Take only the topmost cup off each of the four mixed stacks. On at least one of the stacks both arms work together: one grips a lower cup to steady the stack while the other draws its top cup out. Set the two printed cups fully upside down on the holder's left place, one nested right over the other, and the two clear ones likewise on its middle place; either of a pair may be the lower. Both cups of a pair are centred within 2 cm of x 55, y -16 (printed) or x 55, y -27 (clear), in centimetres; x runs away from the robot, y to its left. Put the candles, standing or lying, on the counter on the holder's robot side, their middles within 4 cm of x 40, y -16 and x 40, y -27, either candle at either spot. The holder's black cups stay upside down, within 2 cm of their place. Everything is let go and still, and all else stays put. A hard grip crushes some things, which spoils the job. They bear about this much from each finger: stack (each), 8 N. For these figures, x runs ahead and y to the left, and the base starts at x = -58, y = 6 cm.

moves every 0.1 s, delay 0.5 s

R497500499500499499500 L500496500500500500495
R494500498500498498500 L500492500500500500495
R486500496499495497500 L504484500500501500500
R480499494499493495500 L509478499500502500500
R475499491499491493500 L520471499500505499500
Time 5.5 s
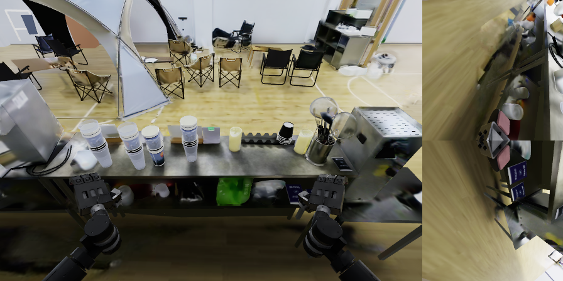C540 R621701374484564575599506516117e620653256 L373699375516563576599493484122e377653259 E500541

R470499490499489492500 L529466499500507499500
R465499488499487491500 L538462499501509499500
R461498487499486490500 L545458498501511500500
R457498486499485489500 L553455498501512499500
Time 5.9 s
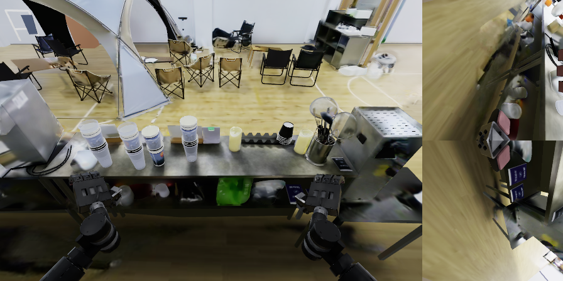C540 R616701372482566573597501522117e620654254 L375693375518563576598493483117e377653258 E500541

R453498485499484488500 L559454498501514499500
R450498484498483487492 L566452498501515499495
R449497484498482487492 L569452498500516499495
R447496484499481487494 L573453499501517499496
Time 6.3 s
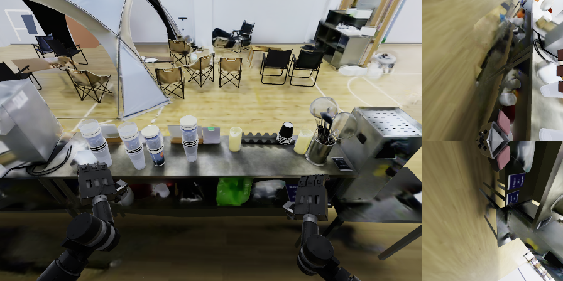C540 R601700368479570568591488540117e619655250 L391676374527563573595494469117e378653257 E500541

R447497483498481486492 L575455499501518498495
R446497483498481486492 L577459499500518499496e515483542
R445496484498481487492 L577461500501518499495e514478549
R447496484498482487500e487502489 L576466500502518500500
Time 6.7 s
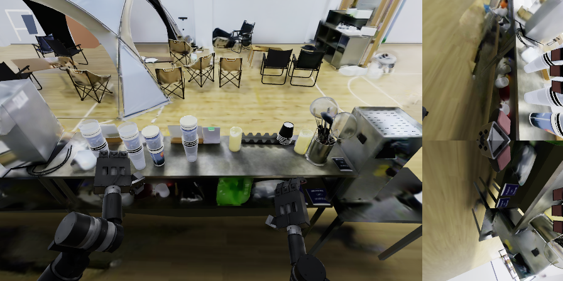C540 R580698361477576561573473562109e618656246 L418656373543563564586493449112e385652262 E500541

R448496484499482488500e485502489 L575472499501518500500
R450497484498483488500 L574481500500517500500e516473539
R451497486498484488500 L571487500500516499500e511469541
R455497488498485490500 L564491501501515500500
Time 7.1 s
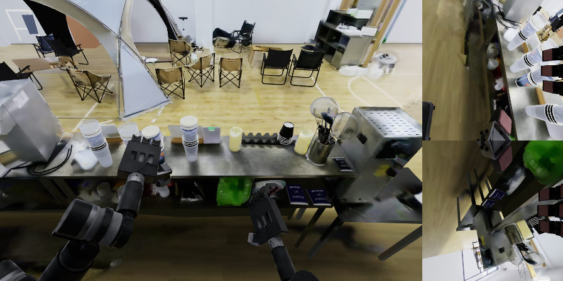C540 R557697354478583552544461581094e616656244 L452639372560562550569492428103e393646276 E500541

R457496489498485491500 L562497501501515500500
R462496491499488492500e493497517 L554499500501513500500e510474525
R465496491499489492500e490497516 L549499500500512500500e510471527
R472499492499491494500 L540498502501510501500
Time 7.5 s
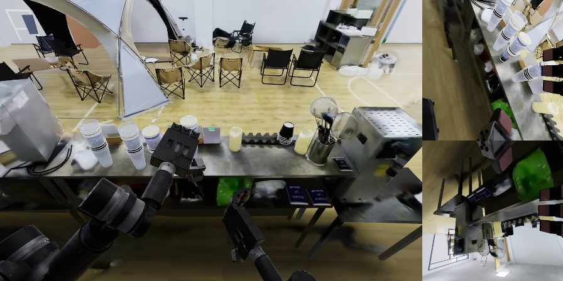C540 R535695348483588544513457589094e612656244 L484631372572561533548492412102e401636290 E500541

R477498495500492495500 L534499501501507500500
R484498496499494496500 L523499500500505500500
R490498498499497498500e494501496 L514500500500503500500e504490507
R495499499e494503488 L506500501e501493506
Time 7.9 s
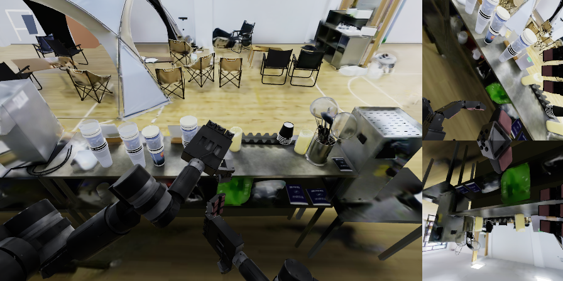C540 R518693343487591539489459591094e609655252 L508630371577561518528492404102e407627300 E500541

R499503498
hold
hold
hold
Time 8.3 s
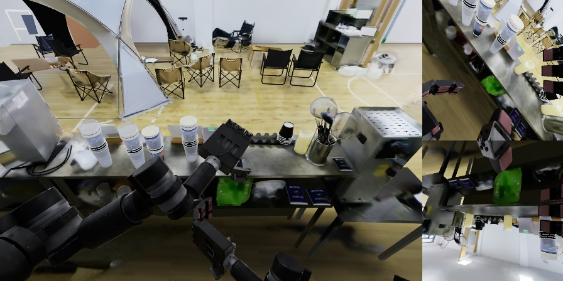C540 R511692342490592539478460589094e608654258 L518630372579561512521492403102e410622303 E500541

B505498504
B510497508
B514495511
B518493512
B520492514
B520491514
B521491515
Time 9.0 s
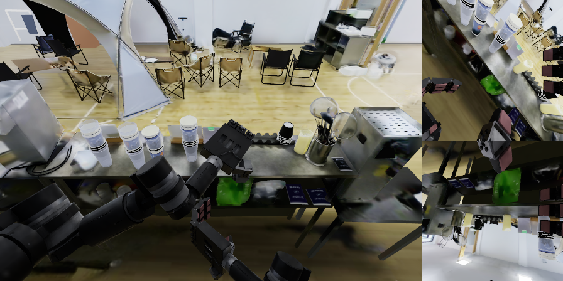C540 R511693342489592537479461590094e606654257 L519630372578561512521493402102e411621305 E500541

B521491515
B521491515
B521491515
B521491515
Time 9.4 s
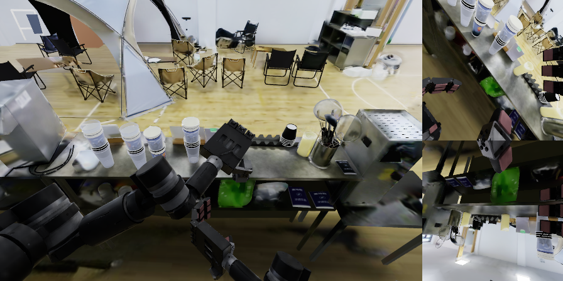C541 R517695346489592537477461589094e614656262 L524632376578561514523493403102e417623306 E500541

B520491515
B520491515
B520491515
B520491515
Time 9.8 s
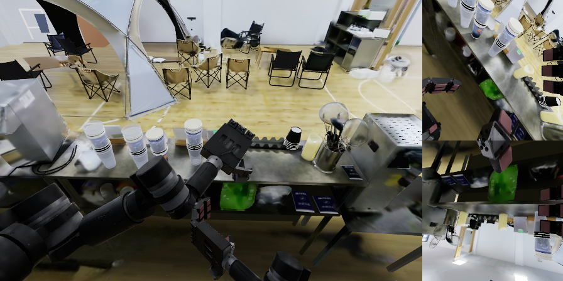C541 R509695342489592537479461590094e606657257 L517632372578561513521493403102e409623304 E500541

B521491515
B521491515
B521491515
B521491515
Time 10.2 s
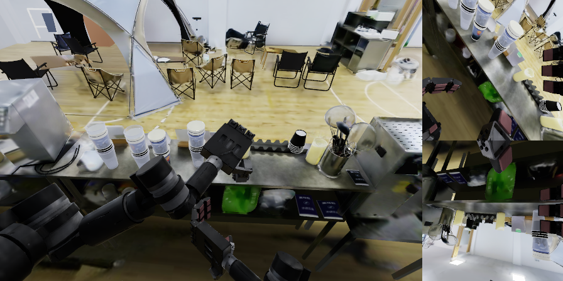C541 R510693343490592538480461590094e605655257 L519631373579561512520493402102e410621307 E500541

B521491515
B520491515
B520491515
B520491516
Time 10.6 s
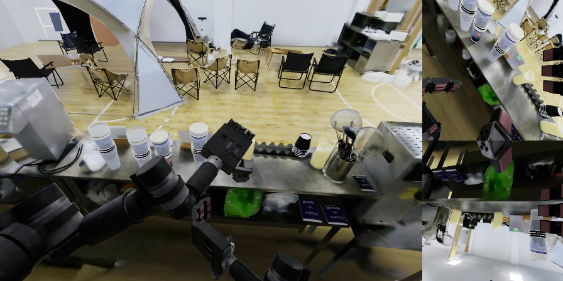C541 R512695345489592537478461589094e608657260 L519632375578561513522493403102e412623306 E500541

B520491516
B521491515
B521491515
B521491515
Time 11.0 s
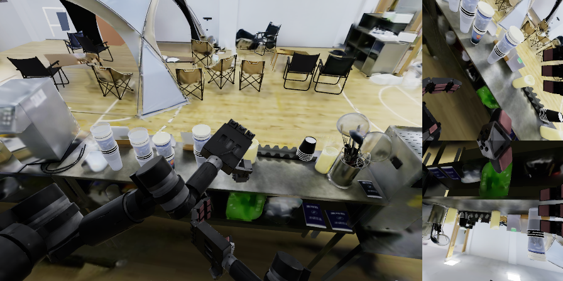C541 R512694345489592537478461590094e608656260 L520631375578561513522493403102e412622306 E500541

B521491515
B520491515
B520491515
B520491515
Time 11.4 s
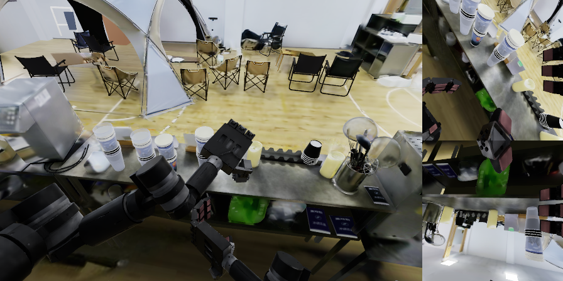C541 R512695349489592537478461590094e609656264 L520632379578561513521493403102e413623310 E500541

B520491516
B520491516
B521491516
B521491515
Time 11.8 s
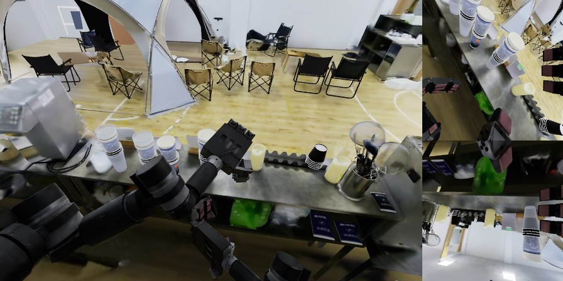C539 R511690351489592537478461590094e607652267 L518628382578561513522493403102e411618313 E500541

B521491515
B520490515
B520490515
B520490515
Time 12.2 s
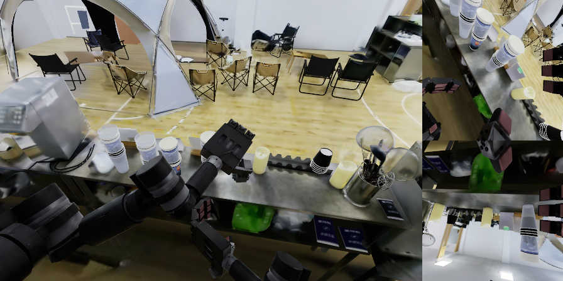C541 R511694345490592538480461590094e606655258 L519631375579561512520493402102e410622308 E500541

B520491515
B520491515
B520491515
B520491515
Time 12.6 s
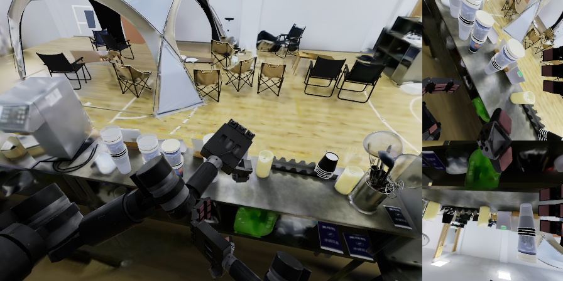C541 R515696344489592537478461589094e612657260 L523633374578561513522493403102e415624305 E500541

B520491515
B520491515
B520491515
B520491515
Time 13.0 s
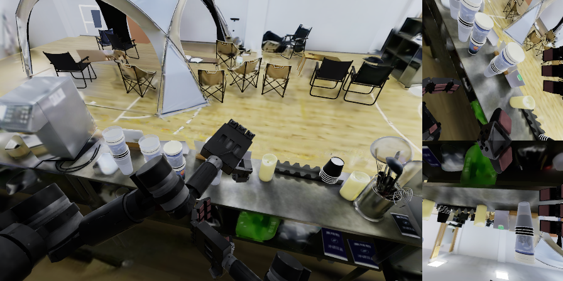C540 R511694345489592537479461590094e607656260 L519631375578561513521493403102e411622306 E500541

B520491515
B520490515
B520490515
B520490515
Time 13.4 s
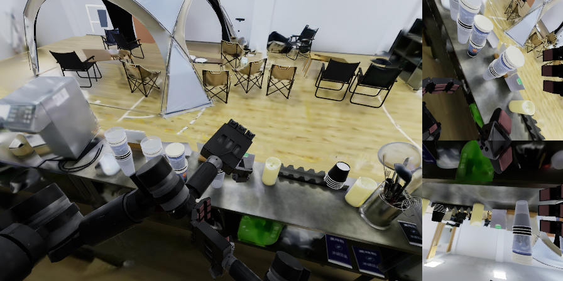C541 R512695342489592537479461590094e609657257 L520633372578561513521493403102e413623304 E500541

B520491515
B520491515
B520491515
B520491516
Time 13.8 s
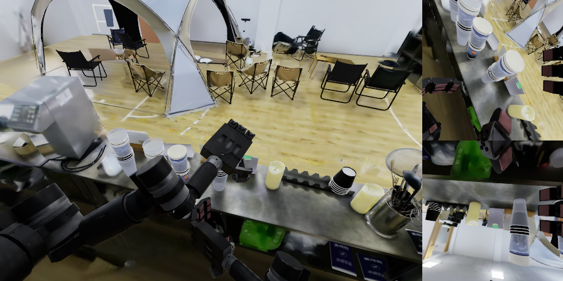C540 R515695342490592538480461590094e609656255 L524632372579561511519493402102e414623306 E500541

B520491515
B520490515
B520490515
B520490515
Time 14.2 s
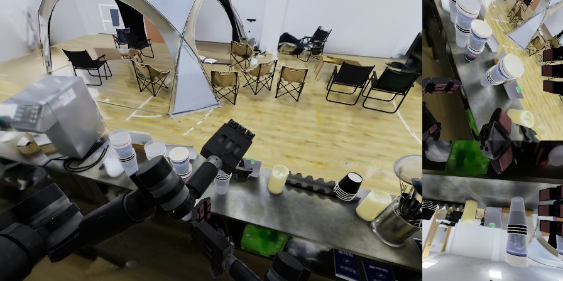C541 R511693343489592537478461590094e608655259 L519631373578561513522493403102e412621305 E500541

B520491515
B520491515
B520491515
B520491516
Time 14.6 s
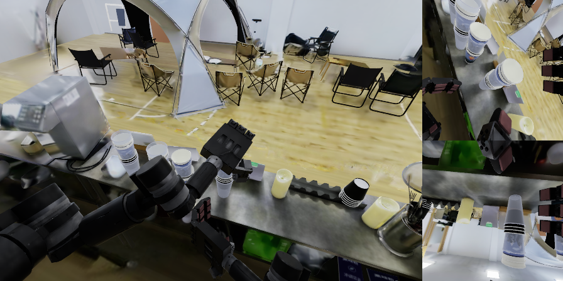C541 R512698340489592537479461590094e608659255 L520635370578561513521493403102e412626302 E500541

B520491515
B520491515
B520491515
B520491515
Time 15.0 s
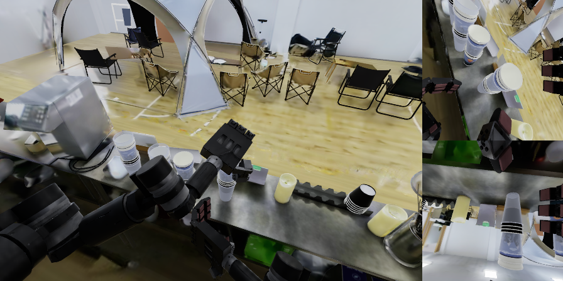C541 R511693344489592537478461590094e608655260 L519631374578561513522493403102e412621306 E500541

B520491515
B520491515
B520492516
B516493512
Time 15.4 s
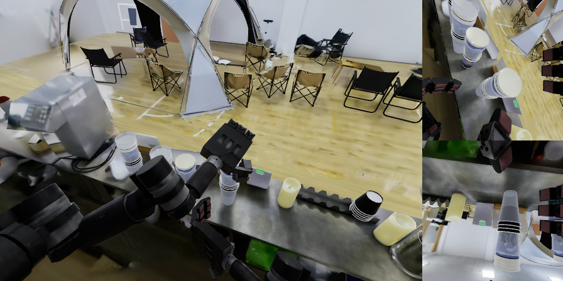C541 R513697343489592537478461590094e610658258 L521634373578561513522493403102e414624304 E500541

B511495509
B507497506
hold
hold
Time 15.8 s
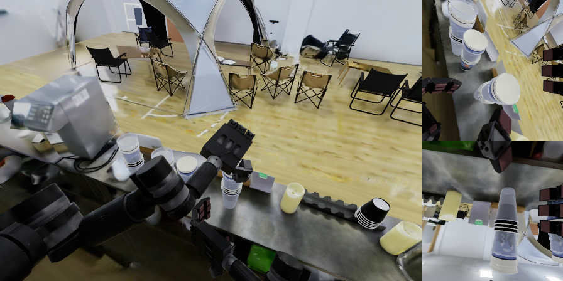C541 R510697344489592537479461590094e605658258 L517634374578561513521493403102e410624306 E500541

hold
hold
hold
hold
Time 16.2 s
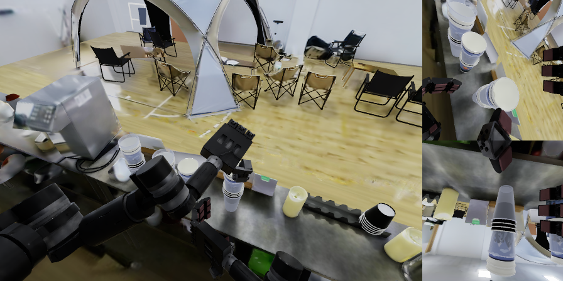C541 R515693345489592537479461590094e611654259 L523630375578561512521493402102e415621307 E500541

R501501505
R501503510 L499501500
R503505519501502500500e491499499 L498502501
R504506526501504500500e486499500 L498502503
R506508531499504500500 L498503503
R506506535500504499500 L497504503
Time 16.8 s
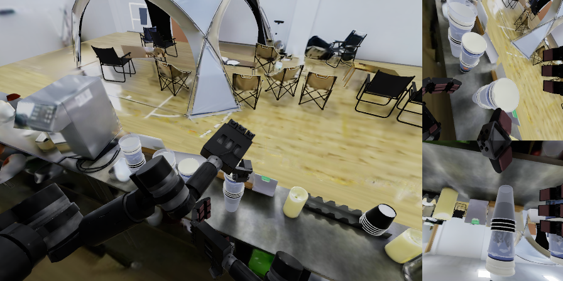C541 R515693345489592537479461590094e610654259 L523630375578561512521493402102e415621307 E500541

R509504537501504500500e487495512 L496504503
R511503535500504500500 L496504504500500501500
R517502532499504500500 L497503503
R518499531500503500500 L498503503
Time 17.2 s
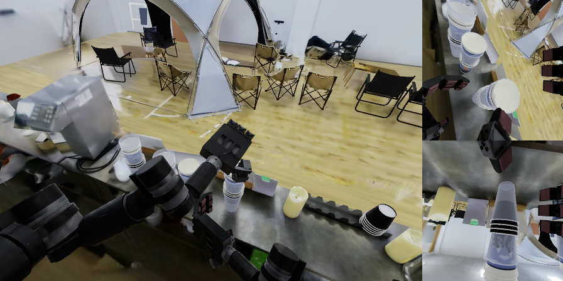C541 R517696356491592538483461590094e607653262 L523631375579561512520493402102e414621307 E500541

R519499525501503500500 L498502502
R517499519 L498501501
R513500512
R510500507
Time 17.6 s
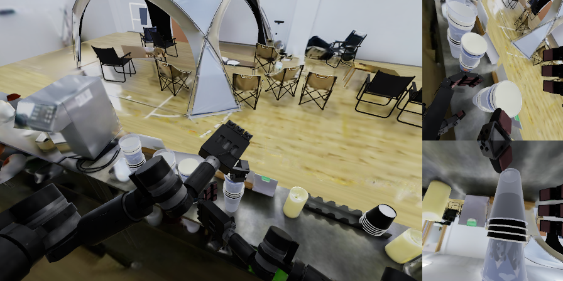C541 R522698371493592538488461591094e604651268 L521632377578561512521493402102e413621308 E500541

R504500504500500500491
R501500504500500500491
R499500504500500500494
R499500503500500500493
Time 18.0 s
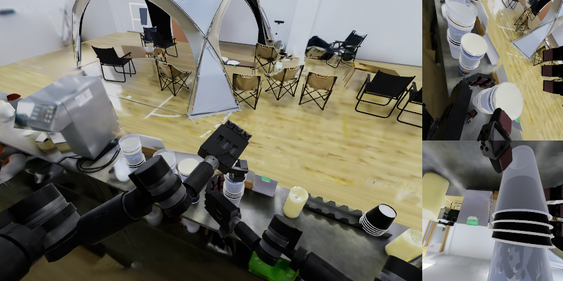C541 R528698378494592539491460591094e606649273 L521633377578561512521493402102e412621308 E500541

R499499502
hold
R499500501500500500492e496501496
R499500501500500500492e495501495
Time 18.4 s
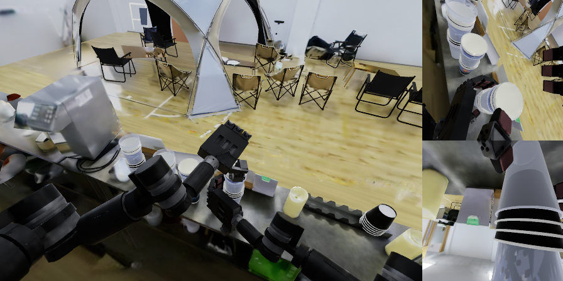C541 R530698381495592539491460591078e608648275 L521633377578561512521493402102e412621308 E500541

R500501499
hold
hold
hold
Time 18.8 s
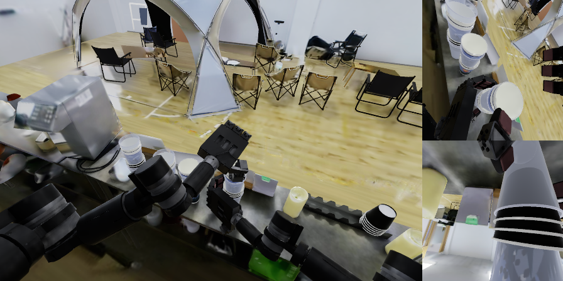C541 R530697382495592540490460591071e607648275 L521633377578561512521493402102e412621308 E500541

hold
hold
hold
hold
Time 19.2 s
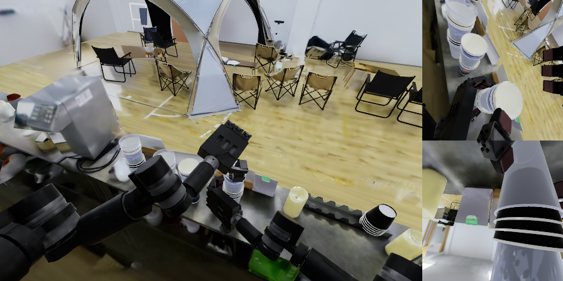C541 R530697381494592539491460591071e606648274 L521633377578561512521493402102e412621308 E500541

L500504500
L500508500
L500514500
L499519501
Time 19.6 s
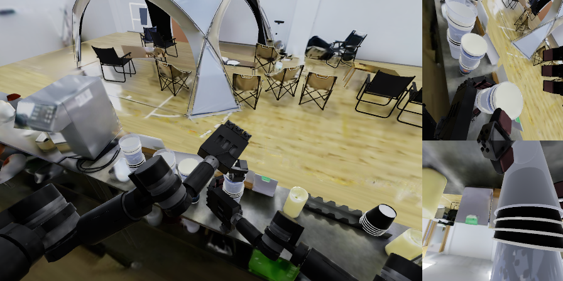C541 R530697381494592539491460591071e606649274 L521633377578561512521493402102e412621308 E500541

L499522500
L499523500e502518482
L500519501e504518481
L501518501
L501510503500500500493
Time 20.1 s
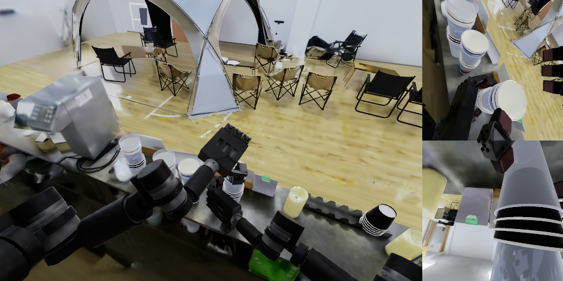C541 R530697381494592539491460591071e606649274 L521638378578561512520493402102e412624305 E500541

L501505505500500500493
L501501505
L501500503
L501500501500500500490e503503495
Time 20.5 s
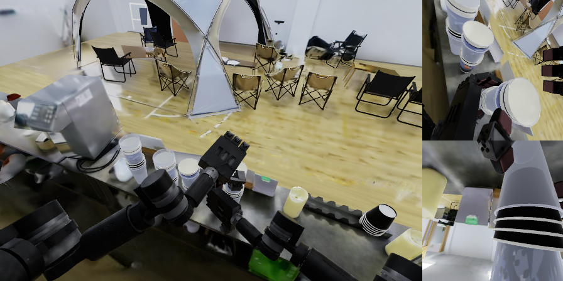C541 R530697381494592539491460591071e606649274 L521647378578561512521493402102e413629300 E500541

L501500501500500500489e503504494
hold
hold
hold
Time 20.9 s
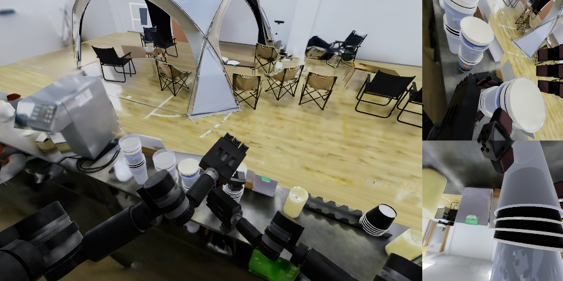C541 R530697381494592539491460591071e606649274 L521648380578561512521493402095e414630299 E500541

hold
hold
hold
L500495500
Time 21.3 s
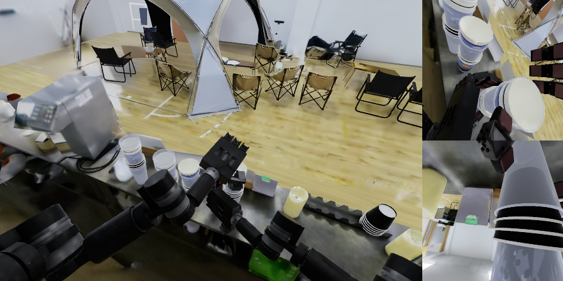C541 R530697381494592539491460591071e606649274 L521648380578561512520493402084e415630299 E500541

L500490500
L500481500
L500474500
L500467501
L500463501
L500461501e496472525
L500460500e496467528
L500461500
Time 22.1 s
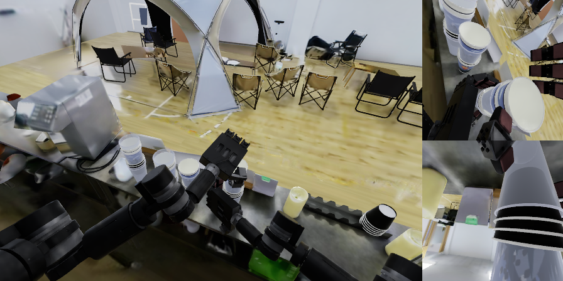C541 R530697381494592539491460591071e606649274 L521641380578562512520493402084e415627302 E500541

L502464498
R500500500500500500505 L508471489500503500500e500474516
R500500500500500500505 L513477482500505500500e499475515
R501500499500500500513 L517485474501507500500
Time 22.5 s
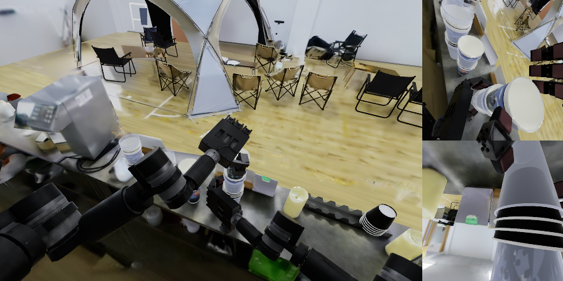C541 R530697381494592539491460591071e606649274 L521625380578561512521493402083e414618310 E500541

R501500498500500500512 L523494466500508499500
R498501495500500500510 L526499461500509500500
R495500492500500500505 L529500458500510500500e511492501
R487500483500499500500 L529497457500510500500e513489501
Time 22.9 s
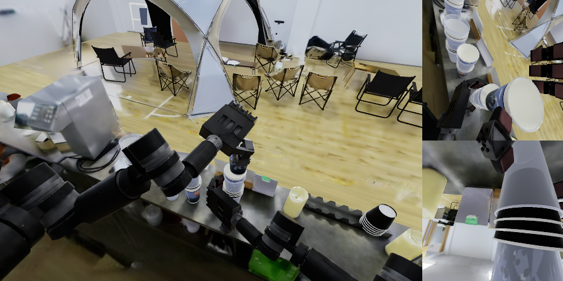C541 R530697381494592539491460591076e606649274 L524612376578562509517493402083e416609315 E500541

R480500475500497500500 L528493458501509500500
R478501469499495500500 L527490461500509500500
R479501467500495500500 L525488464500509500500
R485498467500495500500e505506483 L520487471500506500500
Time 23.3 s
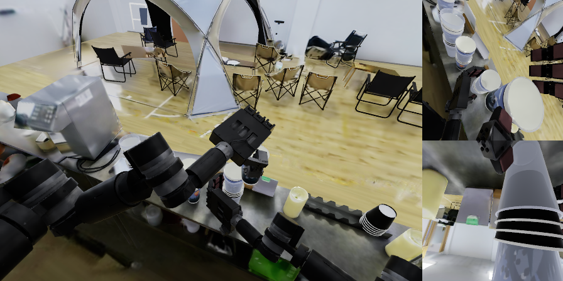C541 R529697380494592539491460591093e606649272 L534611361579561500505493400083e418606316 E500541

R490495466499494500500 L516488476500505500500e511482503
R502488469502495498500 L509492486500503500500e505484505
R511481473505497496500 L503496496
R521474476510501490500 L502499499
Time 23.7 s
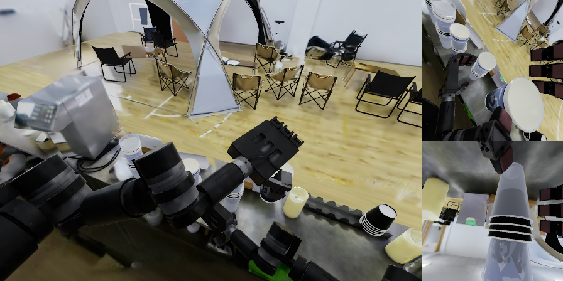C541 R520697367492592539485460591093e606651266 L547607342578561487490493401083e425601316 E500541

R528468480516504484500
R531465479520505478500
R534462478524506472500
R535461478525508466500e489502451
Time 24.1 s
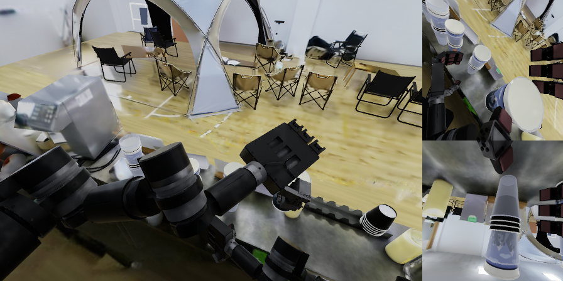C541 R520692354493591541478458588093e610654258 L551604336577561484485493401083e429597316 E500541

R535463478525510463500e490500459
R535464479523511459500
R533464481522512455500
R531469485518513456494
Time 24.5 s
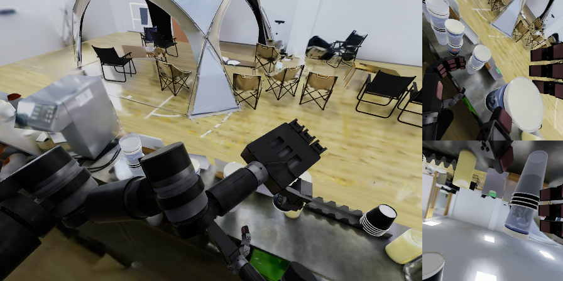C541 R534676346526570567466442574093e611656243 L551603336577561484485493401083e429597316 E500541

R528473488514514456494e503498482
R525479491511514458500e502498480
R522485493507514461500
R515491497504513467500
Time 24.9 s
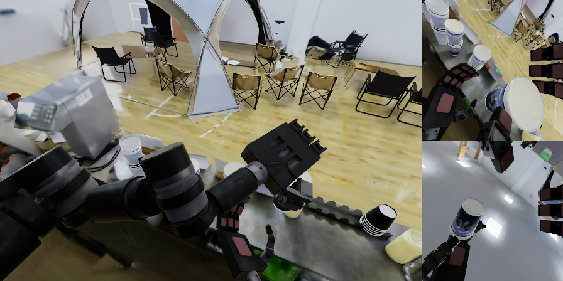C541 R549659337566511575440448561093e610657229 L551603336577561484485493401083e429597316 E500541

R509497499503511472500
R504500500501508481500
R502501501500505489500
R501500500500502495500
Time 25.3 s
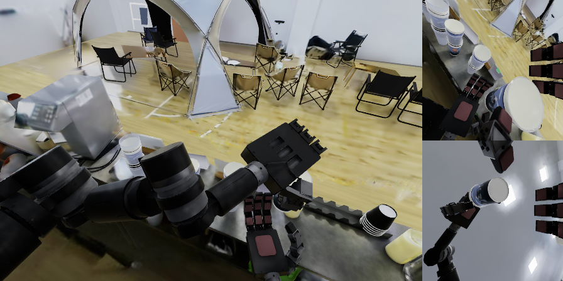C541 R558649333569458559429478567088e611656224 L551603336577561484485493401083e429597316 E500541

hold
hold
hold
hold
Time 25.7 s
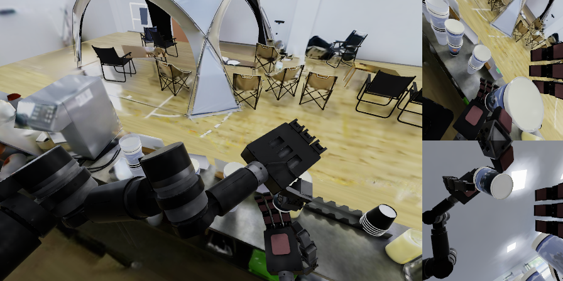C541 R561648333556433549436501576088e611656222 L551603336577561484485493401083e429597316 E500541

R497500500
R493500499
R489493498
R487486497501500501500
R490479497
R492475498
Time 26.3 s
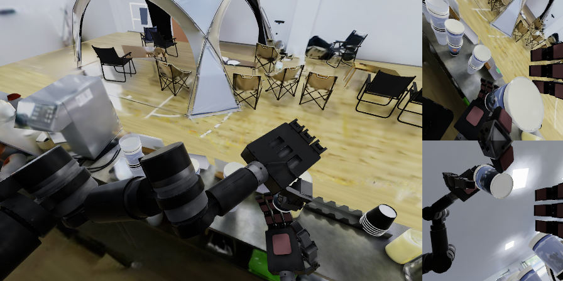C541 R561648333555432548436503577088e610656222 L551603336577561484485493401083e429597316 E500541

R497474500
R500474501
R501479502500500501489
R500484503500500501489
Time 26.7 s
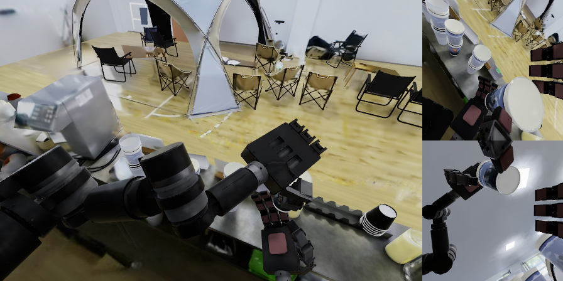C541 R557644332555432548436502577088e608655221 L551603336577561484485493401083e429597316 E500541

R500491503500501500496
R500497502500501500494
R500499501500500500492
R500500501500500500491
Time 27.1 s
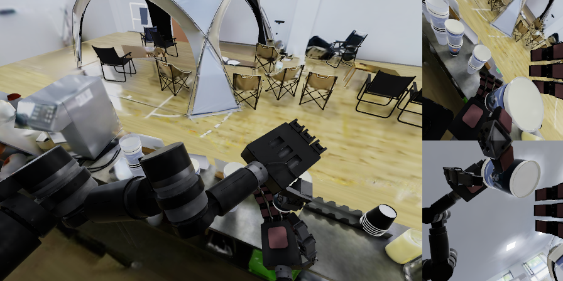C541 R555632333555432548436502577076e606655218 L551603336577561484485493401083e429597316 E500541

hold
hold
hold
hold
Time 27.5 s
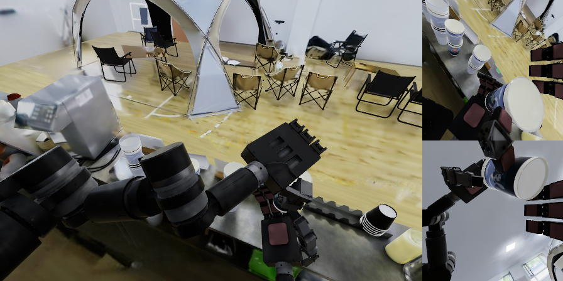C541 R555630333556432547437502577063e605654218 L551603335578561484485493401083e429597316 E500541

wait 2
L499500499500501500510
L499500499500501500510
L498500498500500500512
L497500496500500500508
R500501500 L497498495
R500502500 L497497496
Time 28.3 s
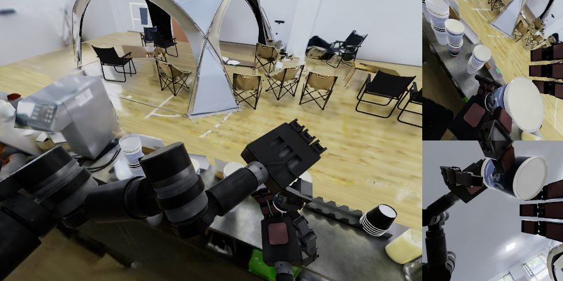C541 R555630334556432547437502578063e605654218 L551603335577561483485493401090e429597316 E500541

R500505500 L498493498
R500508500 L498490499
R503508499500500504500 L494490503
R506508499501500508500 L489491507500499500500e490487509
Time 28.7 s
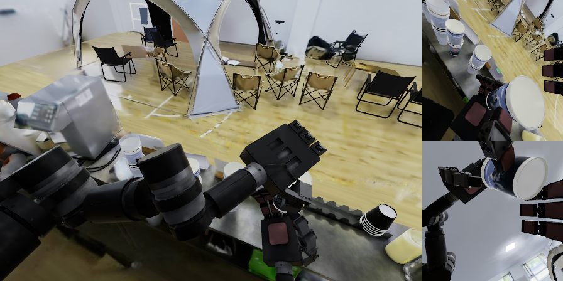C541 R555630334556432547437502578063e605654218 L550603334577561484485493401101e429597316 E500541

R510505497502501513500 L481495514500497500500e483489511
R514502496502501517500 L475498519
R519500494503501522500 L469500523500497500500
R523500493504502525500 L465500525500495500500
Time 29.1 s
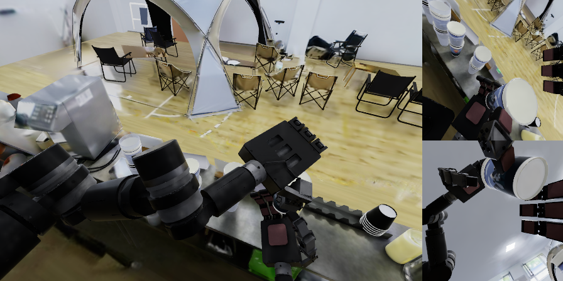C541 R556632334557433547437501578063e605655219 L549600334577561484485493401101e428595317 E500541

R527500493504502529500 L460500529500495500500
R530500493505502532500 L457500532500496500500
R535500497506503535500 L454500534500495500500
R538499502507503537500 L452500535500494500500
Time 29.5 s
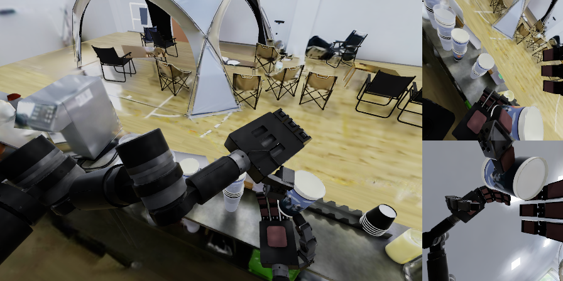C541 R563634332575450544441480578063e604655220 L539598342578561487489493401101e418592322 E500541

R542500509508503538500 L451504535500495500500
R544501514508503540500 L451508535500495500500
R544502519509504540500 L452518534500494500500
R545503522510504541500 L452527534500494500500
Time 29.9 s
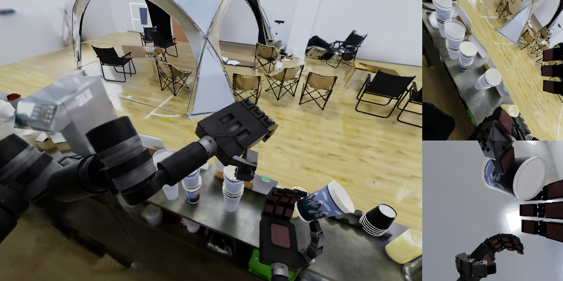C541 R577634329592490538462449577063e603655222 L521598355579561493497493400101e403593325 E500541

R542504527510504541500 L455536532500495500500
R540505530511504541500 L458542530500495500500
R537505532512505539500 L462546526499496500500
R535506534511505538500 L466548522499496500500
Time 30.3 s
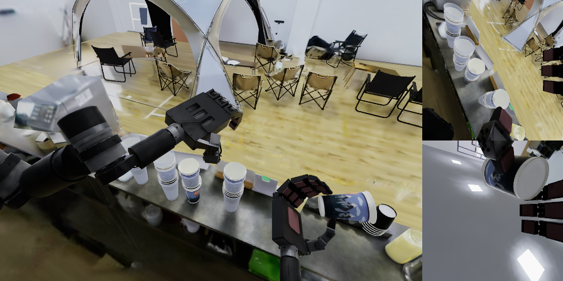C541 R593635333587535536499429571063e604655226 L503601369579561499504493400101e387596325 E500541

R530507536511504536500 L473546518500497500500
R527507536512504534500 L479544514500498500500
R524514535511504532500 L486538508e497529478
R521521533510504529500 L493533503e502527480
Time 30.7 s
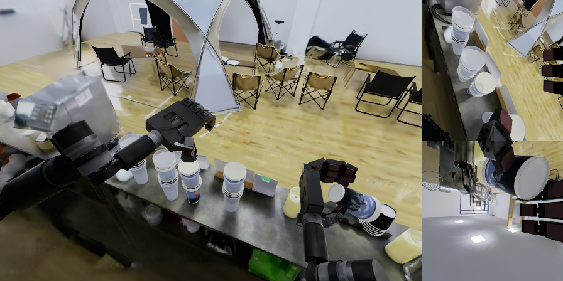C541 R612638347547578542554437556063e607656236 L483619384579561505512493401102e370606317 E500541

R516529529509504524500 L498521500
R514536527508503522500 L499511499
R510540521505502517500e506500497 L500504499
R507541516504502513500
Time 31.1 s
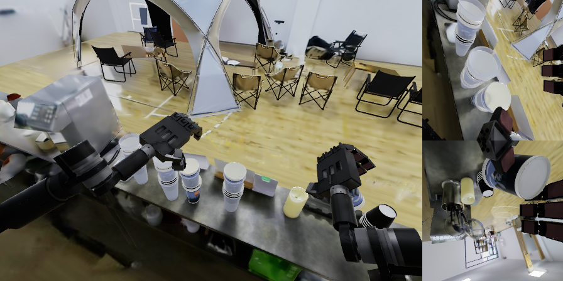C541 R623643363504583556584467543063e610655245 L473637391579561509516494401102e364616310 E500541

R503537509503501508500
R501535502501501503500
R500526500
R499518499e499500497
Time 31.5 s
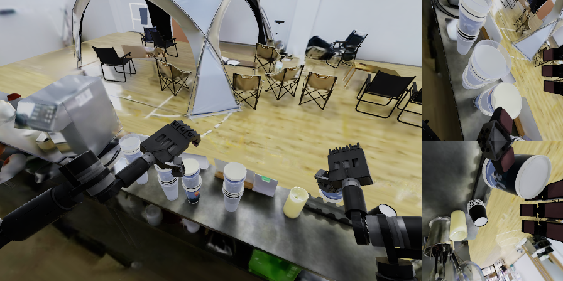C541 R629658375480572566593493536063e612655246 L473643391579561509516493401102e365622305 E500541

R500509500e504500499
R501502500
hold
hold
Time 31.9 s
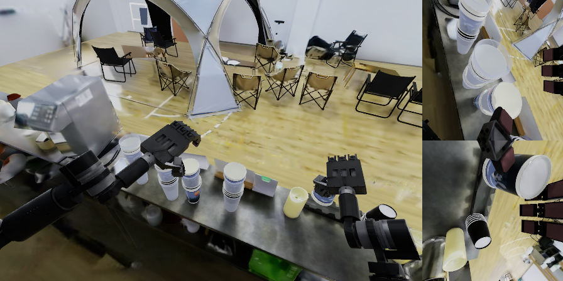C541 R629671377476568569594498535063e610655244 L473643391579561508516493401102e365622305 E500541

L499504500
R501500501499499500500 L499507499500499500500
R502502501 L498514498
R503503501499499499500 L498519497
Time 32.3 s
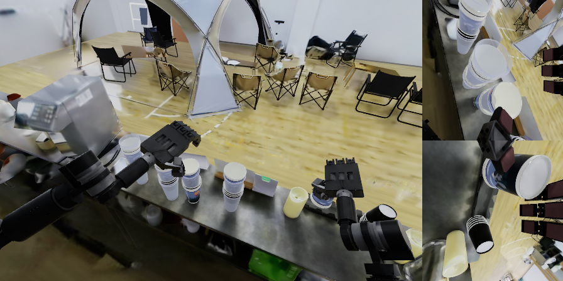C541 R630674377476569569594499535063e610655243 L473643390579561508516493401102e365623305 E500541

R502507501 L497521498499499501500
R501509501 L498522499
R500512500 L500519500
R500514499 L501517501
R500514499 L502510503500500500494e506508494
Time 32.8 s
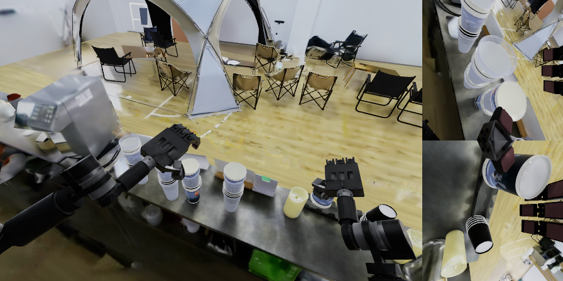C541 R630674378475570567593498536063e611655243 L472648390579561509516493402102e365626302 E500541

R500514499 L502504505500500500494
R500513500 L502501504
R500512500 L501500503
R500508499 L501500502500500500489
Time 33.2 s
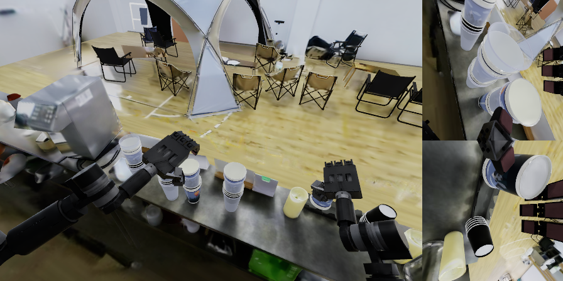C541 R630679378475570567593498536063e610655243 L472656390578561509517493402102e367630299 E500541

R501505499 L501500501500500500489
R501503500
hold
hold
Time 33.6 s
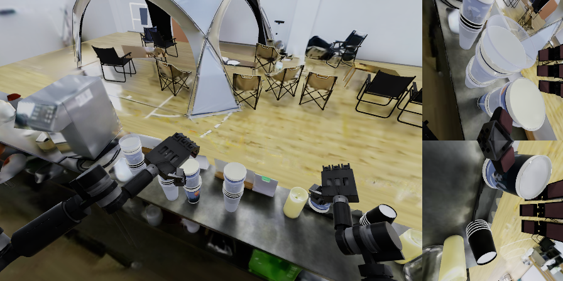C541 R630684378475570567593498536063e608654242 L472657392578561509517493402095e368631298 E500541

hold
hold
hold
hold
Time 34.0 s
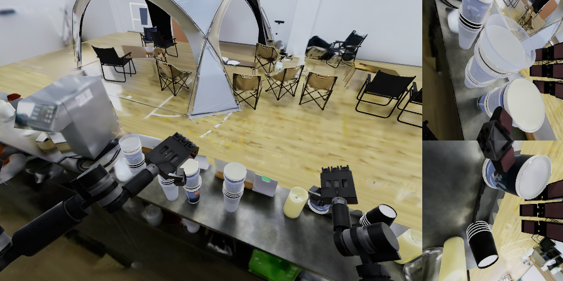C541 R630686378475570567593498536063e607654242 L473657392578561509517493402084e369631299 E500541

hold
R500500500500500500511 L500494500
R499500499500500500511 L500488500
R498499498500500500515 L499477501
R497499497500500500511 L500468501
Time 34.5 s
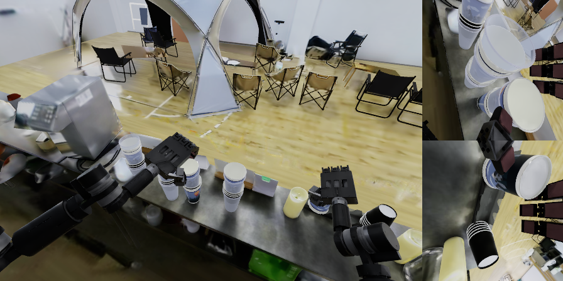C541 R630686378475570567593498536063e607654242 L473657392578561509517493402084e368630299 E500541

R497492497 L500459501
R497485497 L500454500
R498477498 L500451501
R499472499 L500449501
R498472499 L501452500
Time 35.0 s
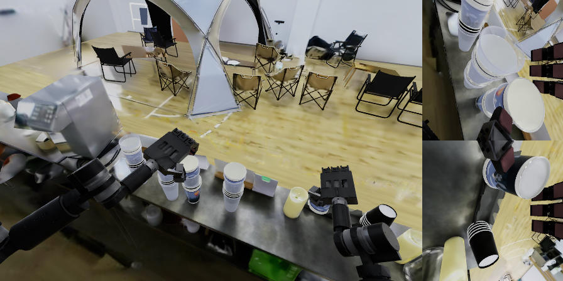C541 R630685377475570567593498536086e607654242 L473648392578561509517493402084e367625303 E500541

R496473497500500499500 L502456499
R493480492498499493500 L509464493501501500500e502471517
R490487487496498489500 L517471488501502500500e507475515
R487492483494498484500 L525483483500504500500
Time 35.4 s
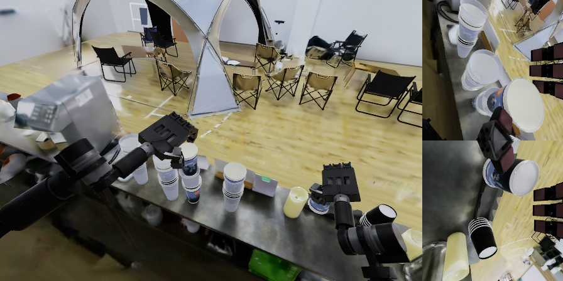C541 R629676376475570567593498536086e610655242 L473628392578562509517492402084e365614312 E500541

R486493480492497479500 L532492477500504500500
R483491477491496474500e495501492 L538497472500505500500
R481488475490496470500 L543499469500506500500
R478485474489496467500 L547500466500505500500
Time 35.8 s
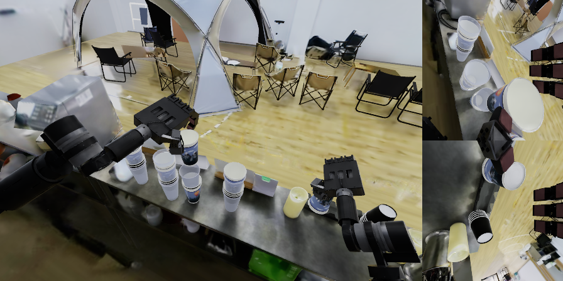C541 R627668372482575564592491538086e611655242 L476613389578562508516493402084e367604318 E500541

R475483473489496465500 L551500463500506500500
R471481473489495461500 L553500461500507500500
R468479474488495459500 L553500461500506500500
R464480475488495458500 L552497461500506500500
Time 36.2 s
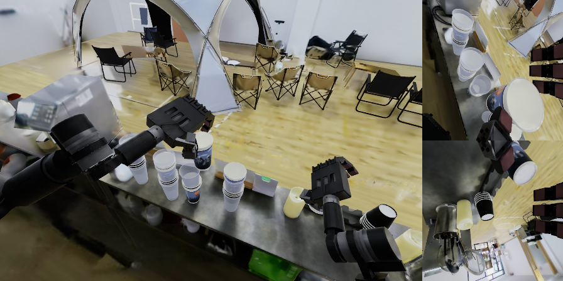C541 R620663363512585552580461545086e608655238 L492611378579562503509493401084e378602321 E500541

R461481476489495458500e495500488 L551495462500507500500
R459483478490495457500e497500489 L549493465500506499500
R456485480490495456500 L547491466500505499500
R455490481491496457500 L541490469500505500500
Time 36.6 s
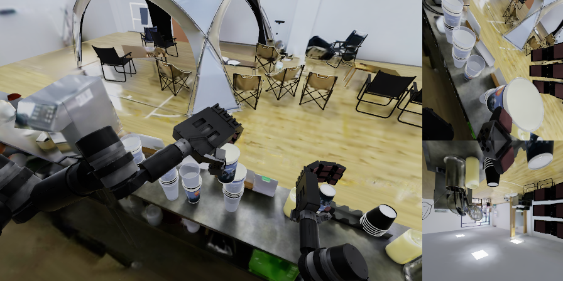C541 R609654351558571539543432560086e603655233 L514611362579562496500493400084e396603321 E500541

R455493482492496458500 L537490472500505500500
R458497485492496459500 L530492478500504500500
R461501486493497462500 L524493483
R466504489495497465500 L514495489500502500500e513489499
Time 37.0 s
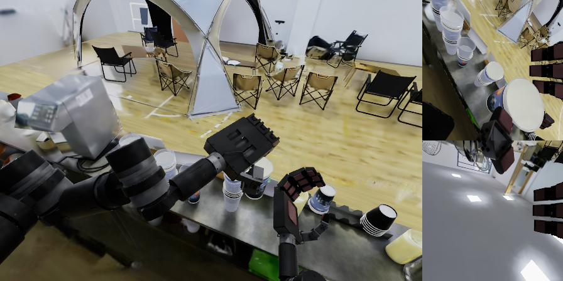C541 R591646341590524536489433573086e600655227 L535608346579561489492493401084e414602319 E500541

R471506493495497468500 L507497494e504491502
R479507496496498472500 L502498499
R486507499497499476500
R491506500498499481500
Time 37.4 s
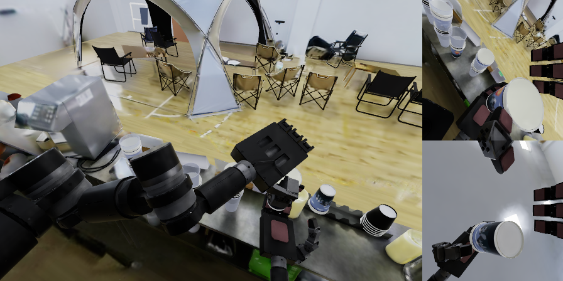C541 R575643336588476540453458578086e600654222 L547605338578561485487493401084e425599317 E500541

R494506500499499487500
R497504500499499493500
R499501500499500497500
hold
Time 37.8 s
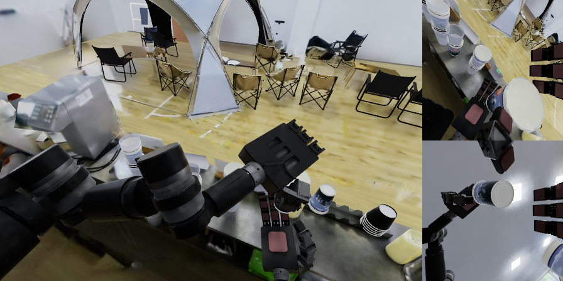C541 R562646333564439546437493578086e602654217 L550603335578561484485493401084e428596317 E500541

hold
hold
hold
R498500498
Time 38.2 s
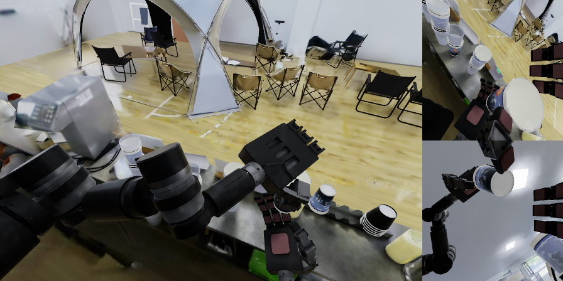C541 R561648333555432548436503577086e604654216 L550603335578561484485493401084e428596317 E500541

R496500497500500499500
R494494496500500497500
R492487495500500497500
R493481496
R495476497500500499500
R497475499
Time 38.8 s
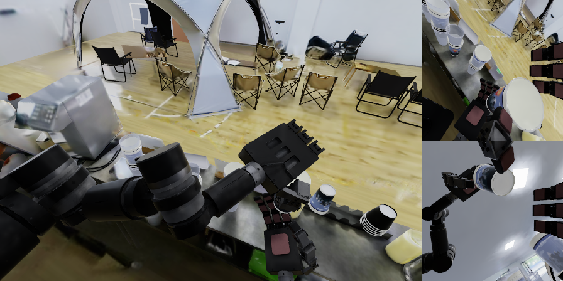C541 R560648333555431548436503577086e603653215 L550603335578561484485493401084e428596317 E500541

R499475500
R500479502500500500490
R500484503500500500490
R500492503
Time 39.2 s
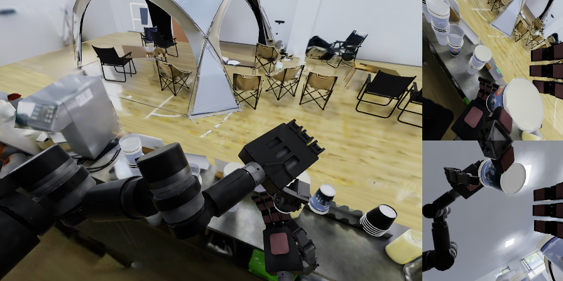C541 R556640331552429548436506577086e601652212 L550603335578561484485493401084e428596317 E500541

R500498502500500501495
R499500502500500500487
R500500501500500500492
R500500501
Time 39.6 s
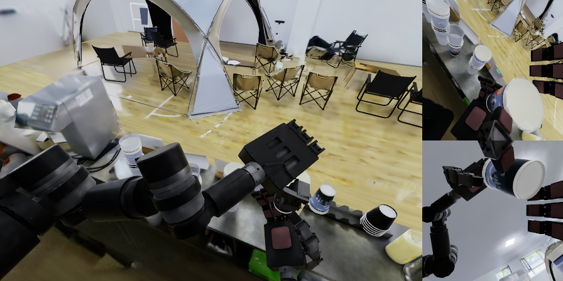C541 R556631332551429548436506577076e599651208 L550603335578561484485493401084e428596317 E500541

hold
hold
hold
hold
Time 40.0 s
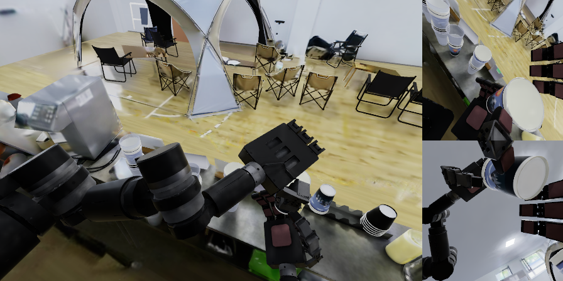C541 R556630333552429548436506577063e599651208 L550603335578561484485493401084e428596317 E500541

hold
L500500500500500500510
L500500499500500500510
L498500498500500500511
L497500497500500500508
R500501500 L497499496
R500502500 L497497496
R500505500 L498493498
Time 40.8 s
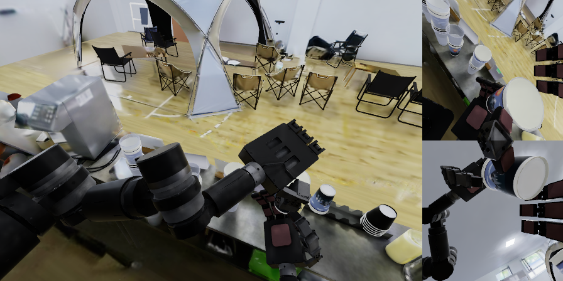C541 R556630333552429548436506577064e598651209 L550603335578561484485493401094e428596317 E500541

R500508500 L499490499
R503508499500500504500 L494490503500499500500
R506507498501501508500 L490492506500498500500
R510504497502501513500 L482495511500496500500
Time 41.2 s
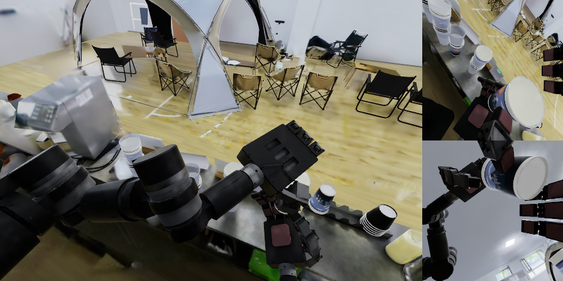C541 R556631333552429548436506577064e599651209 L549603333578561484485493401102e427596317 E500541

R514501496502501517500 L475498514500495500500e484495508
R519500495502501522500 L469500518500494500500e479496509
R523499494503502526500 L464500522501492500500
R526498493504503529500 L460500524500491500500
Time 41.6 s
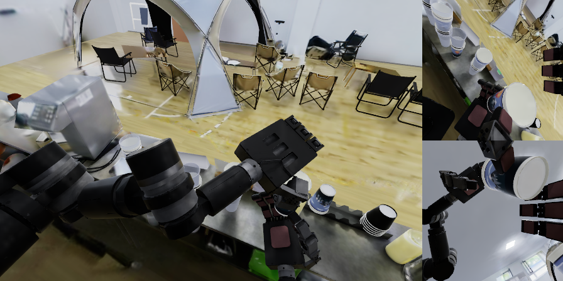C541 R558634332557433547437501577064e599651210 L546599335578561485486493401102e426594318 E500541

R529498493505502532500 L456500526500491500500
R534497498506503536500 L451499529500490500500
R539495503507503538500 L449500530500490500500
R542495509508503539500 L447500531500489500500
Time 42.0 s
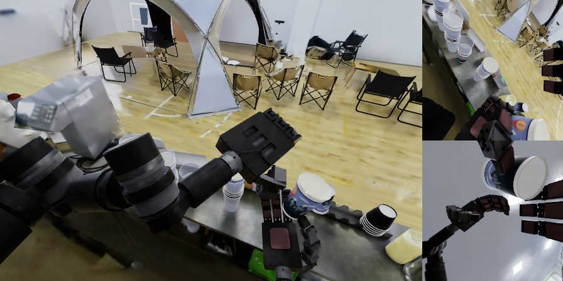C541 R566634330578454543442477578064e599652212 L533599342579561493496493400102e418594321 E500541

R544496514508504540500 L447500532500489500500
R545496520509505542500 L446503533500489500500
R545497523510505542500 L445508533500488500500
R542499527510504542500 L447515532500489500500
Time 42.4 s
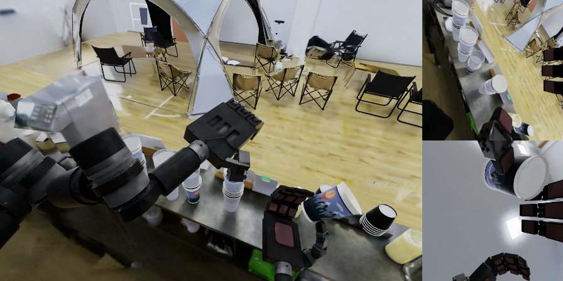C541 R579633329592493538464447577064e597652214 L515598353579561503509493401102e407595324 E500541

R541500530511505542500 L448520531500489500500
R537501533512505541500 L450525529500489500500
R533501535512505539500 L453528527500490500500
R530503536511505537500 L457530525500491500500
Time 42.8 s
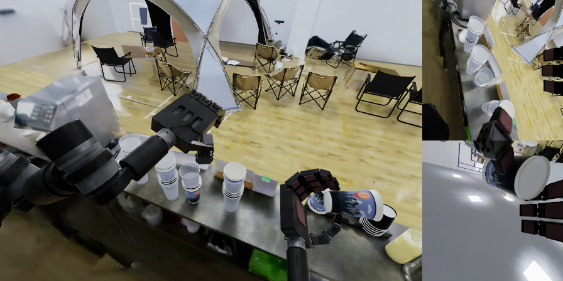C541 R598632336582546536510428569064e596653220 L492599367577561516526493404102e392597324 E500541

R527505537511505535500 L461531523500492500500
R523508536511505532500 L466532520499493501500e484527480
R520511535510504530500 L471531517499494501500e489529478
R516513531509503526500e513498522 L480529511499496499500
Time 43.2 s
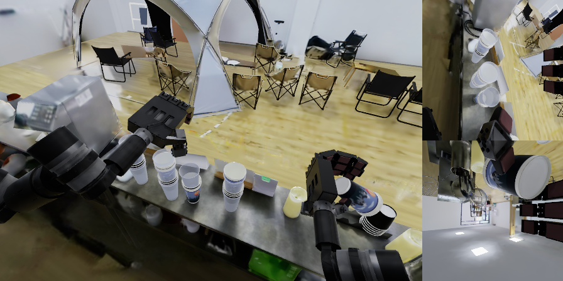C541 R616634351536582544563444553064e596653234 L468610382574561530542493410102e376605320 E500541

R513514528508504522500 L485526508500497500500
R510514523506503517500 L491520504
R506513518505502514500 L497516501e502517487
R503512510503501509500 L500509500e505515489
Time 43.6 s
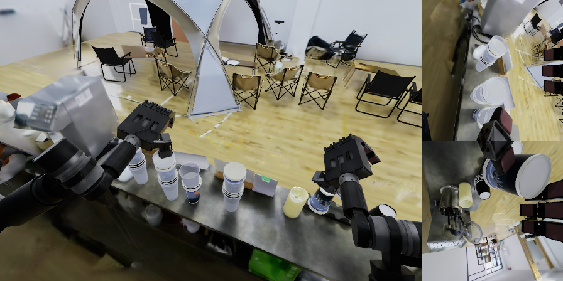C541 R626638367496582557588475541064e598652248 L454623391570561537552493415102e368613313 E500541

R500510504502501504500 L501505499
R500507501
R500506500e504501499
R500503500e505501500
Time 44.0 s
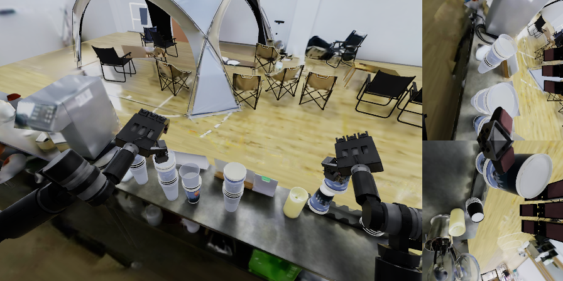C541 R630644377477572566593497536064e600652254 L450631393568561539554494416102e366619308 E500541

Le502504497
Le502504497
hold
hold
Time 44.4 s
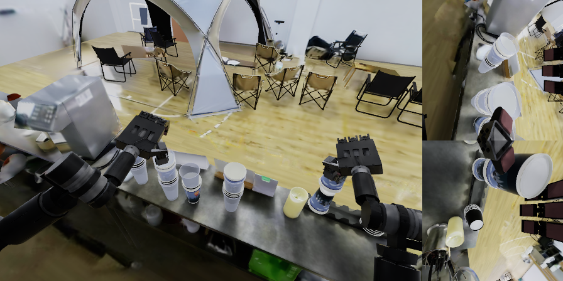C541 R630646378475569567594500535064e600652253 L450632393569561539554493416102e367622306 E500541

hold
hold
L500503499
R500500499 L499507499
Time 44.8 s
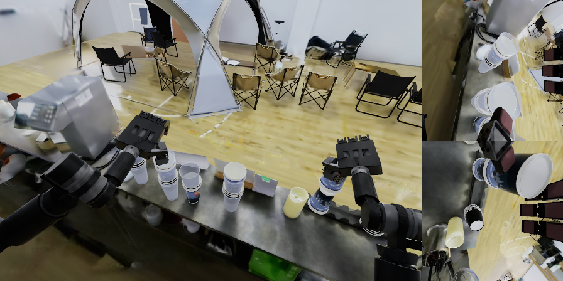C541 R630647378475570567594500535064e601652253 L450632393569561539554493416102e368623305 E500541

R501505499499499500500 L499514498
R501509499 L499519497
R501517499 L500522497
R500525499 L500523498e504517484
R500531499 L499520500e505517484
R500534499 L499518501
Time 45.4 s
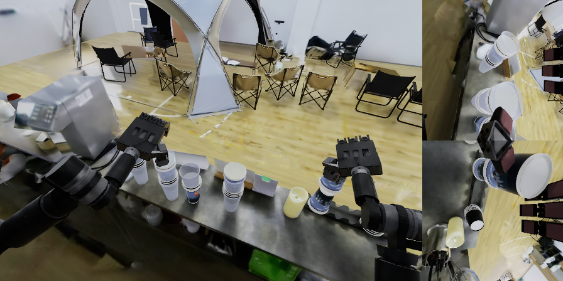C541 R630648378474570567593500536064e601652252 L450635392569561539554493416102e368625303 E500541

R500536498 L500511504499500500494
R500535498 L500505505500500500494
R500534499 L500501505
R500533499 L500501503
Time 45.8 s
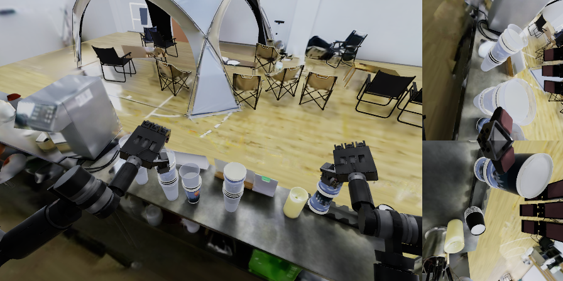C541 R630657378474570567593500536064e601653248 L450644392569561539554494416102e368630299 E500541

R500526499e496499496 L500500502500500500490e504504496
R500519499e497499498 L500500501500500500489e504505495
R501511500
R500507499
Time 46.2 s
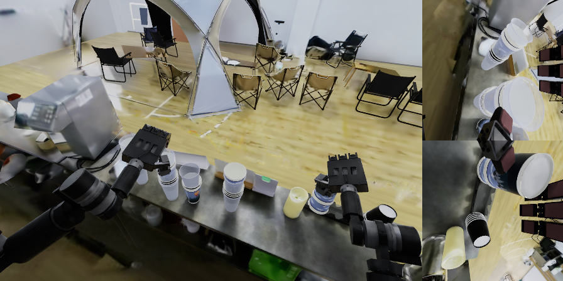C541 R630672378474570567593500536064e599653244 L450647394569561539554493416096e369632297 E500541

R500503500
R500502500
hold
hold
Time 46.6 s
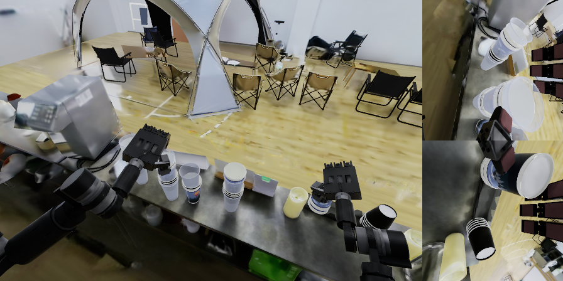C541 R630681378474570566593500536064e596652242 L450647394569561539554493416085e370633296 E500541

hold
hold
R500500499500500500511 L500495500
R499500499500500500511 L500490500
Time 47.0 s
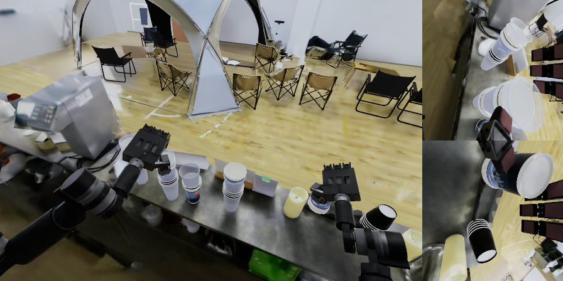C541 R630682378474570566593500536064e596652242 L450647394569561539554493416085e370633296 E500541

R498499498500500500514 L500480501
R498499497500500500510 L500473501
R497492497 L500466501
R497484497 L500462500
R498477498 L500459500
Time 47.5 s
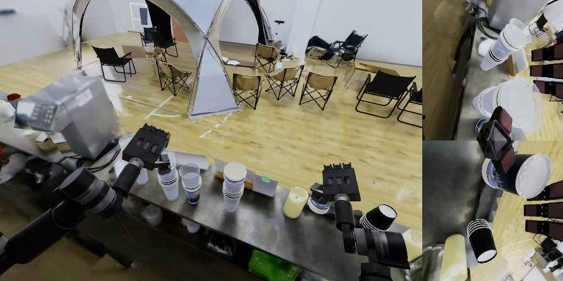C541 R630682377474570566593500536075e596652242 L450645394569561539554493416085e370632298 E500541

R499472499 L500458501e497470525
R498471498 L501461501e496467526
R496473497500500498500 L502462500
R493481492498499493500 L509469496500502500500
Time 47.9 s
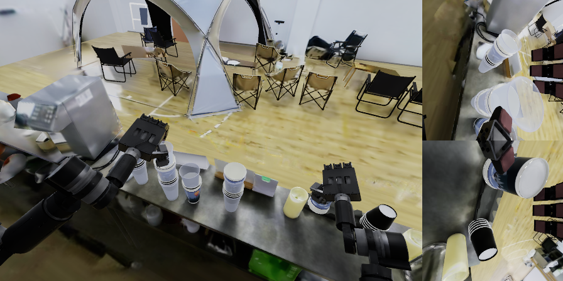C541 R629678376474570566593500536085e596652242 L450632394569561539554493416084e369625303 E500541

R490487487496498489500e499501494 L516475492500503499500e503475516
R488491482494497483500 L523486487500505500500e505479514
R486492480493497479500 L528493484501506501500
R483492477491497475500 L535498479500507500500
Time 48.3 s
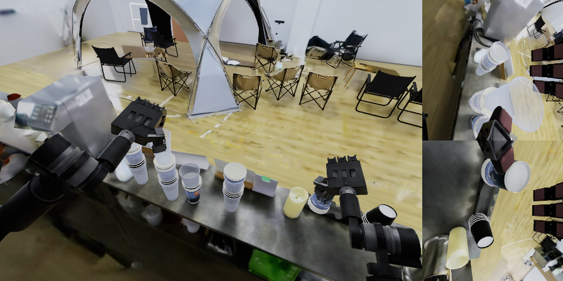C541 R629667375476571566593499536085e599653241 L450615394569561539554493416084e369615312 E500541

R481489475489496470500 L541499476500509500500e517492508
R478486474489495466500e494500482 L546500473500510500500e520491509
R476483473489495464500e499500482 L547499472500510500500
R472480473488494461500 L552500469500510500500
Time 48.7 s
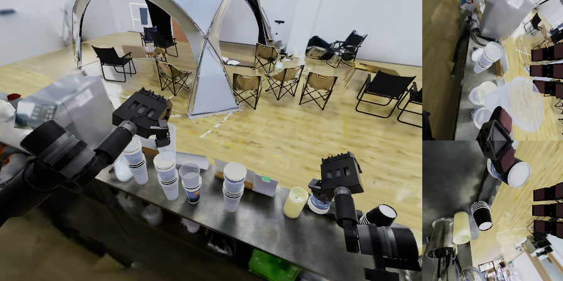C541 R624662368492581559589479540085e597653238 L459609389571561534548493413084e373608318 E500541

R469479474488494459500 L555500468500511500500
R465481475489495457500 L557499467500512500500
R461483477489495457500 L556499468500511500500
R457485478489495456500e506501489 L557498467500511500500
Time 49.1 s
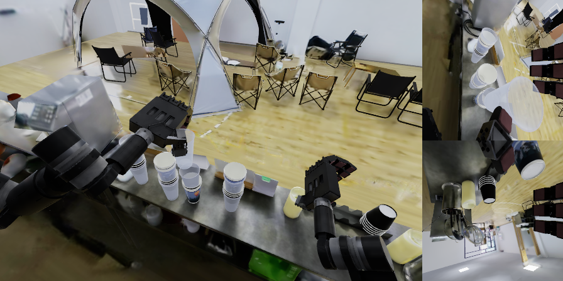C541 R616655356534583545566446552085e592652230 L478609377576561524535493407084e382606320 E500541

R456489480490495457500e509502491 L556497467500512500500
R455492482491495456500 L554496469500512500500
R455497482492496457500 L553495470500511500500
R458501485493496460500 L548495472500509500500
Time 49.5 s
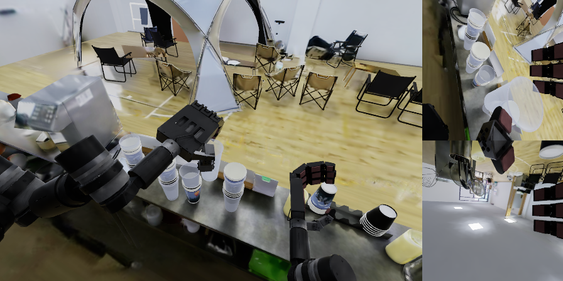C541 R601646346578552536517428567085e591652223 L502608363578561511519493402084e397605321 E500541

R460505487493496461500 L546494473500509500500
R466509490494497464500 L540494477500508500500
R471511492496498468500 L535494480500507500500
R479511496497498472500 L529495483500506500500
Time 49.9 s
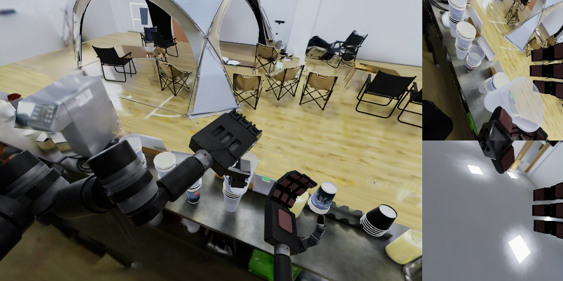C541 R582642338593497537467445577085e593652218 L526607350579561497502493400085e411602320 E500541

R485512499497498475500 L523496487500505500500
R490510500497499481500 L514498492
R493508500498499486500 L507499496
R497505500499499493500e507502501 L503499498
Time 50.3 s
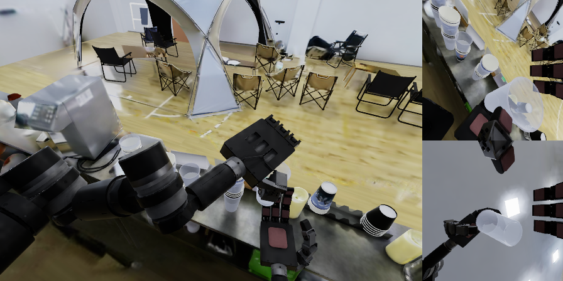C541 R566645333576452544441478578085e595651214 L543604340578561488490493401085e423598318 E500541

R499502500500500497500
hold
hold
hold
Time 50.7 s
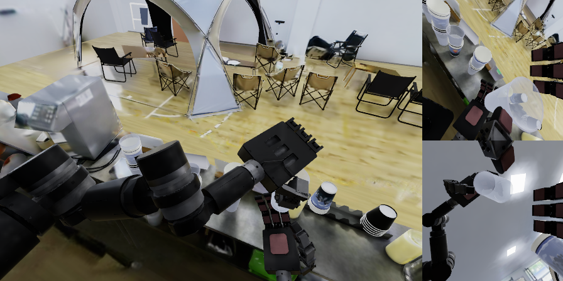C541 R561649333559434547437499577085e597652213 L550603336578561484486493401085e428596317 E500541

hold
R497500499
R494499499
R490492498499499501500
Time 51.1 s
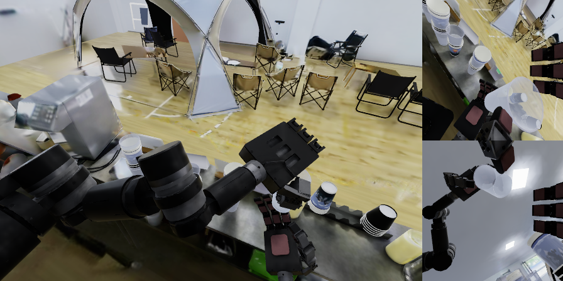C541 R561650333555431548436502577085e598652213 L550603336578561484486493401085e428596316 E500541

R487485498
R490479498
R493474498
R497473499
R500472501
R501478502500500501491
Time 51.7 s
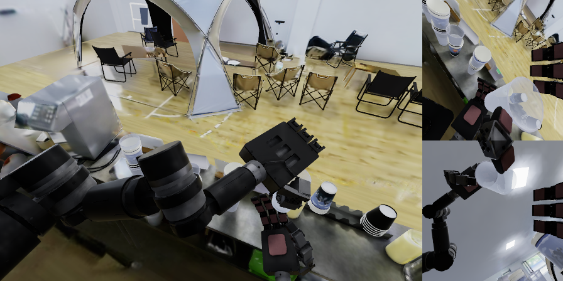C541 R556646333555432549436503576085e596651211 L550603336578561484486493401085e428596316 E500541

R501483503500500501491
R500491503500500501496
R501498502500501501495e503503504
R500500502500501500492e506504505
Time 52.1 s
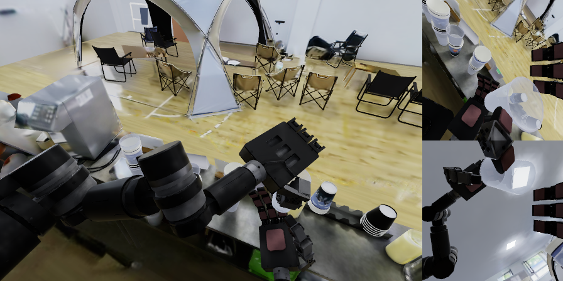C541 R554636333555432549435503576085e592649207 L550603336578561484486493401085e428596317 E500541

R500499501500500500490
hold
R500500500
hold
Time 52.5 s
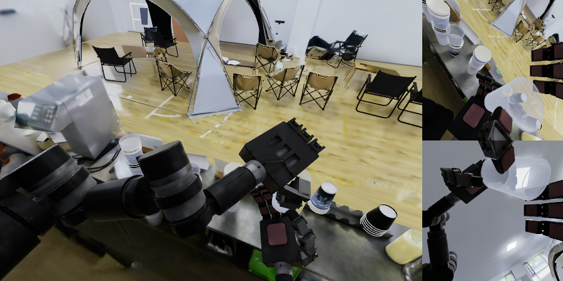C541 R555630334556433549436502577072e590647205 L550603336578561484486493401085e428596316 E500541

hold
hold
hold
L499500500500501500509
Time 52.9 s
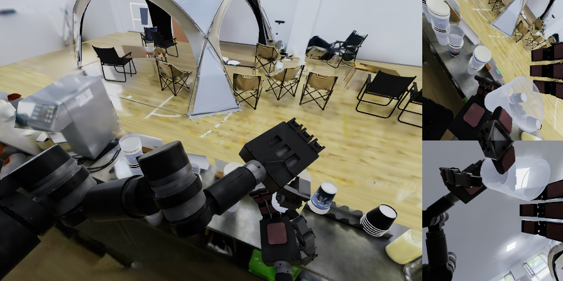C541 R554630334556433549436502577063e590648206 L550603336578561484486493401085e428596317 E500541

L499500499500501500509
L498500498500500500511
L497500496500500500508
R500501500 L497499496
R500502500e507504505 L497497496
R500505500e509505506 L498493498
R500508500 L499490499
R504509499501500504500 L495490502500499500500
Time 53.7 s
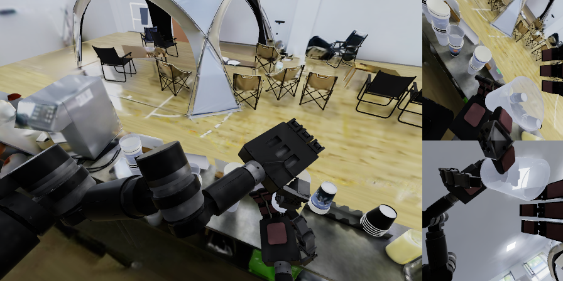C541 R554630334556433549436502577063e591648207 L550603335578561484485493401102e428596317 E500541

R508508498501500507500 L491491505e494488507
R514504496502501512500 L485495509500498500500e489490508
R520502494502501517500 L479498512501496500500
R525500491503501522500 L474500515500495500500
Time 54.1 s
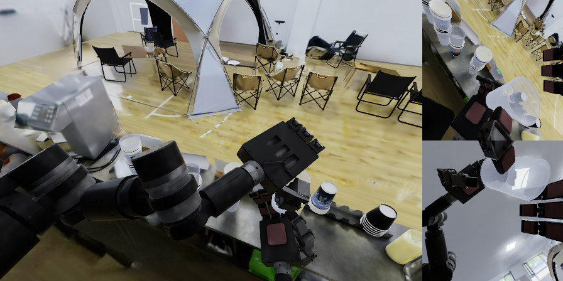C541 R554632334556433549436502577063e593649208 L549600334578561484485493401101e427595317 E500541

R530500489504502526500 L470500517500494500500
R534500488504502528500 L464500520500493500500
R539499488505502531500 L461500522500493500500
R545498492506502535500 L457500525500492500500
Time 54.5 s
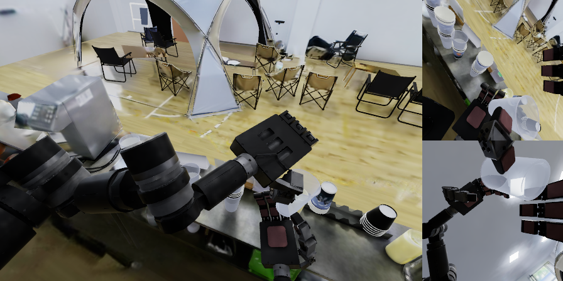C541 R561634332568444546438488577063e595650210 L543598338578561487490493401101e424592320 E500541

R548498496506502536500 L455500527500491500500
R553499502507503538500 L451500529500491500500
R556500507508503540500 L448500530500491500500
R556501512509503540500 L447500531500490500500
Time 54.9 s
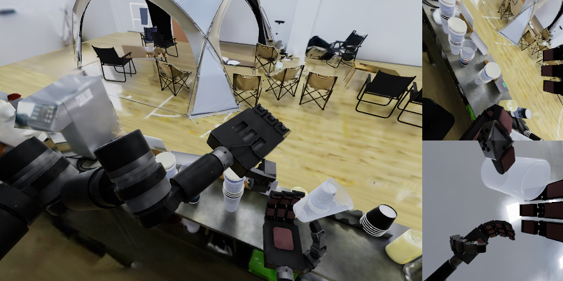C541 R576634327588477541453456577063e598651209 L528598346579561496500493400101e414594322 E500541

R557502516510503541500 L445500532500489500500e462496503
R553503521510503541500 L444500532500489500500e461495502
R551504524510503541500 L443500534501489501500
R548504527511503539500 L442502534500489500500
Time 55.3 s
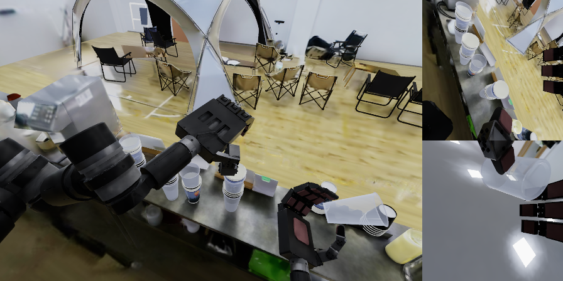C541 R599634328588528538491431571063e602651209 L507598359579561507514493401101e401595324 E500541

R545505529512504539500 L442505534500489500500
R541505530511503537500 L443509533500489500500
R537504531511503534500e532502532 L443512533500489500500
R534511530510503531500 L444516533500489500500
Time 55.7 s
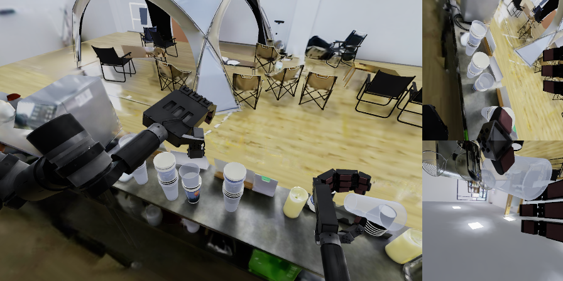C541 R622637336557570543541431560063e608653215 L483598373577561520530493405101e385595325 E500541

R530517529509502529500 L446518532500489500500
R526526525508502524500 L449520529500490501500
R523532523507502521500 L451522528499491501500
R517539519505502518500 L454524527499491500500
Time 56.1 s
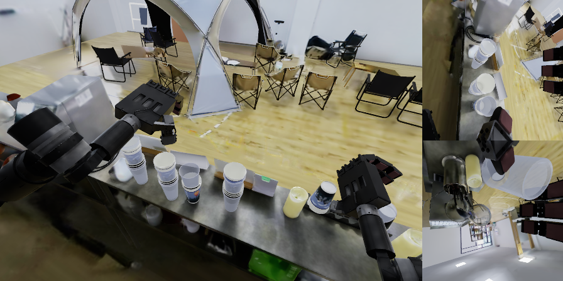C541 R637639348518583553574453549063e617654225 L462601386573561531544493410101e371597322 E500541

R513540515505502514500 L456524525500491500500e489522484
R508539509503501509500 L461524523500492500500e493523484
R505537504500500504500 L465525520499493500500
R502528502 L469523518500495500500
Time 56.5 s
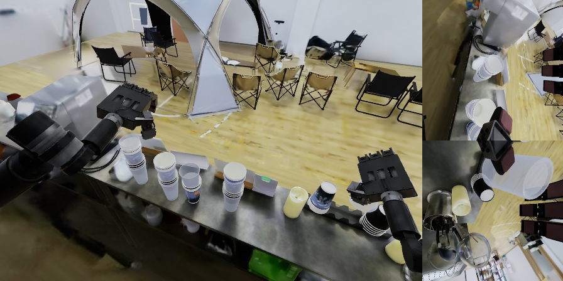C541 R650650361483573566590485541063e626654231 L437609401566561543559493420102e359603316 E500541

R501519501 L473522516500495500500
R501509501 L478521512500496501500e501515490
R500503500 L484519509500497500500e503516490
L491517504
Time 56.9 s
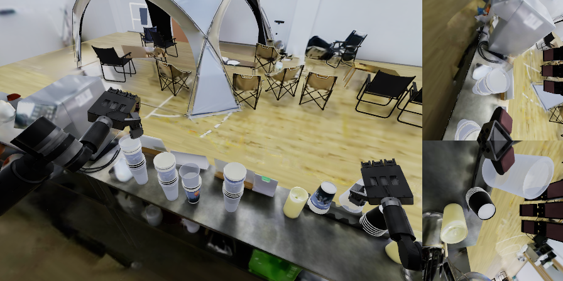C541 R654666366473567569592496539063e625654229 L420619412560561551569493428102e355609311 E500541

L496513502
L498509501
L500506499
L500503499e503506497
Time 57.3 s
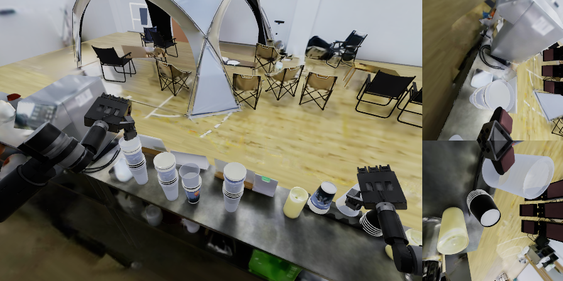C541 R654671366473567569592496539063e624654229 L410628418557561556573493432102e354613307 E500541

Le503505497
hold
hold
hold
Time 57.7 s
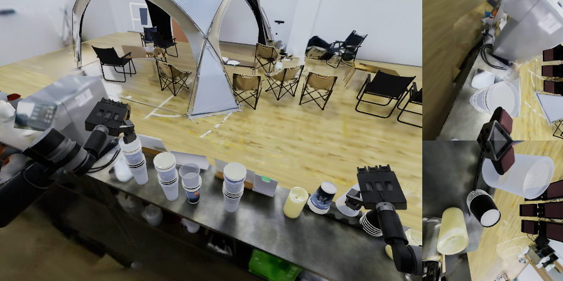C541 R654671366473567569592496539063e624654229 L409632418557561556574493433102e355616305 E500541

hold
hold
hold
hold
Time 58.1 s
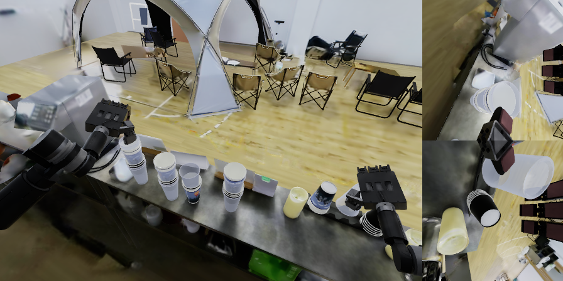C541 R654671366473567569592496539063e624654229 L409632418557561555573493432102e355618304 E500541

R501500500 L500504499
R502500499 L500508499
R502501498499501499500 L499514497
R502501498 L498519496
R501505499499500499500 L499522497
R501509499 L499523498
R501512499 L499520499
R500514499 L499517501e507511493
R500515500 L499510504499499501495e508508496
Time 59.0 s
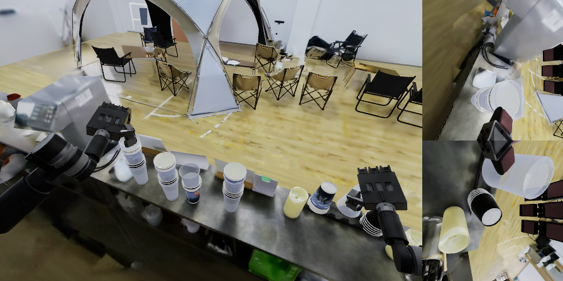C541 R655672366474568569592496539063e624654229 L409637417557561556573493432102e355620303 E500541

R500515500 L499506505499499500495
R500513500 L499501504
R500513500 L499500503
R500510500 L500500502500500500489
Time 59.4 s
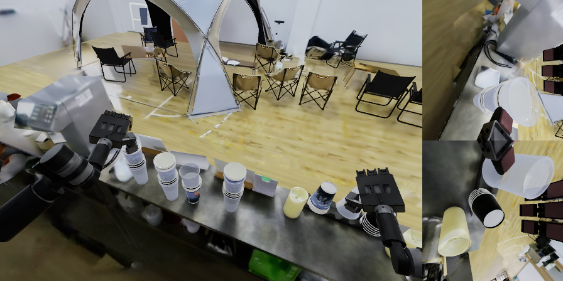C541 R655676365475569568592495539063e623654228 L408646417557561556573493432102e356623300 E500541

R500507500 L500500501500500500489
R500504500
hold
hold
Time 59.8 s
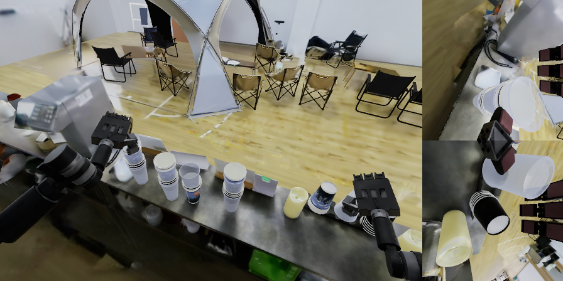C541 R655682365475569568592495539063e621654228 L408647419556561556574493433096e358625300 E500541

hold
hold
hold
R500500500500500500512 L500495500
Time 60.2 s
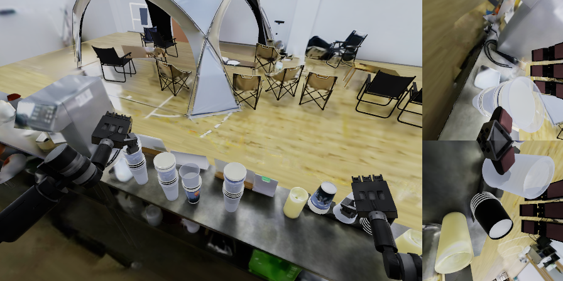C541 R655684365475569568592495539063e620654228 L408647419556561556574493433085e358625300 E500541

R500500499500500500512 L500490500
R499499498500500500515 L499481500
R497499497500500500510 L499473500
R497492497 L500466501
R498485497 L500462501
R499477498 L500459501
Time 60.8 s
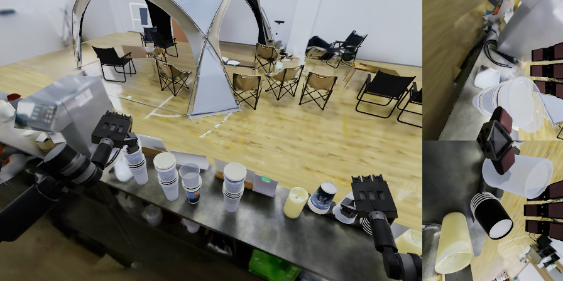C541 R655684365475569568592495539073e620654228 L408646419556561555574493433085e358624300 E500541

R499472499 L500458501
R496472499 L501461500
R494473498499500499500 L502463499
R489480494497499493500 L507470496500502500500
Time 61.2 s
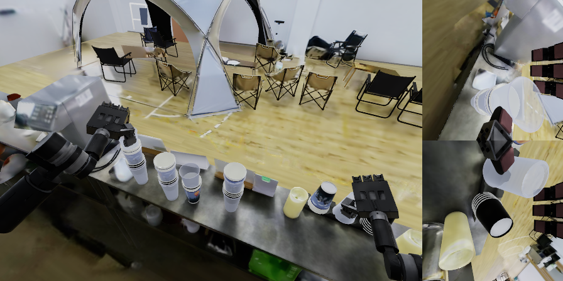C541 R654681364475569568592496539085e620654227 L408632419556562555574493433085e356618304 E500541

R484486491497499488500 L511476494500503500500e494479510
R479492486495499483500 L517486490501504500500e495483508
R476493484493498479500e478500490 L521492487501504500500
R471491482491497475500e476499489 L528498482500505500500
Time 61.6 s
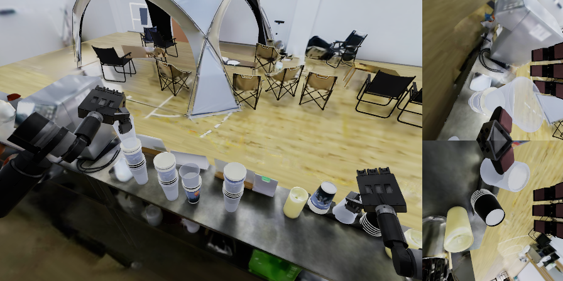C541 R653670363475570567592495538085e621654227 L408615419556562555574493433085e355611309 E500541

R469488481490497470500 L533499480500507500500
R464486481489497467500 L537501477500508500500e505495505
R461483480489497464500 L541501475500508500500e508494507
R456481480489497462500 L544499474500509501500
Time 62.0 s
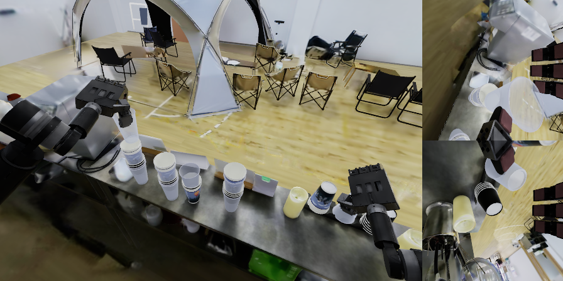C541 R645665358494579561588475541085e613654224 L415609414559561553570493429085e354605313 E500541

R452480480488496460500e472491484 L548499472500510500500
R448480482488496458500e493497490 L551500470500510500500
R446479484489496455500 L553500468500510500500
R443482485490496455500 L555500467500511500500
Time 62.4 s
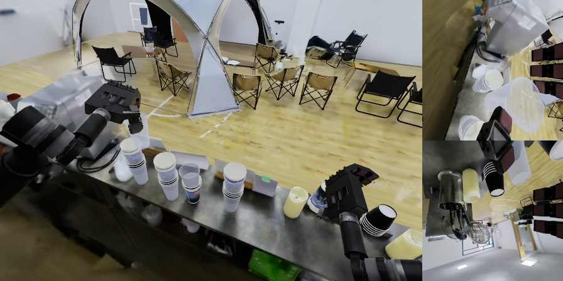C541 R633659350529582549567446550085e601652219 L429609406564561547563493423085e357605314 E500541

R442486486490496456500 L557500466500512500500
R442490488491496457500 L558500466500512500500
R443495489492497458500e501501501 L558500466500511500500
R447499491493497459500e503502502 L558500465500511500500
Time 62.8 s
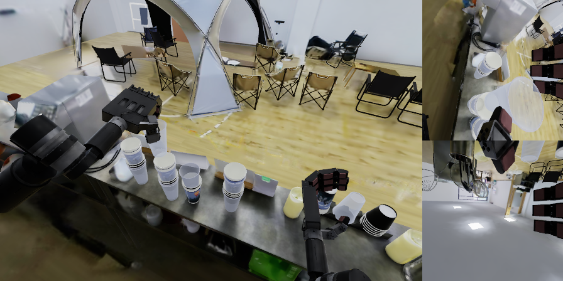C541 R610649341578550537515427566085e589649213 L452609392571561536550493413085e367605317 E500541

R452502493493497462500 L559499465500512500500
R459506494494497465500 L558498466500512500500
R466508495495498468500 L557498466500511500500
R476509498496498472500 L556497467500511500500
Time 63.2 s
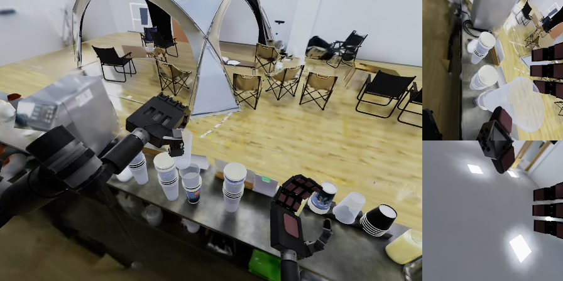C541 R585644336592495538466445576085e588648211 L477609377576561523534493406085e380605320 E500541

R484510500497498476500e511503498 L554496469500511500500
R491508500498499482500e511503500 L550496471500510500500
R494506500498499486500 L549496471500509500500
R496504500499500492500 L545496473500509500500
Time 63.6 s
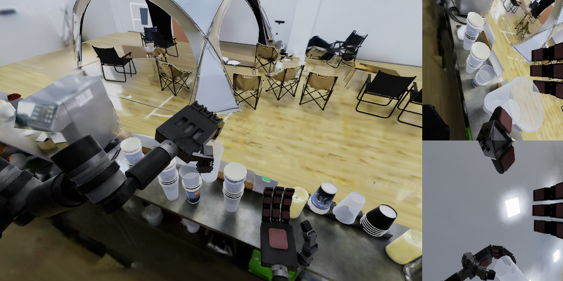C541 R566646333575451544441479578085e588648211 L502608362578561509517493402085e395604321 E500541

R499502500 L543496475500508500500
L538496478500507500500
L534496480500507500500
L528497485500505500500
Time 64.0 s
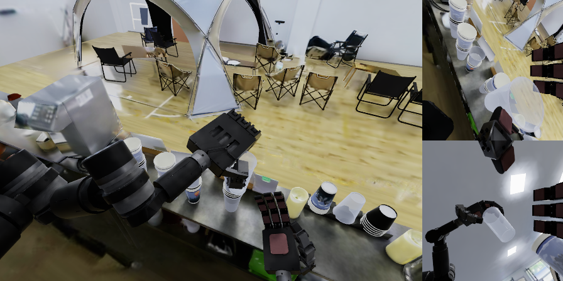C541 R561649333559434548436499577085e591649210 L522607351579561499504493400085e408602320 E500541

L525497486500505500500
Re506502501 L518498489500504500500
Re506502501 L512498493
L506499497
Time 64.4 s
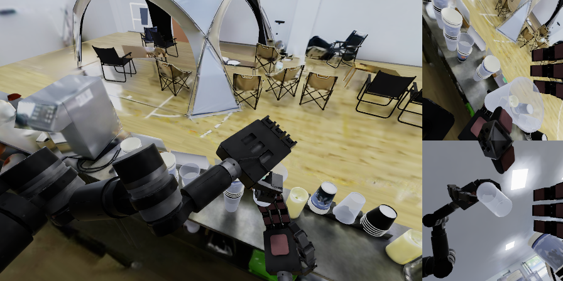C541 R560650333556432548436502577085e591649210 L541605340578561488491493401085e421599318 E500541

L502500498
hold
hold
hold
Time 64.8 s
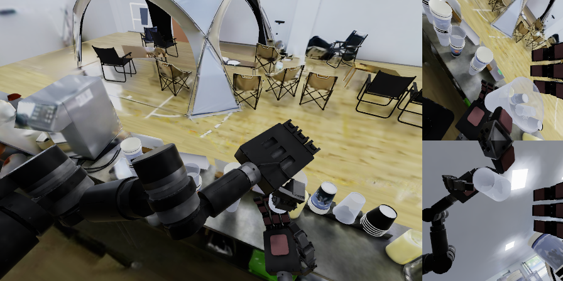C541 R560649333556432548436502577085e592649210 L549604335578561484486493401085e427597317 E500541

hold
hold
R497500499
R493499498
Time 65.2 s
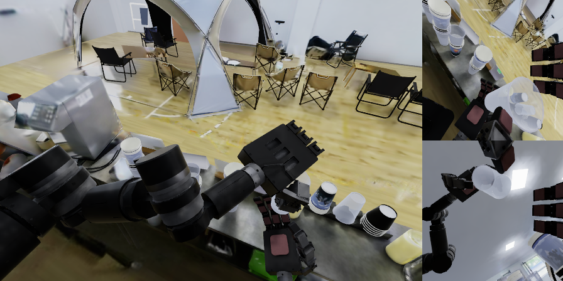C541 R560650333556432548436502577085e592650210 L549604335578561484486493401085e428597316 E500541

R488493497
R486486496
R488479496
R491475497
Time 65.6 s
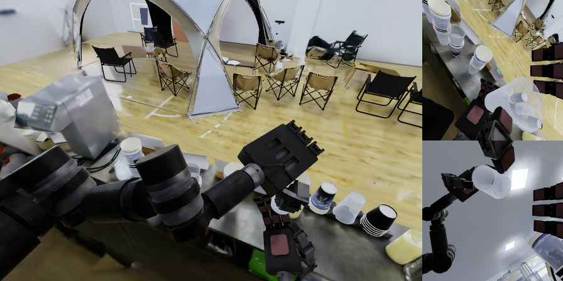C541 R560650333556432548436502577085e591649210 L549604335578561484486493401085e428597316 E500541

R497474499e496495490
R500473500e498496490
R500478501500500501491
R500484503500500500491
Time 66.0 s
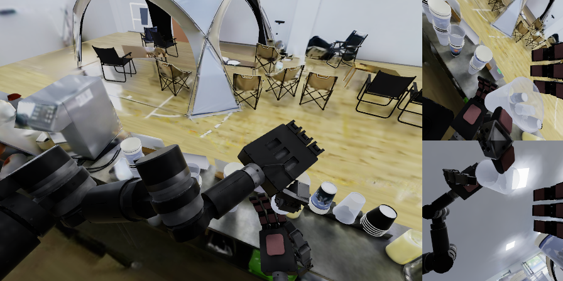C541 R555645332555432548436502577085e589648209 L549604335578561484486493401085e428597316 E500541

R500492503500500500496
R501497502500500501494
R500499501500500500492
R500500501500500500491e507505504
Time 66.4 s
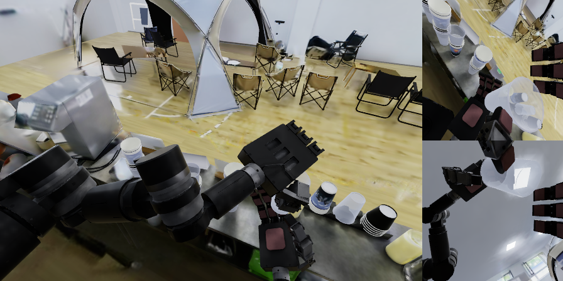C541 R553633332556432548436502577076e586645204 L549604335578561484486493401085e428597316 E500541

Re509505505
hold
hold
hold
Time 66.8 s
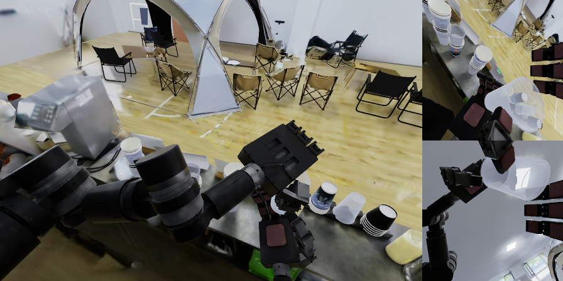C541 R553631333556432548436502577064e585645204 L549604335578561484486493401085e428597316 E500541

hold
hold
hold
hold
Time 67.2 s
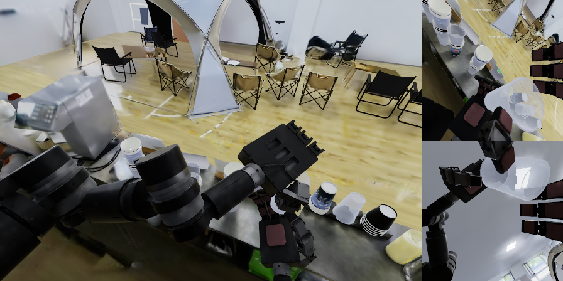C541 R553631333556432548436502577063e586646205 L549604335578561484486493401085e428597316 E500541

L500500500500501500509
L499500500500501500509
L498500498500500500511
L497500496500500500508
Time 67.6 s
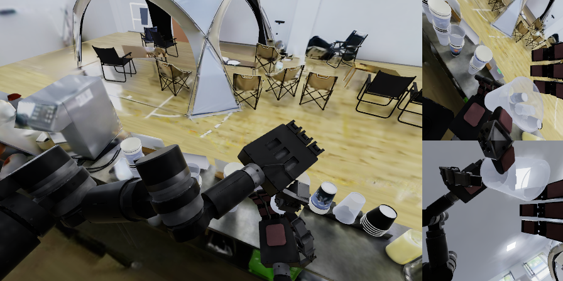C541 R553631333556432548436502577063e586646205 L549604335578561484486493401085e428597316 E500541

R500501500e507504505 L497498496
R500502500e509505506 L497497496
R500505500 L498493498
R500509500 L499490499
R504509499501500504500 L494491502500499500500
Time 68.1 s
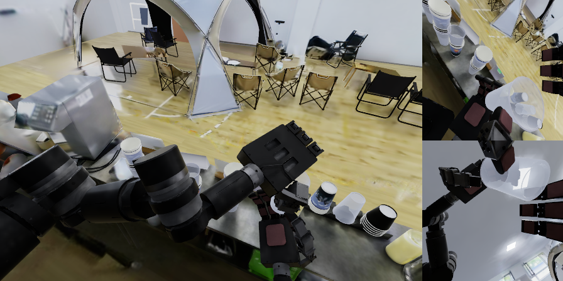C541 R553631333556432548436502577063e587646205 L549604334577561484485493401101e427597317 E500541

R508508498501501507500 L489493504e493490507
R513505496501501512500 L481497506500497500500e487493508
R520502493502501517500 L475501508501496500500
R526501491503501522500e513505503 L471503509500496500500
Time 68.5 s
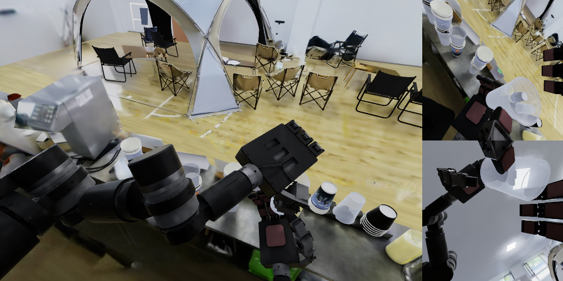C541 R553633333556432548436502577063e589647207 L548601333578561484485493401102e427596317 E500541

R531501489504501525500e514505502 L468505511500495500500
R536499488505502528500 L467505511500494500500
R540498487505502532500 L465505511500494500500
R545497492505501534500 L467504510500495500500
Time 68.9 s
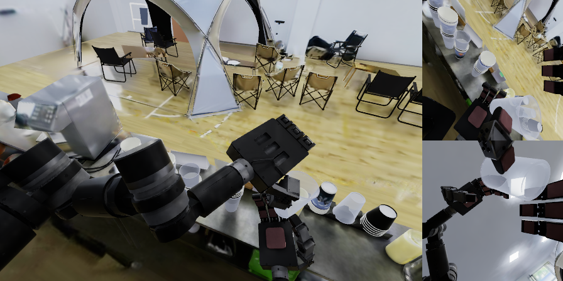C541 R560635331569443545438487578063e592649208 L540600335578561488490493401102e423594319 E500541

R550495497506502536500 L470504510500496500500
R556494502507503538500 L474504508500496500500
R557494507508502539500 L478504507500496500500
R558494513509502541500 L487502504
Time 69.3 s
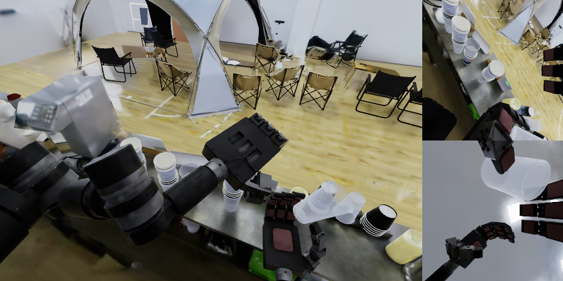C541 R576634326589477540454455576063e596650207 L526602340579561495498493400102e414597321 E500541

R557495516509503541500 L494501502
R556495520510503541500 L497501501
R553496524511502540500
R549497528511502540500
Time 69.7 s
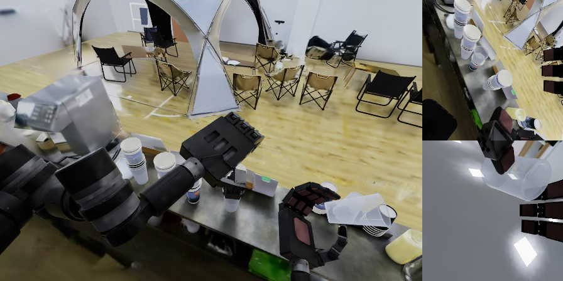C541 R599632327589526538491430570063e600650207 L514603343579561500505493400102e407599322 E500541

R545498530511502539500
R540499531511502535500
R536501532511502533500
R531506533510501531500
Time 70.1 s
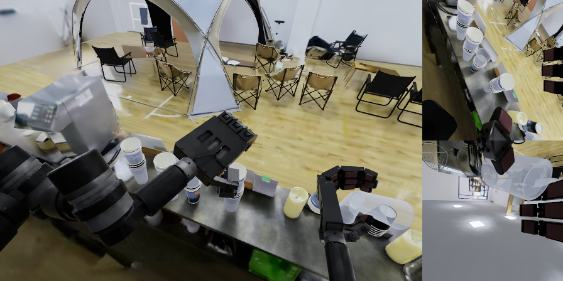C541 R621631334564565541534428560063e603651212 L513604344579561500506493400102e405600322 E500541

R527510532509501528500
R522512528508501525500
R518513526508501522500
R511514521506500517500
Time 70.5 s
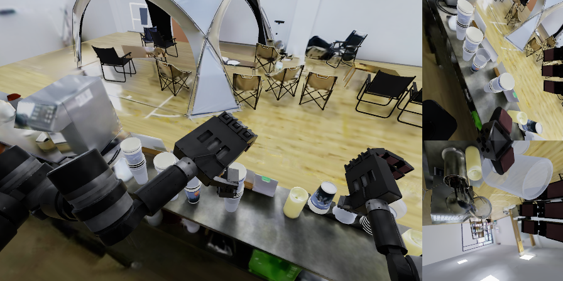C541 R640632347520582553573451547063e614654228 L513604344579561500505493400102e405600322 E500541

R505513517504500514500
R501511511503500509500
R498509505501499504500
R497507502
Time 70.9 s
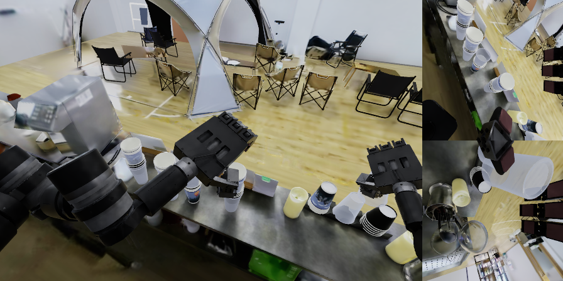C541 R653637361485573566590483539063e622654238 L513604344579561500505493400102e405600322 E500541

R497504501
R497502500
R497500500
R497499501
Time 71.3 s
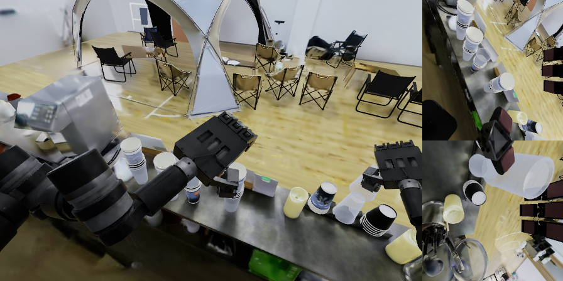C541 R655642365476567570592494538063e623654239 L513604344579561500505493400102e405600322 E500541

R496499501
R497500501
R497500501
R498499501
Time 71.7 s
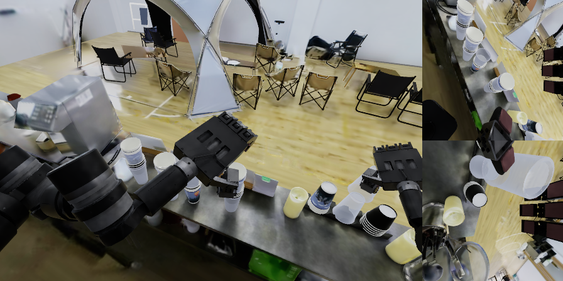C541 R655644365475567570592495538063e623654239 L513604344579561500505493400102e405600322 E500541

hold
hold
hold
hold
hold
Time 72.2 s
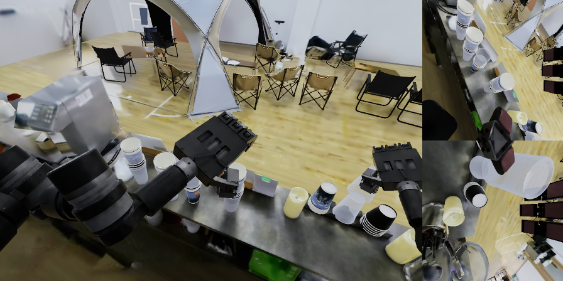C541 R654644366475567569592495539063e623654239 L513604344579561500505493400102e405600322 E500541

R501500500499500499500
R502505500
R502509501499500498500
R501520500
R501528500
R500534499
R500538499
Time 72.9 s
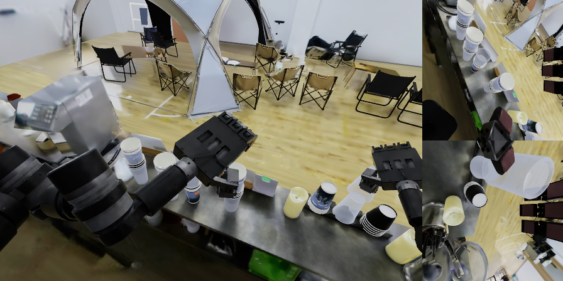C541 R654644366475568569592494539063e623654239 L513604344579561500505493400102e405600322 E500541

R500540499
R500540499
R500538499
R500536499
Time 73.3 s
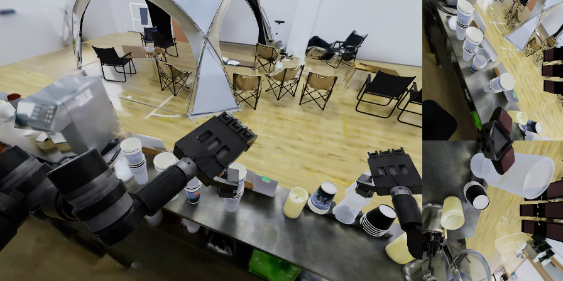C541 R655654366476569569592493539063e622654234 L513604344579561500505493400102e405600322 E500541

R500528499
R500520500
R500513500
R500507500
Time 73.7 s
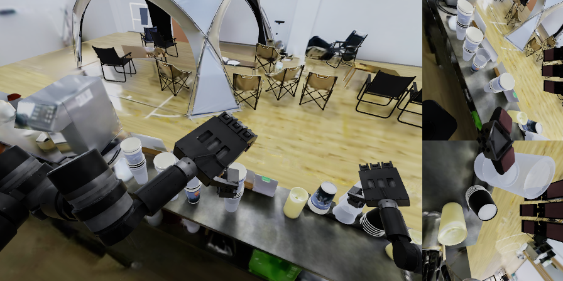C541 R655671366476569569592493539063e620654230 L513604344579561500505493400102e405600322 E500541

R500503500
R500502499
hold
hold
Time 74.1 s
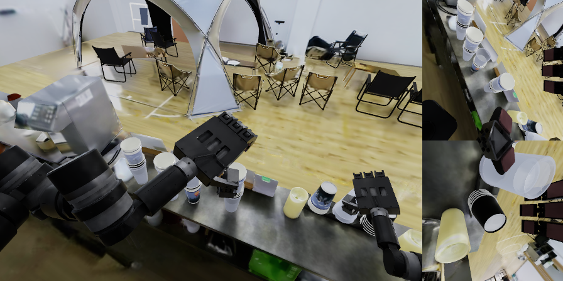C541 R655680366476569568592493539063e619654229 L513604344579561500505493400102e405600322 E500541

hold
hold
R500500500499500500511
R500500500500500500511
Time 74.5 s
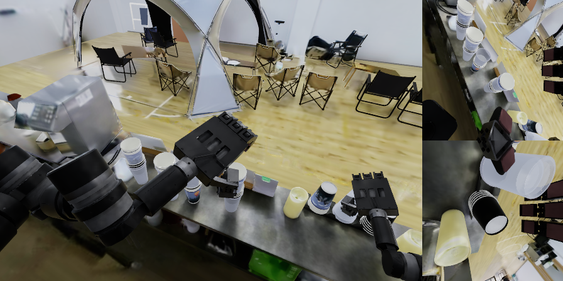C541 R655681366476569568592493539063e619654229 L513604344579561500505493400102e405600322 E500541

R499499499500500500515
R497500497499500500511
R497492497
R497485497
R499477498
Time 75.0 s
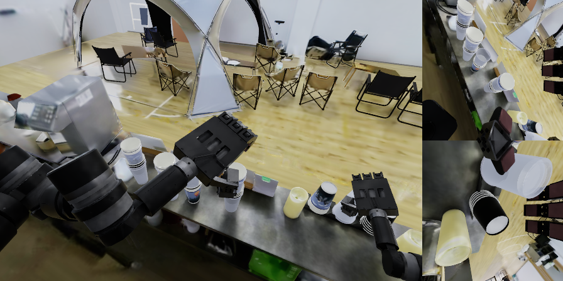C541 R655681366476569568592493539075e618654228 L513604344579561500505493400102e405600322 E500541

R500472499
R505471493499500497500
R510472488498500495500
R516480480496500493500
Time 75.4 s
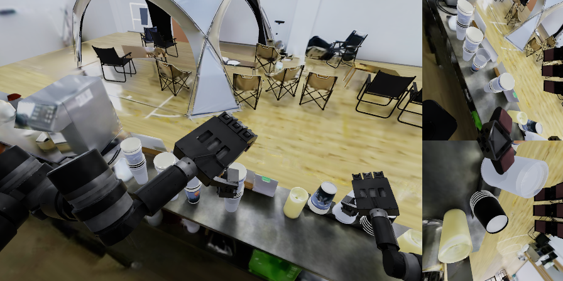C541 R654678365476570568592493539086e619654228 L513604344579561500505493400102e405600322 E500541

R520487474494500490500
R524494469493500488500
R526498467493499488500e529490472
R527505465492499487500e528488468
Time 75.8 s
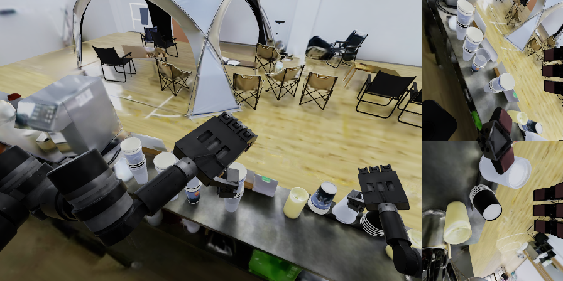C541 R655667362478571567592491539086e621654227 L513604344579561500505493400102e405600322 E500541

R526510465492500486500
R523514468493500488507
R521516471493499490507e511488473
R517514477494500492500
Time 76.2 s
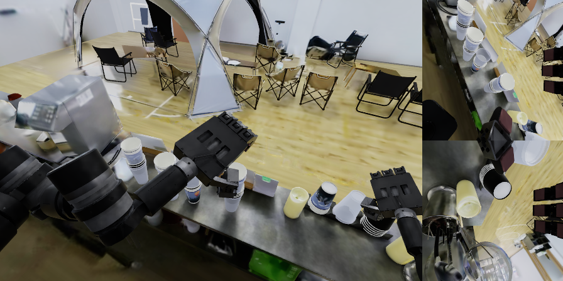C541 R664662351490579560590481540086e629651219 L513604344579561500505493400102e405600322 E500541

R512511483496500494500
R505506491498500497500
R502502496
hold
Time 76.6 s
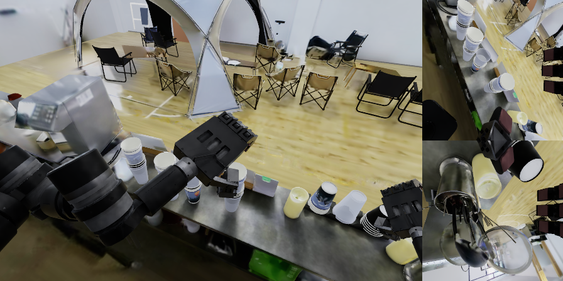C541 R676668335506587550584468544093e636646206 L513604344579561500505493400102e405600322 E500541

hold
hold
hold
R500505498
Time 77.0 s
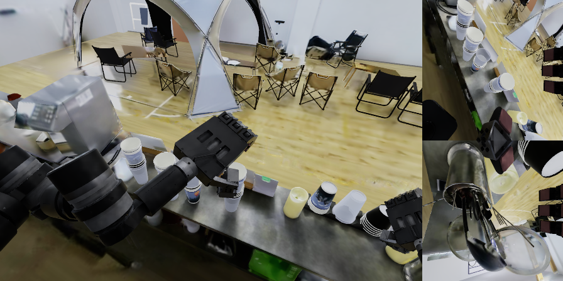C541 R679671331511588546582465545093e637644201 L513604344579561500505493400102e405600322 E500541

R500509495
R504514490500499500500
R508518487
R513520486
R516521488
R515518494
R512515498
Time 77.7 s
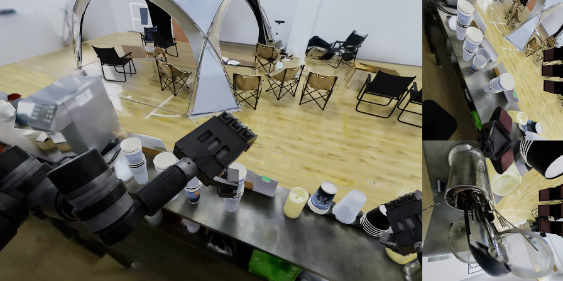C541 R679674329511588547582465546093e636643199 L513604344579561500505493400102e405600322 E500541

R507508501501500499485
R504503503501500499485
R502501502500501500495
R502500502500500500493
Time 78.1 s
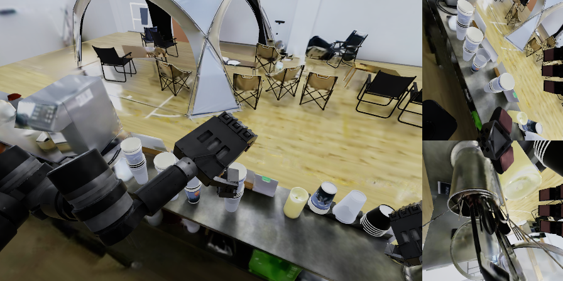C541 R685682324511588547582465546093e636642195 L513604344579561500505493400102e405600322 E500541

R501500501500500500491
R500500501500500500491
hold
R500499500
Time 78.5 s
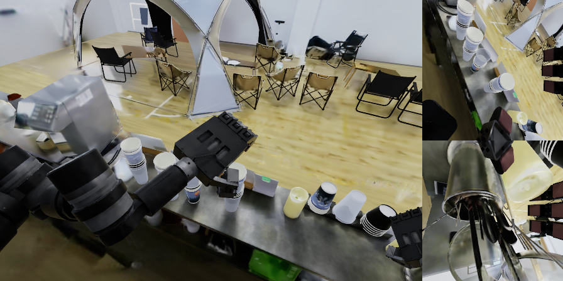C541 R687685325512587547582464546072e637642196 L513604344579561500505493400102e405600322 E500541

R500500500
hold
hold
hold
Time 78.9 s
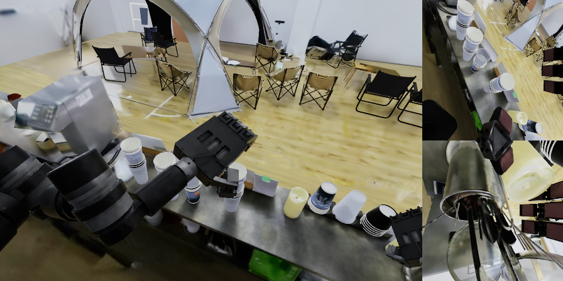C541 R688685325512587547581464546063e637642197 L513604344579561500505493400102e405600322 E500541

R498499502
R496498503500498500500
R487494505500496500500e508497498
R481492505500496500500
R474490505500497500500
R468490505500497500500
R462493504
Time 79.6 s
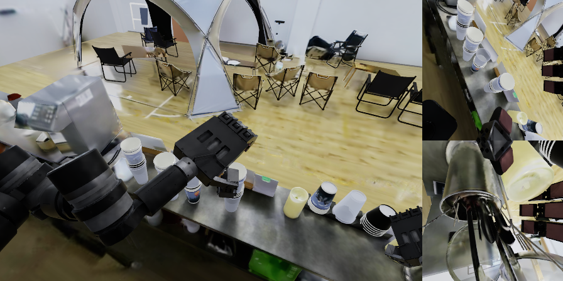C541 R687684326511587548581464547063e637642197 L513604344579561500505493400102e405600322 E500541

R459496503
R457497503500501501500
R456497502
R457497501500502500500
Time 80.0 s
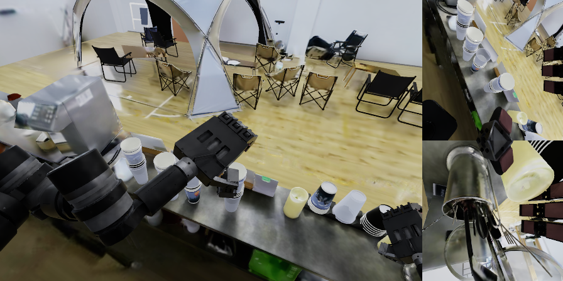C541 R676680328509587548578464551063e634642196 L513604344579561500505493400102e405600322 E500541

R458498501
R463499501500502501500
R468499500
R477502499500502501500
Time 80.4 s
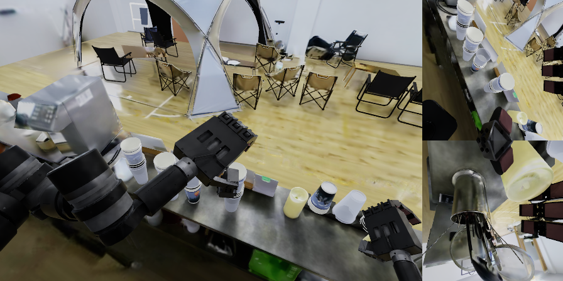C541 R658679329509587548579464551063e619645197 L513604344579561500505493400102e405600322 E500541

R485505499
R494508499500502500500
R500509498
R501510498500502501500
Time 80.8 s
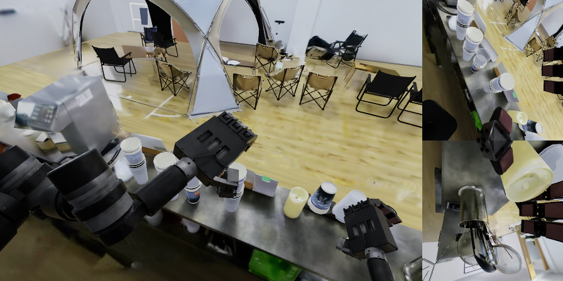C541 R642678330510588547580464549063e600645198 L513604344579561500505493400102e405600322 E500541

R501510499
R500508500
R500506500
R500503500
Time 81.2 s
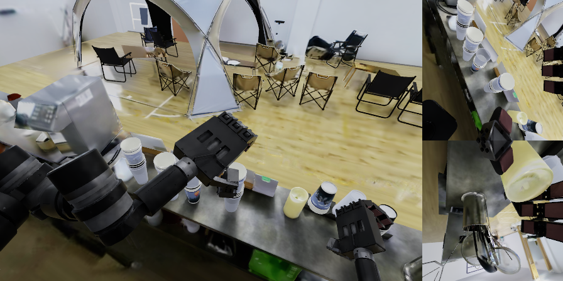C541 R639680329511587547581464547063e590643200 L513604344579561500505493400102e405600322 E500541

hold
hold
hold
hold
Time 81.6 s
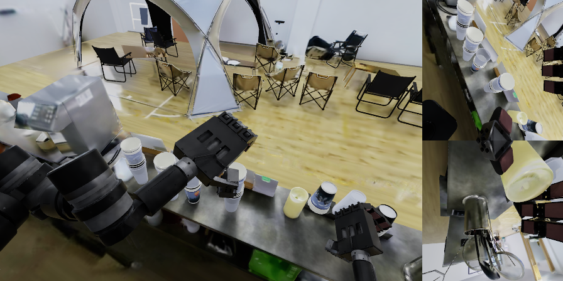C541 R639684329511588547582465546063e588642200 L513604344579561500505493400102e405600322 E500541

hold
R500500500500500500513
R500500499500500500513
R499500498500500500517
R498501498500500500512
R499496498
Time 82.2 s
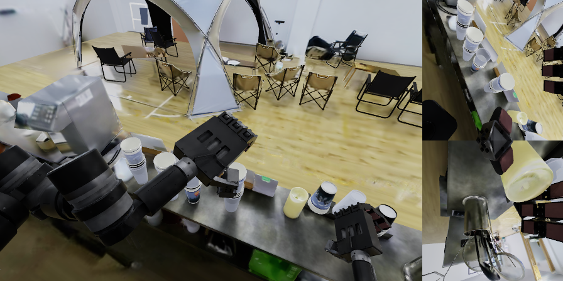C541 R639684329511588547582465546063e588642200 L513604344579561500505493400102e405600322 E500541

R499491498
R499484499
R499479499
R495476503
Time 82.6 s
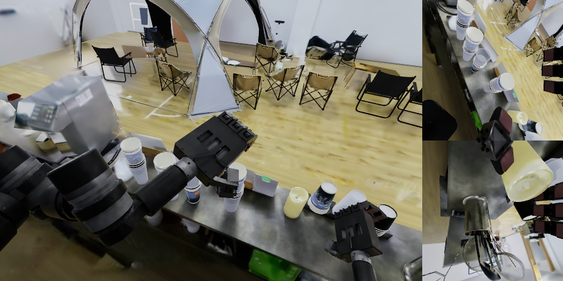C541 R639684329511587547582465546089e588642200 L513604344579561500505493400102e405600322 E500541

R492476508
R483481516
R475485523
R468492531
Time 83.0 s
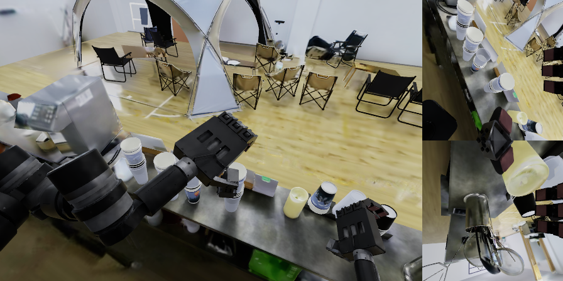C541 R638678328511588547582465545089e588642200 L513604344579561500505493400102e405600322 E500541

R463497536
R458498540e458491539
R456499542e453482542
R454498545
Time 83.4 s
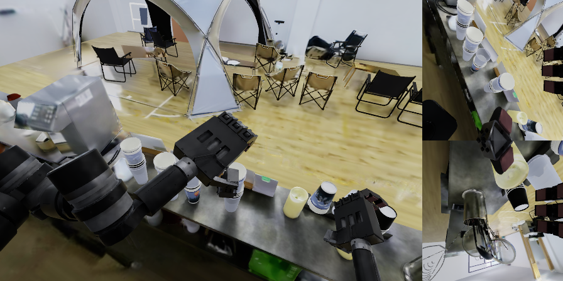C541 R632670334512588547582465546089e584642205 L513604344579561500505493400102e405600322 E500541

R454502543
R457496547e509511548
R459494546501499497500e515512550
R468497537501499497500
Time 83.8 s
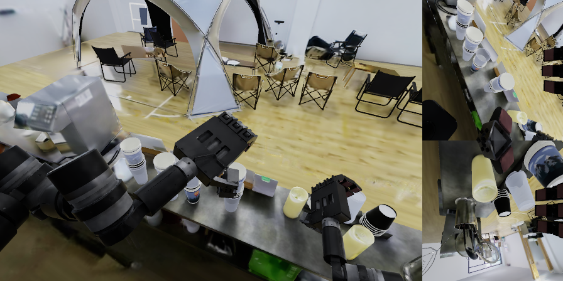C541 R615669351512587547581464546089e570641221 L513604344579561500505493400102e405600322 E500541

R474500530
R482499520
R489499513e516507521
R495500506e516508513
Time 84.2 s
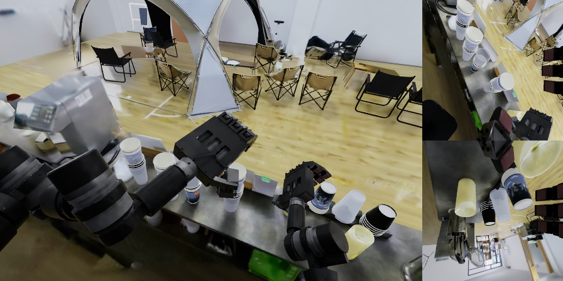C541 R598671366510588546582466546089e566640237 L513604344579561500505493400102e405600322 E500541

R500499503
hold
hold
R502503496
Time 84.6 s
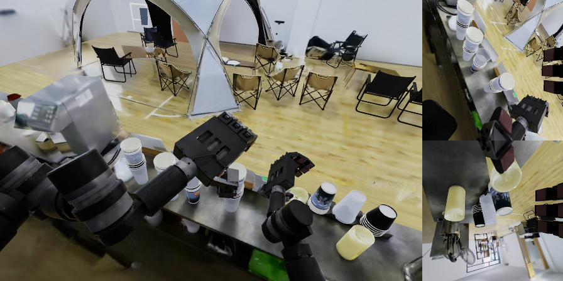C541 R588671378511588547582465546089e569641251 L513604344579561500505493400102e405600322 E500541

R503506492
R507512487
R510517485500501501500e524514492
R514520487e530516495
R517520491
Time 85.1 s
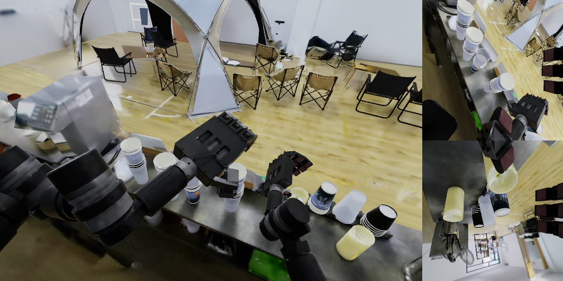C541 R588671378512587547581464546089e573643252 L513604344579561500505493400102e405600322 E500541

R513520495
R510517500
R507510503499499500489e516505506
R504504503500499500489e514504507
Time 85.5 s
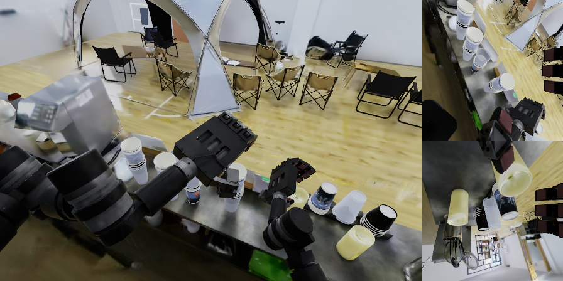C541 R592678372511587547582465545089e579647249 L513604344579561500505493400102e405600322 E500541

R502500503501500500494
R501500502500500499493
R501500501500500500492
R501500501500500500491
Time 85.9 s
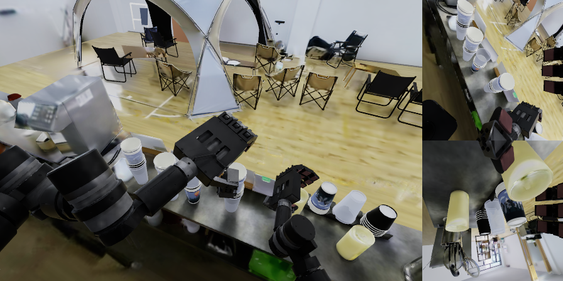C541 R596685372511588546582466546077e585650249 L513604344579561500505493400102e405600322 E500541

Re507502504
Re508502504
hold
hold
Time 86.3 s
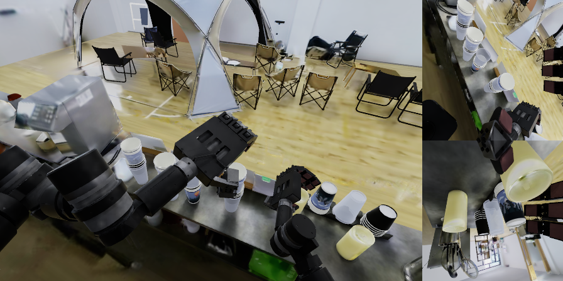C541 R597685373511587547582465546064e588651251 L513604344579561500505493400102e405600322 E500541

hold
hold
hold
hold
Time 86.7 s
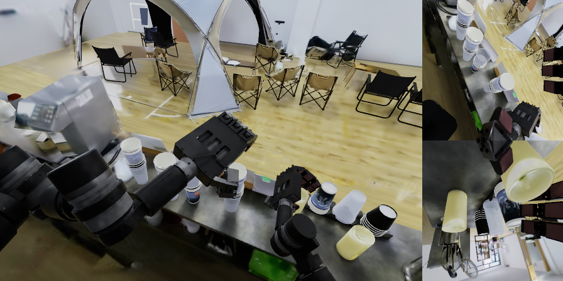C541 R597685373511587547582465546063e589651251 L513604344579561500505493400102e405600322 E500541

hold
hold
R500497500
R500494499
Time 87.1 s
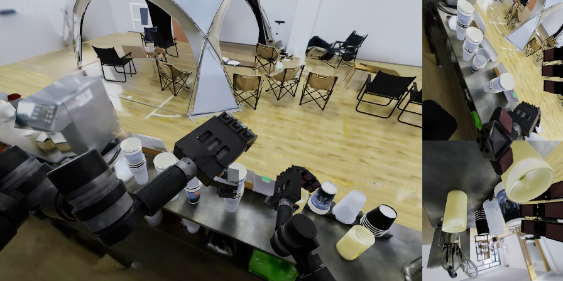C541 R597685373511587547582465546063e589651251 L513604344579561500505493400102e405600322 E500541

R502490494
R504487489
R507488482
R510489477e512506479
R512494473e516506476
R512498471
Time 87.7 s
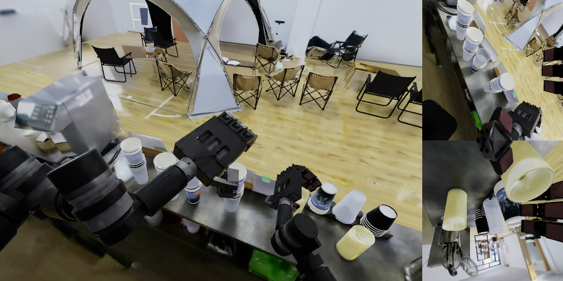C541 R597682372511587547582465546063e590651249 L513604344579561500505493400102e405600322 E500541

R513500470
R513501469
R512502471
R510501475
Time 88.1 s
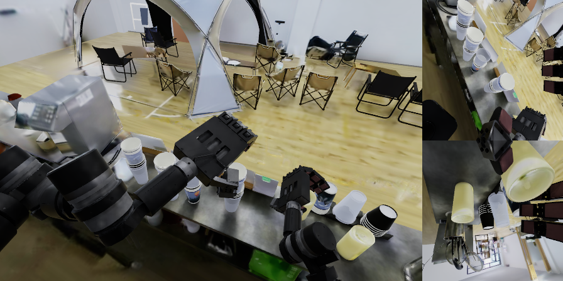C541 R601677363511587547582465545063e593653240 L513604344579561500505493400102e405600322 E500541

R508503481
R506506485
R503509492
R501511497
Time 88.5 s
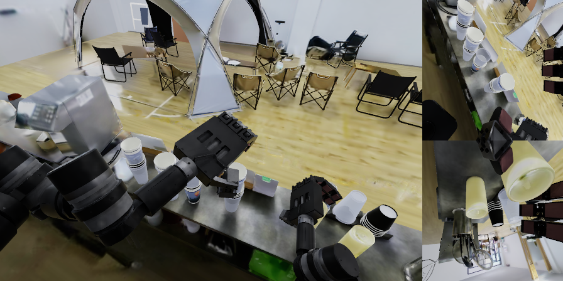C541 R607677350511587547582465545063e597654229 L513604344579561500505493400102e405600322 E500541

R501511499
R501510500
R500508500
R500507500
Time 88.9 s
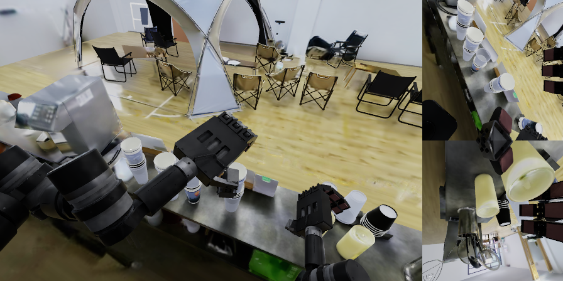C541 R609679344511587547582465545063e601654222 L513604344579561500505493400102e405600322 E500541

R500504500
hold
hold
hold
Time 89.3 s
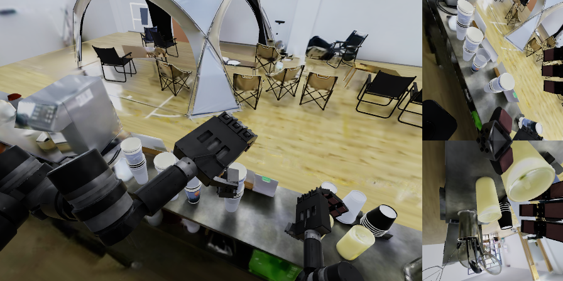C541 R609684343511587547582465545063e602654222 L513604344579561500505493400102e405600322 E500541

hold
hold
R500500500500500500513
R500500499500500500513
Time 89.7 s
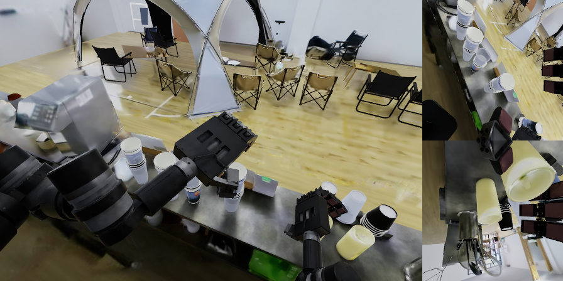C541 R609685344511587547582465546063e602654222 L513604344579561500505493400102e405600322 E500541

R499500498500500500517
R499500498500500500512
R499496498
R498491498
R499483499
R500478499
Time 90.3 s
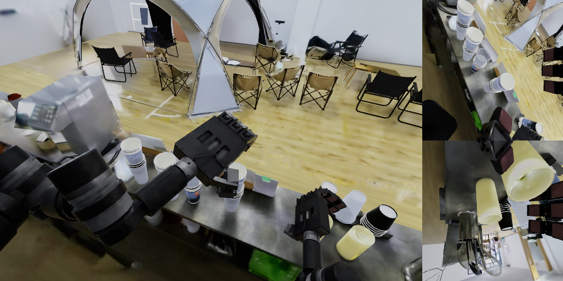C541 R609685343511587547582465545085e602654222 L513604344579561500505493400102e405600322 E500541

R499474498
R497472498
R491476493
R486481487
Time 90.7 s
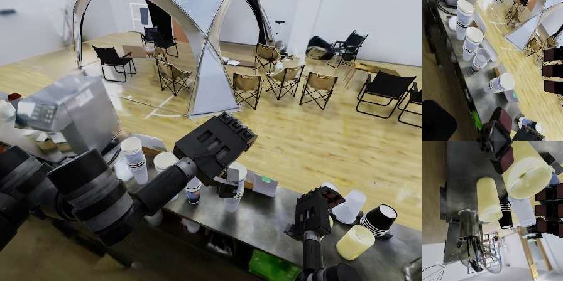C541 R609680343512587547582465546089e601653221 L513604344579561500505493400102e405600322 E500541

R482489484
R481496484
R485499487
R489500490
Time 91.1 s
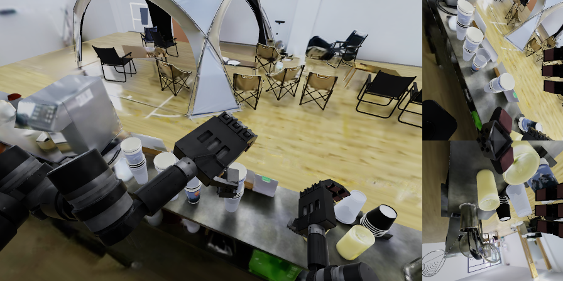C541 R608670342512587547582465546089e598653220 L513604344579561500505493400102e405600322 E500541

R494500495e502501500
R498500498e504502503
hold
hold
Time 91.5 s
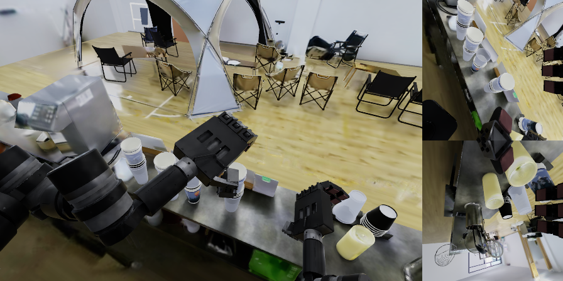C541 R600666335511587547582465545089e593651216 L513604344579561500505493400102e405600322 E500541

hold
hold
hold
hold
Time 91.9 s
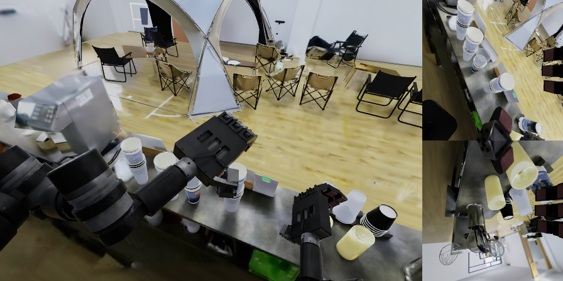C541 R598666334511587547582465546089e593651215 L513604344579561500505493400102e405600322 E500541

hold
hold
hold
hold
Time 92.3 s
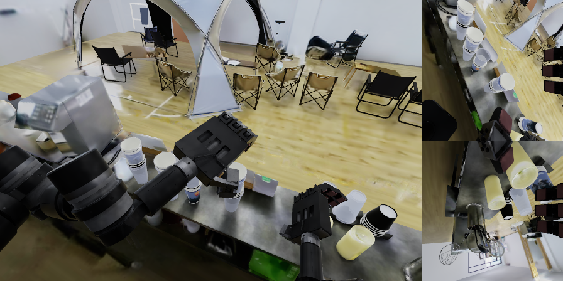C541 R598666334511587547582465546089e593651215 L513604344579561500505493400102e405600322 E500541

hold
hold
hold
hold
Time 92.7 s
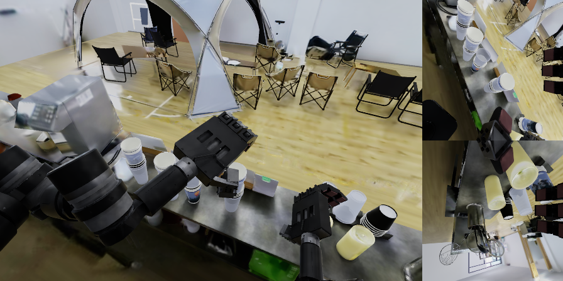C541 R598666334511587547582465546089e593651215 L513604344579561500505493400102e405600322 E500541

done
